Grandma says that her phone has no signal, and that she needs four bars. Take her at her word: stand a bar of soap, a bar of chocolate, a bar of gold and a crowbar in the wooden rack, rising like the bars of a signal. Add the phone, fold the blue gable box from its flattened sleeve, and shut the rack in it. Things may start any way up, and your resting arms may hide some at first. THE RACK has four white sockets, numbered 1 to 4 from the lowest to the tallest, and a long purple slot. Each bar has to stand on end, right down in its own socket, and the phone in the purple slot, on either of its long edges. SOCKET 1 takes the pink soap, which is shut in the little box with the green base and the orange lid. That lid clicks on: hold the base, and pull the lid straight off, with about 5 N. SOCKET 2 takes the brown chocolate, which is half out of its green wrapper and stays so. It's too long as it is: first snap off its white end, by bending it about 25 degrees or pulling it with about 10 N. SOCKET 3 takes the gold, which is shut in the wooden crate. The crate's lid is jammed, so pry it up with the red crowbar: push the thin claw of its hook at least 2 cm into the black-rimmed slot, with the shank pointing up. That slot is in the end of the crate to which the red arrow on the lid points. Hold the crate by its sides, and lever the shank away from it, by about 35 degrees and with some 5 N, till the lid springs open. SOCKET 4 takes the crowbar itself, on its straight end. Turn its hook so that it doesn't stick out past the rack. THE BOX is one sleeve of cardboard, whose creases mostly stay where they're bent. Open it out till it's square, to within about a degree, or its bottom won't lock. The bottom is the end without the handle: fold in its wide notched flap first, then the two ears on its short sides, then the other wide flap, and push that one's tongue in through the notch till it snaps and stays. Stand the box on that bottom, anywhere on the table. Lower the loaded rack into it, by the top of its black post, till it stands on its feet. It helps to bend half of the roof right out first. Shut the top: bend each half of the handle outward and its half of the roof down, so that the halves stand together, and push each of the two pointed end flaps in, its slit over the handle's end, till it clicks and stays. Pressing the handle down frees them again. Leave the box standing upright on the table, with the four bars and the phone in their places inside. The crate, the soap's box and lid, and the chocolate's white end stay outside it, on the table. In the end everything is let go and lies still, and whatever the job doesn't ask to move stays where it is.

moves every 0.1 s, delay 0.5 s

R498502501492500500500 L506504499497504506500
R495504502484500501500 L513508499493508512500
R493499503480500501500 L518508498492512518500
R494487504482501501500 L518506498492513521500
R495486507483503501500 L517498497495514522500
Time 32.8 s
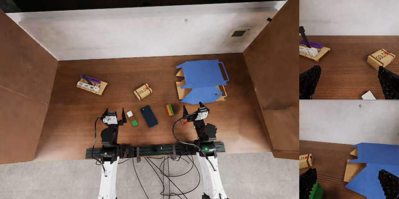C569 R560680313481507598598499519093 L445684307496515599600502504094

R495489509482503500500 L517497497495515522500
R494490510482504499500 L517494497496515522500
R492490512482504499500 L518494497496516522500
R490491514482504498500 L517494496497517522500
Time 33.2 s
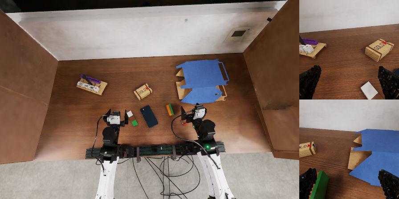C569 R557686312478532592598503522093 L449690306503526596599514493094

R490492515483504498500 L515494496498517522500
R487493516483504498500 L515493496498517522470
R485494517483504498500 L516493496498518521470
R481494518483504498500 L515493496499518521486
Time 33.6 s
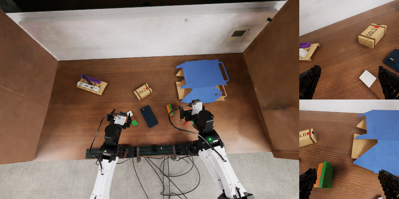C569 R554688313480557580598506521093 L455694304511538592591532475094

R479496519483505498500 L514494496499518521500
R476497519483505498500 L513493496499518521500
R474495521484505498500 L511493497499517521500
R471498522483505498500 L509492498500517520500
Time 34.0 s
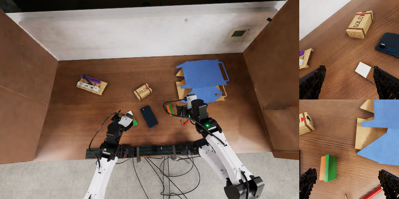C569 R550691315484577561598506519093 L460698302518549585577547457065

R468500522483505498500 L509493498500517520500
R465504520483505498500 L508493498500518520500
R463506519482506498500 L508493498500518520500
R462510517482506498500 L507493499500518520500
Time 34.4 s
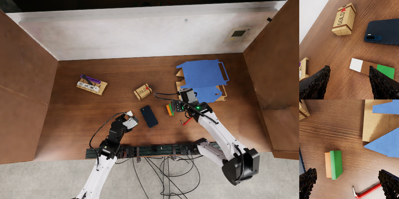C569 R543695318490592537599505515093 L464700299523559577556557440065

R463512515484506499500 L506492501500517518500
R470509511489505500500 L504490503501512514500
R480503508496504501500 L504490503501513514500
R488497507500503502500 L504492502500515516500
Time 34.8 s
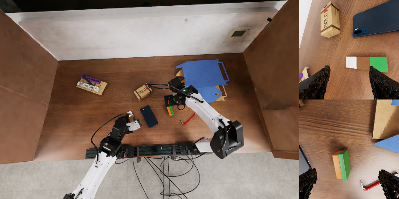C569 R534698322498599513599500511093 L467703296523569569532561428065

R492495506501502502500 L504493501499517518500
R493496506 L505494501499518518500
R493497505 L505493503499518518500
R493497505 L504493503499518518500
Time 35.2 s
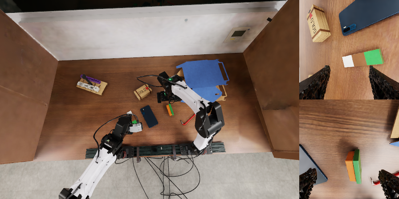C569 R526703325502600497600498507093 L468705294521576562511561422065

R495498504 L504493504498518518500
R497500502 L504493504498519518500
L504494505498519518500
L504494505499519517500
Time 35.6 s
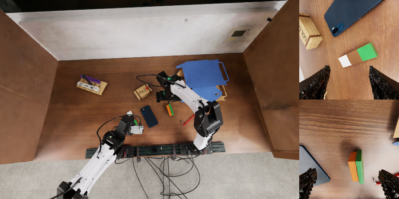C569 R525702325501600497600499506093 L469707292516583553485555418065

L504494505498520517500
L503494505498520517500
L504494506498520517500
L504494506497520516500
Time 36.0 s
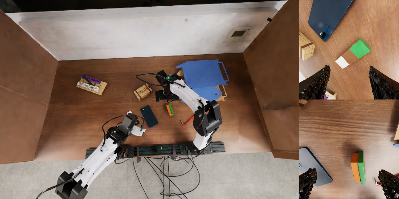C569 R524701326501600498600500505093 L469708290508590543460543419065

L504494506497520516500
L505494507496520516500
L505495507496521516500
L505495507496521516500
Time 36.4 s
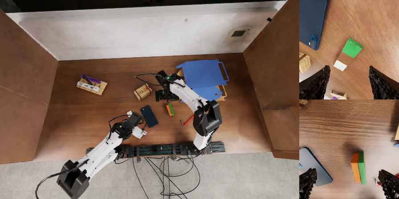C569 R524701326500600498600500505093 L469710289498594535438526426065

L504494507499515510500
L505493508501509505500
L504492508502505502500
L505493507502504501500
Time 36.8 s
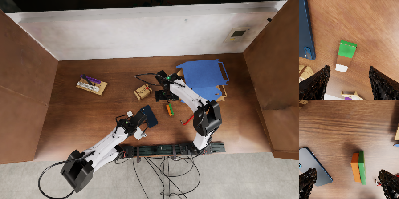C569 R524701326500600498600500505093 L469711289487595528422508438065

L505493507502503500500
L505493506502502500500
L504495505
L502497503
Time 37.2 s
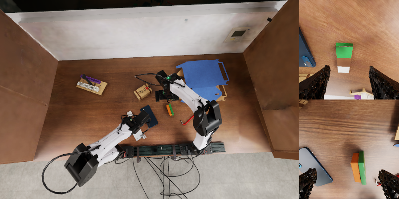C569 R524701326500600498600500505093 L469712289482595526416499446065

hold
hold
hold
hold
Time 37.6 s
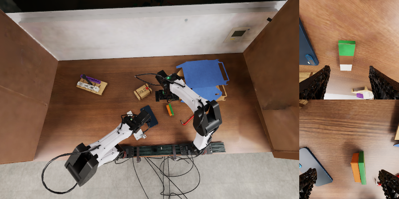C569 R524701326500600498600500505093 L470710290483594528415500448065

hold
L501512501501502500487
L501521501502503500487
L499528498501503501494
L493529493499503503500
L493521493499502503500
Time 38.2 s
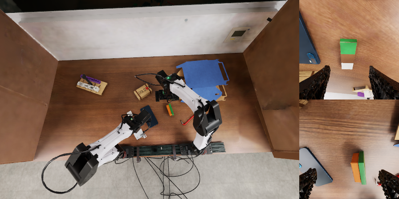C569 R524701326500600498600500505093 L470710290483594528414500448065

L493518493499502503500
L494517494
L494518493
L493517493
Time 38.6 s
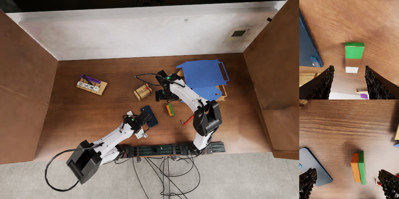C569 R524701326500600498600500505093 L472715292485594532413503451052

L493516493
L493516493
L493516493
L493513493
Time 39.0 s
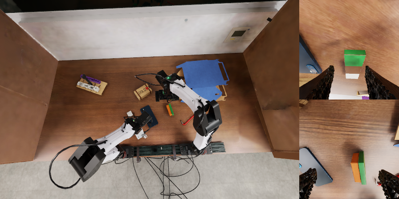C569 R524701326500600498600500505093 L472719292484593533412502452052

L493510493
L494508494
L494507494
L494507494
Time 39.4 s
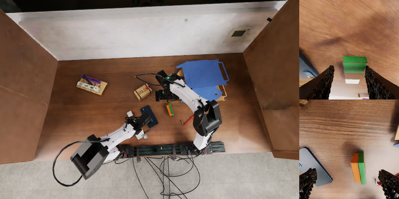C569 R524701326500600498600500505093 L472722292485593533412502452052

L494507494
L495505495
L495505495
L496505495
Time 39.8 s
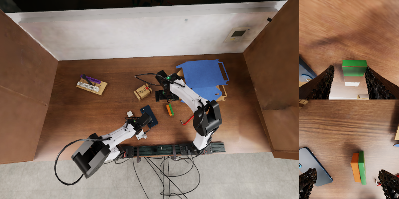C569 R524701326500600498600500505093 L472723292484593533412502452052

L496505495
L496505495
L496505495
L496505495
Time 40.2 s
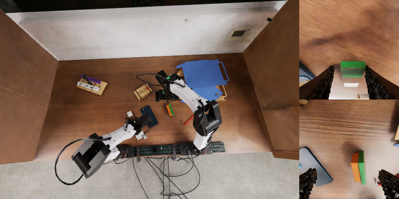C569 R524701326500600498600500505093 L471723292484593533412501453052

L496505495
L496505495
L496505495
L496505495498499500479
L496505495498499500479
L498505495497499499490
L500505495497500499500
L500504495497500499500
L500504495497500499500
L500504495497500499507
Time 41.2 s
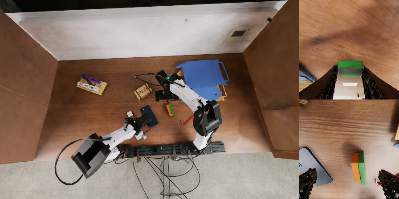C569 R524701326500600498600500505093 L470723292482592534412500453035

L501504495497500499500
L501504495497500499490
L500504495497500499490
L500504495497500499490
L500504495497500498490
L500504495497500498490
L503501497492494496490
L506498498488488493490
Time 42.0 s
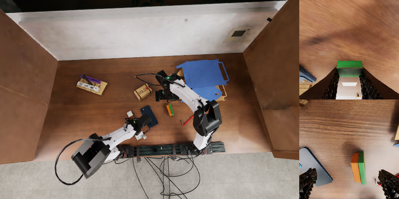C569 R524701326500600498600500505093 L470723292482592534412500453034

L510495501484484489490
L512493502484481486490
L512493503484480484490
L513492504484479484490
L513492504485479483490
L513492504485479482490
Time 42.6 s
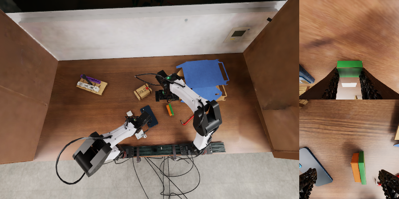C569 R524701326500600498600500505093 L470723292482595525415498447034

L512492505486479481490
L511492505486479481490
L510492504486480481490
L510492504487480481490
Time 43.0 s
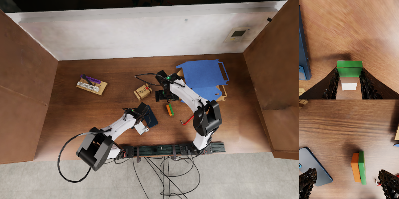C569 R524701326500600498600500505093 L472720295490599509427499431034

L509492504487480480490
L507492505488480480490
L506490506489480479490
L506490506490480479490
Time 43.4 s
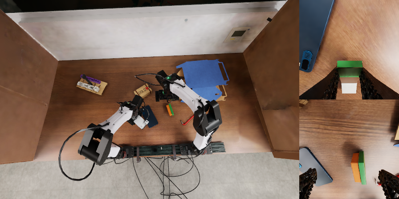C569 R524701326500600498600500505093 L472717298505600497443501418034

L506479506491480478490
L505468506491480477490
L499464517496478479490
L492462532503476480490
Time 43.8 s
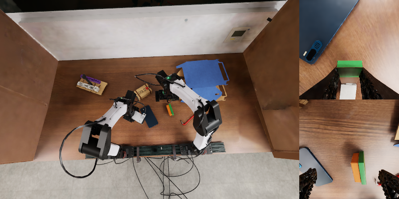C569 R524701326500600498600500505093 L472716301524597491460501408034

R490502491500496500500 L484467537506477484490
R480505482500492500500 L478471536507478486490
R479506479500491500500 L482475531506482489490
R480508476499490500500 L478479530506483491490
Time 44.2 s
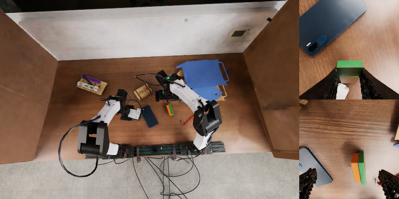C569 R524701326500600498600500505093 L470712300540591487477496403034

R482508475499491499500 L474480532507482492490
R483507476500491500500 L472483532507483493490
R481507476500490500500 L471483531507483492490
R482507475500490500500 L468483531507482492490
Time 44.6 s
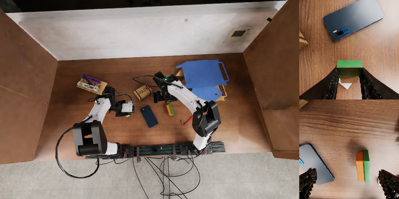C569 R518702322500600498599500513093 L462706309554584502503501400034

R482505477500491500500 L469483530507483492490
R482507475500490500500 L467482530507483492490
R482508476500490500500 L466481530508482492490
R483509476500491499500 L466481529508483492490
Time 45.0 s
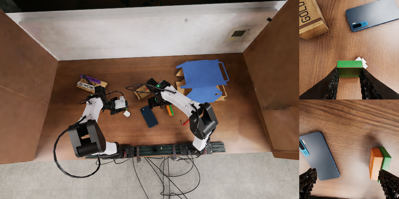C569 R511705315501600497597499524093 L453704316556581516520505402034

R486514478499492499500 L465480527507483491490
R488520480499493499500 L464479528507483490490
R491524481498493498500 L463479527508483490490
R497519486498496497500 L462478527508483490490
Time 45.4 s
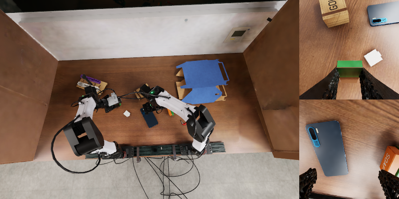C569 R503706308501600498594500535093 L441703323555577531538510408034

R502512492499498497500 L462478526508484489490
R505508496 L460478526508484489490
R505507497 L460478525508484489490
R505507496 L459478524508484489490
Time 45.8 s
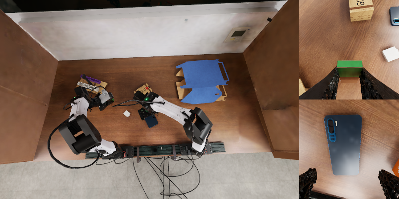C569 R496709302499600499590501544093 L429701330552572545554512417034

R505507496 L458478523508485488490
R504505497 L469481518506489490490
R502503499 L469481518506490490490
L465480520508489490490
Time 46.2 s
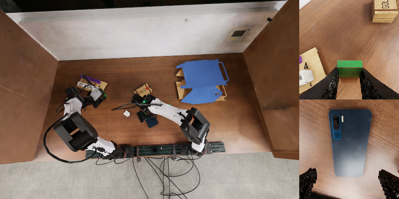C569 R496710301500600499589500545093 L416699336548566558568513428034

L457479522509487489490
L466482515506490490490
L467483515506491489490
L463482517508490489490
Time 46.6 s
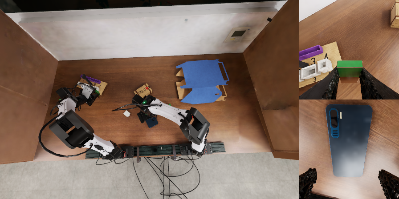C569 R497712300501600498589500546093 L405697341544560567578511438034

L456482519509489488490
L467484513506491488490
L467485514506492488490
L467485515507493489490
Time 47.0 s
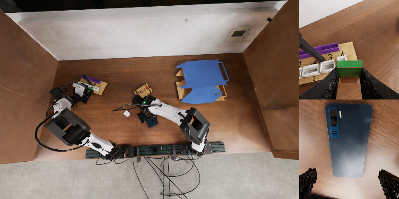C569 R497712300502600498589500546093 L394696346540553575585509448034

L464485515507493489490
L469487511506493489490
L479487508505496491490
L489489510504498493490
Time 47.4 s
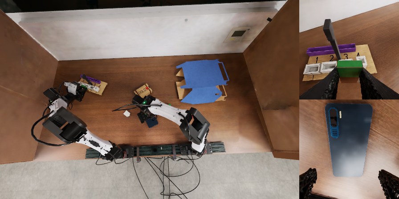C569 R497712300502600498589500546093 L382695350535546582591505458034

L494490513504499495490
L496492514503499496490
L497492513503500496490
L499492514503500497490
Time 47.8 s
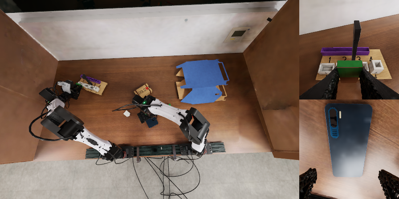C569 R497712300502600498589499546093 L373695354531540586594500466034

L500492515503501498490
L500493514502501498490
L499493514
L498492511
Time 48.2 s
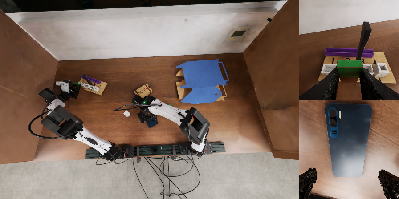C569 R497712300502600498589499546093 L371696356530538587595498468034

L497490509
L496490507
L495490507
L496490506
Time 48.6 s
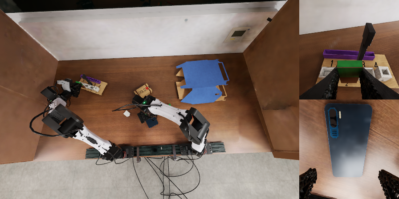C569 R497712300502600498589499546093 L372697359532537587594496467034

L496490506
L497491505
L499494503
L500498501
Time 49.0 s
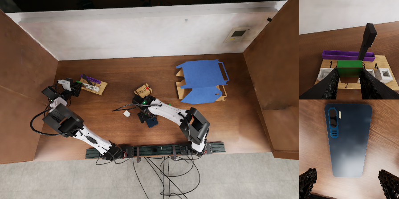C569 R497712300502600498589499546093 L372697359532537587594496467034

L501500500
hold
hold
hold
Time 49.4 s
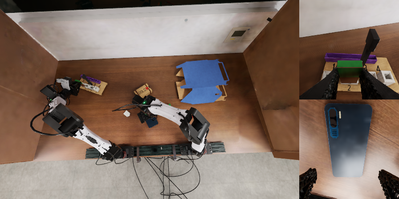C569 R497712300502600498589499546093 L371695361531536588595497468034

hold
hold
hold
hold
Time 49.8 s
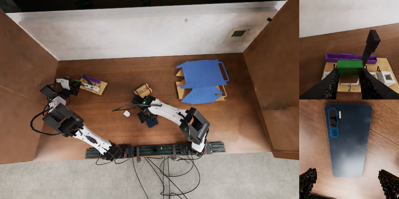C569 R497712300502600498589499546093 L371695361531536588595497468034

R500512500 L502502503505500500490
R499521501501501501500 L504504506508500499490
R501526499501501500500 L510512503507500495490
R503520498 L513520498501500491490
R502515499 L512522498500500490490
R501512500 L509517499502500493490
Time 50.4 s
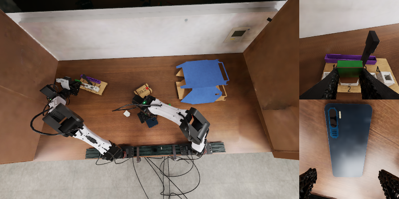C569 R496713301501600499589500546093 L370693362531533589594501467034

R501512500 L509516499502500493490
R502511499 L509518498500500492490
R501509500 L509518497499500492490
R501507500 L508516497499500493490
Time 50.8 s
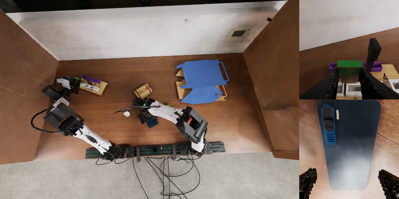C569 R496721300500600499589500545093 L371693364531523592594506467034

R501505500 L506518497498500494490
R501504500 L505520497498500495490
R501504500 L505519496497499496490
R501504500 L504515496497499496490
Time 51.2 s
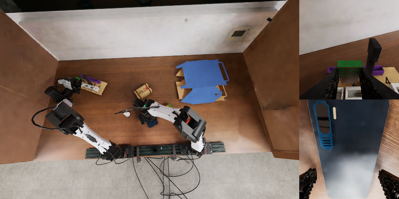C569 R497724300501600499589500545093 L372694366532516593594507467034

R501504500 L504511496497499497490
R501504500 L503510496497499497490
R501504500 L503510496498499498490
R501504500 L503510496498499498490
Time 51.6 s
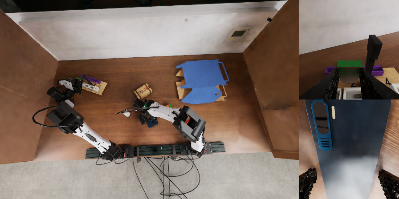C569 R497725300501600500589499545093 L373697366533514593594506466034

R501504500 L503509497498499498490
R501504500 L501506498
R501504500 L500503500
R501504500
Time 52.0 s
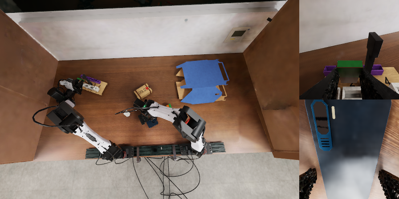C569 R497725300501600500589499545093 L373697366533515593594505466034

R501504500
R501504500
R501504500
R501504500
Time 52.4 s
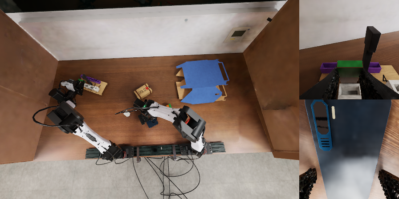C569 R497725300501600500589499545093 L374699365533515593594502466034

R501504500
R501504500
R501504500500500500478 L500495499499500500490
R501504500500500500478 L500490498
R502504499500500500490 L500486498498500501490
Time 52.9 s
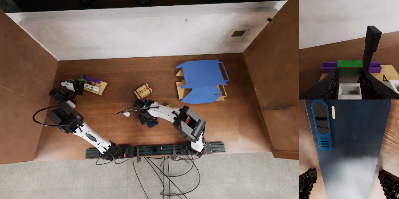C569 R497725300501600500589499545093 L374700365533516593594502467034

R502504498 L500485499
R502504498 L498484497495500505490
R502504498 L497485494491499508490
R502504498 L495485494491499511490
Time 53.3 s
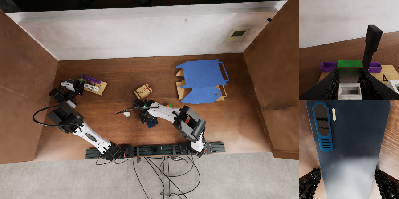C569 R496725301500600501589500545075 L374700365533516593594502467034

R502504498499500499488 L493488497495499513490
R502504498499500499488 L491490500498499514490
R502504498499500499489 L491491500500499512490
R502504498 L490491500500498510490
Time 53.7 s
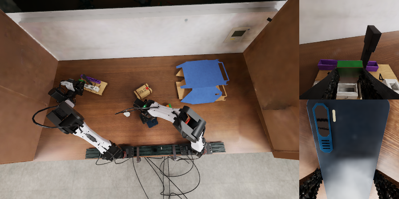C569 R496725301500600501589500545075 L375700363534524591594494467034

R502504498 L489491500500498508490
R502504498 L489491500500497507490
R502504498 L489491500500497507490
R502504498 L489491500500497507490
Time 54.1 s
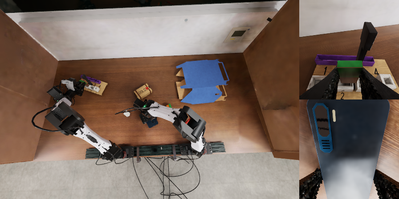C569 R496725301500600501589500545075 L376700362534531588594496465034

R502504498 L490491500500497506490
R502504498 L492491501501498505490
R502504498 L494492500501499503490
R502504498 L496492500
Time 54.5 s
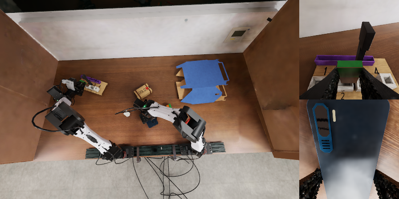C569 R496725301500600501589500545075 L376700362535532588593497464034

R502504498 L498492500
R502504498 L501491500503501500490
R502504498 L503491500503502499490
R502504498 L503492500503502499490
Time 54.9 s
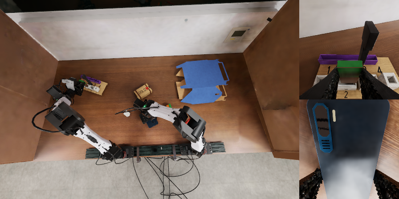C569 R496725301500600501589500545075 L375700363531535588594501466034

R502504498 L504493500502502498490
R502504498 L505494500502502498490
R502504498 L504495500
R502504498 L503498500
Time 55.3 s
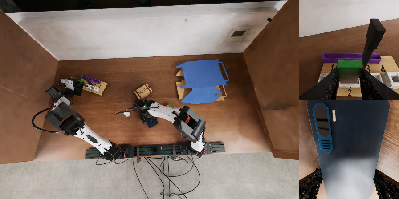C569 R496725301500600501589500545075 L373700363529536589595503468034

R502504498 L502501500
R502504498 L502502500
R502504498 L501503500
R502504498 L501503500
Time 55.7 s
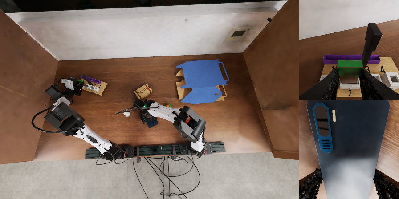C569 R496725301500600501589500545075 L373698363530534589594504467034

R502504498 L501503500
R502504498 L501503500
R502504498 L501503500
R502504498 L501503500
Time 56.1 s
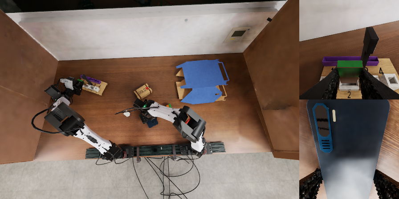C569 R496725301500600501589500545075 L374697363531534589594503467034

R502504498 L501503500
R502494498 L501505499
R502484498 L501508498
R501476498 L501511497
R499470500 L501513496
R494467504502500503490 L501513496
R490469507503500506490 L501512497
R487466509504500507490 L500514497
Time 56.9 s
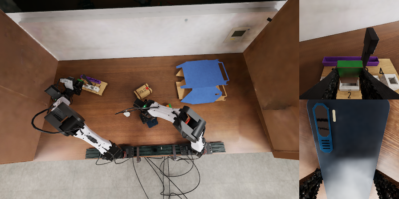C569 R496724301501600501589499545075 L374697363530533589594504467034

R486464509505500508490 L499515498
R484462510505500508490 L499517498
R484460511506500509490 L500519498
R483460511506500509490 L500522498
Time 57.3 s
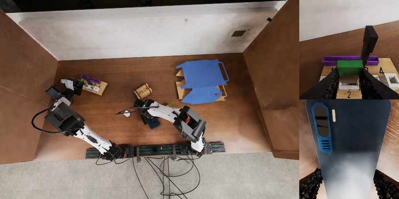C569 R500723298507600496589496545075 L374698363530533589594504467034

R484460510506500509490 L500524498497500498490
R484462510506500509490 L500526498497500497490
R485465510505500509490 L500526497497500497490
R485467510505500509490 L501525497496500497490
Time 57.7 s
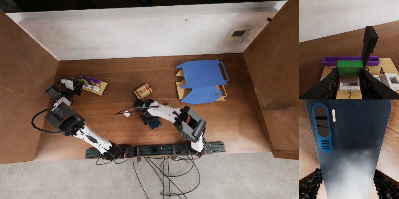C569 R500721298508600495589495545075 L374698363530532590594506467034

R486468509505500509490 L501524497496500497490
R486469509505500508490 L501523497496500497490
R486469509505500508490 L501523497496500497490
R487473508505500508490 L501520497497500497490
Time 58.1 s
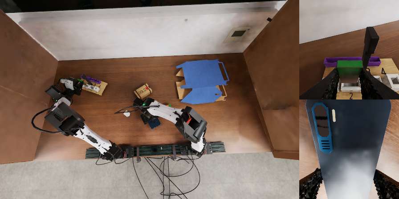C569 R500719298508600496589495545075 L373698363530532590594507467034

R492484504503500505490 L500514498
R498495500 L499511498
L500508499
hold
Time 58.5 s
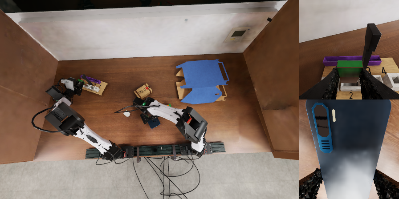C569 R499716299506600497589496545075 L374700363530532590594505467034

L499496500
L499496500
L499496500
L499497500
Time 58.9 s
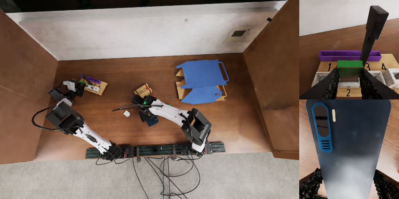C569 R496710301500600501589500545075 L374704362531534589594502466034

L499497500
L499497500
L499497500
L499497500
L499497500
R498498510502493503490 L499497500
R495495520505486506490 L499498500
R494492528507479508490 L499498500500500501520
R494489534509476509490 L499498500500500501520
R495485535511475509490 L500497500500500501513
R494482535512474509490 L501497501
R494479534513474509490 L498490491
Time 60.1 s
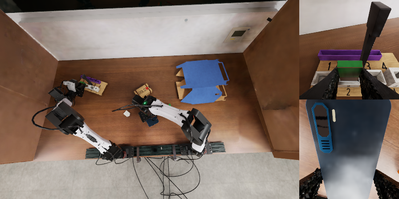C569 R495710302498600502587501549075 L374705362531534589594502466034

R494476534514474509490 L495483481
R494474534515474509490 L496472472500500500500
R494473533515475508490 L501464469500501500500
R495476525512480507490 L506469479
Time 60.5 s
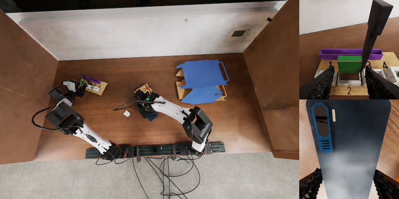C569 R494710311489599508574503567075 L373705362530535589594503467052

R495477522512482506490 L520474490498504500500
R495477522512483507490 L534483495493504496500
R495476524512483507490 L542483497490503495500
R497478518509488506490 L531486502493502499500
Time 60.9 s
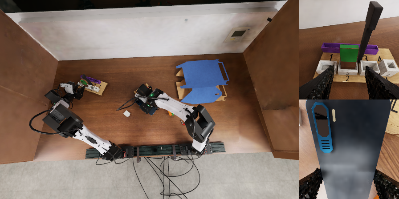C569 R493707319480597514559500581075 L372702355529538588595498469052

R497477518510487506490 L531487501492501499500
R495476520511486507490 L534492497489500497500
R495474523512485508490 L542492496487500495500
R496476519510488507490 L531491500491500497500
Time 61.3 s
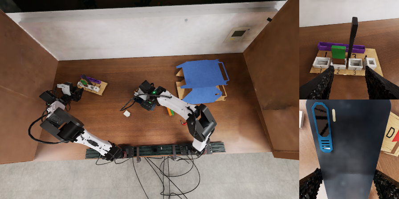C569 R492705326473594519543494590075 L379694349533543584594490468052

R495476517510488507490 L530491499491500496500
R494476517511486508490 L534493497488500495500
R494475520512484508490 L542492497487500495500
R496478516510488507490 L531491500492500497500
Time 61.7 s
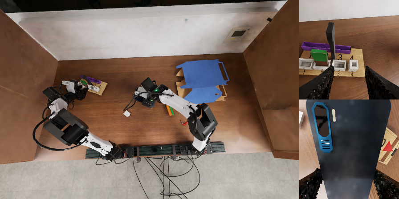C569 R491703330468592521532489594075 L390690348536552578593485467052

R495478515510487507490 L531491499491499497500
R494479515510486507490 L535493497488499495500
R494479516511484508490 L542492498487500495500
R495481514509488507490 L530491501492500497500
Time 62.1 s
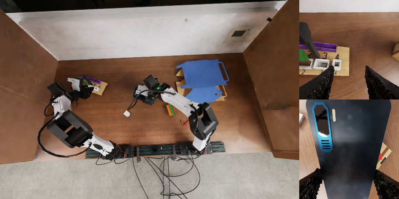C569 R491701334462590523523485596075 L399688347538558572592479468052

R495483512509487506490 L528489502492499497500
R494484512510486507490 L532488501490499496500
R494483515511484508490 L540483503490499496500
R496487512508488506490 L527481507495499498500
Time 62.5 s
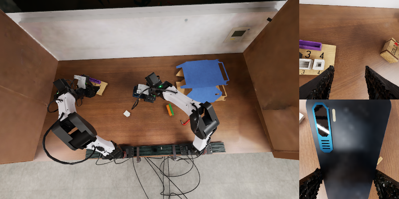C569 R490698338455586525511478597075 L413685345543565563590471469052

R496489510508487505490 L526480507495498498500
R494489511510486506490 L531481505492498497500
R494490513511484507490 L540480505491499497500
R496493510508487505490 L528482506495499498500
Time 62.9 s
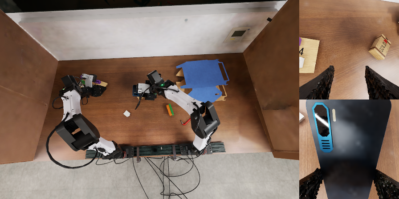C569 R489696341448581525501471596075 L424684343547571553588463471052

R497496508507487505490 L527482505495498498500
R495496509508486506490 L532483503492498497500
R495495511509484506490 L541481503491498497500
R497497508507488505490 L530483505494498497500
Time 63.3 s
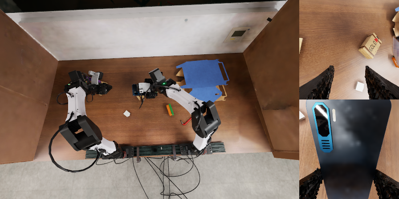C569 R488693343442577525491463592075 L435681343549574545587458474052

R496496508508487506490 L528484503493497497500
R496495508509486506490 L532484500492497497500
R497497507509485506490 L539484500491498497500
R498498507507488505490 L531488501493498498500
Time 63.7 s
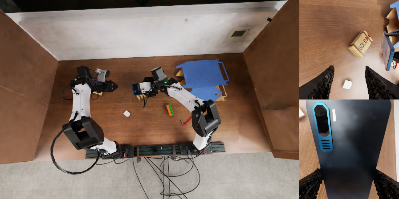C569 R487693345437574524483457589075 L444678342551577539586455476052

R497496507507489506490 L525489502494497498500
R497495506507490506490 L522492501493497499500
R498494507507490506490 L523492501493498499500
R499496506506491505490 L521493502495498499500
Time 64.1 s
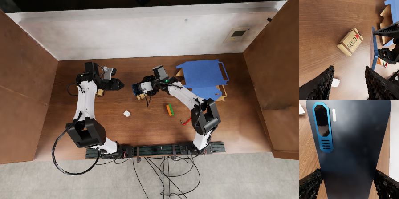C569 R487692346431570521473449582075 L457674341554579530584450481052

R499497506505492505490 L517497503495498499500
R498497506505494505490 L514499503495498499500
R498496505504494505490 L513498504496498499500
R499497504503495504490 L512499505496498499500
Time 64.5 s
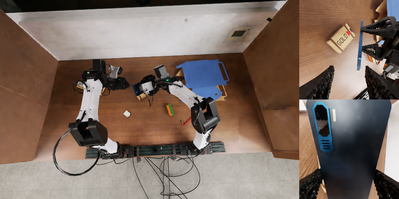C569 R487691347428566519468443576075 L464670339555580525584448484052

R500499504502495504490 L512500504496498499500
R500498507507490506490 L509501505496499500500
R500497509512485508490 L507502506497499500500
R500496507510487507490 L505502507
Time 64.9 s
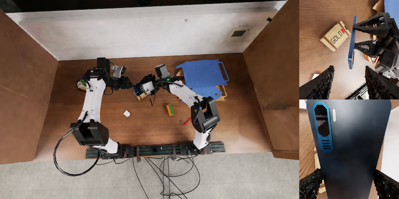C569 R486691348425564518465439571075 L468669338555580523584447486052

R500496504507491505490 L504502507
R498494502504494504490 L504502507
R498495503502496504490 L504502507
R499495503502497504490 L504503505
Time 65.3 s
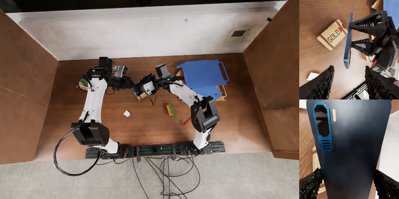C569 R486691349422561516463435566075 L470668337555581521583446488052

R499496503501498504490 L502502503
R500498503500498503490 L501500502
R500500502
hold
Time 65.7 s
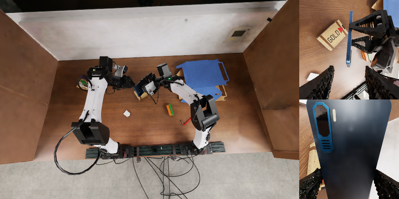C569 R486691349420559515460431561075 L471669338555581521584446488052

hold
hold
hold
hold
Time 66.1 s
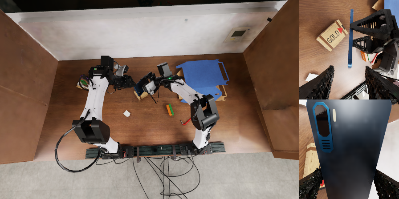C569 R486690350418556513461429559075 L471669339555581520584446489052

L507509502
L512517503
L515524500
L510525494494499500500
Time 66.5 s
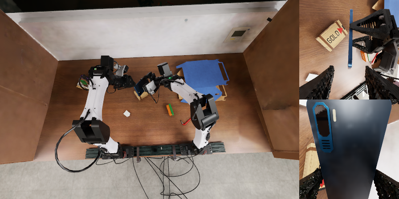C569 R486690350418556513461429559075 L471669339555581520584446489052

L507522495494498500500
L506520496496498500500
L506520496496499500500
L505519495495499500500
L503517496496499500500
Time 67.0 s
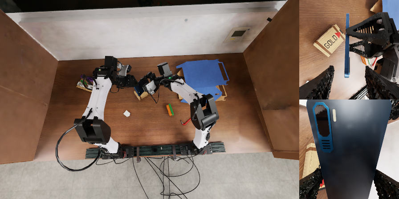C569 R486690350418556513461429559075 L475672341555580522583446486052

L503518496496499500500
L504518495496499500500
L503517495496499500500
L501514494496500501500
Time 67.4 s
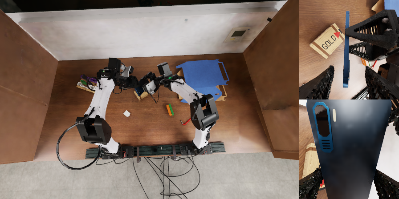C569 R486690350418556513461429559075 L478675342555580522583446487052

L499512494496500501500
L499511494496500501460
L499510494497500500460
L499509494497500500477
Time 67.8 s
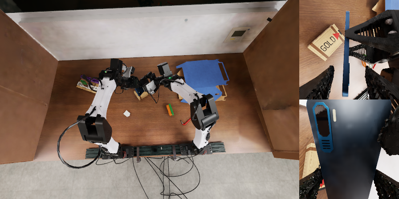C569 R486690350418556513461429559075 L480678343556580522583446488052

L500507494497500500495
L500503497
L500503497
L500503497
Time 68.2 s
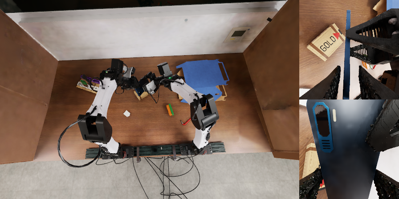C569 R486690350418556513461429559075 L479679343555581522583446488013

L500502498
L500501498
L500501498
L500501498
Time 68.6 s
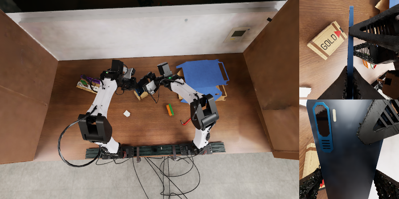C569 R486690350418556513461429559075 L479680342555581520584446489008

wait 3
L500501498500500500492
L500501499500500500492
L500500499500500500493
R500498501
R500498501
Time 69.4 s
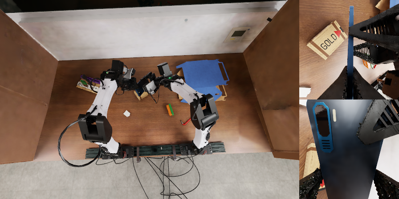C569 R486690350418556512461430559075 L479681342555581520583446490008

R500498501
R500498501
R500498501
R500498501
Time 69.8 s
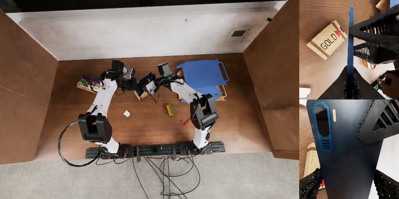C569 R486691350418556512461430559075 L479681342555581520583446490008

R500498501
R500498501
R500498500
R500498500
R500498500
R501498500
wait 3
R501499500500501500520
R501499500500501500520
R501500499501500499513
R502501498 L500496503
R501501498 L499496503
R501501498 L500496502
R501501498 L500496502
R500501498 L500496502
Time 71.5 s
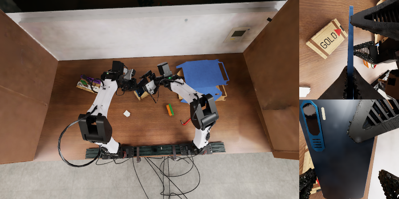C569 R486690351418555513463430561094 L480682341555581519583446490008

R513494496 L500496502
R525486493499500499500 L500496502
R530483494 L500496503
R525496489497504493500 L488498512502494503493
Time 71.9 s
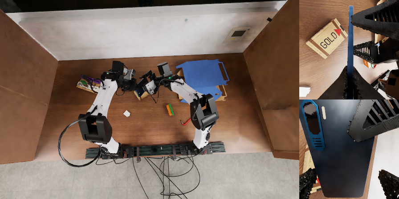C569 R486690351418556514462429560094 L480682341555581519583446490008

R517514482493506487500 L476500520502487508493
R510523485493506488500 L478500520502488507493
R508528484493507485500 L469500525503484509493
R509532482491510482500 L464502528503481510493
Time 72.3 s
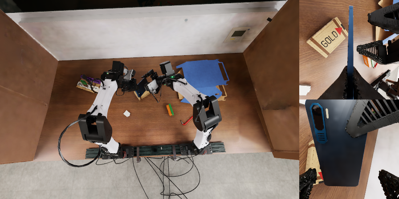C569 R493683351419556517462428558094 L479682340554582519584447491008

R507530484492508485500 L470502524502484508493
R510528485493510484500 L466504525502482509493
R514530483492512481500 L462506527502480510493
R511529485493510484500 L468506524501483508493
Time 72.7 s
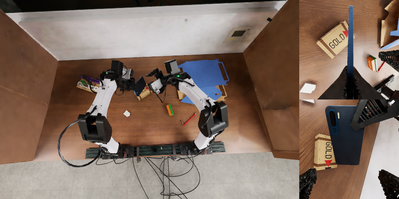C569 R497681348425563521459432561094 L475683343547585523588452496008

R513528485494511483500 L463506524501481509493
R518530482493513481500 L460506525502479510493
R515528483493510484500 L466504522502482509493
R516527483494511483500 L461505522502480510493
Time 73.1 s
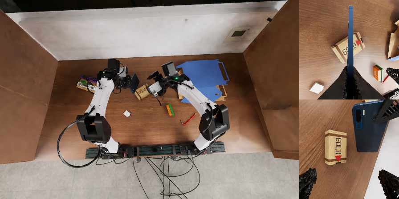C569 R500684344438574524454440566094 L466682348535588531592461508008

R520529480493512481500 L457505524503478511493
R516526482494510484500 L464504521503482509493
R518525482495511483500 L459505520502480510493
R523526480495513480500 L456505522503478511493
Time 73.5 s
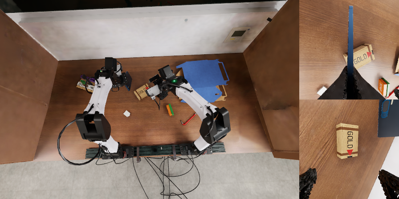C569 R504687339455585528451450572094 L456684353520591537592470524008

R519525482495510484500 L463504520503482509493
R520524482496511483500 L459505519503480511493
R525525479495512480500 L456505520503478512493
R527527475495514476500 L449506523505475514493
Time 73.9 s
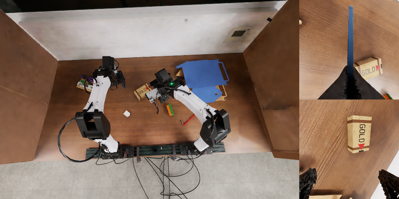C569 R508690335470591529451459577094 L447685357506591540590477537008

R527527476496515475500 L444507522505473515493
R527528478496515475500 L442506520505472516493
R527531479496516474500 L442505519505471517493
R525533480496516473500 L443503517506471517493
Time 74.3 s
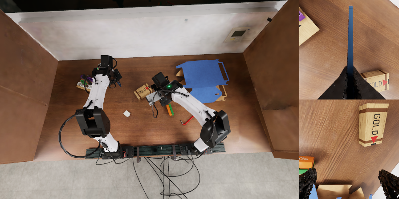C569 R514693330488595528452470582094 L438686362492590542585484551008

R523531482497515473500 L443503515507471518493
R520526485500514474500 L443502513507471518493
R518521487502514474500 L443502511507472519493
R515518490504512475500 L445503509508473518493
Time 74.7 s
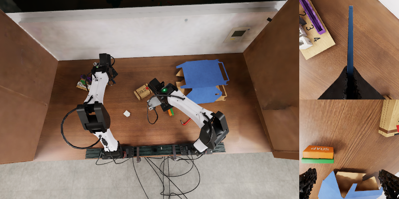C569 R521695322513596525457482589094 L425688367471587541573493568008

R512516493505510478500 L448503507508475517493
R509514495505508481500 L455502504506478515493
R506512498504506487500 L462504502505483513493
R503511500503503491500 L468505502504487510493
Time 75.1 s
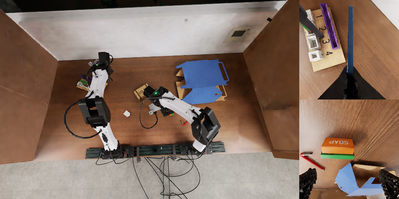C569 R528700315541590518466497594094 L412690372450579536557498582008

R502510501501502494500 L472506500503490508493
R501510500500501494500 L475508499502492507493
R501510499499500494500 L477508500501493506493
R502511498498500494500 L480511497499493506493
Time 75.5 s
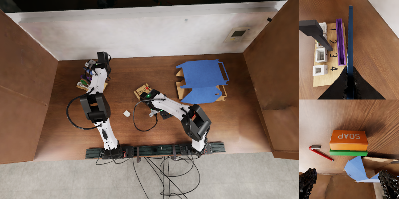C569 R531702312557581517473499596094 L402692374436571530542499591008

R502510498498500495500 L480514497499493506493
R501506499499500497500 L480512498499494506493
R500502499 L481510497499494506493
L483509496499494505493
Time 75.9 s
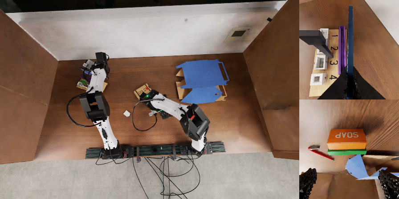C569 R531702313558580518475496597094 L398692375433568530538497592008

L485508496498495505493
L486507496499495505493
L487507496499495505493
L487507496499495505493
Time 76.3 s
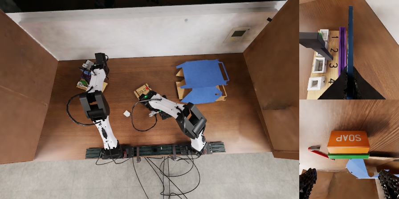C569 R531704312561577517475499597094 L396694376432568529537497593008

L489508495498496504493
L492506496498497503493
L496502498
hold
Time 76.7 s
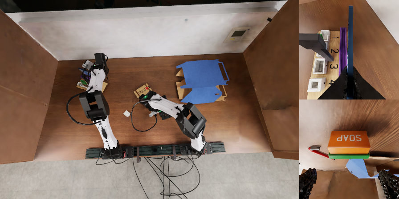C569 R531705312561577517475499597094 L395695376432567529536497593008

hold
hold
hold
R501511501 L499502500499500499493
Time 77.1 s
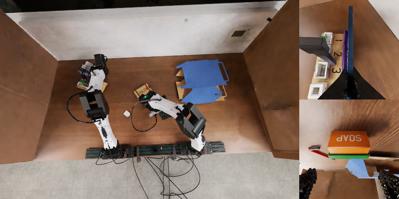C569 R531704312561577517475499597094 L392697375428565525533500594008

R501519502500499499500 L496504499498500498493
R502525501 L495505498497500498493
R507524499498499497500 L494502500
R508520497497499497500 L496499502
R508516497498499497500 L499497504
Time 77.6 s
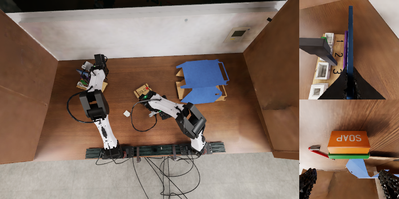C569 R531705313561577517475499597094 L392697374428565525533500595008

R508515497498499497500 L500497504
R508514497498499498500 L501498504
R508514496498499498500 L501499504
R508513496498499498500 L500500504
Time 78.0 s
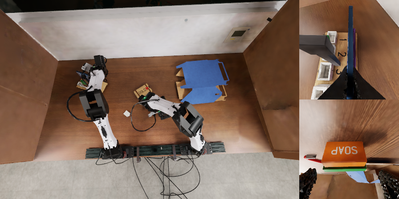C569 R530711314560578518475497597094 L390700373428566521531503595008

R508512496498500497500 L500501504
R508510496498500497500 L501501503
R508507497498500498500 L501501503
R507505497 L501501503
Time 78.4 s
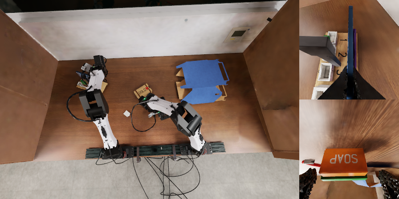C569 R530714314560578519474497597094 L390700373428566521531503595008

R507505497 L501501503
R507505497 L501500502
R507505497 L500499502
R506503497 L500498502
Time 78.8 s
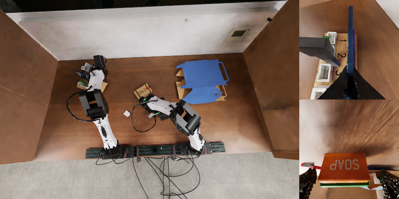C569 R530717314561577518474498597094 L389699373428566522531503595008

R504502498 L500498501
R502500500 L500498501
L500498501
L500498501
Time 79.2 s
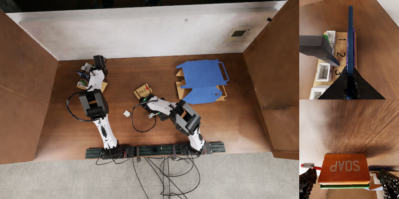C569 R531717313561577518474498597094 L390700373429567522532502595008

L500498501
L500498501
R501498501500500502492 L500500501
R501498501499499503492 L500502501
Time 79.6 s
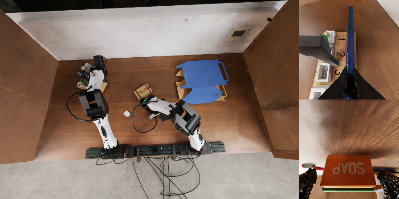C569 R531718313562577517473500596094 L390700373429567523533502595008

R501498500499499503479 L500505501
R500496499499499503483 L500507500
R498494499500500503492 L500511499
R498494499500500503500 L501513498
R497494500500501503500 L501514496
R498495500501501503488 L501517495497500499493
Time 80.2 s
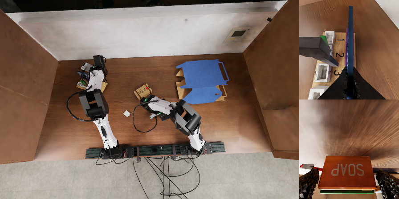C569 R532719313562577517473501596077 L390700374429566524532501595008

R498496500501501502488 L501520494496500499493
R499498500500500501489 L501522493496499499493
L501522493495499499493
L502523492495499499493
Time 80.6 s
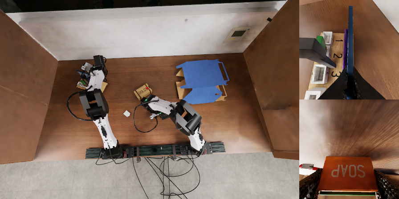C569 R532719313561577517472501596072 L389700375429566525533500595008

L502522493495500498493
L503521493496500498493
L503521493496500498493
L503521493496500498493
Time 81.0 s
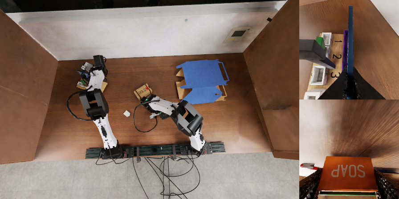C569 R532718313559579517473500596071 L389700376428565525532499595008

L504520493496500497493
L503514495497500498493
L503513495497500497493
L503512496497500497493
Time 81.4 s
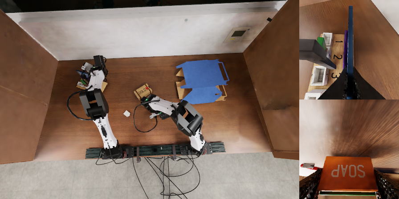C569 R532718313559579517473500596071 L389701376427564525532500595008

L500502498
hold
hold
hold
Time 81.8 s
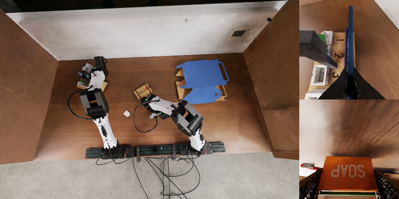C569 R532718313559579517473500596071 L389704375428565523532501595008

R498485500 L500501499
R497470500500500502490 L499502500
R493462502501500504490 L499503500
R477469504499500513490 L499503497506501498493
R467480502495499519490 L498504495513501495493
R460491497491497523490 L499504494510501495524
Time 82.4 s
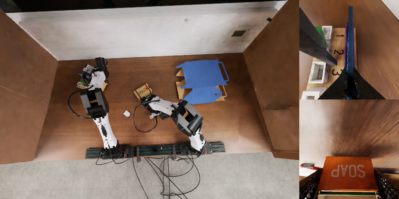C569 R532717312560578516473502596071 L390706374429566523532502595008

R457495494489496525490 L499505496505501495524
R453495495489495527490 L501502499502501497517
R452494495489494527490 L502491506504501500500
R451492495489494528490 L502489506504501501500
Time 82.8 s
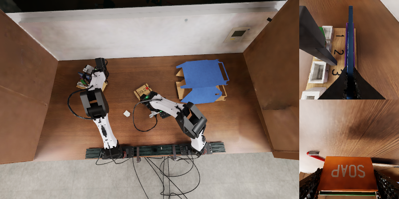C569 R529707313554583515472501596071 L390705374428565527532496595008

R450490494489493528490 L501489506504500501500
R453488495490493527490 L511479500502501501500
R456486495491493525490 L520468495502502500500
R462486495492494522490 L523461492502503500500
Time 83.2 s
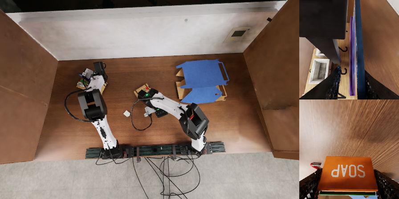C569 R519707311536593508469504595071 L389710371432568527532493595031

R459484496492494524490 L523453493502510499500
R456483496491494526490 L520453492501516496500
R452481496490494529490 L518460489497522495500
R452480495489493529490 L519466489496526495500
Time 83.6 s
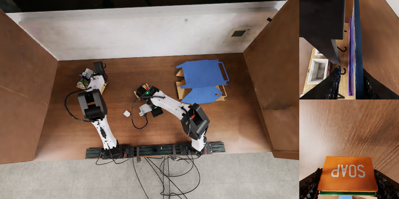C569 R506707310511599499461506592071 L390710370433569527532494595031

R452481494488493529490 L518471489496528496500
R452482494487492529490 L516473488496529497500
R452484493486492529490 L517472489497530498540
R453487492485491529490 L518471489499531498540
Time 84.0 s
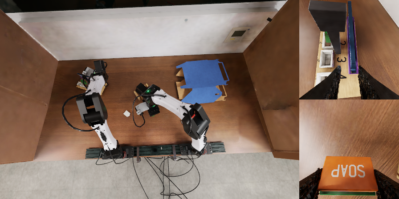C569 R497705310493599492457504590071 L396700368438571533540492591031

R455489491484491528490 L518471488500531499540
R457487491484490528490 L519472486501531500524
R458485492484490528490 L519474483501532501512
R460483493484490529490 L519475482502532501500
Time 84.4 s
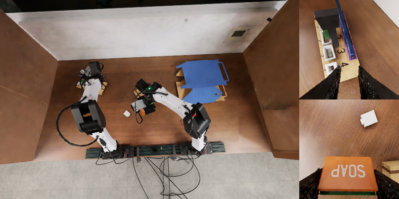C569 R484699310465592482451498587071 L402693363454577544563493578052

R463481493484490529490 L519477479502532502500
R466481492484490529490 L520478476503532502500
R475483493487492522490 L520480474504533503500
R484487493490494514490 L520480472505533503500
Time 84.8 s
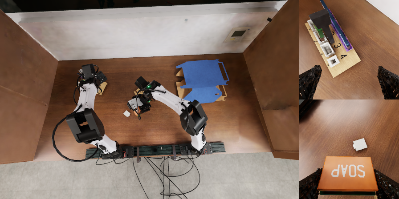C569 R473697309446578469445495583071 L406688358470579554581491558094

R489490495493496509490 L521481469506533503500
R491492498495497507490 L521482468507533503500
R492495498495498506490 L523484466508533504500
R492496499495498505490 L525486466509534504500
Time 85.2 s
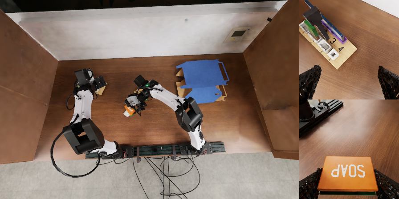C569 R465695308433562458441491580071 L409684351484578560592490538094

R494498498496499504490 L528490465509534504500
R496499499497499503490 L530493466510534504500
R498498499 L532496467511534504500
L534497468512533504500
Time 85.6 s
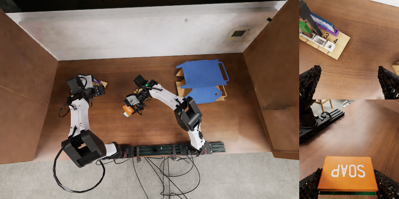C569 R463692307431555454439489579071 L413681338502577564599490509094

L526494480511525503500
L526494480512525503500
L528497476513525502500
L525497479511521502500
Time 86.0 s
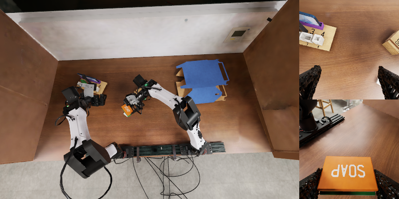C569 R462692307429551451439490578071 L420683325520575563598490480094

L526495480514522502500
L529496477515523501500
L525496481514520501500
L526495483516520501500
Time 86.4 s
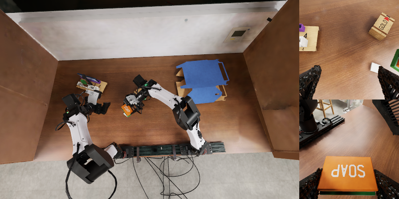C569 R462691307429551451439490578071 L427685316535571561591491459094

L526494483516518500500
L526495481516517499500
L518492490514513500500
L515491493514512500500
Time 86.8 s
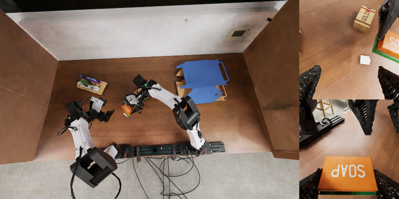C569 R462691307429551451439490578071 L435687309546567558582493442094

L515492492513510500500
L515493491512509499500
L514492493512508500500
L512492495511507500500
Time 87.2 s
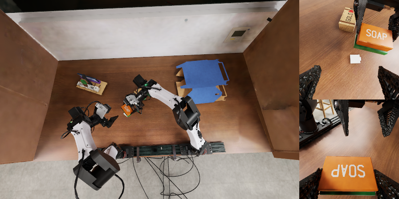C569 R462691307429551451439490578071 L441688303555561556572498431094

L511492495510506499500
L510492495509506498500
L510493495509505498500
L509493497509505499500
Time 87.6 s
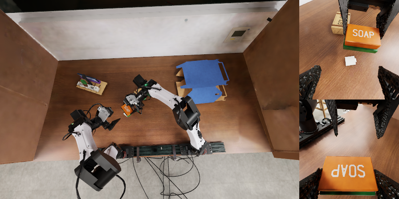C569 R462691307429551451439490578071 L445688300560558556567503426094

L507493498507503499500
L504492500506502499500
L504492500506502499500
L503493500505501499500
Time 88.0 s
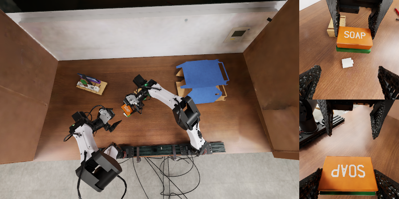C569 R462691307429551451439490578071 L447688298563555555563505423094

L503493501505501499500
L503494501504501499500
L502496500
L501498500
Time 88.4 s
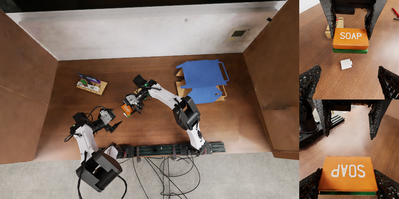C569 R462692307429551451439490578071 L448688297564554555561507421094

hold
hold
hold
hold
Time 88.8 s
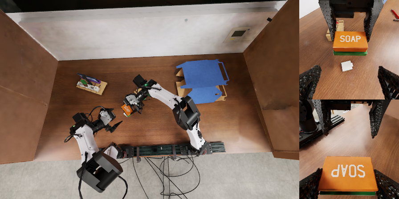C569 R462692307429551451439490578071 L449687297565551556561509421094

L509506507
L517511513499500500500
L518509510495499497500
L517510508491496494500
L513512509492496495500
L513512508492496496500
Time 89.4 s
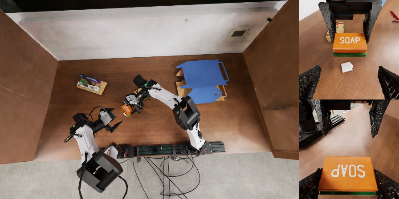C569 R462692307429551451439490578071 L449687298564550558560513421094

L509510505492496496500
L507509504493496498500
L506509505494497499500
L506508505495497499500
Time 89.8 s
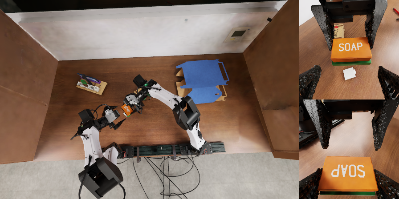C569 R462692307429551451439490578071 L454690303565549558558516420094

L505508505495497499500
L505509505495497499500
L505508505496497500500
L504508504496498500500
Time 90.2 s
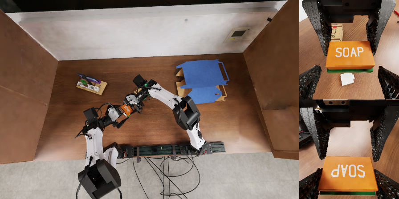C569 R462692307429551451439490578071 L457692304566549557559512420094

L502506502495498500500
L500505502496498500500
L499504502497498501500
L500504502497498501500
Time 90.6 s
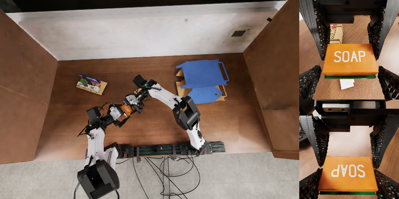C569 R462692307429551451439490578071 L459693306566549557560512421094

L500504502
L499503502
L499502501
hold
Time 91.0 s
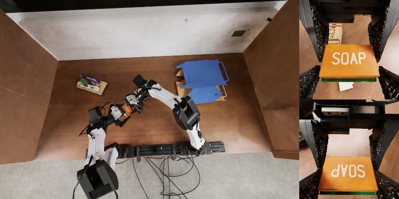C569 R462692307429551451439490578071 L460694306566550556560510421094

hold
hold
hold
L500499500501500502488
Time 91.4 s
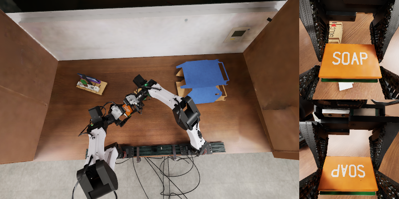C569 R462692307429551451439490578071 L460695307565552556562508422094

L500500499501499504488
L500499499501499504486
L499499499500499503492
hold
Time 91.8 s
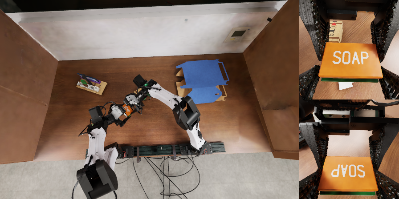C569 R462692307429551451439490578071 L460695307564552556562508422094

hold
hold
L499501499500500501506
hold
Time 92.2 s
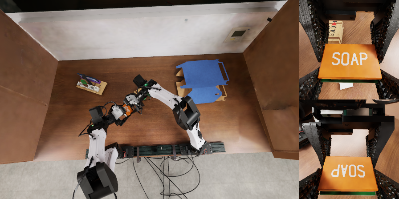C569 R462692307429551451439490578071 L460695307563553557562511422078

L499501500500500501490
hold
hold
hold
hold
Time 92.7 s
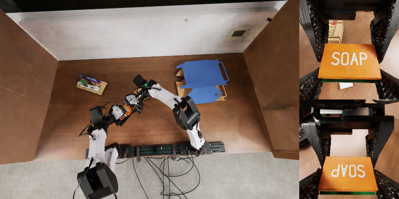C569 R462692307429551451439490578071 L460695307563554557562510422078

R501495499
R501490499
R500486499
R500483500
R499482500
R499480500 L498501501
R499477500502500503490 L498501501
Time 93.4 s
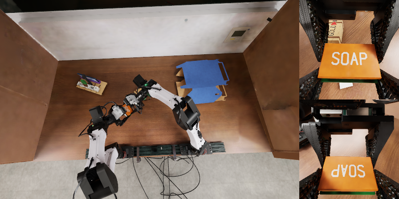C569 R462692307429551451439491579071 L460695306563554556562510422078

R498475500502500504490 L498501501
R498476500502500504490 L498501501
R500481499502500503490
R501483498502500503490 L504495500501501496490
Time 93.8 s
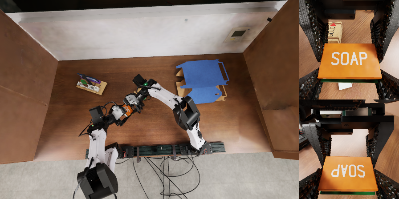C569 R462691306431553451439493579071 L461694306564553556561510421078

R501484499502500503490 L505494500502502496490
R501484499502500503490 L505494499501502496490
R501484498502500503490 L504495500501501496490
R501484498502500503490 L503496500501501497490
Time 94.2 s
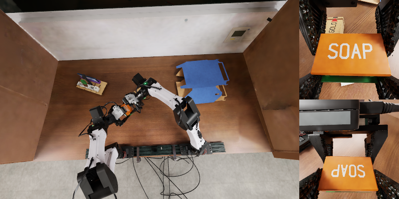C569 R462688307431552451439493579071 L459696306560557557562512423078

R501486498502500503490 L502497500
R501491499
R501498499
R500503500
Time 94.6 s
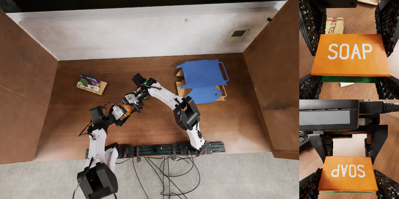C569 R462688307430552451439493579071 L460696306561556556562511422078

R500504500
R500504500
R500504500
R500504500
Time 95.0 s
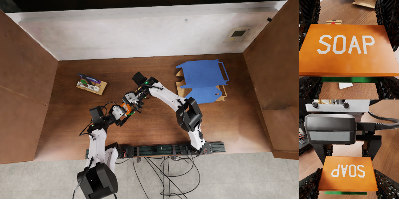C569 R462683306429551452439489579071 L460695306563554556561511421078

R501504499
R501504499
R501504499
R501503499
R500503499
R500502500
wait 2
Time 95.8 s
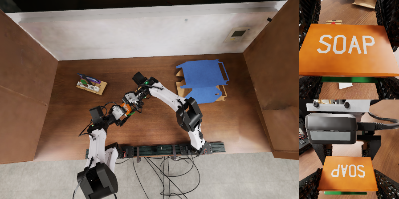C569 R462684306429551452439489579071 L460695306563554556561510422078

R512500509
R524499518
R525497521
R524498518503501504490 L485506499499497500490
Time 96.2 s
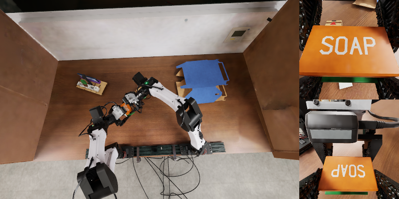C569 R462684306429551452439490579071 L460695306563554556561510422078

R525504508503502504490 L471511498498493499490
R531509498500504502490 L464515497497493499490
R524501497501503502490 L477509498
R524497495501505503490 L476506498502499500490
R526500491501506503490 L472505497502497499490
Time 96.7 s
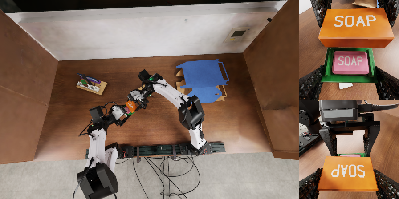C569 R471684312428552453442493581071 L459695307561554558563510423078

R533506487499508501490 L465508496502495498490
R524503492498507500490 L476504497503499500490
R524504492498507500490 L475504497504499500490
R527506492498508501490 L471505496503498500490
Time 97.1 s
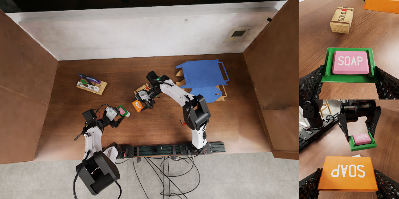C569 R479689312427551456446495584071 L448700305556557560571504430078

R534509490497510500490 L464509495502495499490
R524504494498508501490 L476505497503498500490
R523504493499508501490 L475504496503498500490
R526507492499509501490 L471504495502496499490
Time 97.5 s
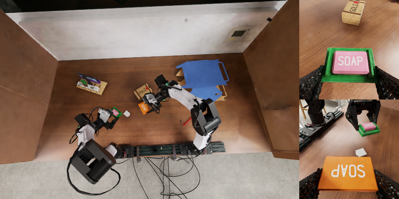C569 R489692309422551462454495588071 L437704303551557564578501437078

R534510490497511500490 L462507493502494498490
R524506493498508501490 L475504495502497499490
R523507493499508501490 L476507493503497499490
R526509491500509501490 L473509491502496499490
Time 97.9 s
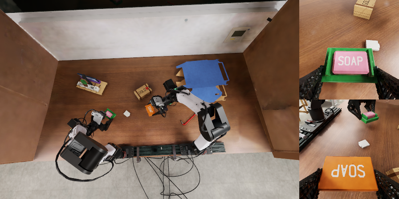C569 R499695306419550470463496593071 L426707301547557568583499444078

R534512488499512501490 L466513488502494498490
R523507492499508501490 L478508493502497499490
R522508491500508501490 L489515496502499499490
R525510489501510501490 L496523498
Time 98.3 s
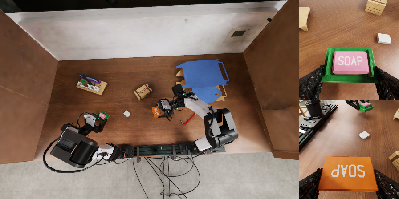C569 R509699304416550478473498596071 L415709299542556571587498451078

R530513486500512501490 L497529497501500498490
R529517485501513501490 L500522497
R527520484501513501490 L504513498
R524520483501512501490 L505508499
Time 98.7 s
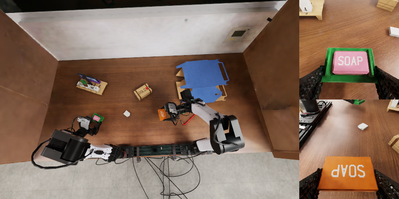C569 R518703301414550487485500599071 L406713296537555574590496457078

R515527487501508500490 L506509499
R508533492502504500490 L507510499
R503527492 L507509499
R501518491497500501490 L508506498
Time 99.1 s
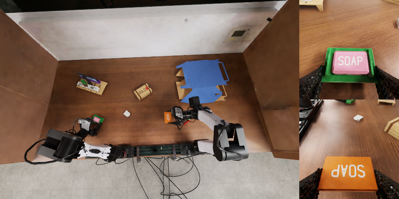C569 R529709296413550503503501600071 L403720295537555575591496458078

R500510496 L508505498
R500509498 L508504498
R499509497 L508504499
R499506497 L508504499501501498517
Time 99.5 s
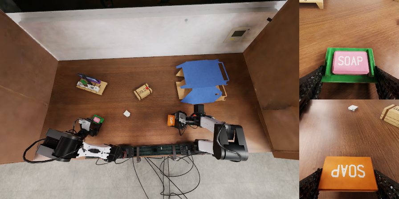C569 R533719293414550511512499599071 L403722295536555575591497458078

R499504496 L508504499501501498517
R499502497 L507503499500501498511
R499502497 L505503498
R499501497 L504503498
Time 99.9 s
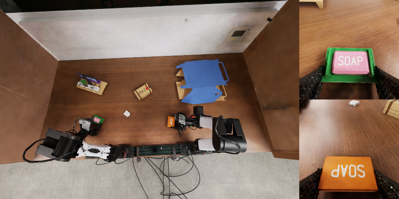C569 R534721293414549511512499599071 L403722295536555575591497458078

R499501497 L503503498
R499501498 L502503498
L502503498
R500500499500499500520 L499489495
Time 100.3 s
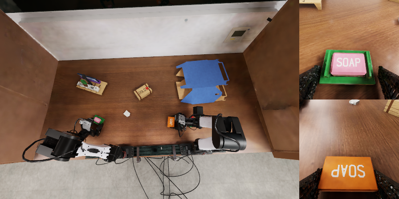C569 R534722292414549511512499599071 L404722295537553576590497458093

R500500500500500500520 L497474492497500499500
R500500501500500500513 L492465492497500501500
L482466499494498504500
L481471503489496503500
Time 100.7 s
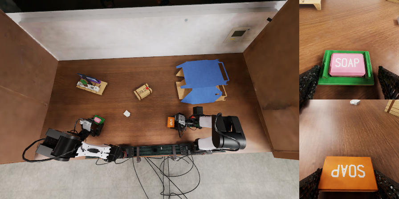C569 R533722292413549510512500599071 L404722295538553576590497457093

L486479505483492498500
L489484506480490495500
R505486501499501499500 L489487507480488495500
R509474502 L488489506482488496500
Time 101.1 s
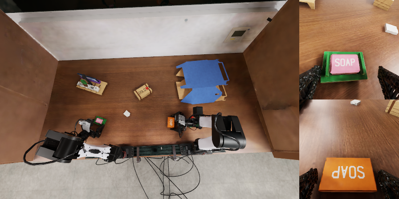C569 R533722292413549510511499599090 L407716292542555573590487458093

R511466511505501498500 L488489506485488497500
R509473518510500497500 L488488506490491499500
R512482517504504495500 L489487507490490499500
R514487515498508494500 L488486509489489500500
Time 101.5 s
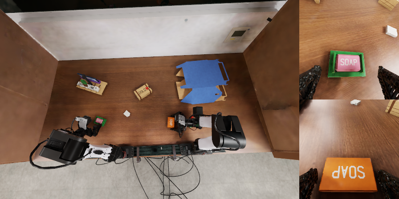C569 R533722290413549508512505599090 L405713292541566563591475467093

R515490516496509493500 L489485509489489500500
R511493514498506493500 L488485509487487499500
R507497510499504495500 L488485509485485499500
R505498508501502496500 L488485510483483499500
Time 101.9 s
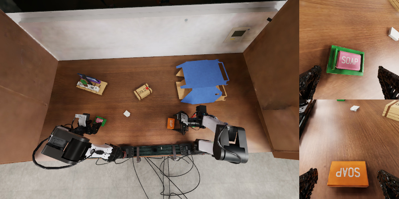C569 R536713290413549509514507599090 L405714292540573556591465480093

R505498507501502496500 L489484510481482499500
R504498507502501497500 L489484510481481499460
R504498507502501497500 L489485509481480499460
R503498506502501498500 L490486508481480499476
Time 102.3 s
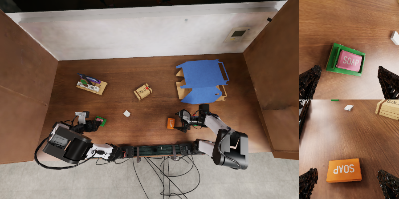C569 R538711293416553512521511597090 L405714293539579547591459495093

R502498504 L491487508481480499494
R501499503 L491489508481479499500
L491492507480479499500
L492492507480479500500
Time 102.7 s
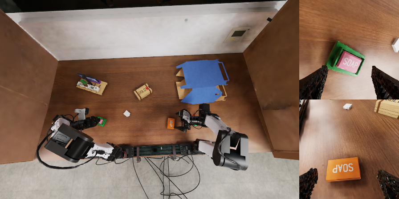C569 R539711293417554513522511597090 L404713295537586534588455518054

L492492507481479500500
L492491507481479501500
L492491507481478502500
L492491508481479503500
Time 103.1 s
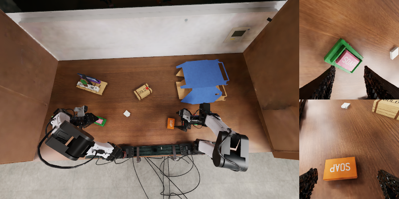C569 R539711294418555514523509597090 L404712295536591521581458542049

L492492508481479503500
L492492507481479504500
L492492507481479505500
L492492507481479507500
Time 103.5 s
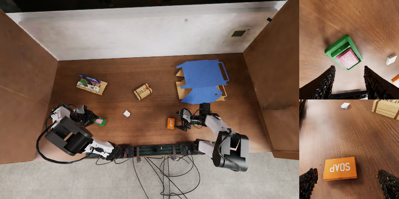C569 R539711294418555514523509597090 L405712296537593506570468564049

L492492507481479507500
L493493506487485507500
L492493506494490506500
L493492506498494505500
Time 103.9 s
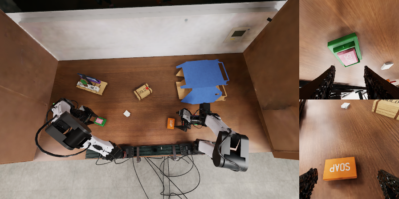C569 R539711294418555514523509597090 L405711296538592494558481579049

L493492507500497504500
L494492507500498504500
L494493507501499504500
L496494505501499503500
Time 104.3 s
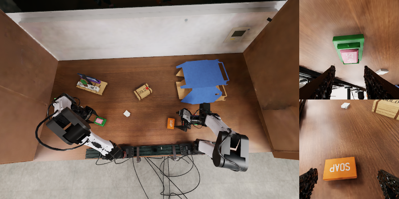C569 R539711294418555514523509597090 L405711296537591483544499590049

L498496503
L499496502
L499497502
L500498501
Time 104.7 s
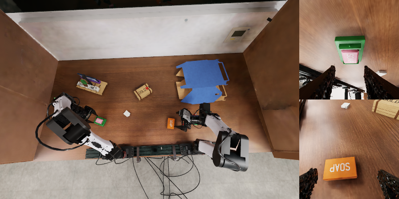C569 R539711294418555514523510597090 L403711297536592483542501591049

L500498500
hold
hold
hold
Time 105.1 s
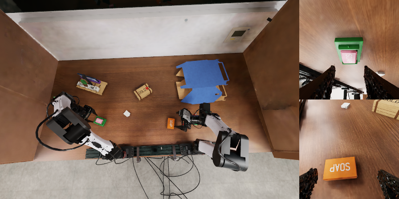C569 R539711294418555514523510597090 L403710298535592483541501591049

hold
hold
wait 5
L504509497501498501500
L507515496501496503500
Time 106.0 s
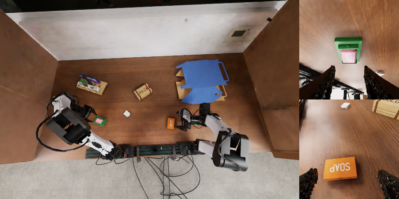C569 R539711294418555514523510597090 L403709298534593484541501591049

L509518494501494503500
L508512495500495501500
L505511497499496500500
L502511499
L502513499
L503513498
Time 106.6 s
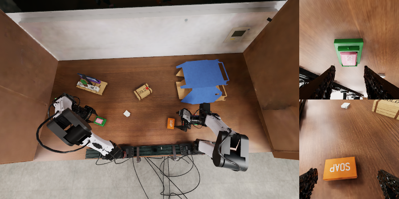C569 R539711294418555514523510597090 L404713297532594486539500592049

L503514498
L503515498
L504516498498499498500
L504515497498499497500
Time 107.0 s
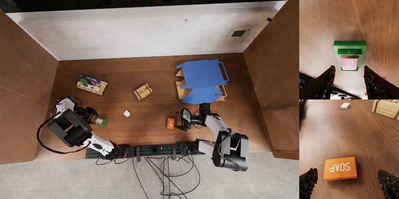C569 R539711294418555514523510597090 L405715297531594487537500593049

L505513496497499497500
L505512496497499497500
L504512497497499497500
L504511497497499497500
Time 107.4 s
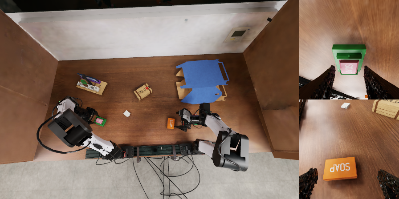C569 R539711294417555514523510597090 L404716297530595489537500593049

L504511497497499497500
L504509497498499497500
L503505498
L501502500
hold
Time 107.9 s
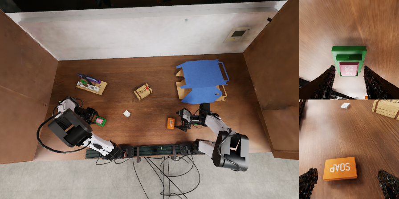C569 R539711294417555514523510597090 L404718297530595488537500593049

hold
hold
hold
R505500503494505497500 L501502501500500500495
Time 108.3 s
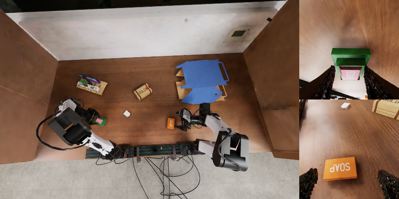C569 R539711294417555514523510597090 L405720296532594486537501593049

R510501506488510495500 L502504501500500500495
R515501508484515492500 L503504500
R517502508482518490500 L503503499
R518503508482520490500 L503503499499500500485
R519503508481522490500 L503503499499500500485
R520503507480523490500 L502503499499501500493
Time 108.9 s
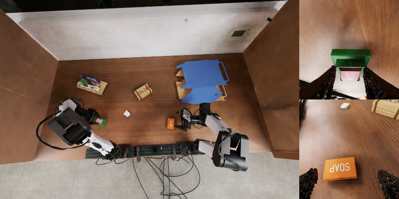C569 R540710295418556514525513596090 L405720296532594487536501593044

R521502507481523490500 L502503499
R522502507482524490500 L502503499499501500489
R522502506483524490500 L502503499499501500489
R522501506483524490500 L502491499499501500490
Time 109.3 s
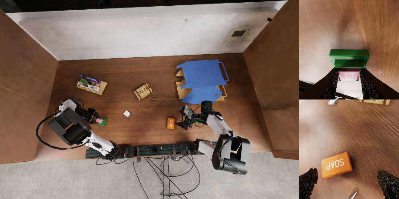C569 R544710298425564518543526587090 L405720296532594487536500593032

R522500506484525491500 L501479500499501500490
R522500506484525491460 L498466504502502501490
R522500505485526491460 L491453511506502503490
R518500503489519492471 L486459515509502505490
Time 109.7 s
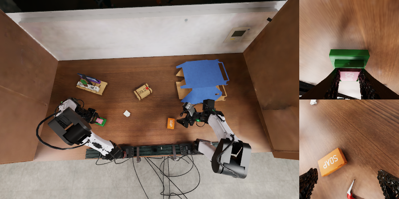C569 R549710300435573520562536570090 L405720297532594487536500593031

R518500503490519492489 L479466525515506507490
R519500503489521491494 L476474530520511507490
R520499504488523491500 L473477536523514508490
R520499504487525490500 L471480539525516508490
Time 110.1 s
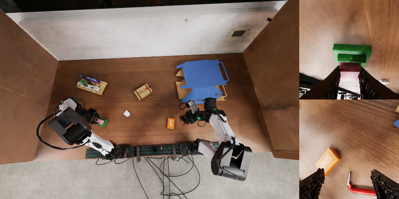C569 R553709302444580521577541548051 L408716295535592483537503593031

R520500503487525490500 L470481539525518509490
R519502502486526490500 L469483538524518509490
R519503501486526490500 L470484536523518509490
R519504500485526490500 L470485536522519508490
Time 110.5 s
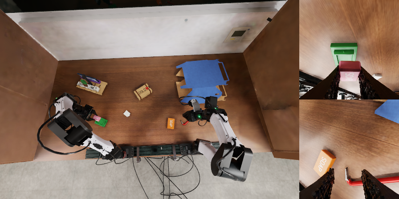C569 R557709303453586521587541527040 L402711302529595493543493590031

R519505499486526490500 L470485536522519508490
R519505500487526490500 L470484536523519509490
R518505499487526489500 L471482535523519510490
R518504499487526489500 L471481535523519510490
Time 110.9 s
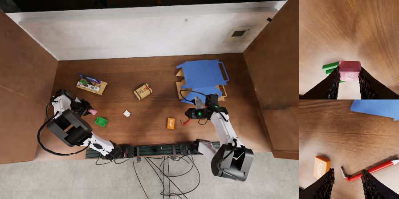C569 R562709304463591519593537500040 L394709314520597512558479579031

R519504499488526488500 L471480535523519510490
R519504499489526488500 L472480534523519510490
R519504498489526487500 L473479533523519510490
R519503498489526486500 L474478533523520510490
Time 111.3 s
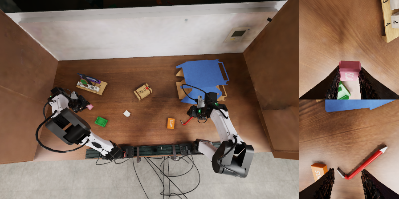C569 R565710304473595514592530473040 L386709324515595528572469563031

R520503498490526485500 L474477532524520511490
R520503499491526485500 L474477530524520511490
R517502499494519487500 L476476528524519511490
R513500499497512490500 L476475528525519512490
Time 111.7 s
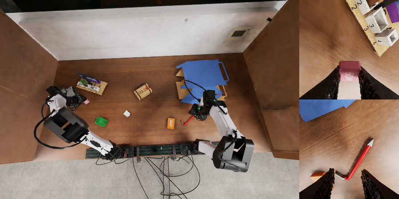C569 R569711304482598507583519448040 L379708334513588545583465543031

R510499499499506492500 L478474526525519512490
R508499499499502493500 L479474524525519512490
R507499499499501494500 L480474522525519512490
R507498499499500494500 L480474520525519512490
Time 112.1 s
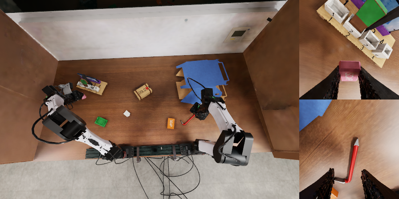C569 R572712304492600499570505429040 L372707343515579559592466522031

R506499500499500495500 L481474519526518513490
R504499500500500497500 L482473518527518513490
R502500500 L485475518526518513490
L487478519525517513490
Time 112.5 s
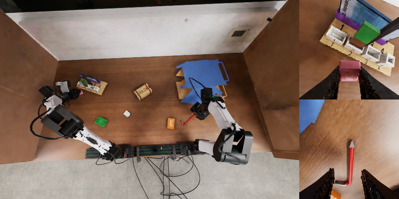C569 R573713304494600499567503425040 L366706350518567572596473501031

L491479514520513511490
L496481511514509507490
L498481511510505505490
L497482512508504505490
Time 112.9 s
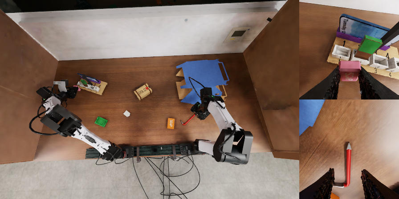C569 R575712304499600499566500425040 L361704356524552582597484481031

L498485511506503503490
L500488512505503502490
L500487512505502502490
L499486512504502502490
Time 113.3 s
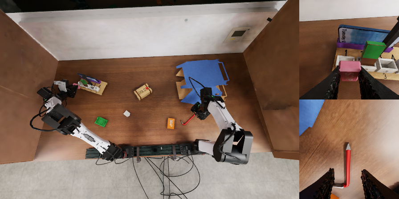C569 R575712304499600499566500425040 L360705360528543586596494472031

L498486511504502502490
L496486508504501502490
L496486506504501502490
L495485504503501502490
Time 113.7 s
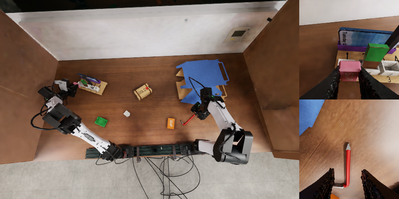C569 R575712304499600499566500425040 L361706362529542586595496470031

L495486503503501502490
L495485503503501502490
L495486503503501502490
L496487503503501502490
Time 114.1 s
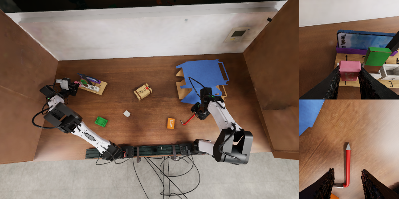C569 R575712304499600499566500425040 L361706364529541586595496470031

L498492501
L500495500
L500497499
L499497499
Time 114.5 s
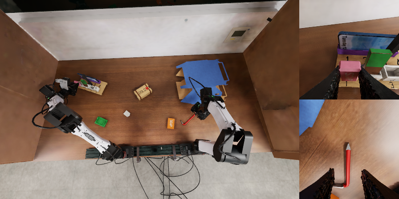C569 R575712304499600499566500425040 L361704364529541587595497470031

L499498500
L500498500
hold
hold
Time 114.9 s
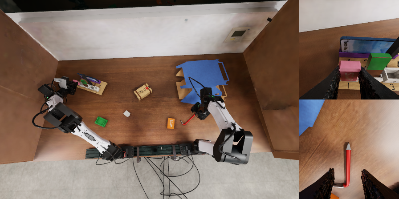C569 R575712304499600499566500425040 L360703365529540587595498469031

hold
L502502503501500500490
L503504505503501500490
L504507505503501499490
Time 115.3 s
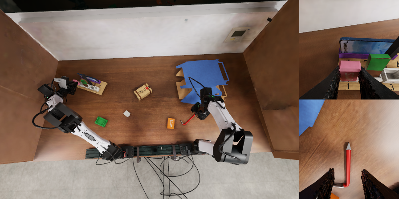C569 R575712304498600499566500425040 L361702365529539587595498469031

L508512504502501496490
L509519503500501494490
L510525501498501493490
L510526500497500493490
L508522499497500495490
L508517499496500495490
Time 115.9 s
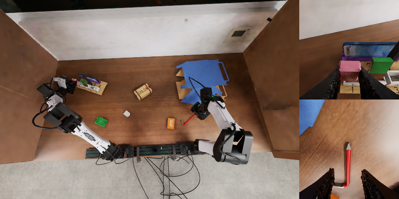C569 R575712304498600499566500425040 L359700367528535589595505468031

L507515499497500495490
L507515499497500496490
L507515499497500496490
L506513499497500496490
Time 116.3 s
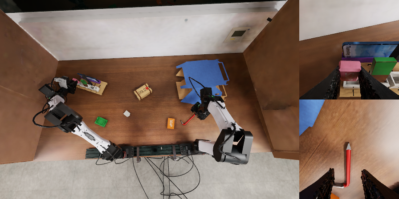C569 R575712304498600499566500425040 L360702367529533590595504468031

L504510499498500497490
L501504499
L500501499
hold
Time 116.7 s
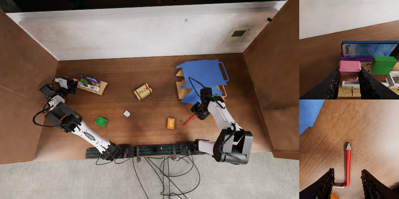C569 R575712304498600499566500425040 L361704367530534589595502468031

hold
L500501500
L499504499
L499505499
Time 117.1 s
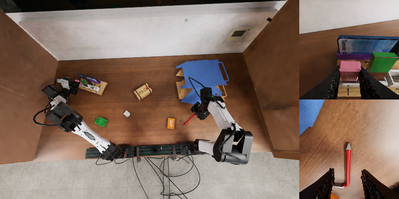C569 R575712304498600499566500425040 L362706367531535589595499468031

L499507499
L499508500
L498509500
L498510501
L498510501
L498505501
L498502501
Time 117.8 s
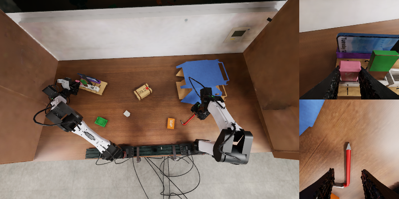C569 R575712304498600499566500425040 L362708367531535589595498468031

L498502501
L498502501
L498502501
L498502500
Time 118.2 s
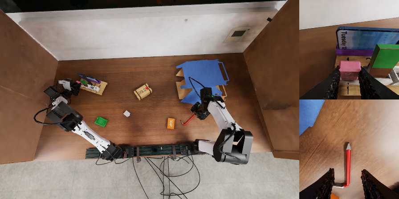C569 R575712304498600499566500425040 L362711367531535588595498467031

L498502500
L498502500
L498502500
L498502500
L498502500
L498502500
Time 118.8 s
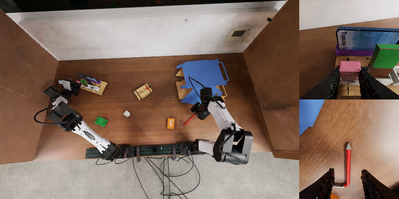C569 R575712304498600499566500425040 L362711367532534589594498467031

L498502500
L498502500
L498502500
L498502500
L498502500499499501514
L498502500499499501513
L499501500500499501508
L500493501
L500494500
L500494500
L500494500
L501494500
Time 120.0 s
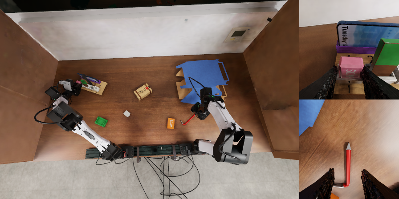C569 R575712304498600499566500425040 L361713367531535588595498468043

L498488490
L495481480
L500471468500502500500
L501459459501503502500
L515454467504504504500
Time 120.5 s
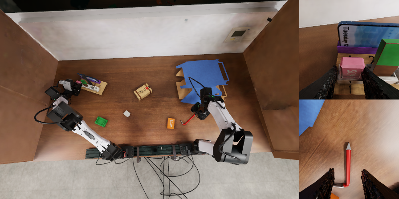C569 R575712304498600499566500425040 L361713367530535589595499468043

L528454479506506507500
L538459486505507506500
L531469493504506505500
L534474494504506504540
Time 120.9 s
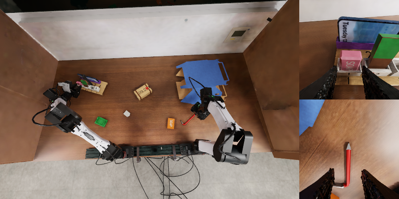C569 R575712304498600499566500425040 L361711359531539587595492470043

L537478491503506504540
L543477489502506504530
L532477494503505505512
L532478495503505505506
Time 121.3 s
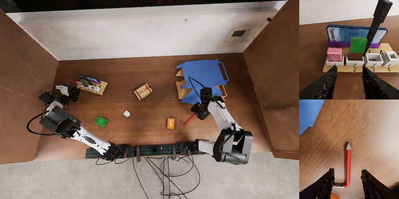C569 R575712304498600499566500425040 L367703352531539586595496468043

L536483494502505505500
L544485492501506504500
L534484496502506504500
L533485497502506504500
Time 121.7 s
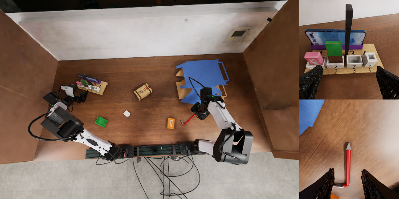C569 R575712304498600499566500425040 L380699348535540584593497463093

L536489497502507504500
L545490496502508504500
L534489498503506504500
L534489499502506503500
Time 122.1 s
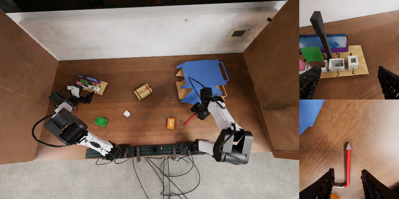C569 R575712304498600499566500425040 L392697346538542582591498459094

L536491500502507503500
L545493501501509502500
L534492501502507502500
L533493501501506501500
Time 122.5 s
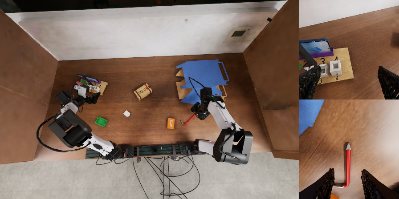C569 R575712304498600498566500425040 L404697345542544579588500453094

L536495502500506501500
L544497503500508501500
L533496502500506500500
L532497501499505500500
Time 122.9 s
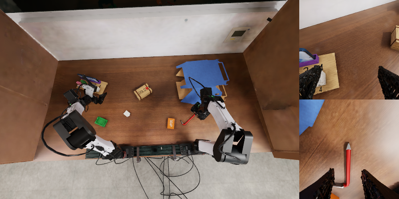C569 R575712304498600498566500425040 L416697345548545576584502446094

L535498502499506500500
L544499503499508500500
L532497502499506499500
L532499500499505499500
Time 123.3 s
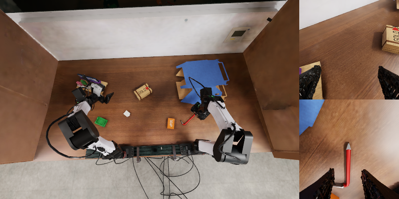C569 R575712304498600498566500425040 L428698346553547571579503439094

L535500500498505499500
L544503499497507499500
L532500499498505499500
L531501498498504499500
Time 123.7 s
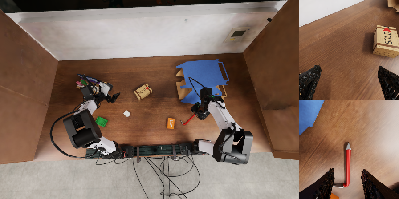C569 R575712304498600498566500425040 L439700348558549566574503433094

L534504497497505499500
L541505496496506499500
L532504497497505499500
L526506496497503499500
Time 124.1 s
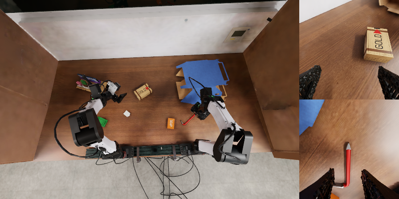C569 R575712304498600498566500425040 L451702348562550560569502428094

L522507496497503499500
L522508495496503499500
L520508495496503499500
L516508496496502499500
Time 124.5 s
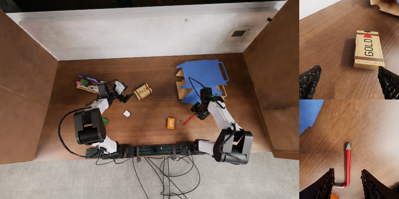C569 R575712304498600498566500425040 L462703348565552555564501423094

L514507496496502499500
L512507496496501499500
L512506496497501498500
L512506496497501498500
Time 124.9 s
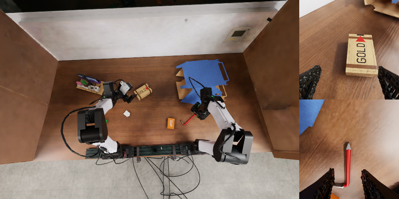C569 R575712304498600498566500425040 L469704347567552553561501421094

L512507495496502498500
L509506496497501499500
L506505497497501499500
L504504497
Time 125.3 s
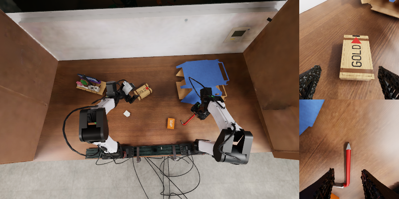C569 R575712304498600498566500425040 L472705347568553551560501420094

L503503497
L503503497
L504503497
L503503497
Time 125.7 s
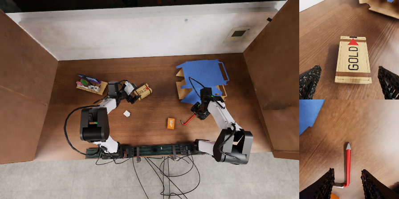C569 R575712304498600498566500425040 L474706347568554550559500419094

L503502498
L502501499
L501499499
hold
hold
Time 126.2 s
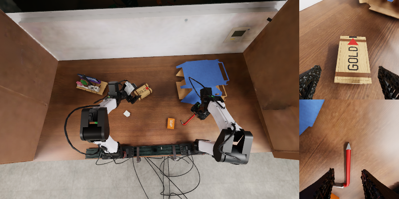C569 R575712304498600498566500425040 L475706346568554549559499419094

hold
hold
R500511499500500500486 L502510500502501500500
R499520499500500500486 L503518500
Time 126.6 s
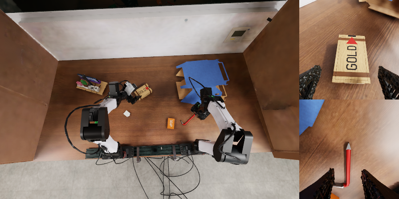C569 R575712304498600498566500425040 L475707346568555548559497419094

R499525498499500501494 L504526498501501501500
R498522498 L504526496
R498514499 L502516497
R499511500 L500513498
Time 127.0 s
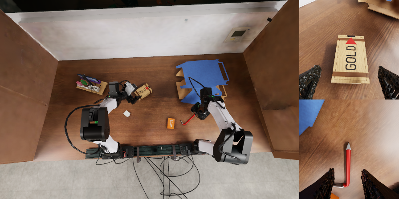C569 R575713304498600499566500425032 L475707346569553549559498419094

R499511502 L499511499
R499512501 L499513499
R499511500 L499514498
R499510500 L499513499
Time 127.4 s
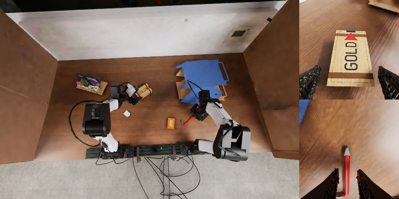C569 R574720303498600498566499425026 L476714346570553548558498418094

R499510501 L499513499
R499510501 L499512498
R499507501 L499509498
R499506500 L499506498
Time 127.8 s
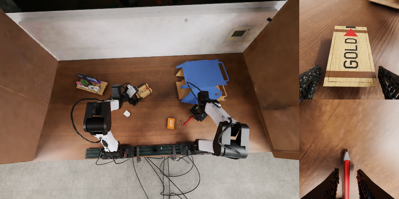C569 R574723303498600498566500425026 L476717346570553548558498418094

R499506500 L499504499
R499506500 L499503499
R499506500 L499503499
R499506500 L499503500
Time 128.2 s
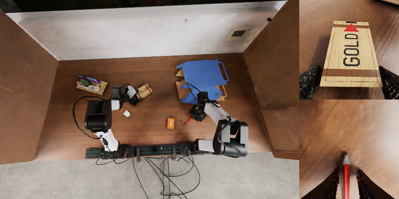C569 R574725303498600498566500425026 L476720346570553548558498418094

R499506500 L499502500
R499506500
R499506500
R499506500
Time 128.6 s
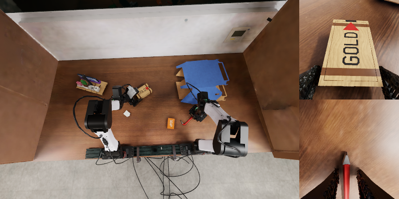C569 R574725303498600498566500425026 L476720345570553548558498418094

R499506500
R499506500
R499506500
R499504501500500500489 L500500500501501500474
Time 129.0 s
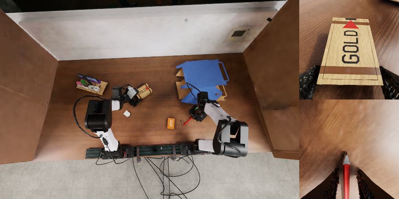C569 R574725303498600498566500425026 L476720345569554548558498419094

R498502502500500500489 L500500500501501500474
R498503501500500500487 L500500500501501500488
R499503500499501500492
R499503499
R500503499
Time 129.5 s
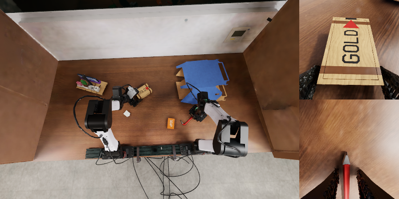C569 R574725303498600498566500425024 L476720345569554549558499419087

R500503499 L500500500500500500506
R500503499
R500503499
R500503499
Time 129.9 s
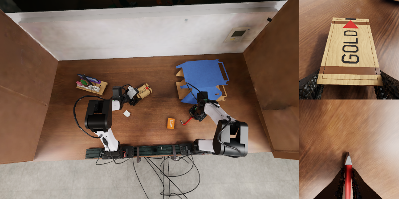C569 R574725304498600499567501425010 L476720346569554549558500418072

R500503499499500500490 L500500500500500500490
R500502499499500500490
R500502499499500500491
R500503499
R500503499
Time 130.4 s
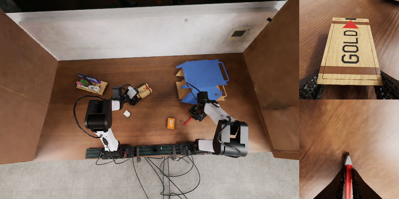C569 R574725304498600499566501425010 L476720346569553549558500418072

R500483500 L500481500
R499463501500499499491 L501463500
R498456512509494495491 L507454490499507500490
R498454532522490492491 L514451484501514500490
R498462530523487489491 L521452481504520499490
R498469526521487488491 L526453479507523497490
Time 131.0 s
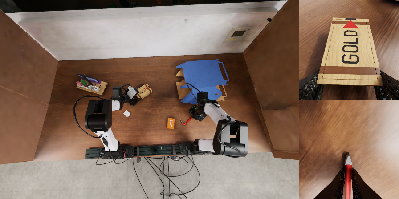C569 R574724302498600497566499425010 L476720345569554548558499418072

R500477520516490490491 L521456491511518495490
R500480516515491491491 L519455491511518494490
R499481514516490490491 L519453485508519494490
R499483511514491491491 L518455489509517494490
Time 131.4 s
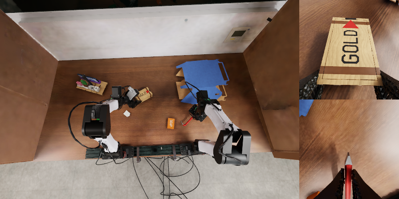C569 R572715303501600502571500430010 L477717336570562535553487416072

R499481511515490490491 L520453489511519493490
R498481513517490490491 L521452484508520493490
R499482511514491491491 L519456488509517493490
R499480510515491491491 L519455488510517492490
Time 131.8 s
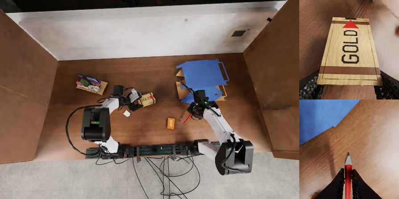C569 R569709309509597521580506440010 L482712325575564515535480408072

R497479512517491490491 L519455483507518492490
R497480510515492491491 L517458486507515492490
R497477510516492490491 L514464499511510491490
R496475511518491489491 L509470508511504492490
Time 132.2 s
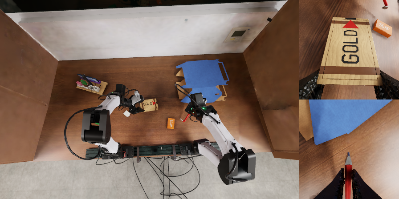C569 R567706311512593534585508448010 L486707317577564500520476405072

R493471511521489488491 L508472508509502493490
R493469511521489487491 L508473508507501493490
R493468509521490486491 L508472508507500493490
R493468508521491485491 L508473507506500493490
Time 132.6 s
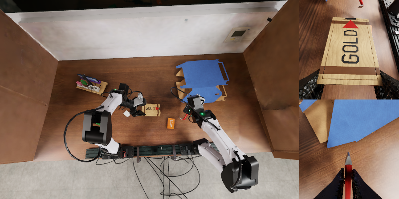C569 R564703314513587548590509458010 L490702310577562485503473404072

R492467506522491485491 L507477506505500494490
R491466505522492485491 L505485503502500496490
R490464503522492485491 L502494500
R490464502522492485491
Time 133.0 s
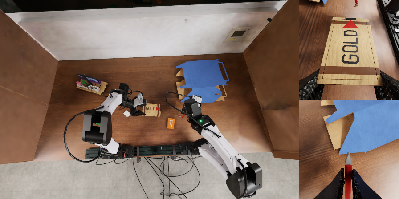C569 R559697317512574566596509473010 L490701310577562486500477403072

R490463498522493485491
R489463495522494484491
R488462491522495484491
R490462489522496484491
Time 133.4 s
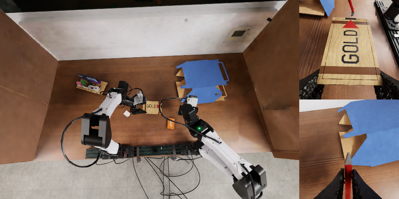C569 R552688319507554584599502490010 L492695312581558489499482402072

R499473492515500487491
R496483496508503490491
R491488499504504494491
R486489501503504497491
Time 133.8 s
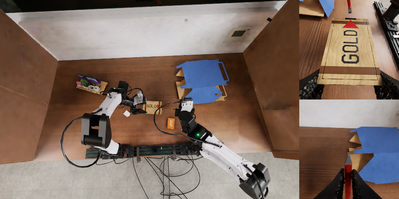C569 R543678318499531595600493503010 L492694312581558489499482402072

R492483502504504501491
R493475503506505504491
R492473504506504506491
R491472504506504507491
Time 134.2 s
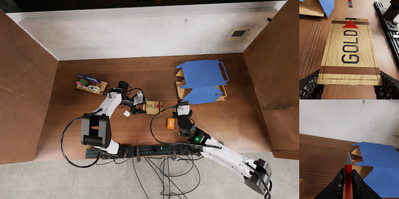C569 R540673316498520598599484506010 L492694312581558489499482402072

R492474503505504507491
R492476503505504506491
R492474503505504507491
R493475503505503507491
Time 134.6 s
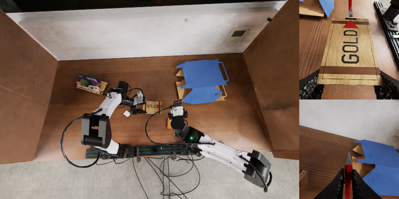C569 R535676316499522598597476506010 L492694312581558489499482402072

R494475503505503507491
R497476503505503507491
R498476504505503507491
R499476503505503507491
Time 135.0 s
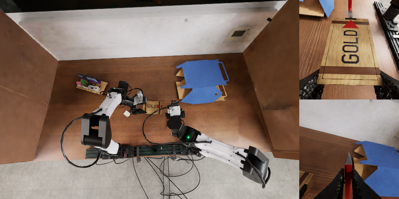C569 R532676316500522597597475505010 L492694312581558489499482402072

R499477503505503506491
R500476503505503506491
R500477503505503506491
R500481502504502505491
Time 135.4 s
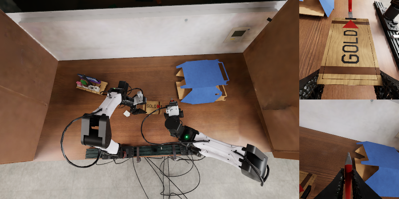C569 R530676316500522598597476505010 L492695312580558489499482402072

R501488501502502503491
R501493500
R500497500
hold
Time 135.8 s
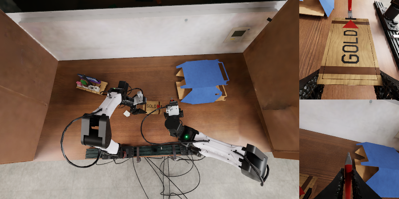C569 R530673316501520598598479504010 L492695312580558489499482402072

hold
hold
hold
hold
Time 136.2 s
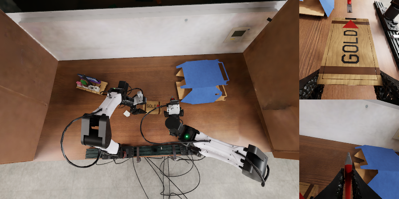C569 R530670317502518598598481501010 L492695312580558489499482402072

hold
R494501499500501500491
R490501499500503499491
R488501499500504499491
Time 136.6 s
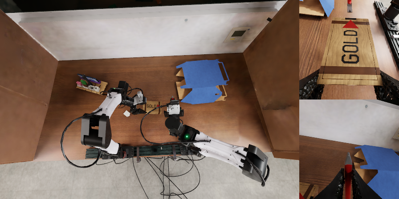C569 R530670317502518598598481501010 L492695312580558489499482402072

R492501500500505499491
R496501500500505500491
R496500500501504501491
R495500500501503501491
R494501501
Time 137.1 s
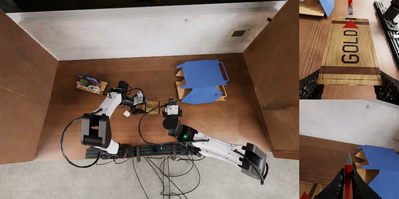C569 R527670316503518598598480501010 L492695312580558489499482402072

R495500501
R497501501
hold
R500502501
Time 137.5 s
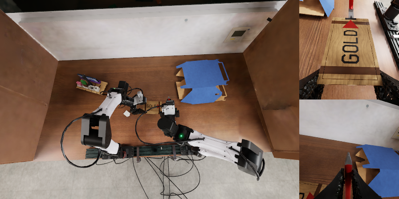C569 R524670316505518598598480498010 L492695312580558489499482402072

R500502501
hold
hold
hold
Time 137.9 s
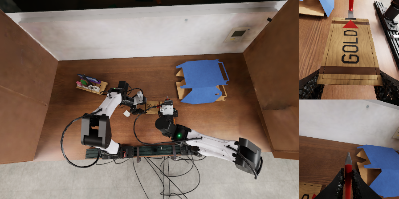C569 R523670316506518598598481498010 L492695312580558489499482402072

hold
hold
R498500500
R496500500
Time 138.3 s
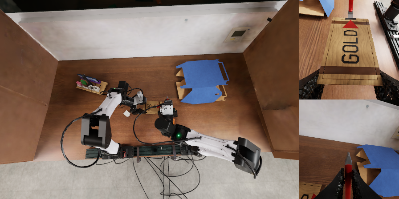C569 R523670316507518598598480497010 L492695312580558489499482402072

R494501500
R494501500
R494502499
R494502499
R492501500
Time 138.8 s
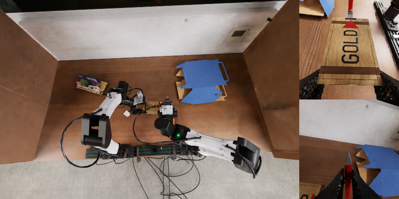C569 R522670316507518598598480497010 L492695312580558489499482402072

R491501500
R490500500
R491500500
R492500500
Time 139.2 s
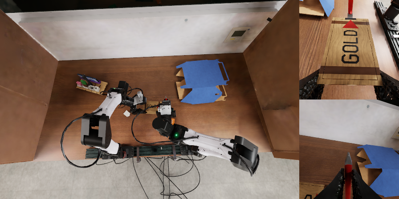C569 R520671316507518598598480496010 L492695312580559489499482402072

R492501500
R495501499
R497502499
R499502499
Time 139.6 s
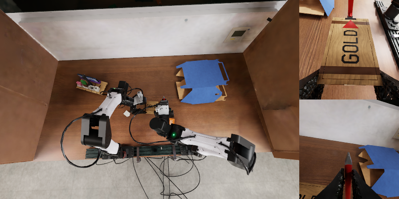C569 R517670316507518598598481497010 L492695312580559489499482402072

R500503499
R500503499
R500503499
R500503499
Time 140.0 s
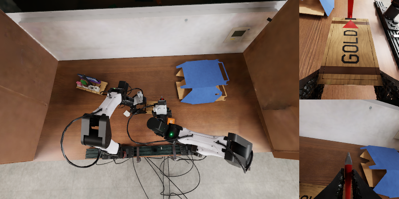C569 R515670316507517598598481496010 L492695312580559489499482402072

R500503500
R500503500
R500503500
R500503500
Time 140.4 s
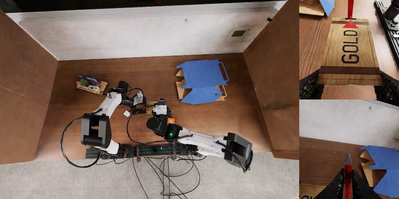C569 R515670316507517598598481496010 L492695312580559489499482402072

R500502500
R500502500
R500502500
R505503500499501505491
R511503499500501512491
R516503499500502519491
R519504498501502522491
R520506499500503524491
R519508499500503524491
R515506500500503519491
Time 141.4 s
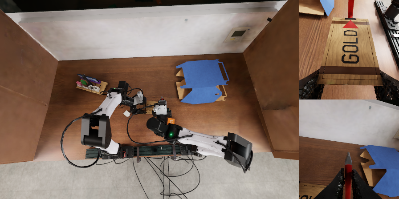C569 R516670316508518598598483495010 L491695311580559489499482402072

R515505500501503520491
R514506500501503519491
R514507500501503519491
R510506500500502514491
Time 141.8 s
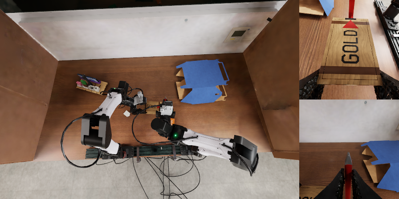C569 R520671316506519598600499494010 L492695311580559488499482402072

R508507500500501513491
R508508499500501513491
R509510499500500514491
R508510499499500514491
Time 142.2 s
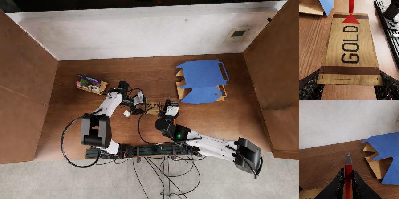C569 R524672315506519598598517491010 L492695311580559488499482402072

R506508500499500510491
R503507500499499507491
R502506500499499504491
R501506500499499503491
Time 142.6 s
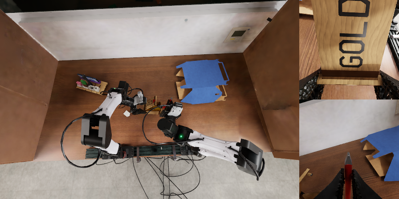C569 R527672315507518598595528488010 L492695311580558488499482402072

R501506500499499503491
R501506500499498503491
R500505499499498502491
R500504499
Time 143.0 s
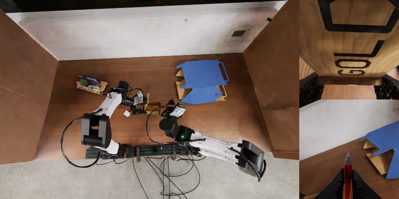C569 R528673315507519598593534487010 L492694311580558488499481402072

R499503499
R499503499
R499503500
R499502500
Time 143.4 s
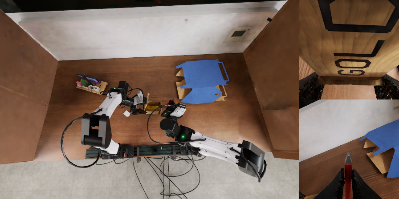C569 R529673315506519598592536487010 L492695311580558488499482402072

R499502500
hold
hold
R495498500499499492491
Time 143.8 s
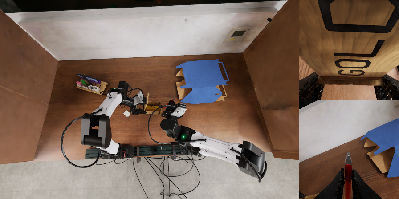C569 R529674315505519598592537488010 L492695311580559488499481402072

R491495501499498484491
R487492502499497477491
R484485502500497475491
R484485502501497473491 L502498500
R484487501501497472491 L502498500
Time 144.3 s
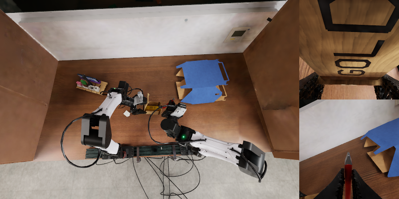C569 R529674315505520598592536488010 L492695311580559488499481402072

R501492500501498476491 L502498500
R518495499501499481491 L502498500
R534498498501500485491 L502498500
R543502498500501487491
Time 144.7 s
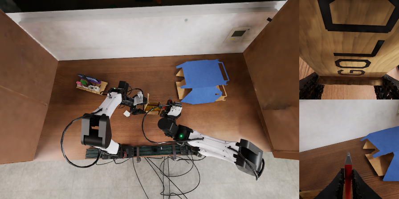C569 R525673316505520598599515492010 L491695311579560488499482402072

R531501499500501490491 L498503501
R514493510498502500491 L490515489503499505490
R502490520495504508491 L485524476504498506490
R499486522495505512491 L484526470502497506490
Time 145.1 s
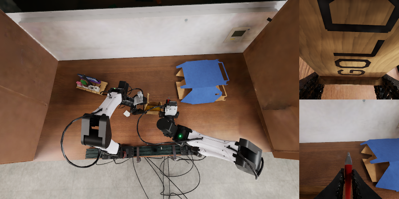C569 R527672315504519598600498496010 L492694311581557488499481402072

R494477523498505518491 L488528467502497506490
R495475522499506520491 L491530465503496506490
R496477523498507520491 L493533458502495505490
R497478519499506517491 L494529466499496506490
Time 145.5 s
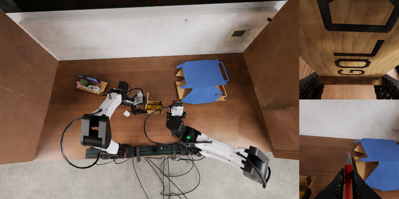C569 R534676316505524597599489498010 L493693310584553489498484401072

R498477519500507518491 L494529466497496505490
R499478520499508518491 L495530465499496505490
R499477522498509518491 L495533457499495504490
R499476519501507516491 L495528466498496504490
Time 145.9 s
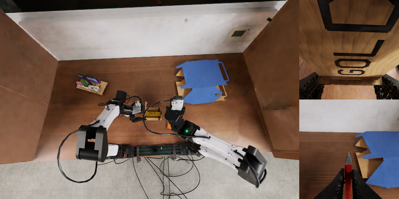C569 R534678322505534594600497496010 L491698300585552496500492400072

R499476520500508517491 L495536476495496505490
R501478522498509518491 L495546485496497505490
R500477523499509518491 L495548485494497506490
R500477525498510520491 L494540483491498507490
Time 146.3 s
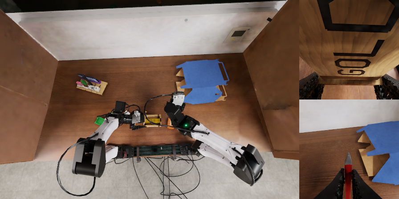C569 R533678326504543590599508492010 L491704289586551502503498400072

R500478526496511522491 L494529488492498507490
R500478528495512524491 L494524492495498507490
R499477528495512525491 L494523492495498507490
R498477528495512526491 L494521491495498507490
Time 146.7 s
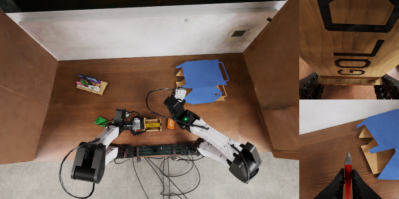C569 R533678331502552585596521484010 L491713284587548506505502400072

R496477528495512526491 L494519491495498507490
R495477528494512525491 L494517491495498507490
R494478527494511525491 L494517491495498507490
R493478527494511525491 L494517492495498507520
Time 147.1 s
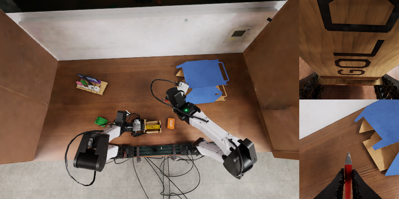C569 R534679337500563578589535472010 L491716283587548504505500400072

R493478526494511525491 L494515494497498507520
R492478526493511524491 L495511497499498506513
R493479526493511524491 L495510498499498506500
R493479526493511524491 L496508500499498505500
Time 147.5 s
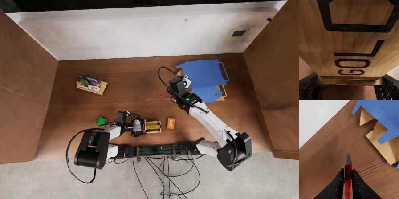C569 R533678343492573568576549457010 L491718282587549504505498400072

R494479525493511523491 L497505501500499503500
R494479525492511523491 L488496500
R494479525492511522491 L478488499
R495480524493510521491 L470478510506502501500
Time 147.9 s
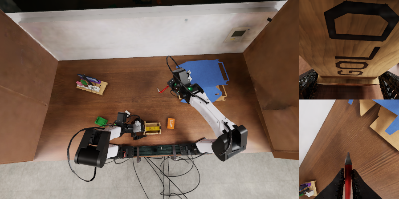C569 R531678349481579559559557443010 L490720280586551503506496400091

R496480522493510519491 L467473519512504501500
R497481519495508516491 L471475524518506501500
R497481519496508515491 L477479533518508506500
R498481518496508515491 L482482539513509511500
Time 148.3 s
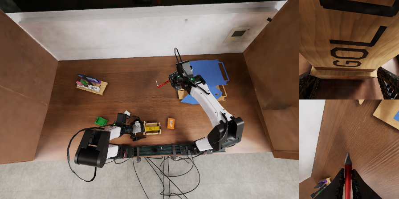C569 R530677353471581550543558431010 L488721278584555501509488401091

R499481518495508514491 L483482544508508514500
R500482519495508514491 L488482544505505515500
R500482519495508514491 L493483542503504516500
R501482518494507514491 L496482541501501517500
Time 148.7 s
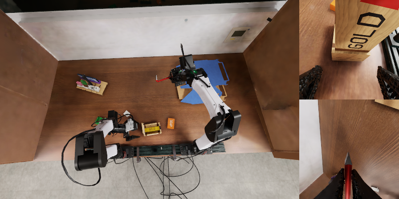C569 R529677357461581543527555421010 L478714279583556499510484402091

R501482518494507514491 L500480541499498518500
R501481519494507514491 L504479539499496518500
R501482518495507513491 L506479537499495517500
R501483514498506509491 L513478531499494517500
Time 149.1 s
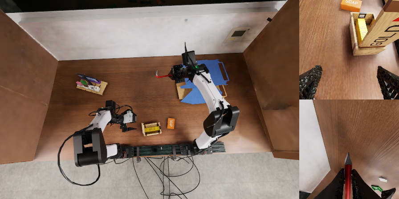C569 R528676361451579538513549414010 L474708294573569498503494400091

R501485511500504505491 L519476527500494518500
R501485509502503503491 L523475524501493517500
R502486510503502501491 L526477517502492517500
R503487510504503500491 L529481509502492516500
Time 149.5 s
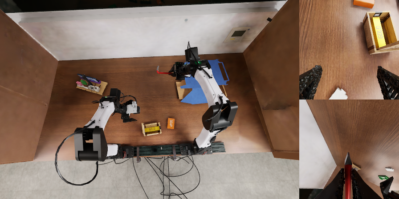C569 R529675364443575532501540408010 L476701306559581498502495400091

R504487511504503500491 L532482503502492516500
R504490509503502500491 L519487505501492512500
R504493507503502499491 L516494497501493512500
R502499503 L517500487499494514500
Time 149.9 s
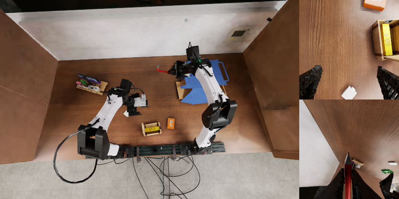C569 R528674364440574531498537407010 L484695312546589499503497400091

R501501501 L524502480499495516500
R501502501 L521506478500495517460
L514509477500495517460
L509509479501495516468
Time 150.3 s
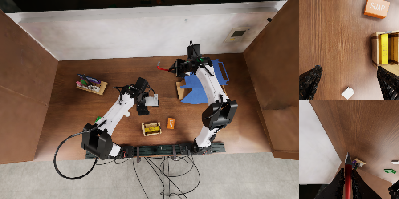C569 R529670366439572534496540408010 L495691311531595501507498400091

L505511478502496516487
L502511478502497516494
L499512479502497516500
L497510487502497512500
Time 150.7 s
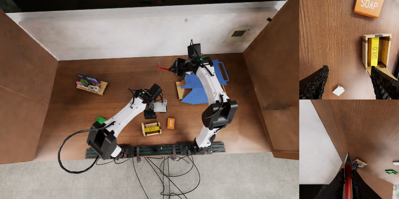C569 R529671367440572535495540409010 L503695300513599496506495400052

L494509490502497510500
L492507490502498510500
L491508488501499510500
L492508490501499509500
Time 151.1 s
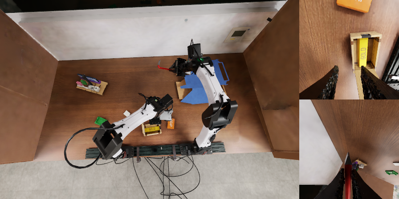C569 R529671367441573535495540409010 L506699290497600496505496400039

L492507492501499508500
L492506493501499508500
L493506493501500507500
L493506493501500507500
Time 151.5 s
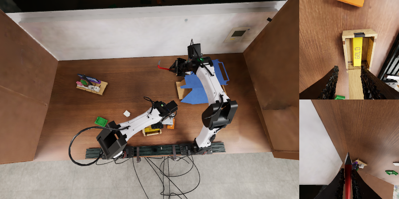C569 R529671367441573535495540409010 L505701286488599497506498400039

L493505494501500507500
L493503496500500506500
L494502499500499504500
L495501500500499503500
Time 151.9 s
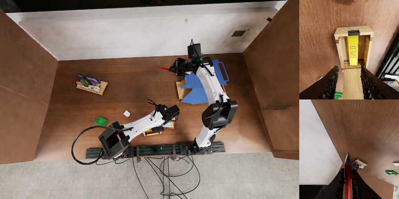C569 R529671367441573535495540409010 L505703283483598498506499400039

L495501500
L495501500
L496501501
L497501501
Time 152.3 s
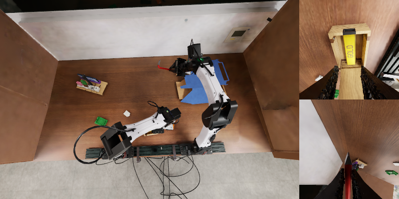C569 R529671367441573535495540409010 L504704282479598498506499400039

hold
hold
hold
hold
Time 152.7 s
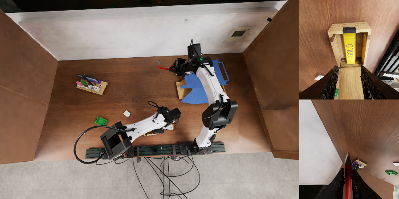C569 R529671367441573535495540409010 L503704281478598498506500400039

L502511499501496500500
L505523498502492499500
L504520499502492499500
L503519499501494499500
L505517500501497498500
L505519500
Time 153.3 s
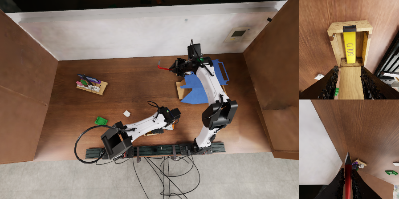C569 R529671367441573535495540409010 L503705281476597498507500400039

L503513499
L504511499
L505510500
L504511500
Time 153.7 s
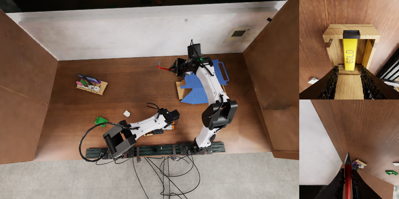C569 R529671367441573535495540409010 L503712281477597498514501401039

L503510499
L504509500
L505509500
L505509500
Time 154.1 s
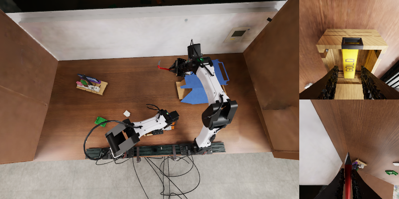C569 R529671367441573535495540409010 L503716281476597498514501401039

L504506500
L504503500
L504502500
L504502500
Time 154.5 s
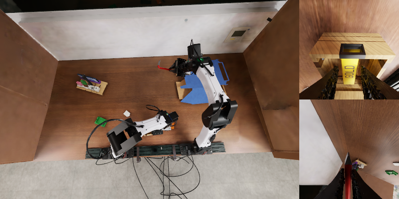C569 R529671367441573535495540409010 L503720281476597498514501401039

L504502500
L504502500
L504502500
L503502500
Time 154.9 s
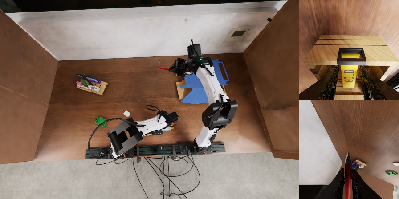C569 R529671367441573535495540409010 L503721281476597497514501401038

L503501500
L503501500
L502501500
L502501500
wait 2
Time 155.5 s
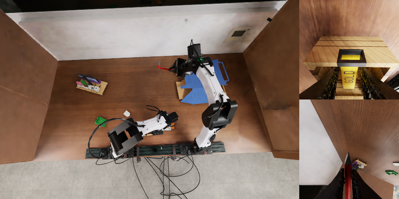C569 R529671367441573535495540409010 L503721281477597498514501401038

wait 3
L503501500500500500496
L505502500
L503501500500500501488
L503501500500499501490
L503501502500499500495
L503501502
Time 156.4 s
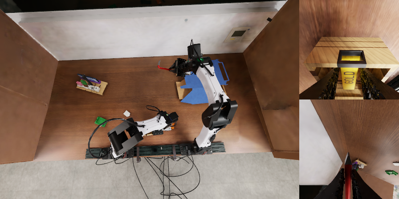C569 R529671367441573535495540409010 L504721281477597498514502401036

L503501502
L502501502500499500506
L502501502
L502501502500499500490
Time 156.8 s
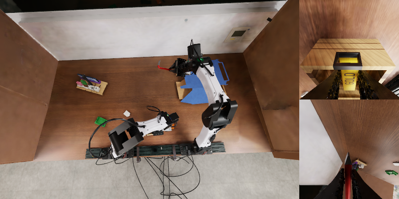C569 R529671367441573535495540409010 L504721280477597498513501401029

L502501502
L502501502
L502501502
L502501502
L503492502501499494490
L503483502502499488490
L503479502502499481490
L504475501502500475490
L505473500501501473490
L506472499501503473490
L506466498501503474490
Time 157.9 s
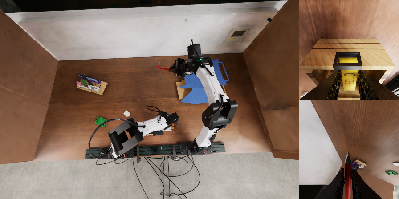C569 R529671367441573535495540409010 L504721280480598500513502401029

L506461498501503475490
L513452502502503475490
L519446506502502476490
L513452518503498479490
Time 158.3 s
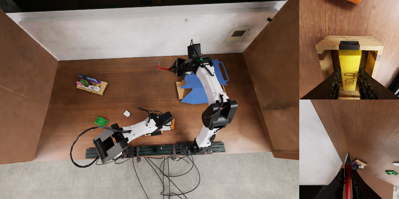C569 R529671367441573535495540409010 L506716281507600504516503401029

L506456531504495481490
L503457539506493482490
L498458541507493483490
L495459541508494484490
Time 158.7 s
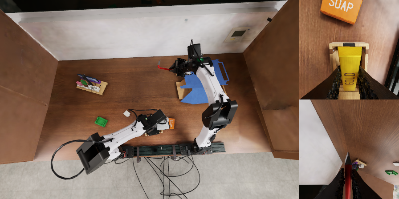C569 R529671367441573535495540409010 L509706282530595506516501401029

L492459542509494485490
L496463529508497488490
L493463529509497488490
L488463532510496488490
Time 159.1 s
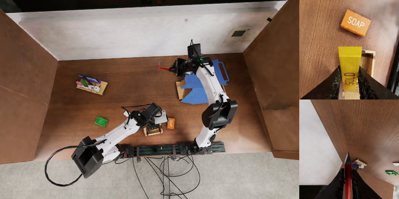C569 R529671367441573535495540409010 L508700292542590511527499404029

L483460539512493487490
L489464528510496490490
L486465526510497491490
L482465529511496491490
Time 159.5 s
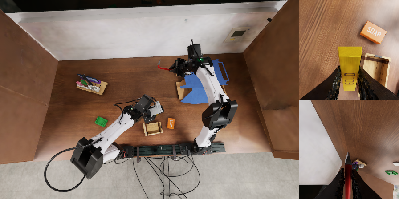C569 R529671367441573535495540409010 L505696302549586518535499406029

L476463537512494490490
L484466526511497492490
L482468524510497492490
L478470526510497492490
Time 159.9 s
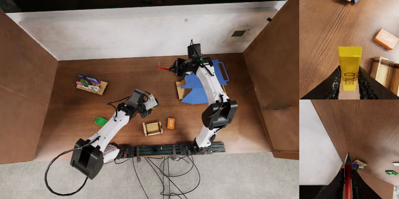C569 R529671367441573535495540409010 L499693311552581526544500410029

L470470531511494492490
L480474522509497494490
L479477520509498495490
L474478521509497494490
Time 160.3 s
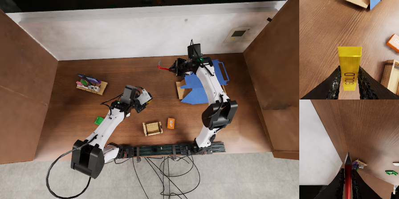C569 R529671367441573535495540409010 L491690320554576536552503415029

L465479526509494494490
L476481517507497495490
L476484514507498495490
L472484515508497495490
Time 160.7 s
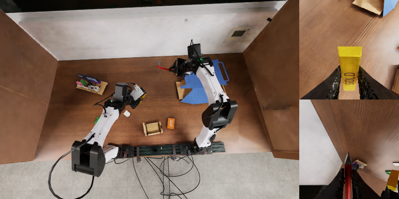C569 R529671367441573535495540409010 L483688328555571544560504420029

L462486517508495495490
L474489510506497496490
L474490509506498496490
L470490509507497495490
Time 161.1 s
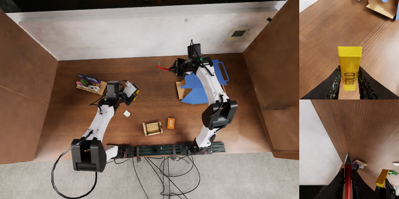C569 R529671367441573535495540409010 L473687335554567552567504426029

L461493510506495495490
L473493505505498496490
L474493504505498496490
L470490506507498496490
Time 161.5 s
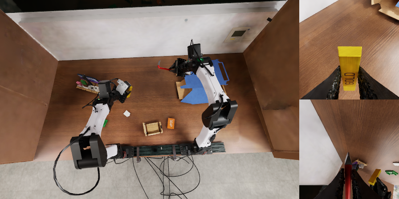C569 R529671367441573535495540409010 L462687340551562559573505432029

L461491508508495495490
L473490505506498496490
L474488504507498496490
L469486506508498496490
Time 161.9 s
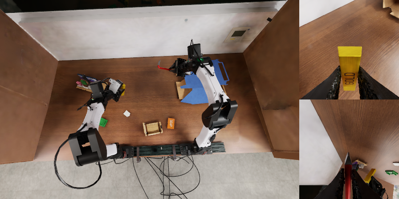C569 R529671367441573535495540409010 L451688344549558565578504438029

L459486508509496495490
L471485506507498496490
L471480508509498497490
L466475511511498497490
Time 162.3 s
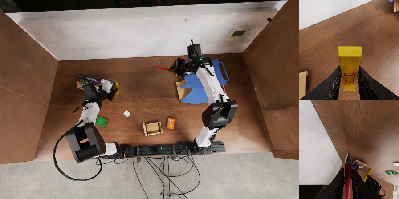C569 R529671367441573535495540409010 L440690346546553571583503444029

L456476512512496497490
L467478508509497497490
L469478506509498497490
L465477507510498496490
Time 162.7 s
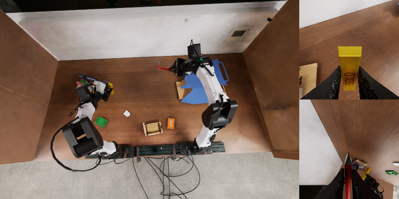C569 R529671367441573535495540409010 L430692347544549575586501450028

L455477508511496496490
L467479505508498497490
L468480503508499497490
L464479503510499497490
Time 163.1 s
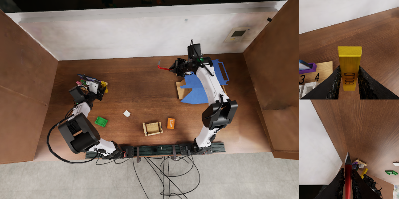C569 R529671367441573535495540409010 L418692350540543581589501455028

L454481502511497497490
L467482500508498497490
L470483499507499498490
L470483500508499499490
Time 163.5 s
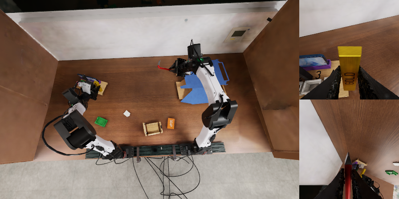C569 R529671367441573535495540409010 L407692351537537585592501460028

L466484500509499499490
L469486498507499499490
L479484499506500499490
L488482505506501500490
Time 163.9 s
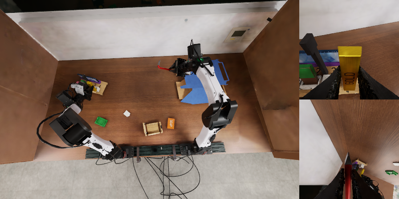C569 R529671367441573535495540409010 L395693352533531589594500465028

L493483509505501501490
L495486510504501500490
L495487510503501501490
L496486511503501501490
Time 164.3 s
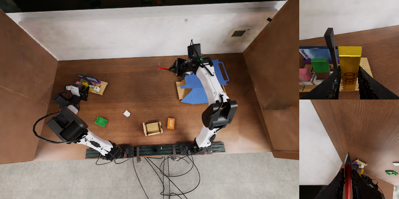C569 R529671367441573535495540409010 L387695351530526592595500469028

L496485511504501502490
L495486511504500502490
L495487510503500502490
L495486508
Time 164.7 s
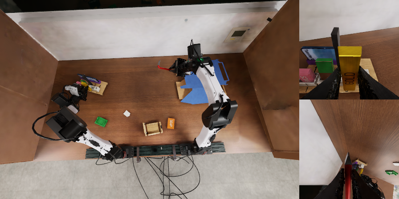C569 R529671367441573535495540409010 L386696353530524592595499469028

L494483506503500502490
L493482505503500502490
L493482505503500503490
L493483504503500503490
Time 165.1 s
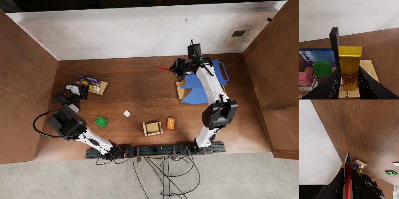C569 R529671367441573535495540409010 L386697356531523592595499468028

L494483504503500503490
L495486503
L497489501
L498491500
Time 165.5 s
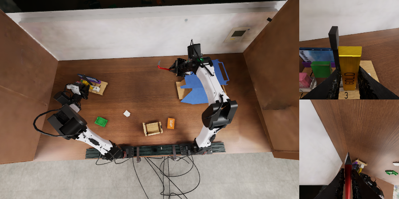C569 R529671367441573535495540409010 L386697356531523592595499469028

L499493499
L499493499
L500493499
L500493500
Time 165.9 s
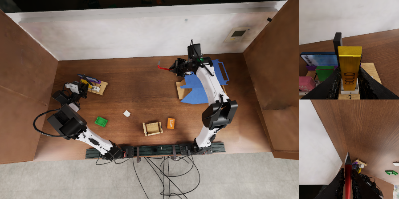C569 R529671367441573535495540409010 L385695357530522593595501469028

L501493500
L501494500
L501496500
hold
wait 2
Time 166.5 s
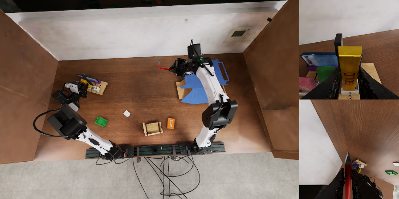C569 R529671367441573535495540409010 L385694357530522593595501469028

L502503501
L503505503500498500490
L503507504500497500490
L504511504498497499490
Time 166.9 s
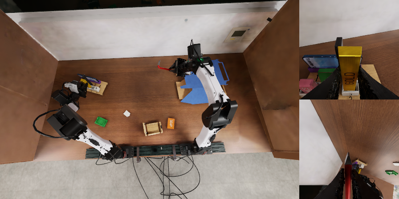C569 R529671367441573535495540409010 L385693357530521593595502469028

L505518502497497498490
L504521500497497497490
L503522499496497497490
L503524498495497495490
L504524498495498496490
L504524497495498496490
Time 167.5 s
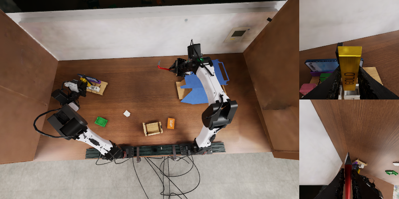C569 R529671367441573535495540409010 L385691359529519594595506469028

L504524497495498496490
L504524497495498496490
L503520499496498496490
L501516500497499497490
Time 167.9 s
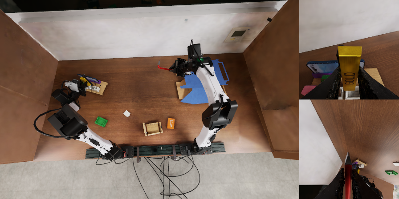C569 R529671367441573535495540409010 L385691359528518594595508470028

L501512499497499497490
L500506499
hold
hold
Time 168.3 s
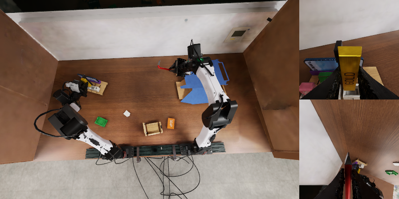C569 R529671367441573535495540409010 L386694359527520594596505471028

hold
L501503500
L501505500
L501507499
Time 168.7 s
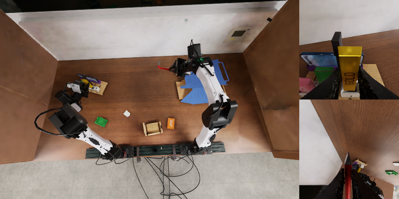C569 R529671367441573535495540409010 L386696359527522594596503472028

L501507499
L501506499
L501506499
L501509500
L500511500
L500510500
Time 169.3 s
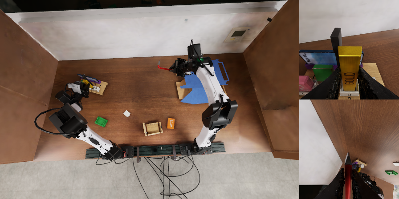C569 R529671367441573535495540409010 L386698359527522594596502472028

L499507501
L499506502
L499504502
L499502502
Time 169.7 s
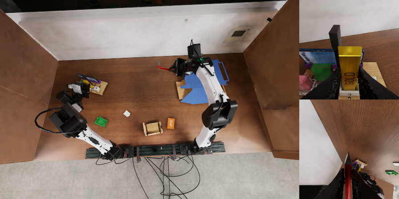C569 R529671367441573535495540409010 L386700359527522594596502472028

L499498502
L499498501
L499498501
L499498501
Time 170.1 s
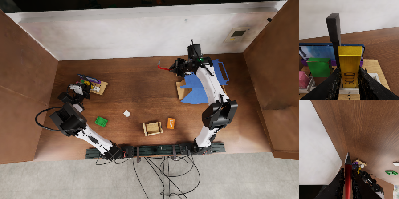C569 R529671367441573535495540409009 L386704359527523594596501472028

L499498501
hold
hold
hold
hold
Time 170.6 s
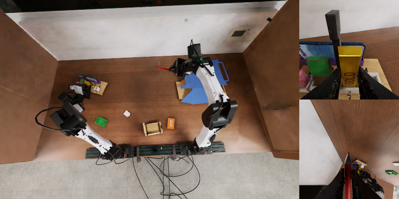C569 R529671367441573535495540409009 L386704359527522594596501472028

hold
R486499495499496502491 L500500501
R471498489499492503491 L499502501
R459498485499488504491 L500503501
R463498486499489504491 L500503501
R464498486498489504491 L500502501500500500514
R464498486498489504491 L500502500500500500512
R458496485499487505491 L500503500500500500507
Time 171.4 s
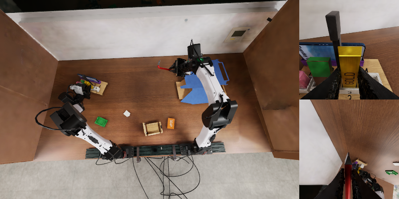C569 R527671366440572534497540408009 L386703359527522594596502472028

R464493488501489505491 L500503500
R464491487501489505491 L500503500
R463491487501488505491
R457492485501487506491
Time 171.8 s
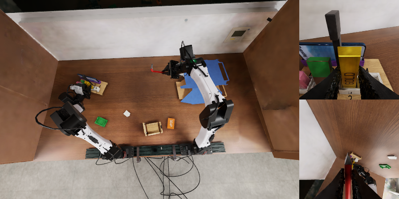C569 R516671361434571524506537407009 L386703359527521594596503472040

R464493487501489505491
R464493486501489505491 L498497494
R462491487502488506491 L496494487
R457491485502487507491 L495491482
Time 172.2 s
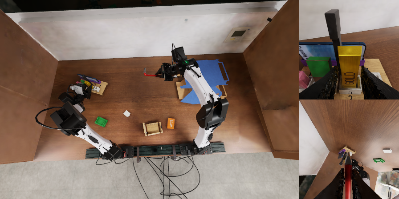C569 R504671356429568516514536408009 L386704359527521594596503472039

R464492487502489506491 L496489482
R464492486502489506491 L497478479
R463491485502489506491 L500467478502499504500
R457491483502487507491 L501461476503499505500
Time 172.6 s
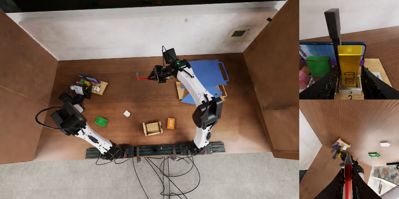C569 R493671351425566507523536409009 L386704359527522594596502472039

R465492485501489507491 L500466480503499505500
R478493492501493505491 L508465488503496504500
R490492498502496504491 L518463494503494502500
R495491502503498503491 L522456498503491502500
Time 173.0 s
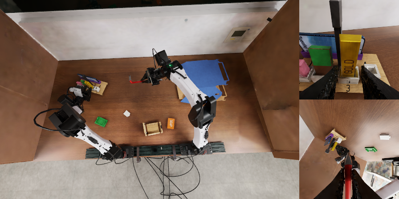C569 R482671346422562498531536412009 L385704354527524593596498473039

R496491502503498503491 L516464500502492501500
R496492502503498502491 L514465499503491500500
R496492502503498502491 L515467497504489498500
R497494501 L522461497505488497500
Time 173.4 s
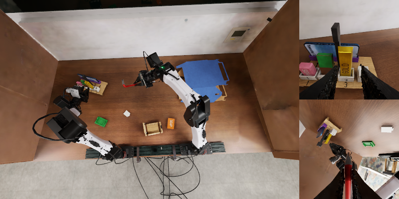C569 R474671341420560491537536415009 L387695350523522595597502476039

R498498500 L515467498504490498500
L512466496505490498500
L512466494506490498500
L517459494508490499500
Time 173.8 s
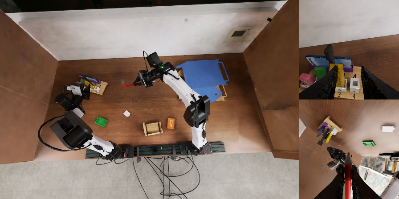C569 R473670342419559492537539416009 L394685351517519597598504482039

L512465495508491499500
L510466493508491499500
L511468491508491498500
L515460489511491499500
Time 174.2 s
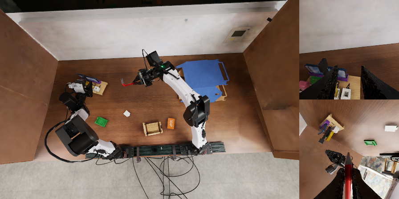C569 R473669342419558491538540416010 L400675351511514598599503489039

L510465490510493499500
L509467489509493498500
L510468487510493498500
L516460485512493498500
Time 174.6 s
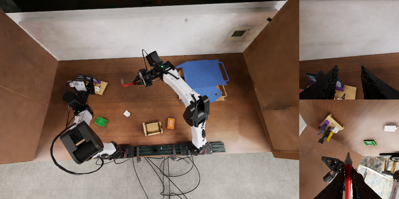C569 R473669342419558491538540416010 L406664351506506600600504494039

L510467487510494498500
L508468485510494498500
L509469483511494497500
L514462480513494497500
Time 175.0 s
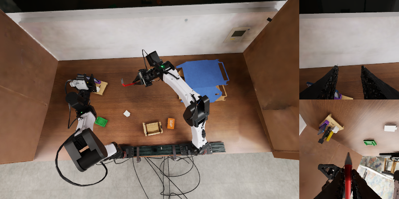C569 R473669342419558491538540416010 L411653350502495600600505499039

L509469483511495497500
L507471481511495497500
L508472479511495496500
L512465476513495496500
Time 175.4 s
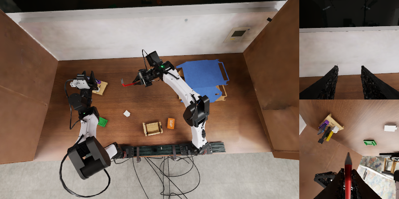C569 R473669342419558491538540416010 L416644347499485599600505502039

L508471479511495497500
L506473477511496496500
L506474475512496494500
L510468471514497494500
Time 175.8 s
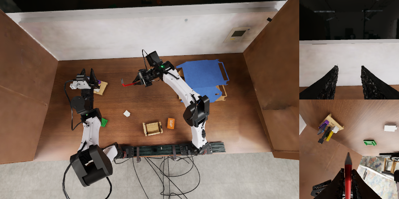C569 R473669342419558491538540416010 L421632343497472596600503504039

L506475476511497495500
L506478475511497493500
L508479472512498491500
L510477469513498490500
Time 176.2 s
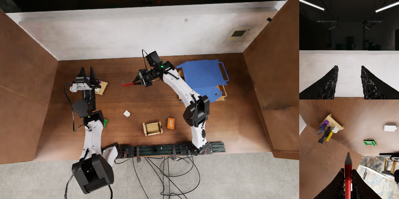C569 R473669342419558491538540416010 L426622338495460591600500506039

L511481467513500486500
L513488468512501481500
L514503475508503477500
L511514482505503475500
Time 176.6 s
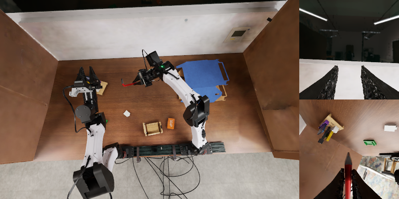C569 R473669342419558491538540416010 L431613331493448585600495505039

L509529492499503475500
L509538499494503476500
L505534500494501481500
L504534501493500484500
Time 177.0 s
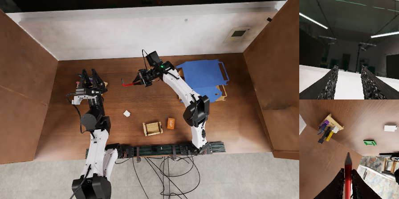C569 R473669342419558491538540416010 L438606323491439579599484498039

L507538503491500486500
L511543504489501487500
L505533502492500491500
L505533500492499492500
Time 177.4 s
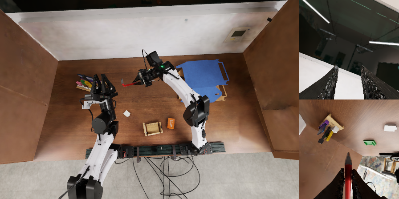C569 R473669342419558491538540416010 L446613321485442580592462490039

L509535499491500493500
L514543500489501494500
L507533499492499495500
L506533498491499496500
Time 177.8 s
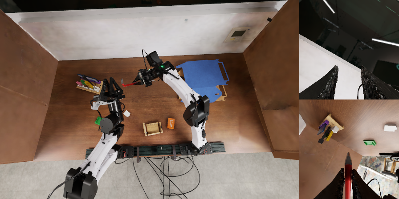C569 R473669342419558491538540416010 L453626324481453586586449491039

L508536496490499497500
L512541496489500497500
L507534496491499498500
L503528495492498498500
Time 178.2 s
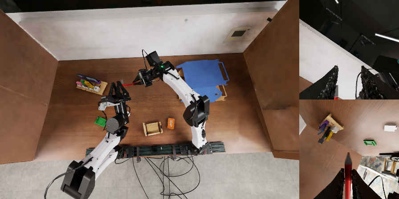C569 R473669342419558491538540416010 L458634324482461590583445492039

L501524493494498499500
L502525493494499499500
L501523494494499500500
L500518495495498500500
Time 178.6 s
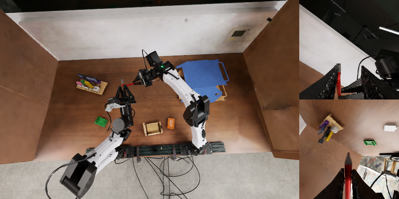C569 R473669342419558491538540416010 L464646324484472595582442497039

L499515495496498500500
L498516495496498500500
L497514495497499500500
L498513495497499500500
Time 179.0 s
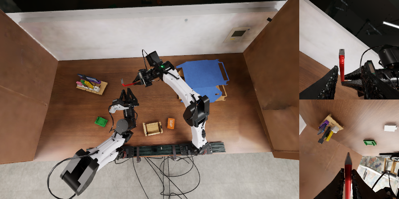C569 R473669342419558491538540416010 L467652323485478596581442499039

L499513495497499500500
L498511496
L495508496
L494506496
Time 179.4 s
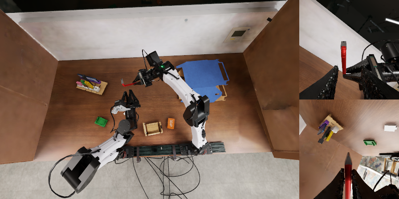C569 R473669342419558491538540416010 L468655323485481597582442501039

L494505496
L495505496
L495505496
L496502497
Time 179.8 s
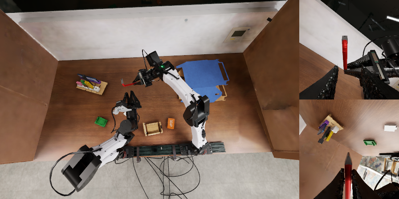C569 R473669342419558491538540416010 L469657322486483597582442502039

L497499498
L498498499
hold
hold
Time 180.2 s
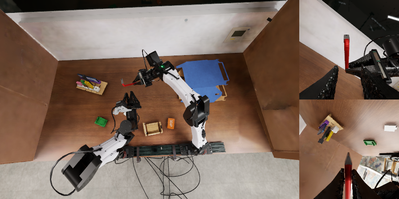C569 R473669342419558491538540416010 L469659322485484598582443503039

hold
L498498511497500499489
L497497520496499499489
L498489525497500497495
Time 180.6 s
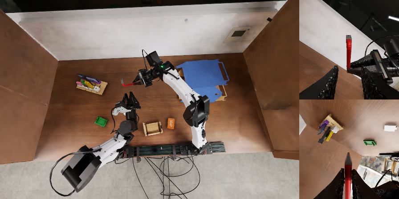C569 R473669342419558491538540416010 L468659321484484597582442503039

L501483526499501496500
L504487519500502497500
L504488516501503497500
L503492516
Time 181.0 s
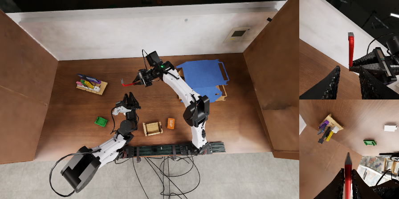C569 R473669342419558491538540416009 L467662323483489598583444508029

L503491516
L504492516
L503491515
L503491515
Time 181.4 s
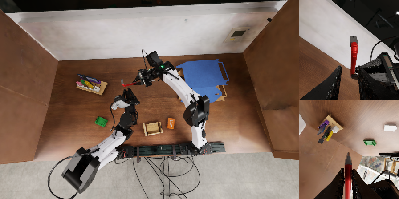C569 R473669342419558491538540416009 L466659328482491598581442510029

L503490515
L503492512
L503492509
L503492507
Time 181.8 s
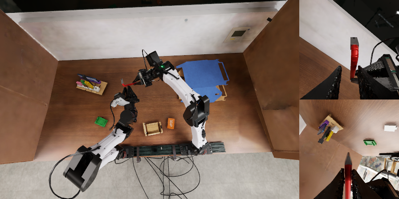C569 R473669342419558491538540416009 L466659332483492598581442509029

L502492507
L502491507
L502492507
L502494505
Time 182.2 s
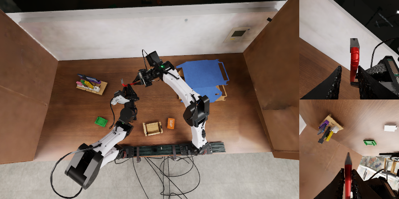C569 R473669342419558491538540416009 L466659334483492598581442509029

L501498503
L501499502
hold
hold
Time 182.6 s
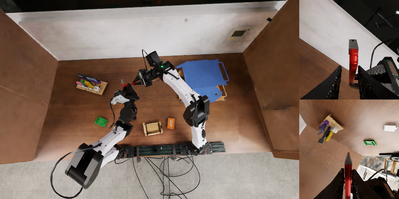C569 R473669342419558491538540416009 L466657335484491598581441508029

hold
hold
L500500500500499500479
L500500500500499500479
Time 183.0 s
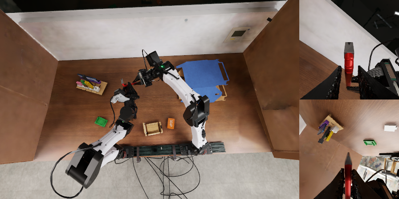C569 R473669342419558491538540416009 L466657335484491598581441507029

L499500499500499500491
hold
hold
hold
hold
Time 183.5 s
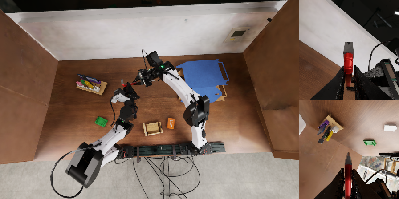C569 R473669342419558491538540416009 L466657336484491598580441508010

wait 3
L500500500500500500491
L500500500500500500491
L500500500500500500491
hold
hold
R500501499500500500531
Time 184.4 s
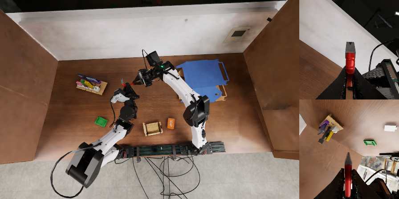C569 R473669342419558491538540416009 L466657336484491598580441508010

R500501499500500500531
R500501500499500500521
hold
hold
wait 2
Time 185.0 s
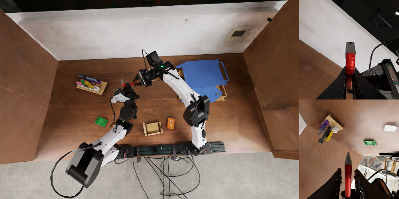C569 R473669342419558491538540416039 L466657336483491598580441508010

hold
R513492502
R526484503
R529478506
R535479514510499503500 L488503508498502505491
R538482515516496504500 L477507515495504509491
R541485512517494503500 L472508519494506512491
R543488508519493502540 L474504518495511513491
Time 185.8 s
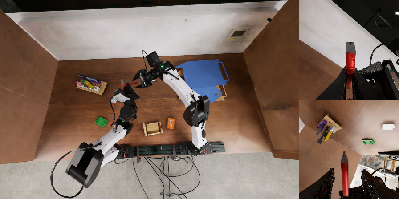C569 R475669340420559488539535415039 L466657336483491598580441508010

R541492507521492502540 L476503517495514514491
R538495505521492502532 L478501515495515513491
R538497505521492502515 L480500513495516513491
R538497505522492502507 L479502511494517513491
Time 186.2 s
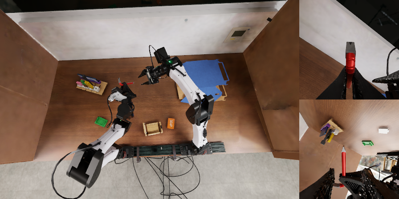C569 R486666346419559492538541417039 L457661339481497598584447514010

R539497506522492502500 L477504511494517513491
R540496505523492501500 L477505510494517514491
R540496504523492501500 L476506510493518514491
R539495503523492501500 L476504509494517514491
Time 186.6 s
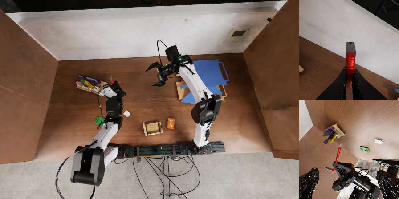C569 R499667350419559497541553426093 L444665344488505599590459513010

R539495503523492502500 L475503507495518514491
R540495503524492502500 L474504506495518515491
R540495503523493502500 L473505505495518515491
R538495502523493501500 L473505504497518515491
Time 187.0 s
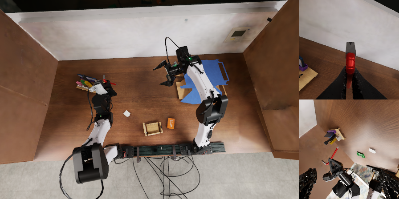C569 R511670354418558503544565438093 L431669347496515599595469509010

R536495501523493501500 L471505502498519515491
R536496500523493501500 L470506501499519515491
R525494497519494501500 L482501501501516512491
R525495497519494501500 L482501501503516512491
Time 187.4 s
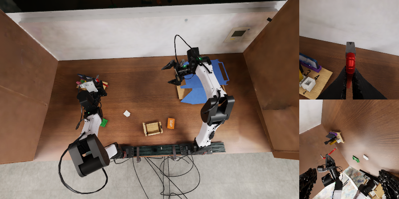C569 R524671357417555509545576453093 L418673349505526596598480500010

R526496497519495501500 L479503500503515510491
R529496498519495502500 L472507500503514510491
R526496498516496501500 L479506499503513509491
R521497497515496501500 L493502505504511507491
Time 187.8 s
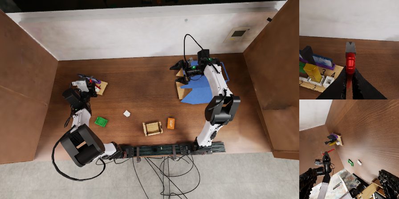C569 R536673359416552516546583468093 L405677349513533593599490489010

R517500496513497501500 L502500510504509505491
R516502495511497501500 L505501512503507502491
R515501496510498501500 L504501511503505501491
R513500496509498501500 L506501510503505501491
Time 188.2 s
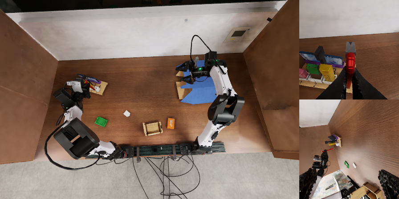C569 R544673360415549520546587481093 L397680349519535592598496481010

R511501496507498501500 L507499510503504501491
R510502496507498501500 L506500510502504500491
R510503496506499501500 L505500509502503500491
R510504496505499501500 L504501509502503500491
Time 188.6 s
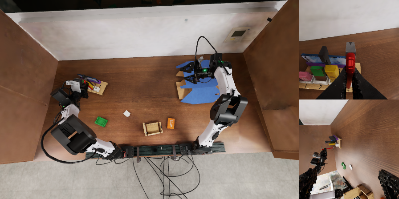C569 R550673360415546524546589492093 L395682351522535591597501476010

R507504496503499501500 L503500507
R504504496 L503500505
R502504496 L502498504
R502504496 L502497504
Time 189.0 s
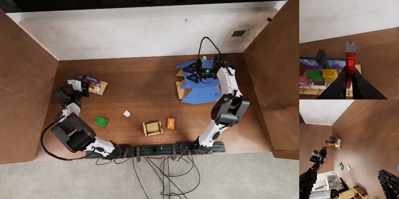C569 R553673361414544526546589498093 L396683353524534591597502474010

R502504496 L502497504
R502504496 L502498504
R502504496 L503499503
R501503497 L503499501
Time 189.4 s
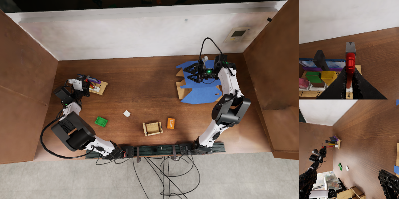C569 R554673361414544527546589502093 L396684354524534591596502473010

R500502499 L502499501
R500501499
hold
hold
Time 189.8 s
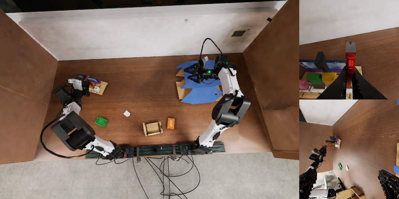C569 R555674360414543527545589502093 L396683355524533591596503473010

hold
hold
L501502503497500499491
L501504505496500499491
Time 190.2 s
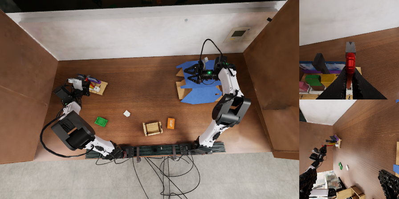C569 R555674360414543527545589502093 L397683355526533591596503472010

L502506506495500500491
L500507506495500500491
L498509504495499501491
L497510502497499502491
L497510500498499503491
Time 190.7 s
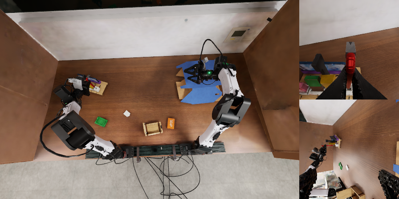C569 R555674359414543527545589502093 L397683356527534590596501471010

L498508500498499502491
L498505499499499502491
L498504499
L498504499
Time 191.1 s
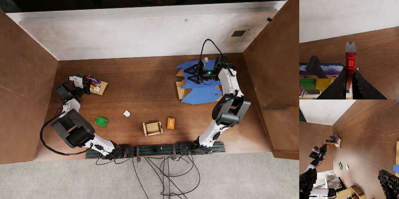C569 R555674359414543527545589502093 L398685358528536589595498470010

L498504499
L498504499
L499503499
L500503499
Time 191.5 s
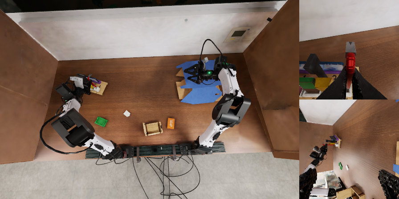C569 R555674359414543527545589502093 L398686358528537588595498470010

L500503499
L501502499
L501502499
L501502499
L501502499
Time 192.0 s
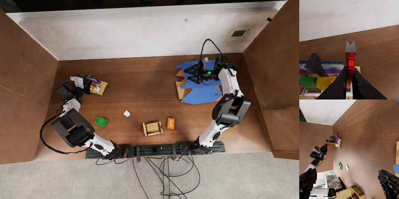C569 R555674359414543527545589502093 L397686358527538589596500471010

L501502499
L501502499
L501502499
L501504498
L501507497
L500508497499500500491
L500508498499500501491
L499506499
L499505499500500502491
L499506500500500500491
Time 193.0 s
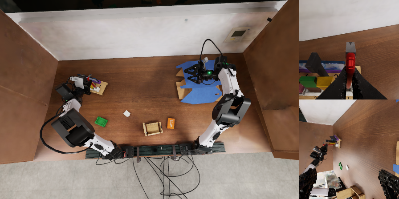C569 R555674359414543527545589502093 L397687358527538589596500471010

L499506500
L499506499499499497491
L500505499499499496491
L499505499499499498491
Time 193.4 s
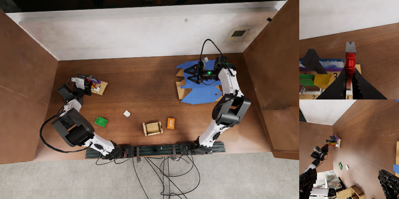C569 R555674359414543527545589502093 L397689357527539588596501471010

L499505499500500499491
L500506499
L499506499500500501491
L499507499500500500491
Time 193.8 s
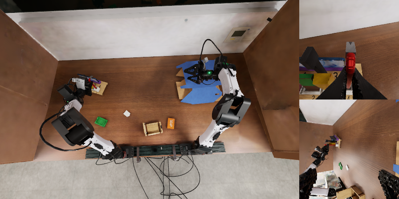C569 R555674359414543527545589502093 L397690358527538588596501471010

L498507500499499499491
L498506500
L498503500
hold
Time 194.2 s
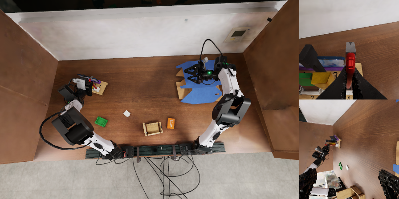C569 R555674359414543527545589502093 L397692358527538588596501471010

hold
hold
L498505500
L498511500
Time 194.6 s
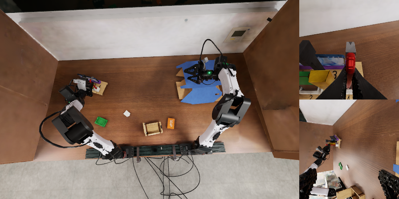C569 R555674359414543527545589502093 L397694358527539588596500471010

L498511500500500499517
L498509499499499499517
L499504499499499499513
L499503499
L499503498
L499503498
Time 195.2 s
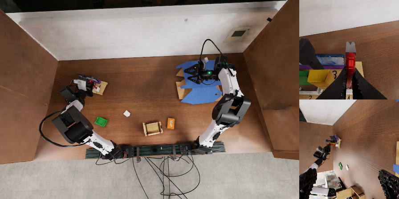C569 R555674359414543527545589502093 L397695358527538588596500470013

L499503498
L500503499
L497495489
L494488480
L500479470499500498500
L506465466500502499500
L523468477500504498500
L535479489499504497500
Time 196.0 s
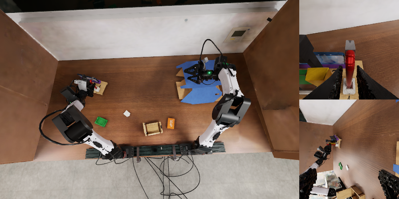C569 R555674359414543527545589502093 L397697358527539588596499471026

L543493494495504494500
L536496497495503494500
L532495498494501494500
L533496498493499494500
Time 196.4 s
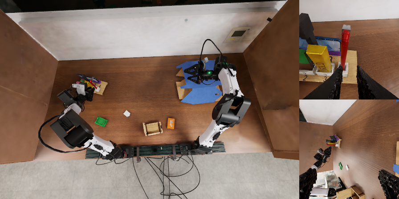C569 R555674359414543527545589502093 L398695348528544586596491474026

L542499498492500493500
L532497498494499494500
L530497500493499494520
L533497502492499493520
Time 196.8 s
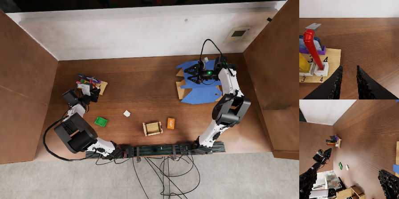C569 R555674359414543527545589502093 L410695346535547581594482470026

L541498504491501492510
L531496503493500493500
L529496504493499493500
L533496506492499493500
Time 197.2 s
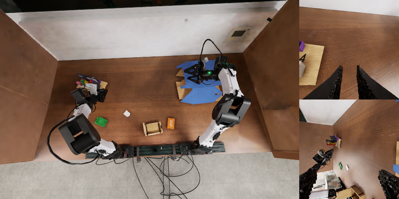C569 R555674359414543527545589502093 L422698345539552576592473471036

L541497508490501492500
L530495508493500494500
L527494512494499494500
L530494516493500494500
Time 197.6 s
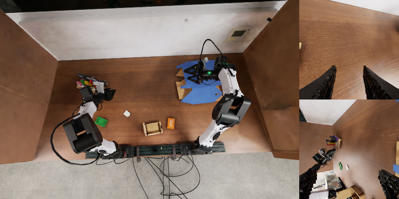C569 R555674359414543527545589502093 L434700347545556570589463472046

L538495518492501493500
L528494516494500495500
L528493515494499494500
L531493516493499494500
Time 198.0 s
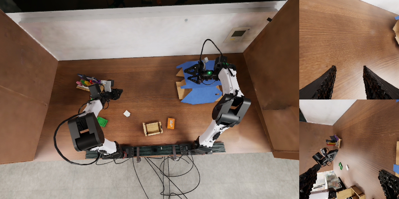C569 R555674359414543527545589502093 L446702347551559563585454474046

L540494517492500493500
L530494515494500495500
L530493515494499495500
L532493516493498494500
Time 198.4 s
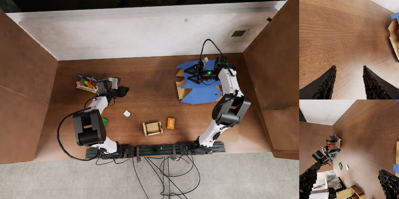C569 R555674359414543527545589502093 L457703350556561556582447477046

L541492517492499493500
L531493513493499494500
L531493514493498494500
L534492515493498494500
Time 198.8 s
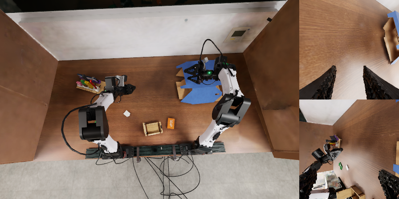C569 R555674359414543527545589502093 L468704353560562550578441479046

L542492516492498494500
L533492512493498495500
L532493513493497494500
L534493514492497494500
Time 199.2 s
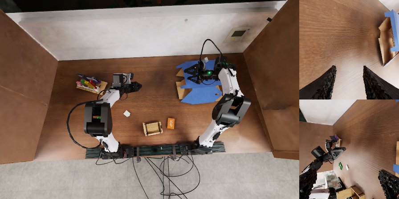C569 R555674359414543527545589502093 L480704356564563544574435485046

L542493515491498493500
L534492511493498495500
L534492510493497494500
L536493511492497494500
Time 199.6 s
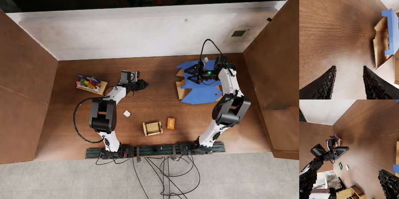C569 R555674359414543527545589502093 L491705359568563539571430491046

L543494512491497493500
L534494509493498495500
L534495507493498495500
L537495507492498495500
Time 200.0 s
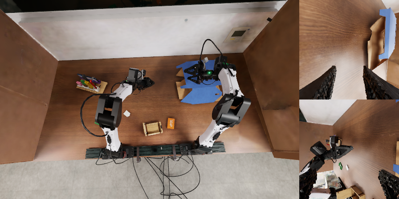C569 R555674359414543527545589502093 L503705361571562534567425498046

L544497506491498494500
L534497503493498495500
L533499503493498496500
L533499505494498496500
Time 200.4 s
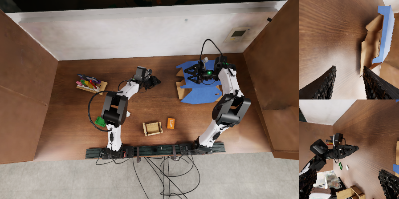C569 R555674359414543527545589502093 L515706363573561529563422505046

L535499505495498496500
L530500502495498497500
L523502504497498498500
L517501508
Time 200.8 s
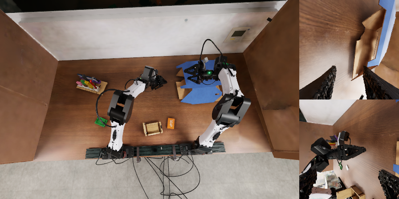C569 R555674359414543527545589502093 L526708362576561524559421513046

L514502509
L513501508502499498500
L513499507503499498500
L512498507
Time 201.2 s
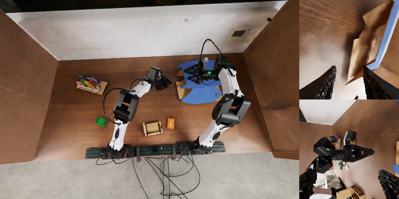C569 R555674359414543527545589502093 L535711361577561520557420519046

L512498506
L512499506
L511497507
L509494507
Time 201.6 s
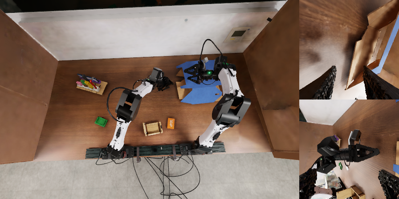C569 R555674359414543527545589502093 L537714362577560520557420520046

L507492507
L507491507503500499500
L507491507
L507491507
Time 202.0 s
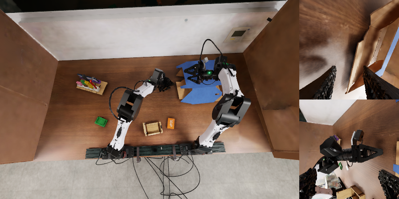C569 R555674359414543527545589502093 L539717362577560520557420521046

L504494504
L502498501
hold
hold
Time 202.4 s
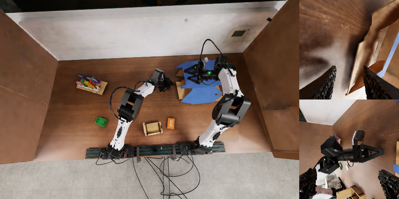C569 R555674359414543527545589502093 L540717363577560521556420520046

L509504501
L518507502500502500500
L525509501
L525508500
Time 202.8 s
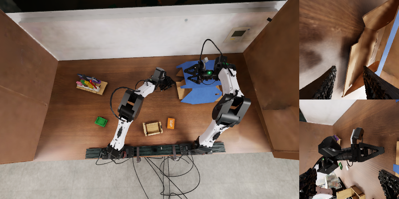C569 R555674359414543527545589502093 L541715364578559522556419518046

L517504500
L513500502
L511498504
L511499504
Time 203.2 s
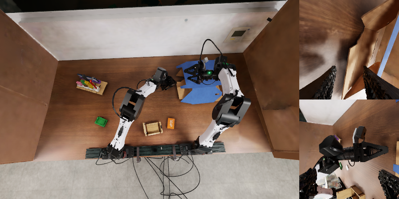C569 R555674359414543527545589502093 L546717365578559521556419517046

L511500501
L508501500
L504503500499500500484
L502503500500500500484
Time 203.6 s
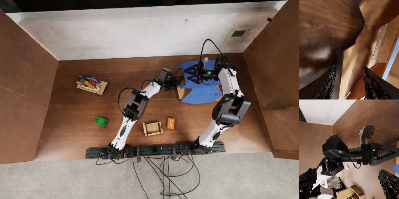C569 R555674359414543527545589502093 L552718365578559521556419517046

L500500500503501496476
L499496500506503492484
L497496496506504489492
L494497492505505489500
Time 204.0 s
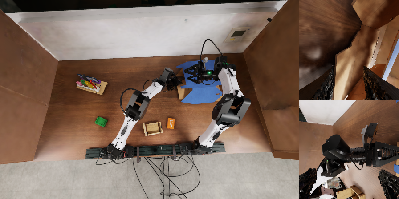C569 R555674359414543527545589502093 L555718365578559521557419517038

L494494493502504492485
L493492495500503495486
L493491498500501498495
L491500497
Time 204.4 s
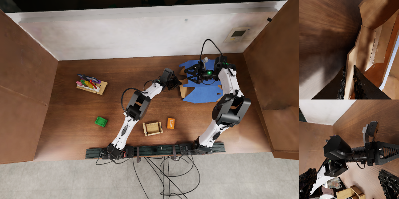C569 R555674359414543527545589502093 L557718366581553524552415512015

L490503498
L490503498
L491503499
L492504500
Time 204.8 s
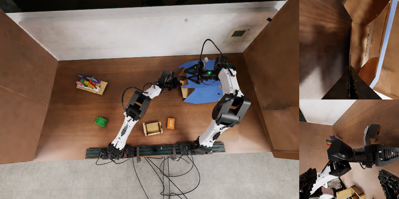C569 R555674359414543527545589502093 L558716365587544522544410506003

L494504500
L496504500
L498504500
L498504501
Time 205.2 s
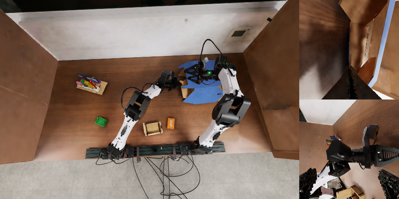C569 R555674359414543527545589502093 L557716364587544522544410505003

L499504501
L499504501
L499503501
L499503501
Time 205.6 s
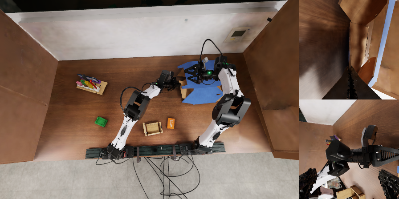C569 R555674359414543527545589502093 L556716364587544522544410505003

L499503501
L499503501
L499503501
L499503501
L499502501
L499502501
L499502501
L499502501
L487501499
L475501497
L463501495
L458500495
L465499495
L466498493
L464498491499502499498
L464497491499503499498
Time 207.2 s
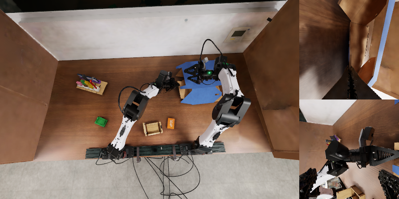C569 R555674359414543527545589502093 L550716363586545523545411506003

L462496492500503498498
L462496491500503498498
L464496490
L464495490
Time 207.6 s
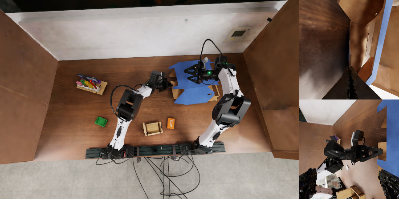C569 R555674359414543527545589502093 L538715362586545524545411507003

L463495490
L464495491
L463495492
L462495492
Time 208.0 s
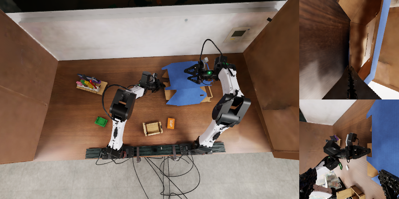C569 R555674359414543527545589502093 L522715361586545523545411506003

L464495493
L463495493
L462495494
L463495495503502500498
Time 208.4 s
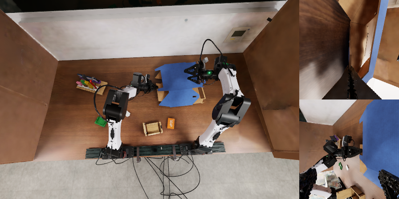C569 R555674359414543527545589502093 L509715358587545522544411507003

L462496496504501501498
L462496497505501501498
L463496500505501502498
L461497502506501502498
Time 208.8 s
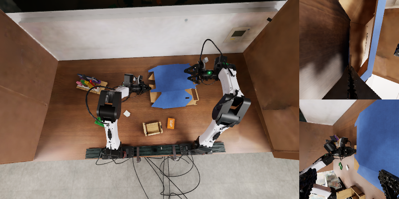C569 R555674359414543527545589502093 L496715355588544520543410508003

L459499505507501503498
L464500507509501504498
R500510502499498500500 L466502509510502503498
R500520504498497500500 L468502508509502503498
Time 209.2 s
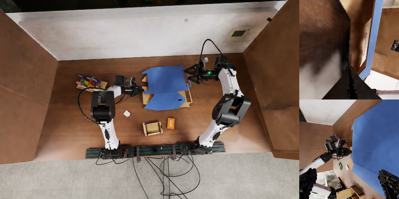C569 R555674359414543527545589502093 L482715351589542518541409511003

R501521505499497500500 L476502510509502503498
R501526507499496500500 L486502511509502504498
R501525508499496500500 L495501512508502504498
R501524509500495499500 L498500511506501504498
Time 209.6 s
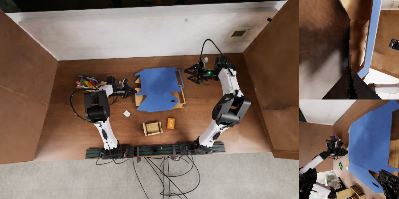C569 R555674359414543527545589502093 L470715349589542518541409512003

R501517508501496499500 L498500511505501503498
R501514507502497499500 L498499511504500503498
R501512507502497499500 L498499511504500503498
R501514507501497499500 L499499510503500502498
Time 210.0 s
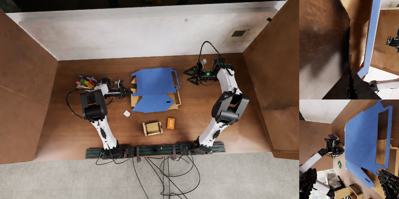C569 R555680359413543523544590500093 L464715348589542519541409509003

R501516506 L500499508
R500516506500497499500 L501499505
R500515506 L502499502
R501515506 L502499501
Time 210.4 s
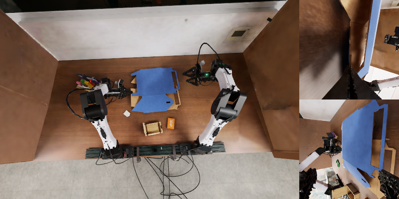C569 R555684361412543521544590501093 L464715349588542519542409507003

R500512505 L502499501
R500509505 L501499501
R500507504 L501499500
R500507504
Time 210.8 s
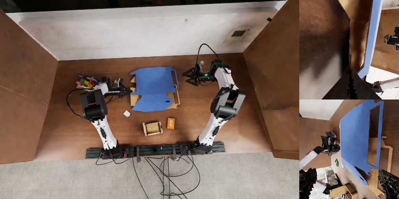C569 R555687361412543519544590502093 L463716351588544520544410505003

R500507504
R500507504
R500506503
R500504502
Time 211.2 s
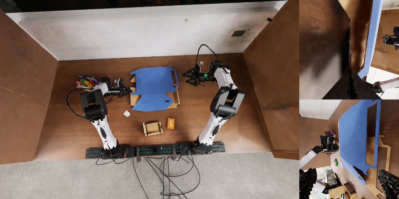C569 R555689361412543518544590502093 L463716351588544521544410505003

hold
hold
hold
hold
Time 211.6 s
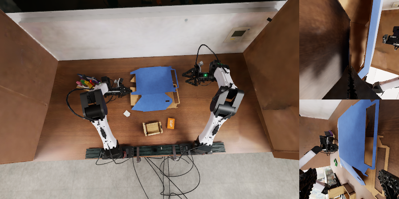C569 R556690362412544518545589502093 L463716351588544521544410505003

hold
R497513507498498503464
R494525515498497505464
R494527514498497506484
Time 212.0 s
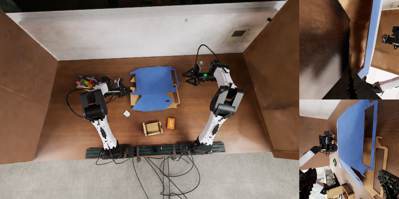C569 R556690363412544518545589503093 L463716351588544521544410505003

R490528514498497508500
R488523518501496509500
R489517516502497508500
R484520514501496509500
R479521514500496509500
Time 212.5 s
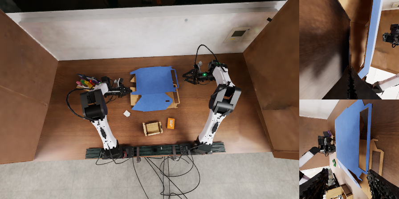C569 R556698366411543515543590500058 L463716351588544521544410505003

R469516510501496508500
R464510502500496507500
R469500498499497505500
R474498495496499505500
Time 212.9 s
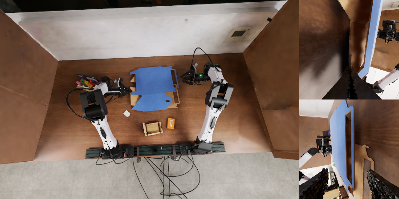C569 R554706370408538512538592499058 L463716351588544521543410505003

R479497495496501504500
R482493494495501504500
R485484494495501503500
R483485494497500502500
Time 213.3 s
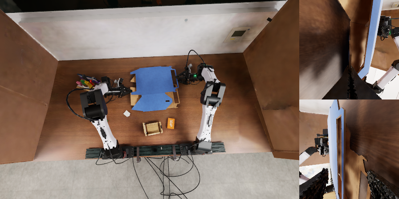C569 R546713374406534508534594504058 L463716351588544521543410505003

R481485494498499502500
R478485493498498502500
R477486493498498502500
R475486492498498502500
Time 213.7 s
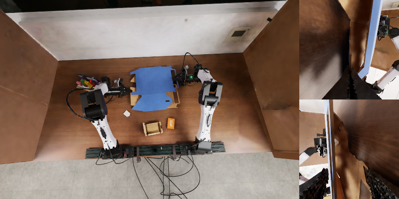C569 R542717374406532508532595502058 L463716351588543521543410505003

R474486491498497502500 L502499500
R475486490497497502500 L503499500
R476486490498496503500 L503499501
R476487490498496503500 L503499501
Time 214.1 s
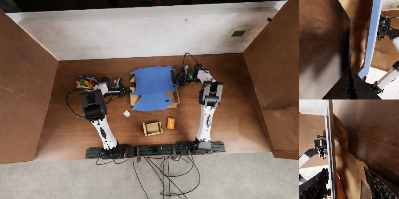C569 R541716374406532509532595501058 L463716351588543521543410506003

R476487490498496503500 L503499501
R476487490498496503500 L503499501
R476487490499496503500 L503499501
R478487490499496504500 L502499501
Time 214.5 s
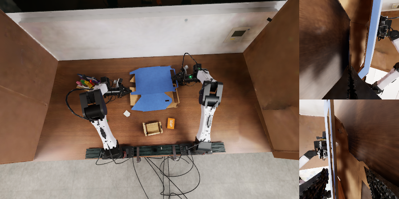C569 R540716375406533510533594500058 L462716351588543522543410506003

R495489498 L498499501
R512490505501503501500 L496499502
R512494505 L496499502
R510495504 L496499502
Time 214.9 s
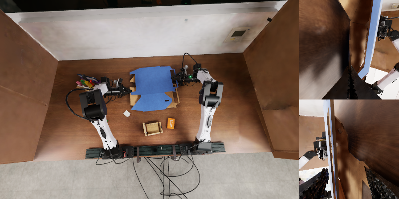C569 R535716372406533507533595499058 L464716351588543520543410505003

R508497503 L496499502
R506499503 L496499502
R504502501 L496499502
R502503501 L497499501
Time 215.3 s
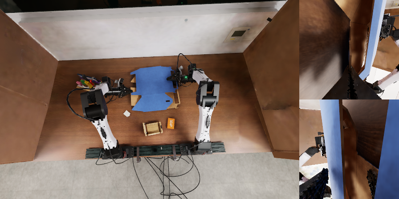C569 R531714371405531504531595500058 L464716351588544520543410505003

R501503500 L498499501
R501503500
R501503500 L499499501
R501503500
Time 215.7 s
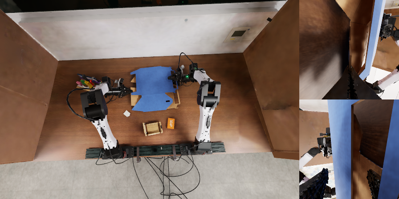C569 R533712372405530506530595500058 L464716351588544520543410505003

R501503500
R500503500
R500502500
R500502500
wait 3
R501492498500500500486
R502484496500500500486
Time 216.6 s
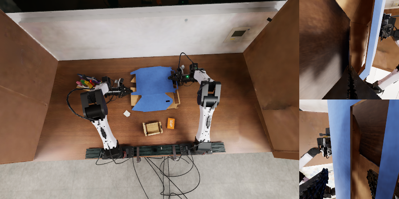C569 R533713372405530506531595500058 L464716351588544520543410505003

R503476497501500500475
R503468500503500501481
R500474502504499501478
R498482503504499501486
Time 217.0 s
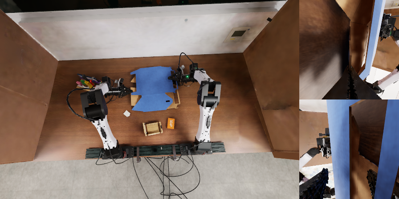C569 R533713372405531506531595500051 L464716351588544520543410505003

R495487504505499501493
R493490504504500501500
R495489503503500501488
R497490499500500501488
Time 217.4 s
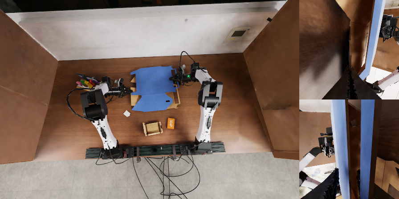C569 R534708370405531505531595497019 L464716351588544520543410505003

R496492498
R496497498
R497497498
R497497498
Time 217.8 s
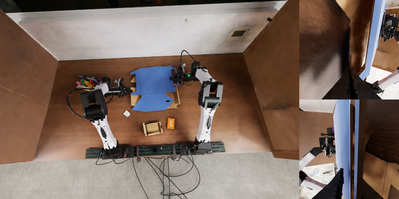C569 R534707372405531507531595501004 L464716351588544520543410505003

R496497498
R497497498
R497497498
R497497498
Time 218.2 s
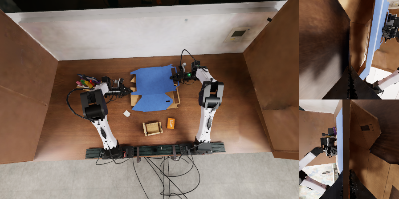C569 R534706372405531507531595502003 L464716351588543520543410505003

R497498498
R497498498
R497499498
R498500499
R498501499
R499501499
R499501499
R499501499
R499501499
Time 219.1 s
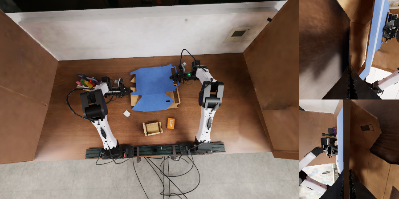C569 R534705372405531507531595502002 L464716351588543520543410506003

R499501499
R499501499
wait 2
R499492492499500499498
R500482486499500497498
R500476478500500496498
R500477475500500494498
R502483473500500493498
R503487472500500492498
R503491471500500492498
R504495470501500491498
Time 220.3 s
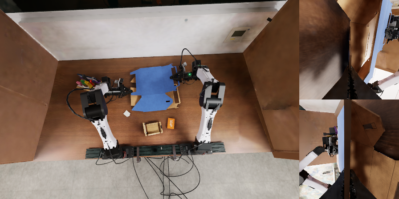C569 R534699368405531507531595502002 L464716351588543520543410506003

R504501480500500492498
R505505482500500492498
R505507482501500492498
R506507480501500492498
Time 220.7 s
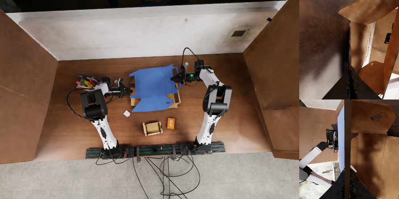C569 R534690359406534507534594502002 L464716351588543520543410506003

R506510487501500492498
R506512490501500493498
R506512490501500493498
R506512490501500493498
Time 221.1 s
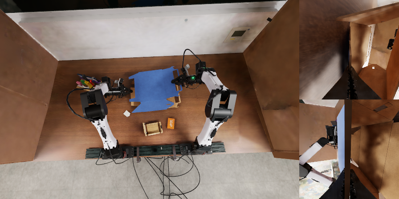C569 R534686351407537507537593502002 L464716351588543520543410506003

R506513491501500493498
R506513492501500494498
R506513492501500494498
R507513492501500494498
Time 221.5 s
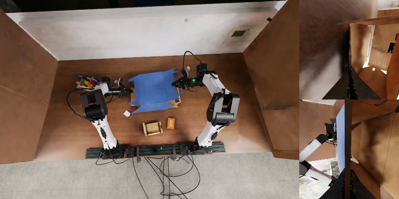C569 R534685347408539507539592502002 L464716351588543520543410506003

R507514495501500494498
R507514498501500494498
R507514500501500494498
R506514500501500494498
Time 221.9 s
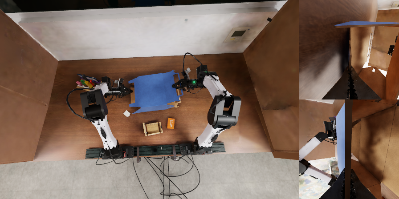C569 R534685344408540507540592502002 L464716351588543520543410506003

R507514500501500494498
R507514500501500494498
R506512500501500495498
R504510500500500496498
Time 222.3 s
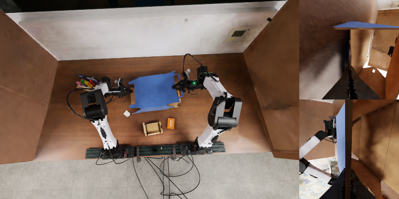C569 R534685342409540506540592502002 L464716351588543520543410506003

R502507500
R500505500
R499503500
R499502500
hold
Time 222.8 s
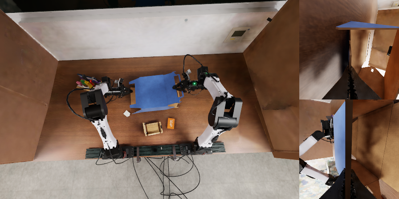C569 R535687342410543507544590503002 L464716351588544520543410505003

hold
hold
hold
hold
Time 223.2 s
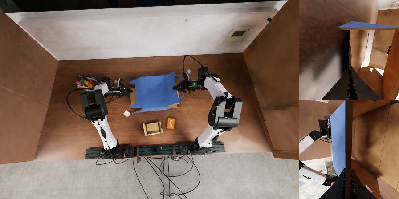C569 R536688342411545507545589504002 L464716351588544520544410505003

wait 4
R498500504
R498500508
R498500511
R498499512
R499499509 L500500499499500500515
R500499506 L501500499499500500515
R500499505 L501500500500500499511
R504499505 L502498500
R505499506501501497498 L502497500
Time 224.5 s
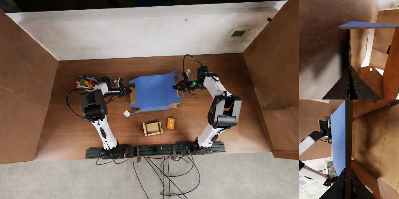C569 R535688344410544507544590504002 L463716351587544521544410505003

R505500506501501497498 L502497500
R505500505502501497498 L497499496497498502500
R505500504502501497498 L492501492493496506500
R505500504502501497498 L490507492492495508494
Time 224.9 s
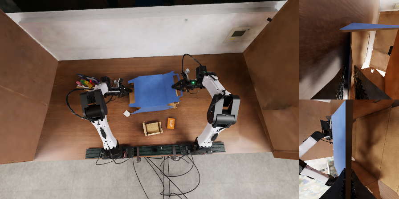C569 R534688344409542505542591503002 L463716351587546521545411508017

R505500504502501497498 L489512493493496510494
R504500503502501498498 L490517494494497510500
R503500502 L490521494495498509500
R503500501 L492517495497498507500
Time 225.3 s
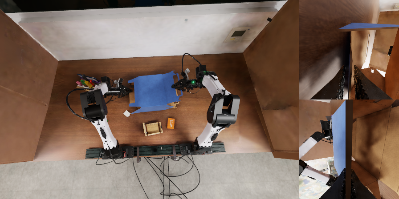C569 R534687345409542505542591502002 L463717351586547521546412509017

R503500501 L494513496498498505500
R502500500 L489509495497498503500
R502500500 L486507494497499502500
R502500500 L482506495498499503500
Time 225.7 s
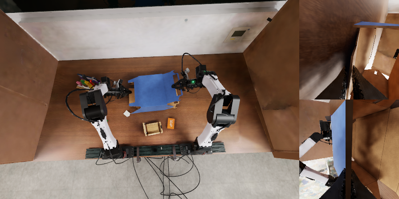C569 R534687345410543505543590502002 L461719349582554520552416515011

R502500500 L483506498500499503500
L486505501502500503500
L488504501
L486504501
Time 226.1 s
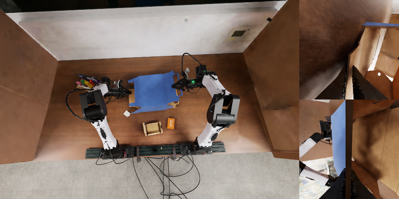C569 R534688345410543505543590502002 L460721349581556519553417516011

L485504501
L486505501
L490507501
L493508501
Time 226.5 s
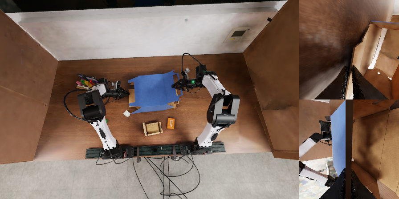C569 R534688345410544506544590503002 L457721347580557519554418518011

L494509500
L494509500
L494509500
L496507500
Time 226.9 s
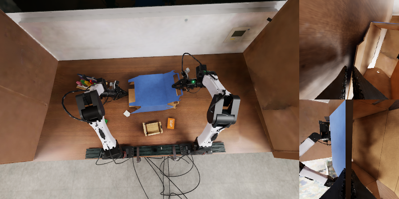C569 R534688345411544506544590503002 L454719347580557520554418517011

L498504500
hold
hold
hold
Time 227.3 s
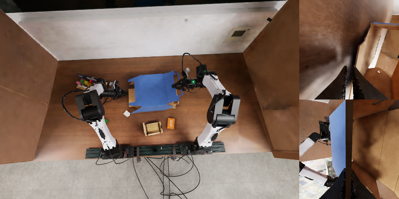C569 R534688345411544506544590503002 L453720348580557520555418517011

hold
L499479496500498500500
L497457491500496500500
L497437489501494500489
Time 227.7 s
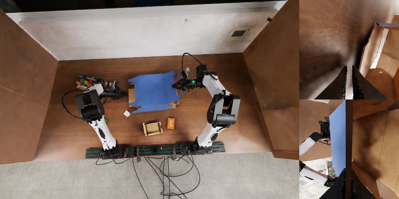C569 R534688345411544506544590503002 L452721348579558520555418517011

L497423489503493501489
L511427489502495500500
L523437487500497499500
L535455489499499499500
L544467490498501499500
L546477490497502498500
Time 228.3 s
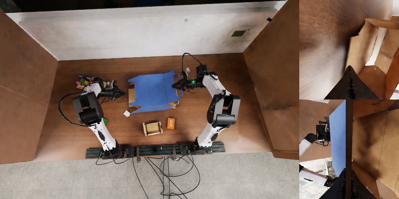C569 R534688345411544506544590503002 L451707345578558522555419519000

L542492489496502498500
L539504487497501499500
L530515484496500499500
L522520481496498499500
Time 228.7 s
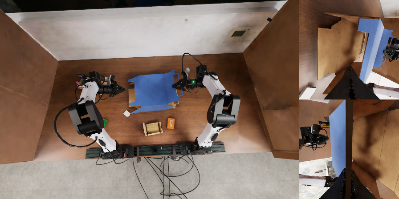C569 R534688345411544506544590503002 L457692343577558525556419517000

L517518482496498500500
L518515480496498500500
L522510482497499500500
L524507483496499500500
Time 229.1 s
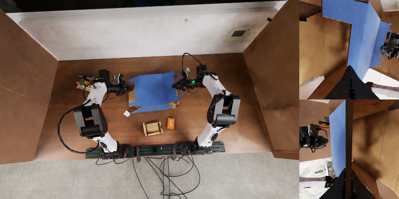C569 R534688345411544506544590503002 L471692342579558520556418515000

L506507479496499500500
L488508473496500499500
L477507472
L472505472
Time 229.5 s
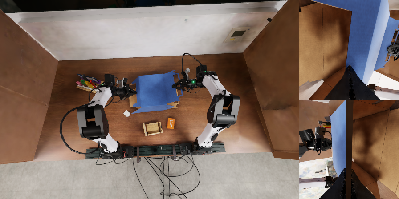C569 R534688345410544506544590503002 L475698339579558522556418515000

L474503470505502499500
L478502469506503499500
L485500465507503499500
L491500461507503499500
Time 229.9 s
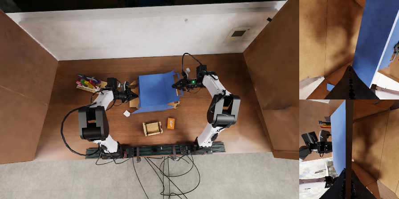C569 R534688345410544506544590503002 L473703333578560519556420523000

L495500459506503499500
L496501458506503499500
L497502457505503499500
L498502458505502499500
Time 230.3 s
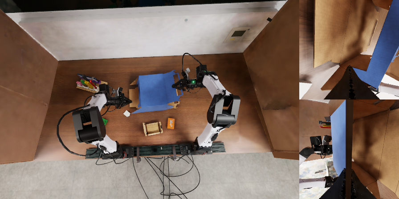C569 R534688345410544506544590503002 L463706324578560519556420523000

L507509465506502500500
L515516470505502500500
L528516482503502500500
L536512491
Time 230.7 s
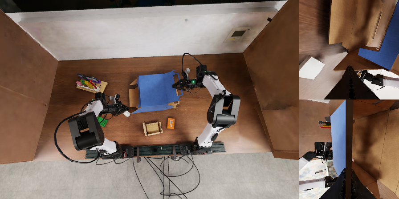C569 R534688345410544506544590503002 L461708311578559519555420522000

L531503499498499498500
L520499500494497496500
L510498510494496496500
L506498518495497497500
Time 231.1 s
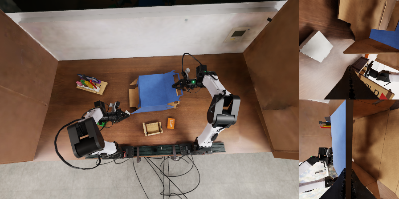C569 R534688345410544506544590503002 L463713302578559521557419516000

L505497527497498497500
L506496531
L511495530
L516494527
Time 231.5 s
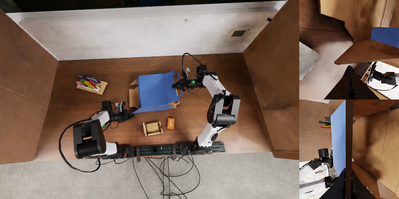C569 R534688345410544506544590503002 L470715304578559521557419515000

L521494522
L523495518
L526495516
L528495514498498498500
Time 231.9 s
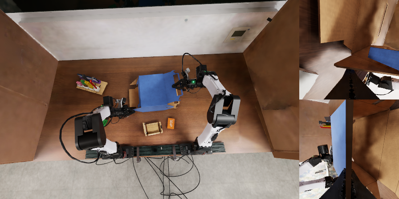C569 R534688345410544506544590503002 L470715314578559520557419516000

L507491513497498498500
L485488514496498498500
L472485515
L468485522504501499500
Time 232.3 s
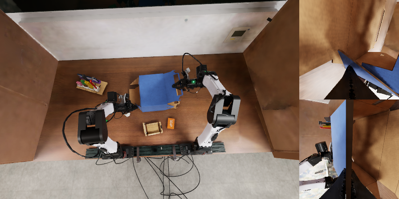C569 R535688346411544507544590503002 L476715320578559521557419515000

L470486525507503499500
L473487527508504499500
L480490532507503499500
L487492537507503499500
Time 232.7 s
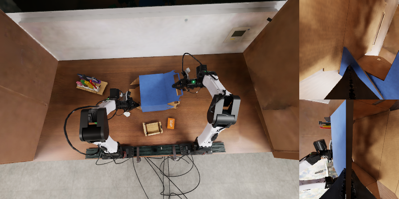C569 R535688346411544507544590503002 L474713324578560519556421524000

L492494538505502498500
L493495539503502498500
L493495540
L494495540502501498500
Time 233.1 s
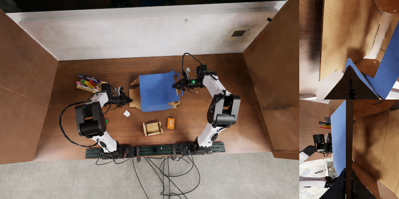C569 R535688346411544507544590503002 L463711333578560519556420522000

L494495540502500498500
L494495541
L495495540
L495496540
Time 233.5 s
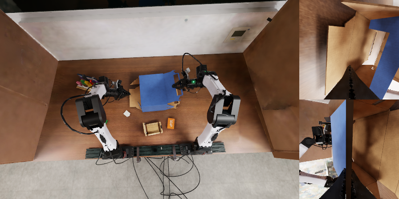C569 R535688346411544507544590503002 L460710347578560519557420519000

L495496540
L496496540
L504504533
L510510524
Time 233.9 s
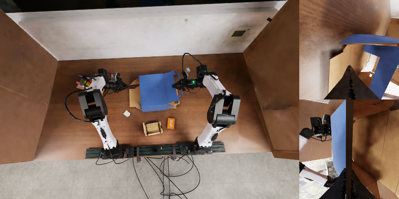C569 R535688345411544507544590503002 L457710361578560520557420518000

L513513516
L514509509
L518504505
L518500504
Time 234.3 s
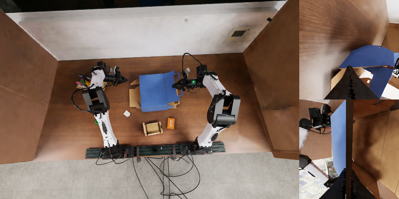C569 R535688345411544507544590503002 L453710375578560521557420517000

L519500501
L520501497497500498500
L518500496497500498500
L517498497
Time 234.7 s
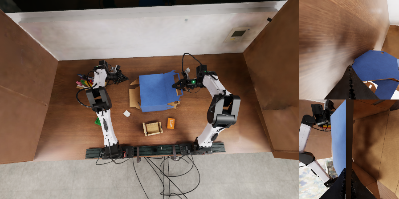C569 R535688345411544507544590503002 L455715378578559521557420518000

L516496497
L515494497
L512491498
L509488499
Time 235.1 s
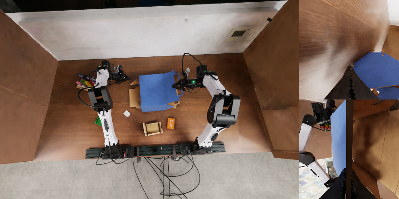C569 R535688345411544507544590503002 L459717379578559520557419517000

L508487499
L507487499
L507487499
L506486500
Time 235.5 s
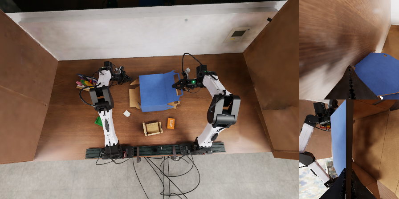C569 R535688345411544507544590503002 L461719378578559519556419518000

L504486501
L502490501
L501497500
hold
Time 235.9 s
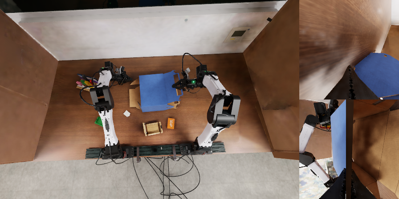C569 R535688345411544507544590503002 L462719378578559519556420520000

L501503499
L500502499
L500502499
L500503500
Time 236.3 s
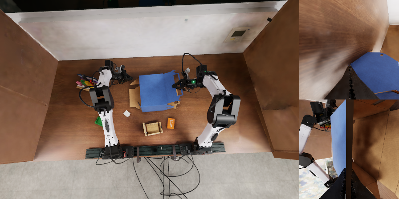C569 R535688345411544507544590503002 L463715379578559520556419518000

L500502500
L500502500
L500502500
L500502500
L500502500
L502502496
L504502492
L506500480
L507492472
L510485470
L513484471
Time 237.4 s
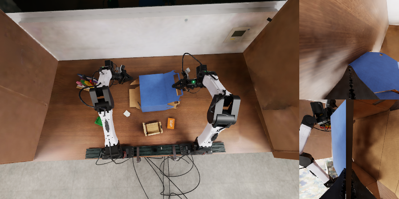C569 R535688345411544507544590503002 L463716378579558520556419518000

L520488475
L525493478
L528495483
L529496486
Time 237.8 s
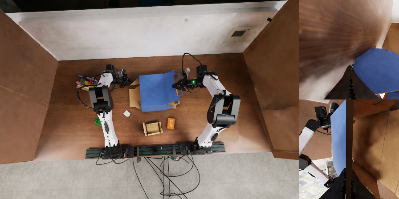C569 R535688345411544507544590503002 L466718370579558519555419519000

L505493487498498501500
L483491485497497500500
L466488485499497500500
L467489491
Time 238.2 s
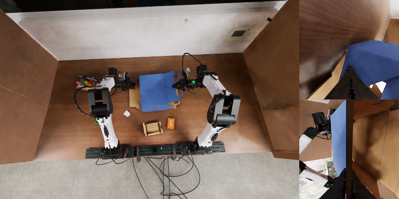C569 R535688345411544507544590503002 L473716362579557520555418516000

L464488492505499501524
L464488488505500501524
L459487485505500501515
L466489490506500501500
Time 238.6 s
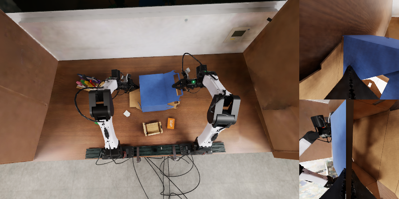C569 R535688345411544507544590503002 L475715358579558519555419521000

L473496487506500502500
L480501482505500501500
L482504478504499501500
L482504481504498501500
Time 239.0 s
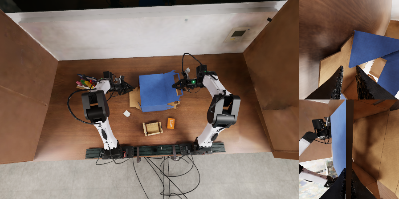C569 R535688345411544507544590503002 L461713354578558521553419525024

L486500489504499501500
L494501495504500501500
L499503499504501501500
L501505498503500501500
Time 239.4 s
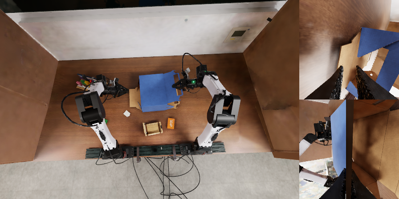C569 R535688345411544507544590503002 L454714348578558523553419525024

L502506498
L502506497
L502506498
L503506498
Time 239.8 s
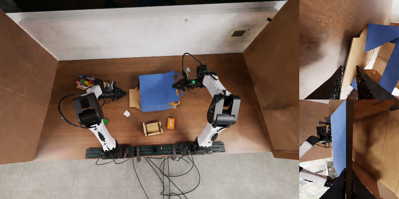C569 R535688345411544507544590503002 L452716345577558526553419524024

L504506498
L503505498
L502504498
L501503498
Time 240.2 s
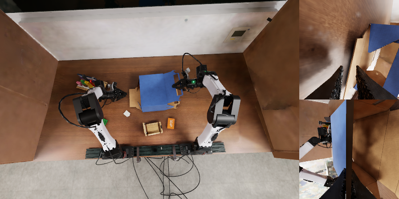C569 R535688345411544507544590503002 L452718345577558527553418522024

L501503498
L501503498
L501503498
L500503498
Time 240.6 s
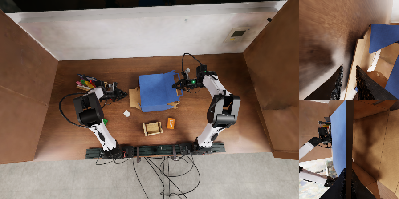C569 R535688345411544507544590503002 L453719345577558528553418522024

L500503498
L500503499
L500502499
hold
L499502500
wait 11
L505502500500502500500
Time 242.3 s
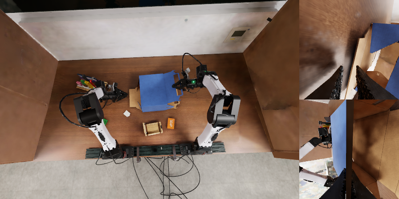C569 R535688345411544507544590503002 L453720345577558527553418523024

L511504501500504500500
L517504501500506500500
L520502503501507501500
L522501503502507501500
L523501502502507501500
L516501502501504501500
L508501503
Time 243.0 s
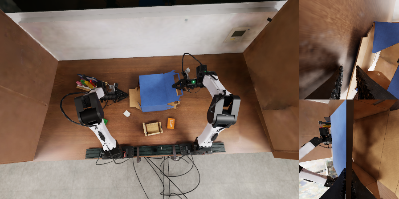C569 R535688345411544507544590503002 L455721344578558525553418522024

L501490503
L501479503
L504468504
L507458507504501501500
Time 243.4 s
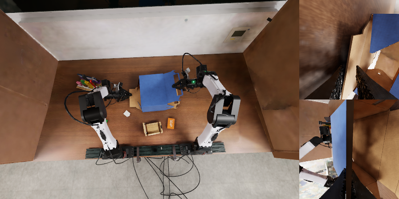C569 R535688345411544507544590503002 L462721344580557520555418518024

L501449509506499501500
L492447508507497501500
L478451505507494501500
L467456504507493501500
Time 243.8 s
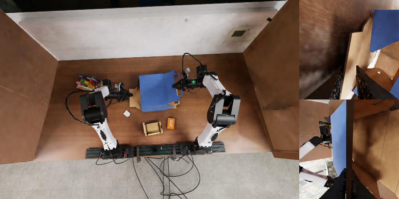C569 R535688345411544507544590503002 L463721343579558517555419522024

L470465505507494501500
L477481505508497501500
L484495502508499501500
L492508500507501501500
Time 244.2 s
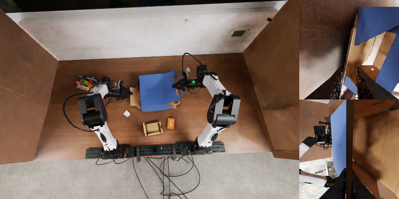C569 R535688345411544507544590503002 L462710343579559518555420523024

L496517497505502500500
L501523494503502500500
L501518494
L501514494501502499476
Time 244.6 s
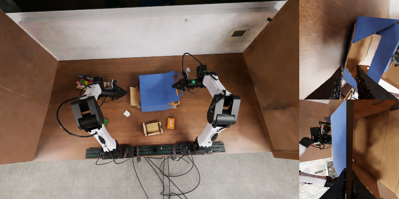C569 R535688345411544507544590503002 L454706343577559523553420526024

L501512496502502499476
L501514496502502499494
L501513496
L501510496
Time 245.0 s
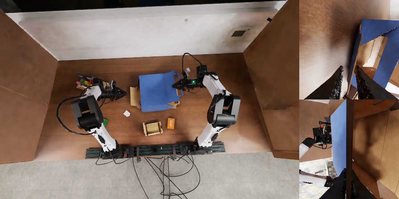C569 R535688345411544507544590503002 L453712342577559525554419523024

L501509496
L501509496
L501509496
L501507496
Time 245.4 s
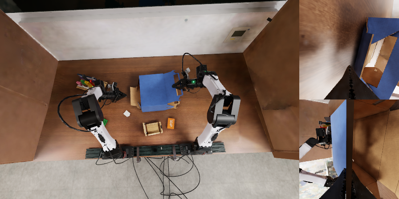C569 R535688345411544507544590503002 L453715342577559524554419523000

L501504496
L501501497
L501500498
L501500498
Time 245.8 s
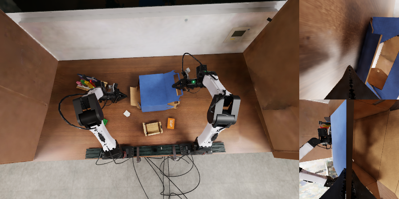C569 R535688345411544507544590503002 L453719342577559524555419522000

L501500498
L501500498
hold
hold
hold
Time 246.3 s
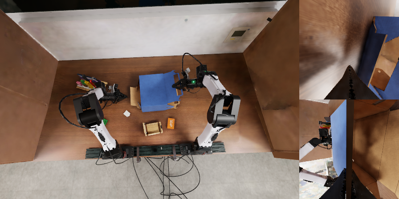C569 R535688345411544507544590503002 L453720342577559524555419522000

hold
hold
hold
hold
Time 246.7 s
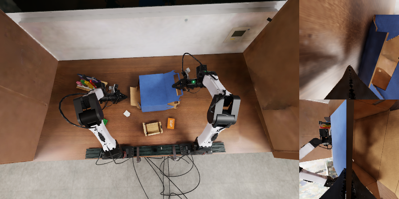C569 R535688345411544507544590503002 L454720341578558524554419521000

R500501499 L508499499500502500500
R500501497 L517498497500504500500
R500501497 L524497496500505500500
R500501497 L529495496500506500500
R500501497 L528484499499504500500
R500501497 L525474502
R500501497 L523465504
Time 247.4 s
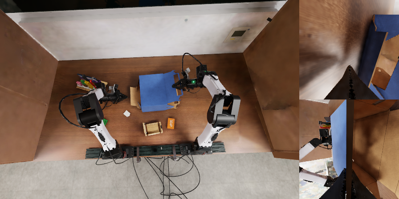C569 R535688345411544507544590503002 L454720341578558524554418521000

R500501497 L524462505
R500501497 L527466504
R500501497 L531470504
L535476502
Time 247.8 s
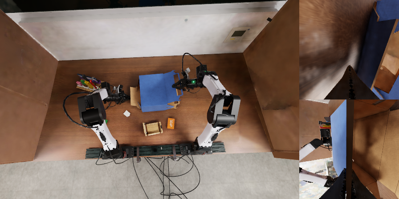C569 R535688345411544507544590503002 L463720339580558518555418518000

L534480502
L531484501
L528486501
L526488501
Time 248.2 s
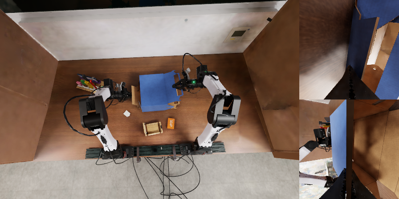C569 R535688345410544507544590503002 L470712341579558519556418516000

L525490500
L525492500
L525494499
R497501499 L523494497
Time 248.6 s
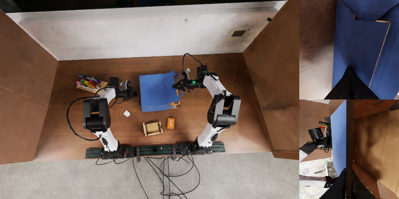C569 R535688345410544507544590504002 L478710342579559519556419517000

R496501499 L520493495
R496501499 L505490490
R496501499 L493488486
R496501499 L481486482501503499500
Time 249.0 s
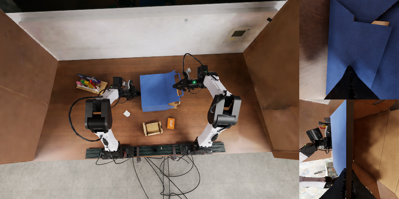C569 R536688345411544508545589503002 L481710343578559521556419518000

R497501499 L472483484504503499500
L467480485506503499500
R503501501 L469479484507503500500
R503501501 L475479487509504500500
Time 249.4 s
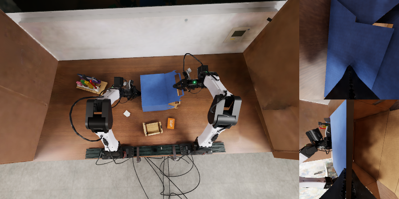C569 R536688345411545508545589503002 L482711342578559521556420520000

R503501501 L480480488509504501500
R503501501 L484483489508503501500
R503501501 L487484490507503501500
R502501501 L490485491506502501500
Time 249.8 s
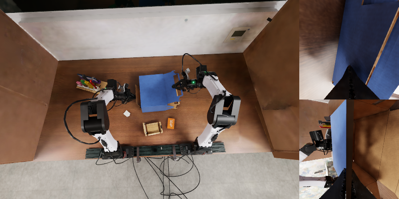C569 R534688345411544507545589503002 L471709334579559517555420525000

R502501501 L492487492505502501500
R502501501 L493488493504502501500
L494489494504501501500
L494489495504501501500
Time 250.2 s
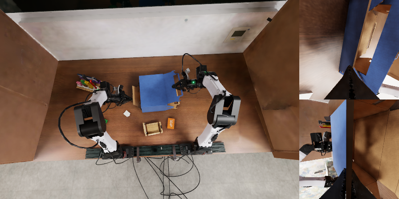C569 R534688345411544507545589503002 L464706330579558518555419522000

L494488494504501501500
L494488495503501501500
L497489497503501501500
L499490499503501501500
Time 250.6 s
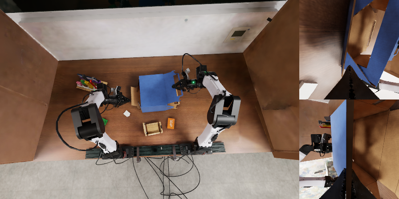C569 R534688345411544507545589503002 L462705328579558518555419520000

L500490500503501501500
L500490500
L500490500
L500490500
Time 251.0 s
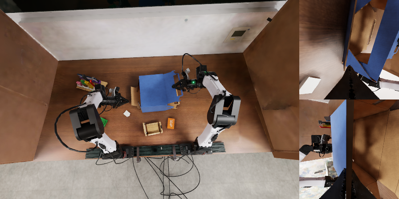C569 R534688345411544506545589503002 L460704326579558518555419519000

L499492501
L500495501
L500498502
L499499502
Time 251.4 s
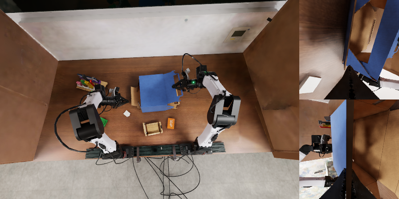C569 R534688345411544506544590503002 L460704326579558518555419519000

L499499502
L499499502
L499499502
L499499502
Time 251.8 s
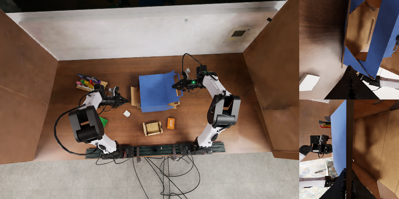C569 R534688345410544506544590503002 L460702326579558519556419517000

L499499502
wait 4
R500502500 L490507509500496500500
R500503500 L480514518500493500500
R500504500 L479516518499493499500
R500504500 L487526517496495498500
R500504500 L495529516496497498500
R500504500 L498529516496498498500
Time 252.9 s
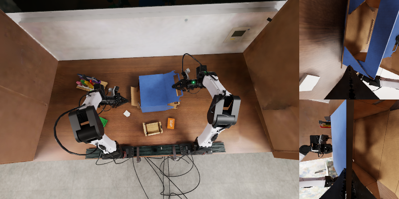C569 R534688345410544506544590503002 L459702327579558520556419517000

R500504500 L500522509495498498500
R500504499 L503519507496499498500
R500503498 L505518507496500499500
R500503497 L505520507496500499500
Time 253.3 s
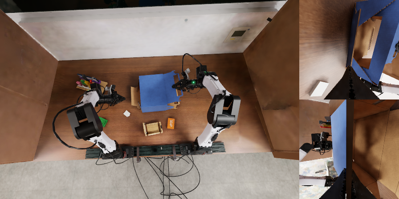C569 R534688345410543506544590503002 L453707333577558526556419517000

R500503497 L506519505496500498500
R501503497 L507518503496500498500
R501503497 L507517503496500499500
R501503497 L507517504496501499500
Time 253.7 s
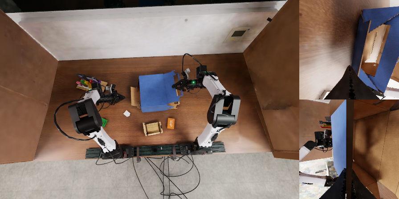C569 R534688345410543507543590503002 L452711337577558527555419518000

R501502497 L507517504496501498500
R501502498 L507516502496500499500
R502502498 L506514500496500499500
R502502498 L507511498496500499500
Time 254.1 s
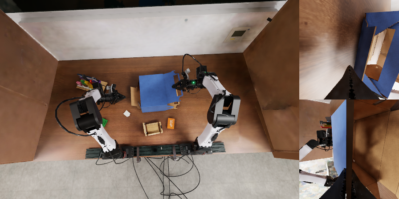C569 R534688345410542507543590504002 L452714338577558527555419518000

R502502498 L506511497496500498500
R502502499 L506511497495500498500
R501502499 L506511497495500498500
R501502500 L505509498496500499500
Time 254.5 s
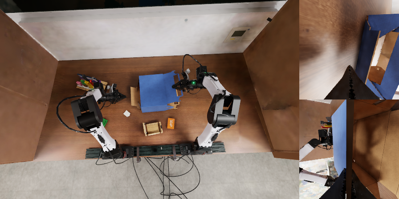C569 R534688345409542507542591503002 L452716340577558526555419517000

R502502500 L503505499
R501502500 L501502500
R501502500 L500502499
R501502500
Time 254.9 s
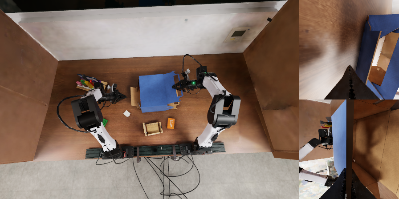C569 R534688344409542507542591503002 L453717340578558525555419519000

R501502500
R501502500
R501502501
R501502499 L515501499500504500500
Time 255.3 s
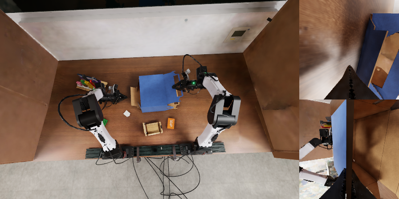C569 R535688344410542507543590503002 L454718340578558524554419521000

R501502498 L530502498500507500500
R501503498 L529502498500506500500
R501503498 L524494497498503500500
R501503499 L519485496497500499500
R500503499 L519477496
R500503499 L522469498
R500503499 L524468500
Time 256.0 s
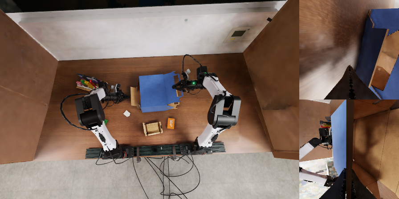C569 R535688344410543507543590503002 L459718340579558521556419516000

R500503500 L529469500
R500503500 L531476498
R500503500 L531481497
R500503500 L523485496
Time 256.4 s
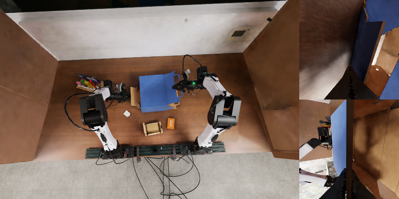C569 R535688344410543507544590503002 L467716340579559518556419517000

R500503500 L520487495
R500503500 L519489495
R500503500 L521491495
R500503500 L519492495
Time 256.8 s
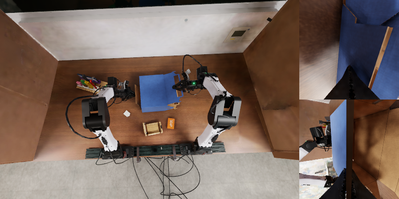C569 R535688344410543507544590503002 L476711342578559519557419516000

R499503500 L519490494
R498503500 L517490493
R497503499 L518491492500503498500
R497503499 L520492492501503498500
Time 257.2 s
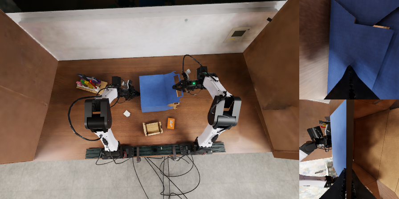C569 R535688344410544507544590503002 L480711343578560520557420518000

R497503499 L522493492501504497500
R496503499 L522494491501504497500
R495503499 L520494489500504497500
R495503498 L518494489500504497500
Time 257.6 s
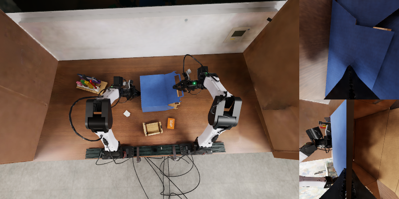C569 R536688344411544508544590503002 L481711343577560521557420520000

R495503499 L514493489499504497500
R495503499 L513493489499504497500
R495503499 L513493489500504497500
R495503499 L513493489500504497500
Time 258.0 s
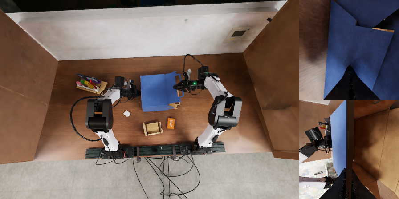C569 R536688344411544509545589503002 L484711344576561522558421518000

R495503499 L511493489500503497500
R495503499 L507493493500502497500
R495503499 L501494498
R495503499 L499497501
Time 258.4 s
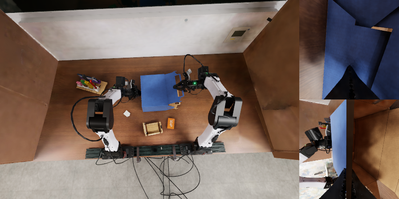C569 R536688344411544509545589503002 L485711344576561522558421519000

R495503499 L498498501
R495503499 L498498501
R495503499 L498499502
R495503499 L498499502
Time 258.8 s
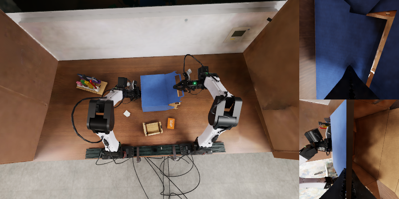C569 R536688344411544509545589503002 L488710341578559519557419517000

R495503499 L498500502
R495503499 L498500502
R495503499 L498500502
R495503499 L498500502
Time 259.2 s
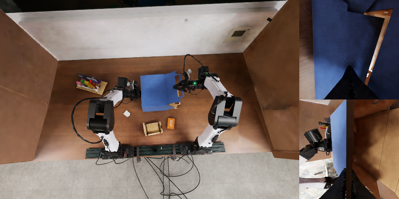C569 R536688344411544509545589503002 L488710341579558519556419517000

R495503499 L498500502
R495503499 L498500502
R495503499 L492499501
R495503499 L487497501
R495503499 L483496500
R495503499 L479495503
R495503499 L471494499504501502500
R495503499 L464492495506501502500
R495503499 L472491498508502502500
R495503499 L470490494508502502500
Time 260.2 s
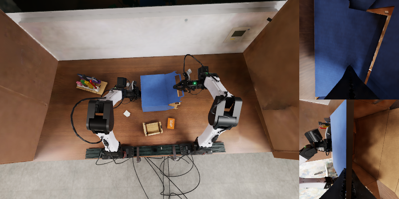C569 R536688344411544509545589503002 L486709340580558517555419520000

R495503499 L469493487506503503500
R495503499 L468494487506502503500
R495503499 L472494488507502503500
R495503499 L478495487506503503500
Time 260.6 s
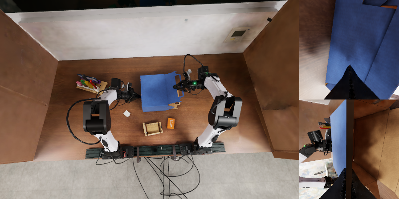C569 R536688344411544509545589503002 L477708337580557518554419522000

R495503499 L481497486505503503500
R495503499 L483499488504502503500
R495503499 L486501489503502503500
R495503499 L488501491502502502500
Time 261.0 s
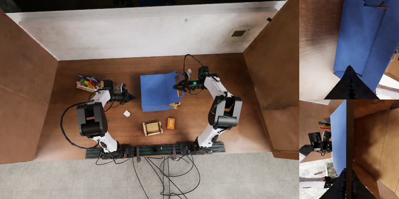C569 R536688344411544509545589503002 L469705333580557519553418521000

R495503499 L489502491502502502500
R495503499 L489501492502501502500
R495503499 L489501492502501502500
R495503499 L490501492502501502500
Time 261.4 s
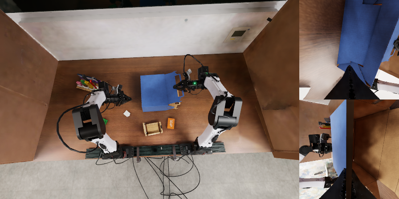C569 R536688344411544509545589503002 L464703329580557519554418519000

R495503499 L492502494501501502500
R495503499 L494503495
R495503499 L496503496
R495503499 L496503497
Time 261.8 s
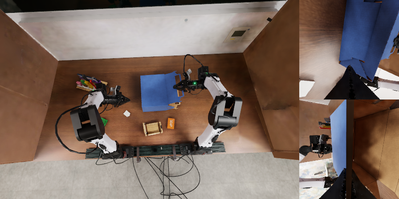C569 R536688344411544509545589503002 L462702328580557519554418518000

R495503499 L496503497
R495503499 L496503497
R495503499 L496503497
R495503499 L497503497
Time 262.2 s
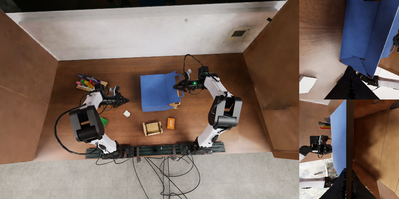C569 R536688344411544509545589503002 L461702327580556519554417517000

R495503499 L498503498
R495503499 L499502499
R495503499 L499502499
R495503499
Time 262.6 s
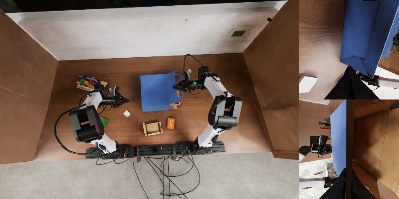C569 R536688344411544509545589503002 L460702326580556519554417517000

R495503499
R495503499
R495503499
R495496499 L487492502502500502500
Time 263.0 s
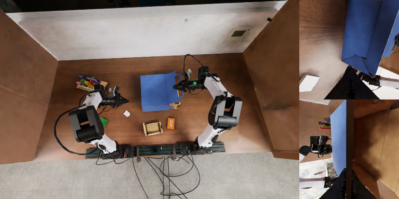C569 R536688344411544509545589503002 L460702326580557519555418516000

R495489499 L474485503504500505500
R495486499 L469482510508501506500
R494480500 L466481522514503511500
R494473501 L465483526516504515500
R494472502500499504498 L471488524513504514500
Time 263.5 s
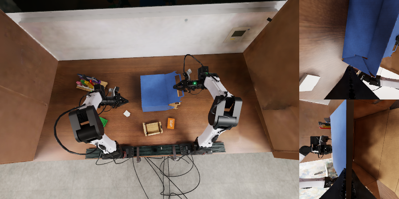C569 R536688344411544509545589503002 L460703325580558518555418518000

R492473502503497499498 L469489523512503515539
R490475502506493493498 L467489524512503516539
R490476503507493494498 L471491522510502514523
R489478503509492493498 L470490522510502515500
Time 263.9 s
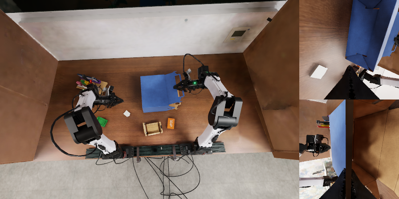C569 R537687343412548506548588502002 L449697327575562522561422513000

R488479502510491492498 L468489523510502516500
R487479502509492493498 L470489522509502514500
R486480501510491492498 L468488522509502514500
R485480500510490492498 L467488523509502515500
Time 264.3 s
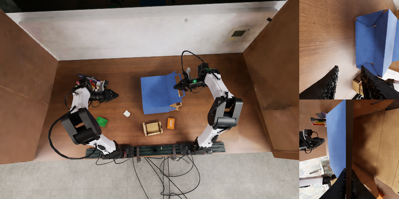C569 R537685342418558502558582502002 L440692333565570529572431502039

R485481499509490494498 L470490521508501513500
R484481498509490494498 L469489521508501514500
R483481497510489493498 L466487523509501515500
R483481498509490495498 L469488523509501513500
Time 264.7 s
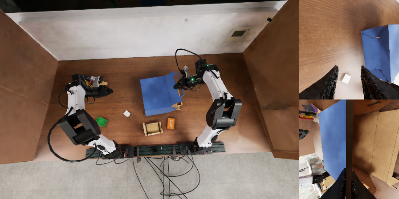C569 R536684341428569499569572510002 L431687339555575536582442495039

R482480497510489494498 L467487523509501514500
R481480496510488494498 L465487525509501515500
R482481496510488495498 L467488524509501514500
R482480497511488496498 L465489526509502515500
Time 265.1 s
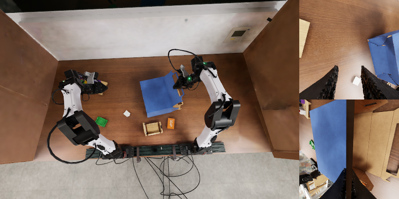C569 R535683340441580497579559519002 L423682343544578543589456489039

R482480498512487495498 L462492528508502516500
R482480498512487496498 L463494528507502515500
R482480498512486496498 L461499528506503515500
R483480499512486496498 L459503530506504516500
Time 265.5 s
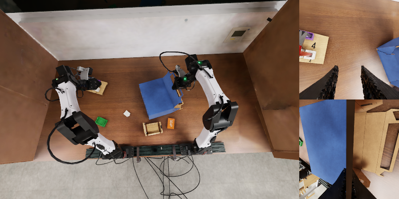C569 R533682338454589497585545528002 L413675348534579551594470485039

R483479499513485496498 L457506531506504516500
R482478499513484497498 L458513530504505515500
R482477499513484497498 L459518530503506515500
R481476499513483497498 L460522531503506515500
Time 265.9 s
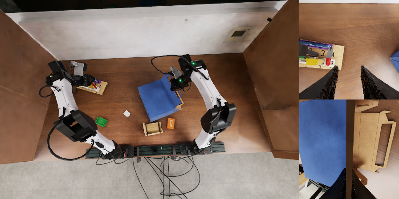C569 R531682336467594498587531537002 L404672355523579557597485481039

R482476500511485502498 L472518522502504511500
R480472499512483501498 L483511514501503507500
R476469496514482500498 L491504510501501504500
R471465494516480499498 L493501509502501503500
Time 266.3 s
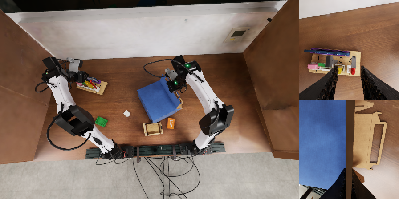C569 R529681334479598502587518545002 L393673362515579560597499477039

R468461492516477499498 L494505508
R469461494516476498498 L494506507
R471461496516475496498 L495505507
R473461498517476495498 L497504504
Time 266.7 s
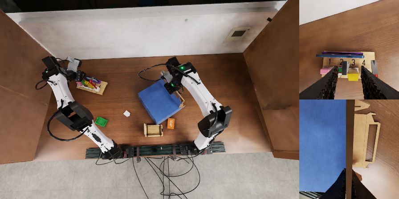C569 R529681334495599510582498557002 L386677366510579560596509472039

R474460500519476495498 L498501503
R473459500519477495498 L499499501
R473460501520477495498
R473463502520479495498
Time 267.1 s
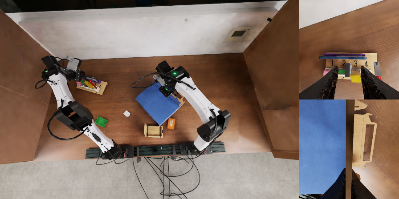C569 R523676331502598520572484567003 L385677367510579561595510472039

R474467501520481495498
R475472498520482496498
R475477496519482496498
R476481496518483496498
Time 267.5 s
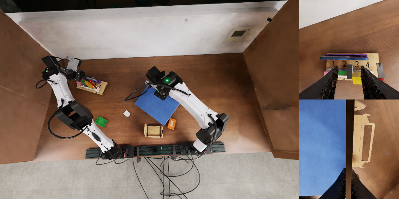C569 R517670329512592539552461576003 L384678368509579561595510472039

R477485496518484496498
R479488495515486497498
R482491494511487498498
R482492495509488499498
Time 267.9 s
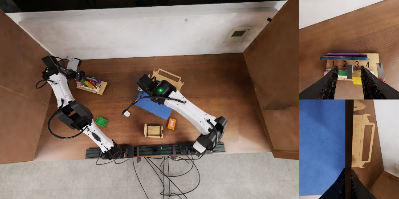C569 R511665330515577561533437571003 L384678368509579561595510472039

R482493495508487499498
R481495494508486500498
R481496494508486500498
R480496495507486499498
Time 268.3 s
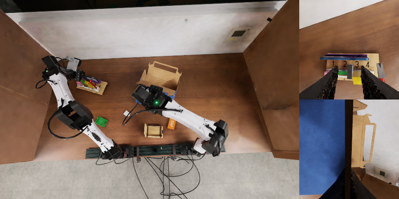C569 R507664331516562577522422558003 L384678368509579561595510472039

R479497495507486498498
R479498496508485498498
R479499496508485498498
R479499497508485497498
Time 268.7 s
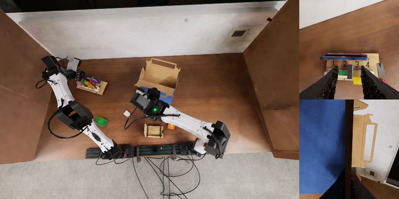C569 R505667331515546587514412545002 L384678368509579561595510472039

R478499498508484496498
R479501496503485497498
R479503494498486497498
R477503491494487500498
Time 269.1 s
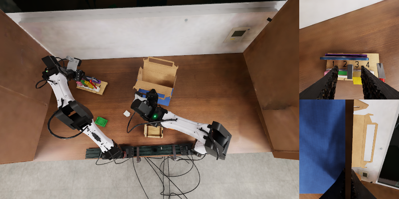C569 R503670331513532594508405531002 L384678368509579561595510472039

R477506487492488502498
R476506483490488504498
R473503482489489509498
R471500481487489513498
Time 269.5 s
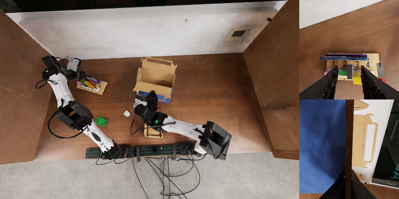C569 R503673330511523597504403523002 L384678368509579561595510472039

R470501482485488513498
R470502485485488512498
R471499492480488513498
R471497496475488513498
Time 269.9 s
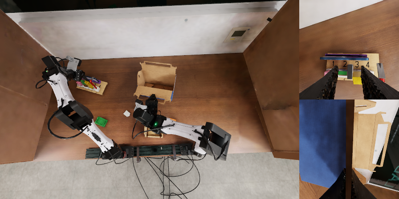C569 R503677325513527595498404527002 L384678368509579561595510472039

R470498498478488513498
R471499499477488515498
R472499499475489514498
R471499498476488514498
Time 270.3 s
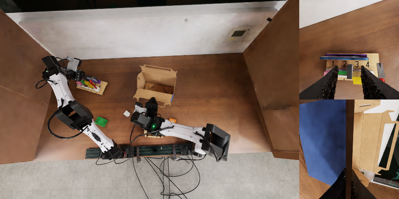C569 R503677321513533594501406533002 L384678368509579561595510472039

R470499499475489515498
R471499498474489515498
R470500497476489515498
R470502494480488514498
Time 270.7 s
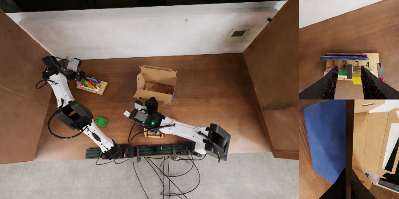C569 R503675321513545588503411545002 L384678368509579561595510472039

R469504491484488513498
R470504490486488512498
R470504490486488512498
R470504490486488512498
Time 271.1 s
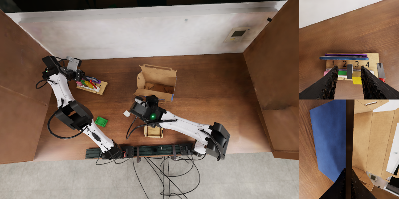C569 R503673323512557581507418557002 L384678368509579561595510472039

R472504490487489511498
R478505491489491509498
R483505492491492507498
R487505493492494506498
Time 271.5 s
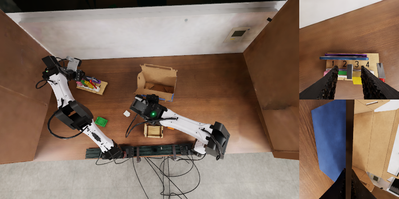C569 R503673324511559580508419559002 L384678368509579561595510472039

R490505494494495505498
R492504494495497504498
R495504495496498503498
R497503496497498502498
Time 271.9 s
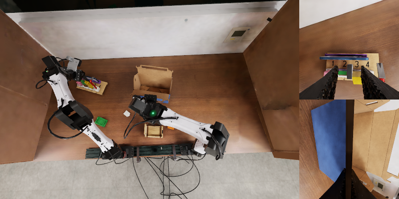C569 R498673323503565576508424564002 L384678368509579561595510472039

R499502497
R499502497
R500502497
R500502498
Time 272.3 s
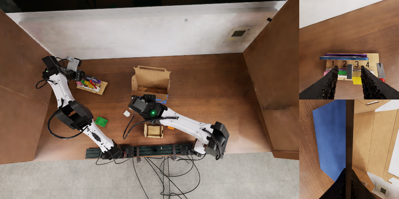C569 R496674322499567574509426567002 L384678368509579561595510472039

R500502498
R501502498
R501502499
R501502499
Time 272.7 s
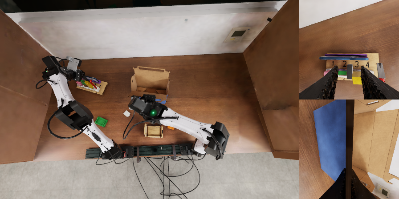C569 R496674322498568574509427567002 L384678368509579561595510472039

R501502499
R501502499
R502502500
R502502500499501500540 L499509501495500497491
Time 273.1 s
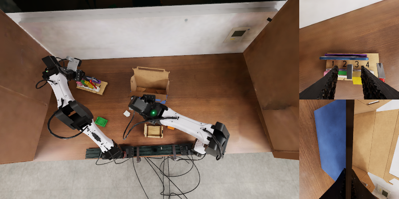C569 R496674321497568573508427568002 L384678368509579561595510472039

R501502499500501500540 L497519501490501494491
R502499501501502499540 L495528505492501495495
R504497504503502498527 L495538506496501498500
R504496505503502498517 L498528503
R503495504503502499505 L501518499
R502486493503502499500 L500507500
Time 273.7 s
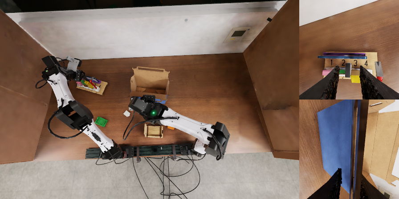C569 R495675320495571571509430571041 L385679367512582557596505472031

R502479484503501499500 L499505501
R499472481503501502500 L499505500
R494470488504501506500 L500505500
R495469491504501507500 L500505500
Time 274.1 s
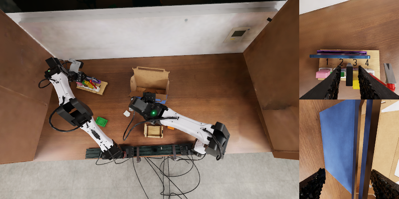C569 R495675320496571571509430571067 L384687368514583554596502472031

R496471491504501506500 L500505500
R496473490503501505500 L499505500
R496474491503501506500 L499505500
R496475493503501506500 L500505500
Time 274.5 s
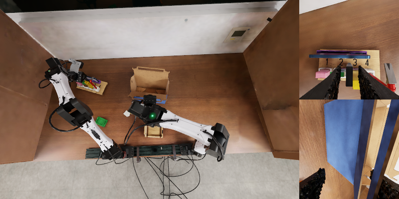C569 R498673315501571570505430571067 L384687368514583554596503471031

R496477494503500506500 L500504500
R496477494503500505500 L500504500
R497478494503500505500 L500503500
R497478494503500505500 L500502500
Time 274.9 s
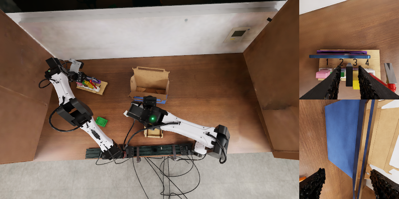C569 R498670311501571570505430571067 L384687368514583554596503471031

R497481496503500505500
R497482498503500505500
R497483500503500505500
R497484500503500505500
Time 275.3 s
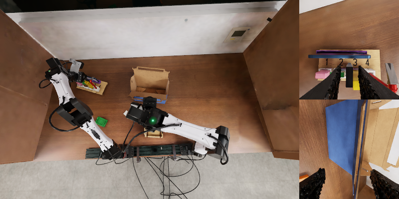C569 R498667309501571571506429571067 L384688368514583554596502470031

R497484500503500505500
R497484499502500505500
R497486500502500504500
R499492500
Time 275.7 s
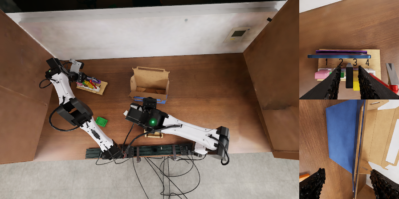C569 R498666308501570571506429570067 L384688368515583554596502470031

hold
hold
hold
R505487499 L500500500500500500478
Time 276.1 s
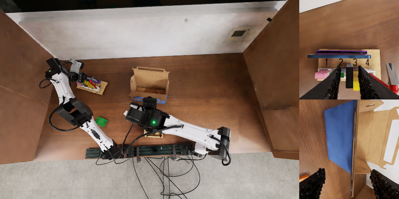C569 R497664308499569572509428569067 L384688368514583553596502471031

R510473499499500501500 L500500500500500500478
R510466501499500503500 L500500500500500500491
R515470505494499510500
R521477507489498514500
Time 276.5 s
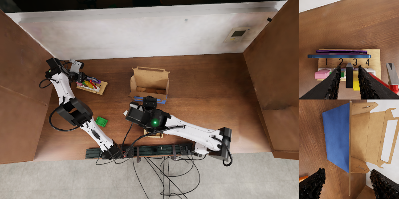C569 R497662308498569573510428568067 L384688368514583553596502471031

R524484508486497518500
R519487506485494520500
R516493508485492521500 L500500500500500500490
R516501511484491520500 L500500500500500500490
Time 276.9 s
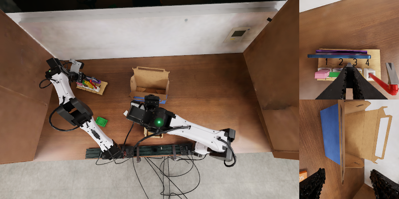C569 R500653308496569572512428569067 L384688368514583553596502471011

R517510515484490518500 L501490498500500500491
R517516518484490517500 L502481496
R509517513486489514500 L502477495
R507518514486489515492 L506464495
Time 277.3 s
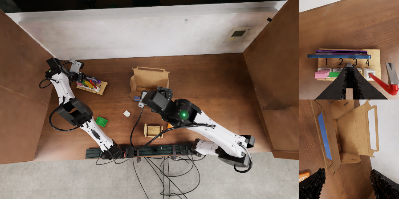C569 R511643313482573566530440574067 L384688368514583553596502471010

R508519516487489517492 L510451494505499501491
R507519516488491516500 L511446496506498501491
R505522514488490516500 L517436496509497501491
R505522515488490517500 L523424494511496501491
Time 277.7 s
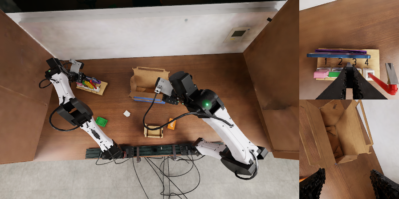C569 R522642322469575559541455579067 L384688367516585551596500471010

R501520510490491513500 L521427497512497502491
R493517503492491508500 L518431499513498502491
R496515505493492510500 L519430498513498501491
R507516513492494513500 L525427493513497500491
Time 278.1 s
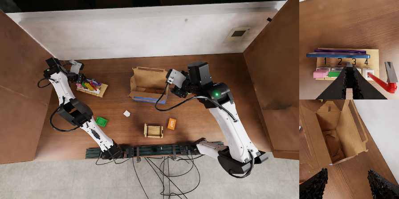C569 R528643329456573553547468582060 L386687363516587546596497472010

R507516512493495511500 L524431494512498500491
R507516512493494514500 L529422493514498501491
R501512506495493512500 L523429496514499501491
R507514509494494513500 L525428493514498501491
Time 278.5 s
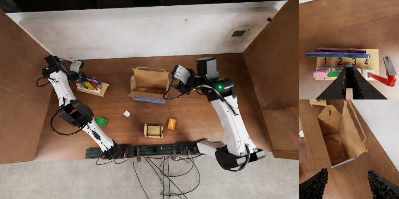C569 R531645332448571548547477585060 L389681362515587547597497475010

R511515511494495516500 L528424489514497500491
R509515509495495513500 L524431490513498500491
R510514508495495516500 L527425488515498500491
R512512509495495517500 L528425488515497500491
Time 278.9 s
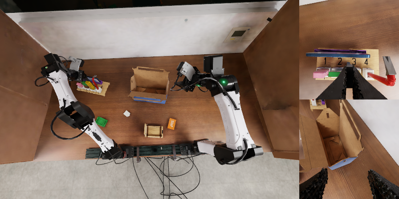C569 R536645336442567546550485585060 L394674361514586549597497477010

R509512508495495515500 L525432489514498500491
R501511503496494511500 L528428487515498500491
R495508499498494508500 L528425484516497500491
R496507499498495506500 L525432485515498500491
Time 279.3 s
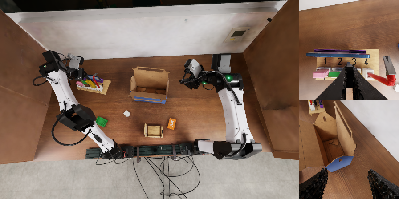C569 R541646340436562545552491585060 L397667359513585550598497480010

R497509500498496505500 L526429484515498500491
R498509500498497505500 L530429482515497499491
R498510500498498504500 L535426480516497499491
R499507500498498503500 L530428484517498501491
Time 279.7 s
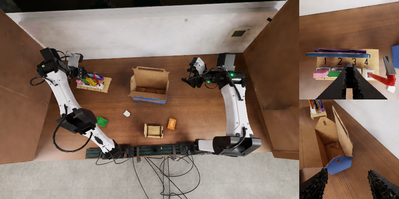C569 R544647342430557543551498586060 L401659357512583554598497483010

R499503500 L530427481518498500491
L536435481516498500491
L545441480514499500491
L549445481513499500491
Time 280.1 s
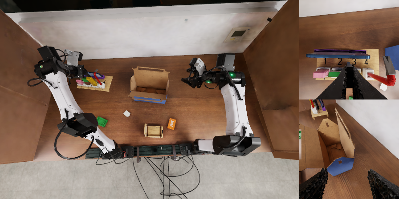C569 R544649342427555541549501587060 L407651354511582557599496487010

L550448482513499499491
L548452483513498500491
L541456484512498500491
L541459484512498500491
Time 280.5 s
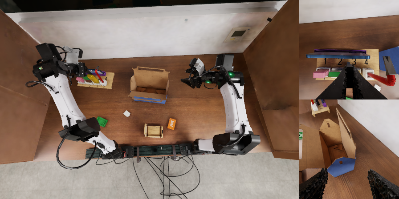C569 R543649342426554540548502588060 L413642351509579561599497488010

L541461483512497500491
L535463483512497500491
L536462483512497499491
L536461483512496499491
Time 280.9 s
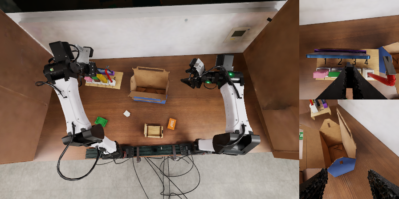C569 R543649342425554539548502588060 L430638349511578562599497486010

L530462485512496499491
L532462484512496498491
L533462484513495498491
L528462485513495498491
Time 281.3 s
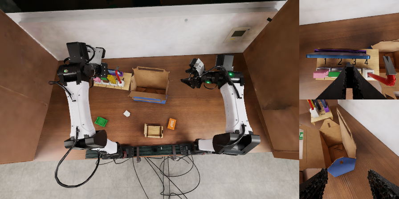C569 R543649342425554539548503588060 L443638347510578562599498485010

L530462485513495497491
L530462485513495497491
L524462486513495498491
L526462486512495497491
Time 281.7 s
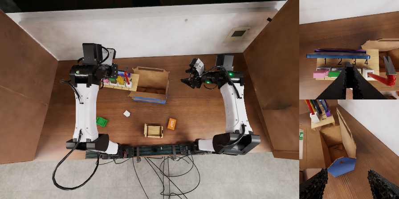C569 R543649342425554539548503588060 L456638346509579561599500485010

L527462487512494497491
L522462488512494496491
L524462491512494496491
L522462494512493496491
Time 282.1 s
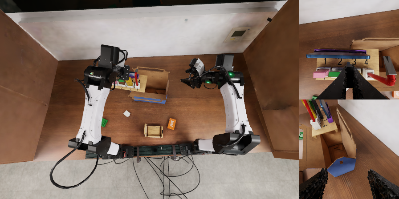C569 R543649342425554539548503588060 L467638344510578561599501483010

L522464495512493496491
L512464497512494495491
L507465497512494495491
L505465497512494496491
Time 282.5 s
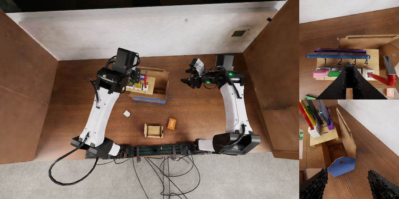C569 R543649342426554539548502588060 L480638340510578562598501483010

L506465497512494496491
L507466498511495495491
L504466498511495495491
L502466498511495495491
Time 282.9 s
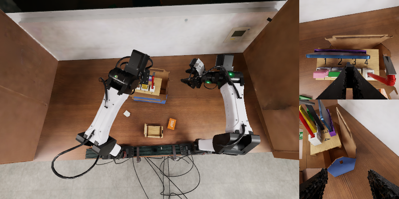C569 R543650342426554539548502588060 L488638339509578562599502483010

L502465498511495495491
L503466498511496495491
L503466498511496495491
L499465498511496495491
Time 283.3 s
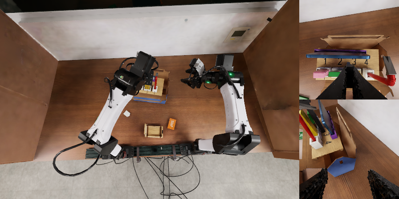C569 R543650342426554539548502588060 L492639339508578563599503484010

L497465499511497495491
L496465499511497495491
L496465499510497495491
L496465499510497495491
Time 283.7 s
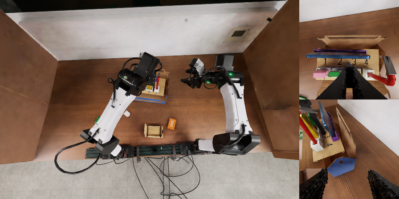C569 R543650342426554539548502588060 L494639338507577563599503485010

L496467499510497495491
L495477498507497497491
L495485498505498498491
L496486497504499498491
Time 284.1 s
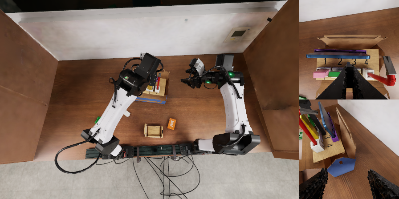C569 R543649342426554539548502588060 L495639338507577564599503486010

L497488497503500498491
L498491498
L499496499
hold
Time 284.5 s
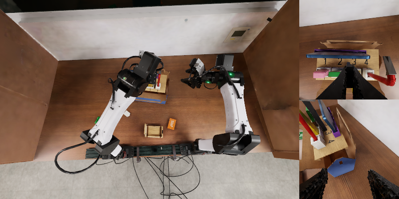C569 R543649342426554539548502588060 L495634339507573568599502488010

L501502501
L501502501
L501502501
L501503501
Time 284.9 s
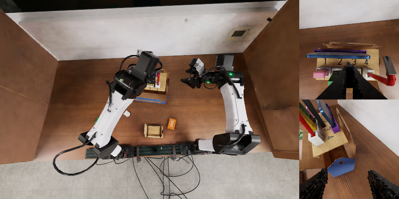C569 R543649342426554539548502588060 L494630338508571570599500488010

L501503501
L501503501
L501503501
L501503500
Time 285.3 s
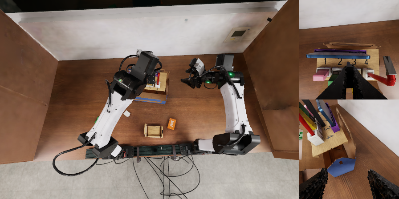C569 R543649342426554539548502588060 L494630338508571570599500488010

L502503500
L506502504497501500491
L511502508494501500491
L511503508495501500491
L509508507496501500491
L505517507494500501491
L504521510493500501491
L504528514491500502491
L503534517489499502491
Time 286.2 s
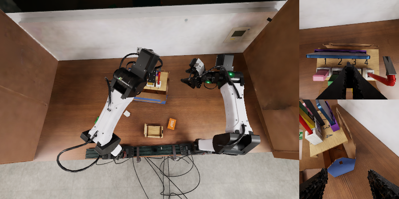C569 R543649342426554539548502588060 L496628339509572569599499487010

L502536517489499502491
L502536515490500502491
L502534510492500501491
L502536508493500501491
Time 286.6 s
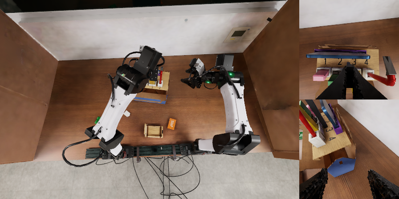C569 R543649342426554539548502588060 L497631341510574566599498486010

L501547503492501502491
L498552498492501503491
L495537494495500502491
L493530491497500501491
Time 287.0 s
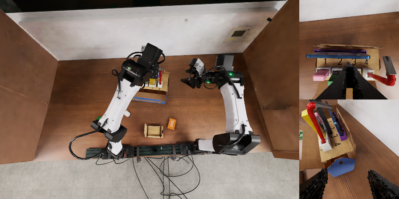C569 R543649342426554539548502588060 L498638347509578561599498488010

L492528491
L492524491
L491533490
L492540492
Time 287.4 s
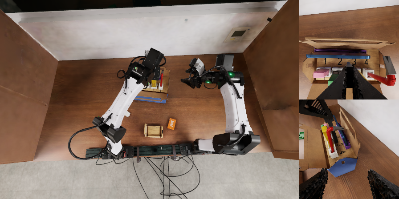C569 R543649342426554539548502588060 L500655350507583556599500487010

L492535492
L491535491497500502491
L492531492
L493528492
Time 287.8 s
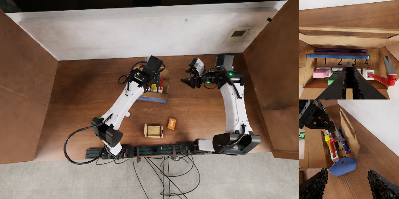C569 R543649342426554539548502588060 L500664349508581557599499487010

L492520491
L492516492
L493514494
L493514494498500500491
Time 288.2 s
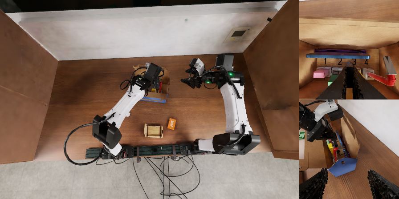C569 R543649342426554539548502588060 L500676349508582557599499487010

L492513492
L492512493
L494512494
L494514493
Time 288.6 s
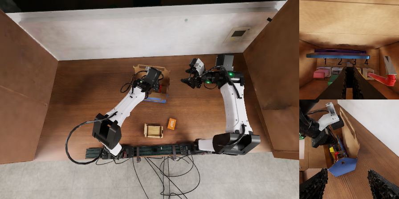C569 R543649342426554539548502588060 L500682349508582557599499487010

L494515493497500501491
L494516492496500502491
L494513493497500501491
L494512493497500501491
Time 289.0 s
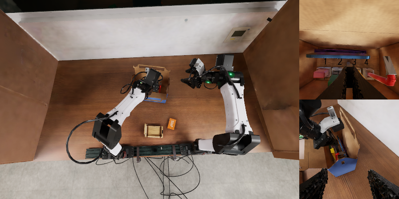C569 R543649342426554539548502588060 L499684349508582557599499488010

L494512493497500502491
L494511493496500502491
L494511493496500502491
L494511493496500502491
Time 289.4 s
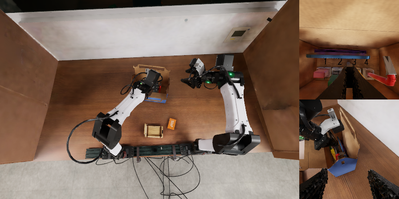C569 R543649342426554539548502588060 L499686349508582557599498488010

L494511493496500502491
L494511493497500502491
L495510494497500501491
L496509496
L498507498
L498507498
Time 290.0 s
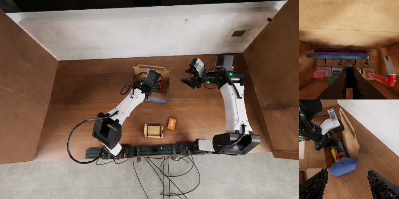C569 R543649342426554539548502588060 L499686349509582557599498488010

L498507498
L498507498
L498507498
L499507498
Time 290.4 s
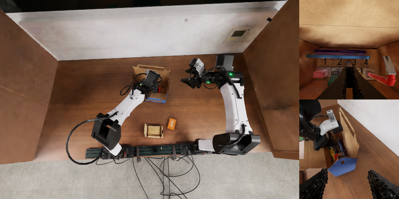C569 R543649342426554539548502588060 L498687348508582556599499487010

L499507498
L499507499
L499507499
L499506499
L499506499
L499506499
L499506499
L499506499
L499506499
L499504499498499501519
L499502499498500501519
L500501500499500501514
L507494502
L509479502
L509464502
L511457505504502499500
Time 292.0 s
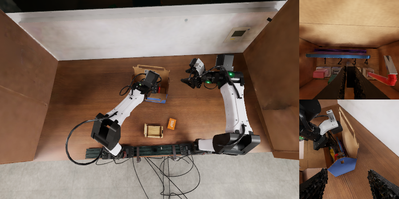C569 R543649342426554539548502588060 L496689347507584554599499489027

L511446509507503498500
L507441507507503498500
L507439506508504498500
L496443506509509496500
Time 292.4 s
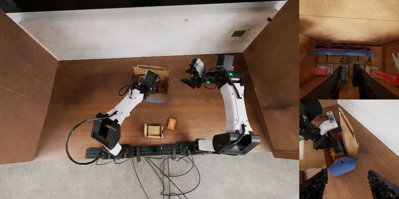C569 R543649342426554539548502588060 L495688345506587550599500489028

L485448504509514495500
L476448501508518496500
L475452496510522496500
L476460493512526496500
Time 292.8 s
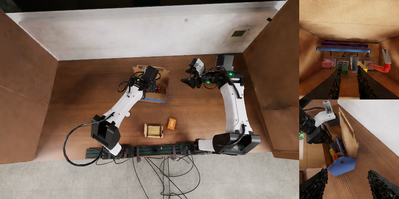C569 R543649342426554539548502588060 L494677345505587549599500490028

L483468492511526497500
L483475491513528498472
L482478490514530499472
L487480491513526499492
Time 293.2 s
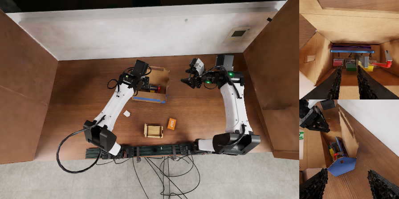C569 R543649342426554539548502588060 L483669346512586549599496484028

L488482492515528500500
L486487491517529500500
L487489492515526501500
L490493491516528500500
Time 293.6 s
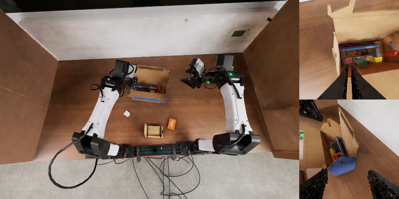C569 R543649342426554539548502588060 L470667343524583550594492468000

L492497490517530499500
L494497491516527499500
L502499488517529497500
L509502486517531495500
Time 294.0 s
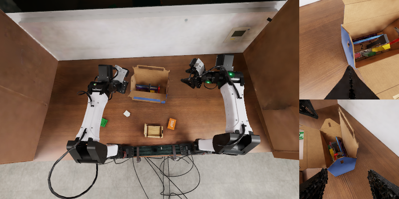C569 R543649342426554539548502588060 L460669340534580550588492453000

R499509512500495499460 L518504484517530494500
R497518524500490498460 L528502486517528494500
R497525530499487498462 L531499488516524494500
R495532532499484498479 L536491493514517496500
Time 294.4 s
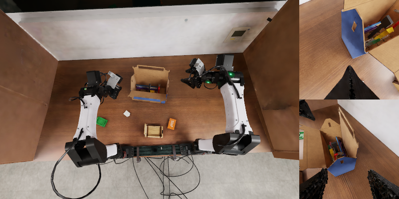C569 R543649342426554539548502588060 L453675335547575547577491437000

R494529533501482499500 L541485497513512498500
R493524531504482499500 L542480498511509499500
R490526531504482499500 L535475502508506499500
R485526531504482500500 L527473508506504499500
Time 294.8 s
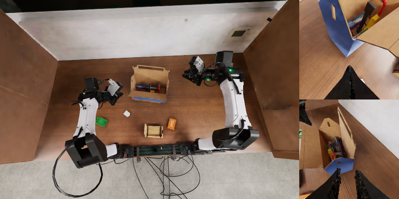C569 R544653347425556534543503590004 L457682328562568540562489422000

R483524528504484500500 L520474512506503500500
R472522520504488501500 L516468519508502501500
R463518513503492501500 L513462526509503501500
R466512507501495502500 L512465524509503501500
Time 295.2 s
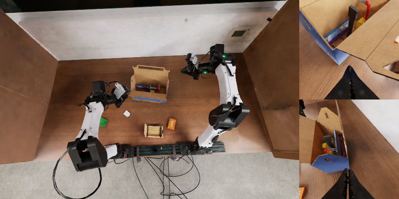C569 R544660356422559522531506595000 L465682326566564539556493417000

R464515501496497502500 L512471526507504501500
R464519498494500501500 L513473529507504501500
R471520487492500501500 L514477535508504501500
R480513474491501500500 L514482536508504501500
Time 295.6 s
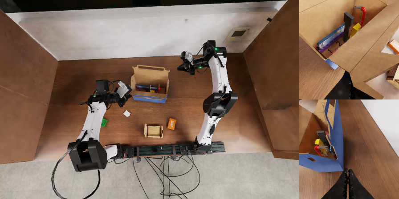C569 R538666366420559514517499599000 L470678329566564539556492418000

R491501471495501500500 L512482528508504501500
R495496472 L511481520508504502500
R505489481 L495478513509504502500
R515487489 L480477511509504502500
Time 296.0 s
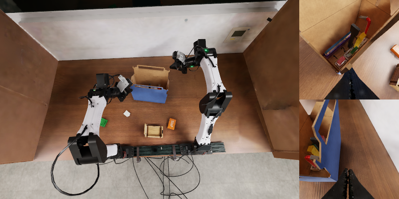C569 R528670367419558513514497599000 L470676334566564539556491418000

R516487496 L479479510509504502500
R520480496503505501540 L480479515512508501500
R520482489502508501540 L484480518513512500500
R519479480500510502540 L483481521513513499500
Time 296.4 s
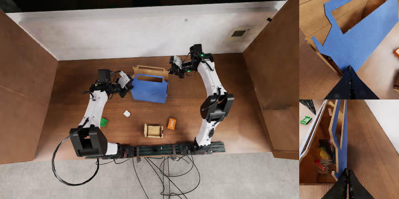C569 R525670360419558511514501599000 L471676340567565538556490418000

R513481482499508501540 L492481517514512500500
R510486483498508501540 L500482519515514500500
R509494485496508501525 L506482520514514499500
R510498485495508501510 L506485523513514499500
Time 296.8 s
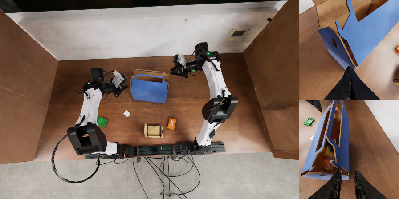C569 R531664357420559514518502598039 L460676341566565537558487419000

R509496487496508501500 L506486520512513499500
R507497488497507501500 L506484519513511500500
R506499490496506500500 L506483517513510500500
R506502491496505500500 L506483515512509500500
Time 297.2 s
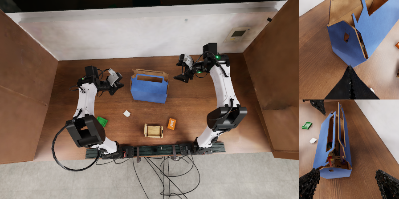C569 R535656353421557522525498597087 L456676343569564534553488416000

R506503492496505500500 L506485515511509499500
R506503491496505500500 L506485515511509499500
R506502492497505500500 L506486515511509499500
R504503494497503500500 L506485513511508500500
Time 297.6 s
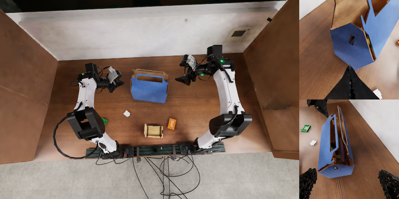C569 R537652349422556527532499595093 L456678347573561530546489412000

R503505496497502500500 L506484512511506500500
R502508497497502500500 L507483510510506500500
R502508497497502500500 L507483509509505500500
R502508497497502500500 L507483510510505501500
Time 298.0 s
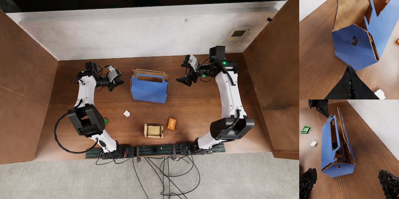C569 R539651347423556530536500593093 L455678349575560528543489410000

R502507497497501500500 L507484510510505501500
R501505498 L507487507508504500500
R501503499 L505492504505503500500
R500503499 L505496502503502500500
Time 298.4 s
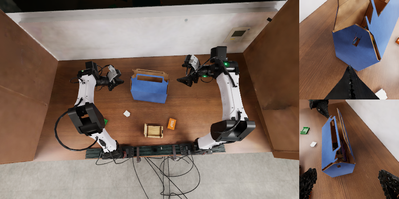C569 R539650347423556530536500593093 L455678350575560528541490410000

L504497502
L502499501
hold
hold
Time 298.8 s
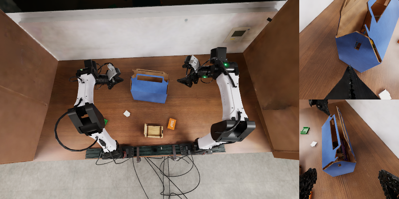C569 R540652346423557530537501593093 L455675351576558530539495408000

hold
R487506502499495497500
R473512504498490493500
R468514507498488492500
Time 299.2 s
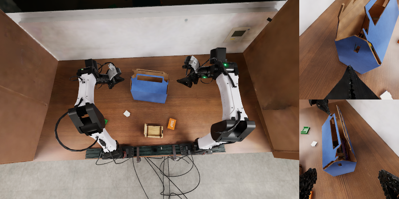C569 R540652346423557530537502593093 L456674352576558530538497408000

R463519511499486490500
R464522511499487488500
R467520511501488488500
R468524510501490486500
R470527509500493483500
R473527508499495484500
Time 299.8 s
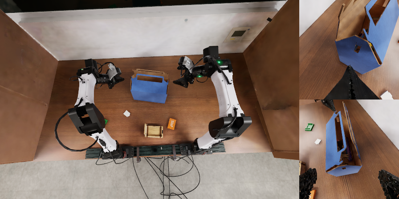C569 R531656346425563519529505596093 L456674352576558530538497408000

R476524504499497484500
R480520502499500485500
R481515501499500486500
R485512502499501489500
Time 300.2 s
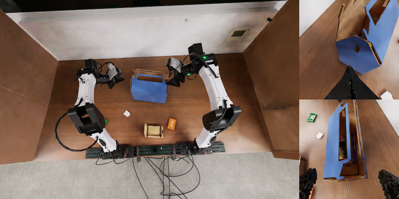C569 R521662347432573510518503598093 L456674352576558530538497408000

R488512505499501491481
R489512506499501492481
R487511506498500493472
R486510505499499495481
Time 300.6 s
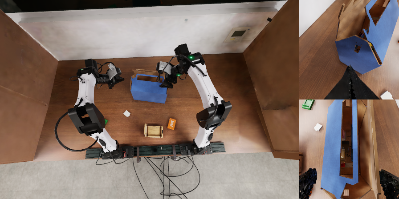C569 R513667345444582506515502599093 L456674352576558530538497408000

R484510504499499496491
R486509501498498497500
R487511502498498498488
R488514502498498498488
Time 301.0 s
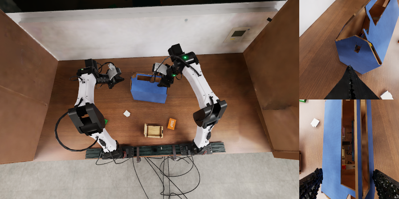C569 R512669346451587507516501599065 L456674352576558530538497408000

R489513501498498499494
R489512501
R489512501
R489512501
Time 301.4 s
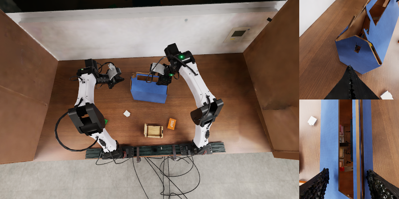C569 R510670347454589507517500599050 L456674352576558530538497408000

R489512501
R490512501
R492510501
R494507501
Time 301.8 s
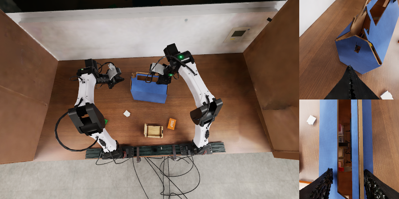C569 R510670347455589507517500599044 L456674352576558530538497408000

R496503501
R498500500
R499497500
R499497501
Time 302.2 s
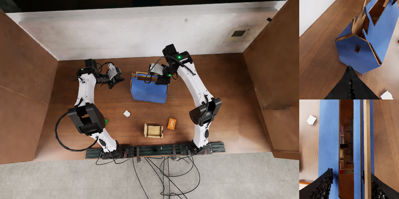C569 R508673347455589506516501599044 L456674352576558530538497408000

R499497501
R500497500
R501497500
R500497500
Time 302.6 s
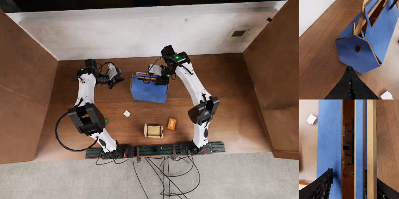C569 R508674347456589504515503599044 L456674352576558530538497408000

R500497500
R501497500
R501497500
R500501500501500500491
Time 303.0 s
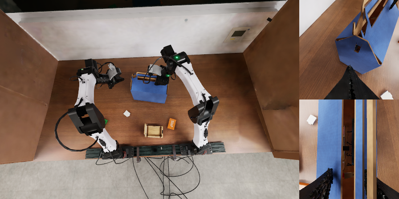C569 R507674347455589504515503599044 L456674352576558530538497408000

R500504499500500499491
R501508498500500498488
R502512497499501497492
R503512496499501497500
R504510496499501497495
R505510495499500496495
R505509495499500496500
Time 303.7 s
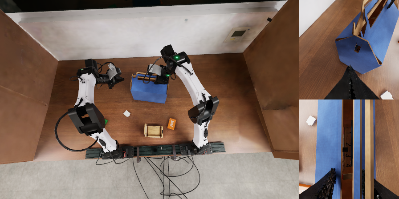C569 R507674348454589505515501599032 L456674352576558530538497408000

R506510495499500496500
R506512495499500496500
R506511495499500495500
R506509494499500495500
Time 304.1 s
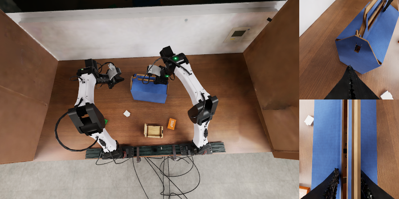C569 R506677348455589505515502599024 L456674352576558530538497408000

R506507495499500494483
R506507494499500494483
R507506497500501494487
R508506500501501494493
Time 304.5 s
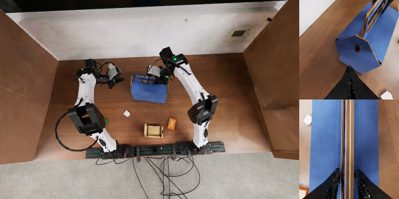C569 R506678348455589505515502599024 L456674352576558530538497408000

R507503500501501495495
R506502500501501496495
R506502500501501496495
R506502500500501496495
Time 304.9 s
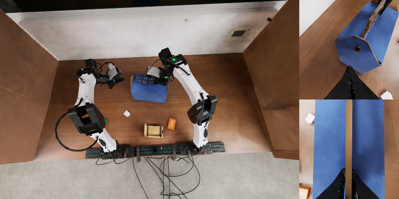C569 R505679347456590503514503599006 L456674352576558530538497408000

R506502500500501497495
R505501501501501497495
R505501501501501497495
R505501501
R505501501
R504500501
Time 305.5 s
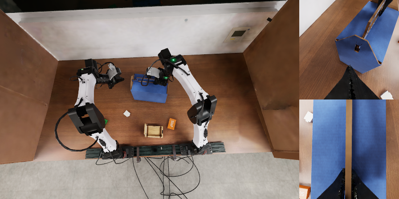C569 R506680347457590503514503599005 L456674352576558530538497408000

R502500500
hold
hold
hold
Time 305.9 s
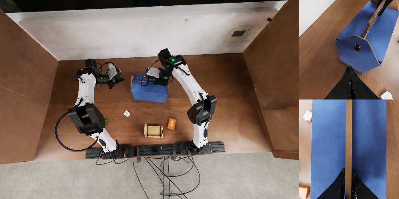C569 R506680347459591504514502599005 L456674352576558530538497408000

hold
hold
hold
hold
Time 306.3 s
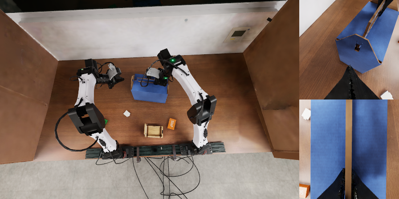C569 R506681347460592504514502599005 L456674352576558530538497408000

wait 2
R500498500500500501522
R500498500500500501522
R498498500499500502514
R492498498498498505500
R490498497498498506500
R490498497498498506500
R491498497498498505500
R493499498499498504500
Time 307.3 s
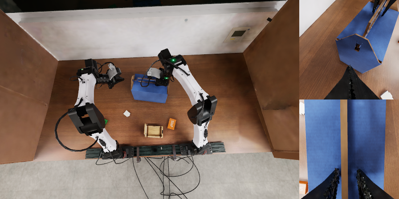C569 R509681347465593506516500599026 L456674352576558530538497408000

R502486499501499508500
R510473499502499512500
R515468499503499512500
R518462497504499514500
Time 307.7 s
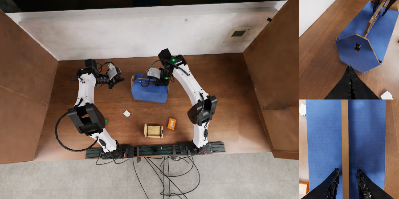C569 R508681347463593505516501599026 L456674352576558530538497408000

R519463493503497516500
R518469492502497515500
R525479491502497515500
R530488489502497515500
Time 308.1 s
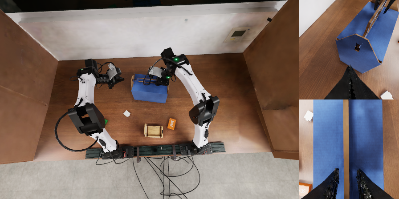C569 R510675348454589506517503598026 L456674352576558530538497408000

R532492490503496514500
R532498492505496514500
R531505491505495515500
R525507492505496513500
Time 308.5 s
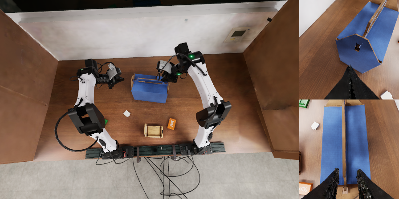C569 R518665347441580508518503598026 L456674352576558530538497408000

R514518495505496510500
R503528496505495508500
R499529494503496505500
R492518496501497503500 L510501497
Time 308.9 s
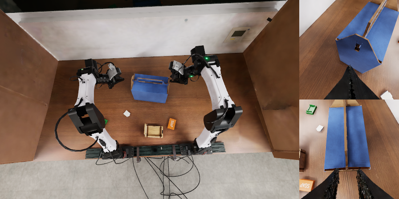C569 R531665344430571510519505598026 L456674352576558530538497408000

R487505499 L520502493
R482498501 L529503488
R478499499 L532504486496500499500
R477500498 L526506489495499499500
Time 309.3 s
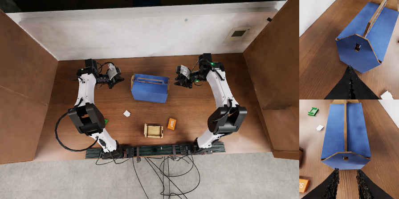C569 R535674344424564511516503599026 L456674352576558530538497408000

R478501498 L521507493495498499500
R479501499 L518507495495498500500
R479501499 L518506495495498500500
R479502499 L519506494495498500500
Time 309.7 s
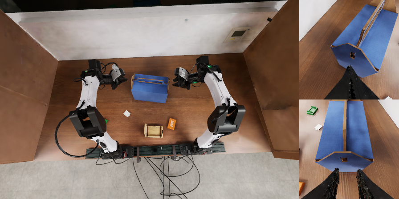C569 R532675345423563512515500599026 L464673350576557531536502407000

R479503500497501499500 L519506494496499500500
R487504499497501498500 L513506495496499500500
R493505499498501498500 L507507496496499500500
R507501496 L491504498495500499500
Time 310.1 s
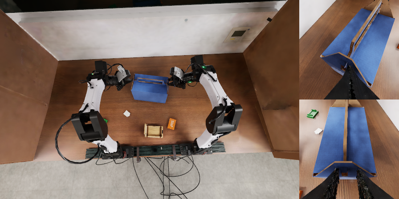C569 R526675345422562511514500599026 L470674349576557531537501407000

R521497494 L477501501496500499500
R524495494 L475498504
R531488499504499499540 L468496512502502499540
R530483499506498500540 L469498511501503499540
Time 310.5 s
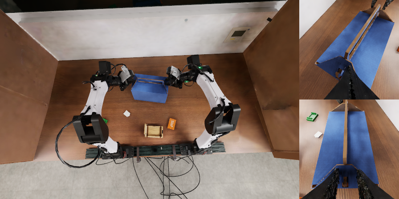C569 R522674346422561511516502599026 L474673348575558532539501408000

R529481501508498501540 L469498512503503499540
R518485503508497500529 L479501510504503500540
R514486502507497500517 L484501509503504499540
R512487501506497500500 L485502508501503499526
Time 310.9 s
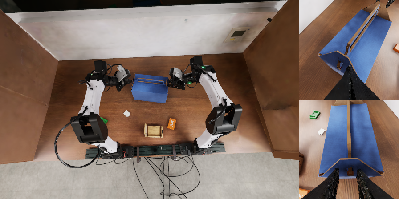C569 R529676342423564508517508598047 L468671347575559530540495409017

R514489502506498500500 L483503509502502499510
R513491503505498500500 L484504508
R510492503504498500500 L487504507
R509493503504498500500 L488504507
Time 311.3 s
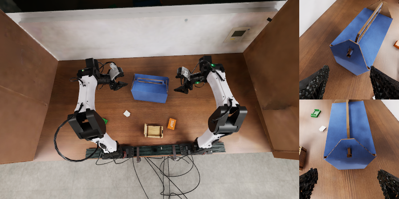C569 R537672342423563509517506598093 L460668348575559530539497408084

R509495504504498500500 L488505507
R509496503503499500500 L488505507
R508497504 L489506507
R505498504 L492507506
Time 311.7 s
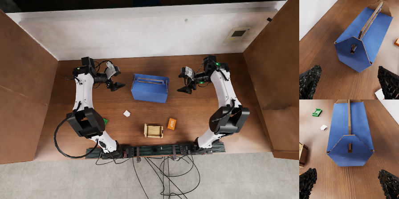C569 R541670341423563510516505599093 L455667349575559531539498408093

R503498504 L495507506
R501499504 L496507505
R501499504 L496507505
R501499504 L497508505
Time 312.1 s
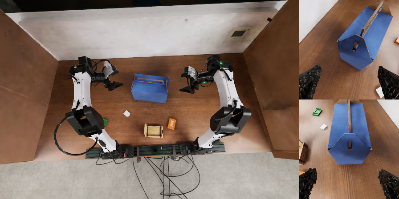C569 R544669341423563511516503599093 L453666350575559531539499408093

R501499504 L497508505
R501501504 L497507504
R501503503 L498503502
R501503502
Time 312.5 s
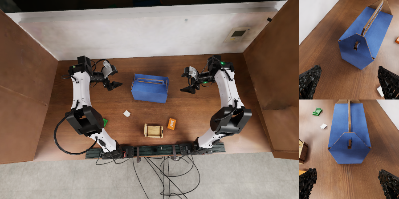C569 R544668341423562511516502599093 L452666350575559531538500408093

hold
hold
hold
hold
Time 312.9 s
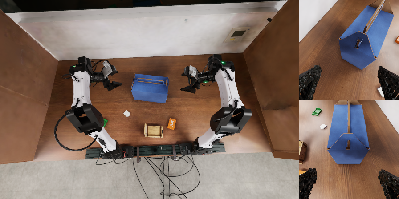C569 R545668342423562511515501599093 L451668351576558530538497408093

hold
hold
hold
hold
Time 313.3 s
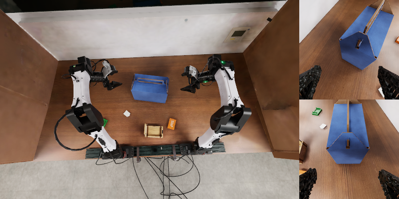C569 R545668342423562511515501599093 L451668351576557530538498407093

hold
hold
hold
hold
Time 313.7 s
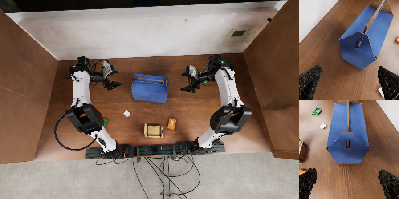C569 R545668342423562511515501599093 L451668351576557530538498407093

hold
hold
hold
hold
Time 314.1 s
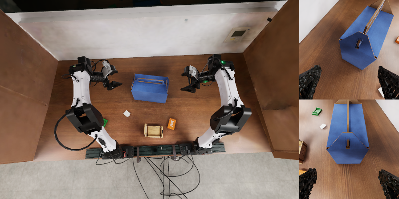C569 R545668342423562511515501599093 L451668351576557530538498407093

done
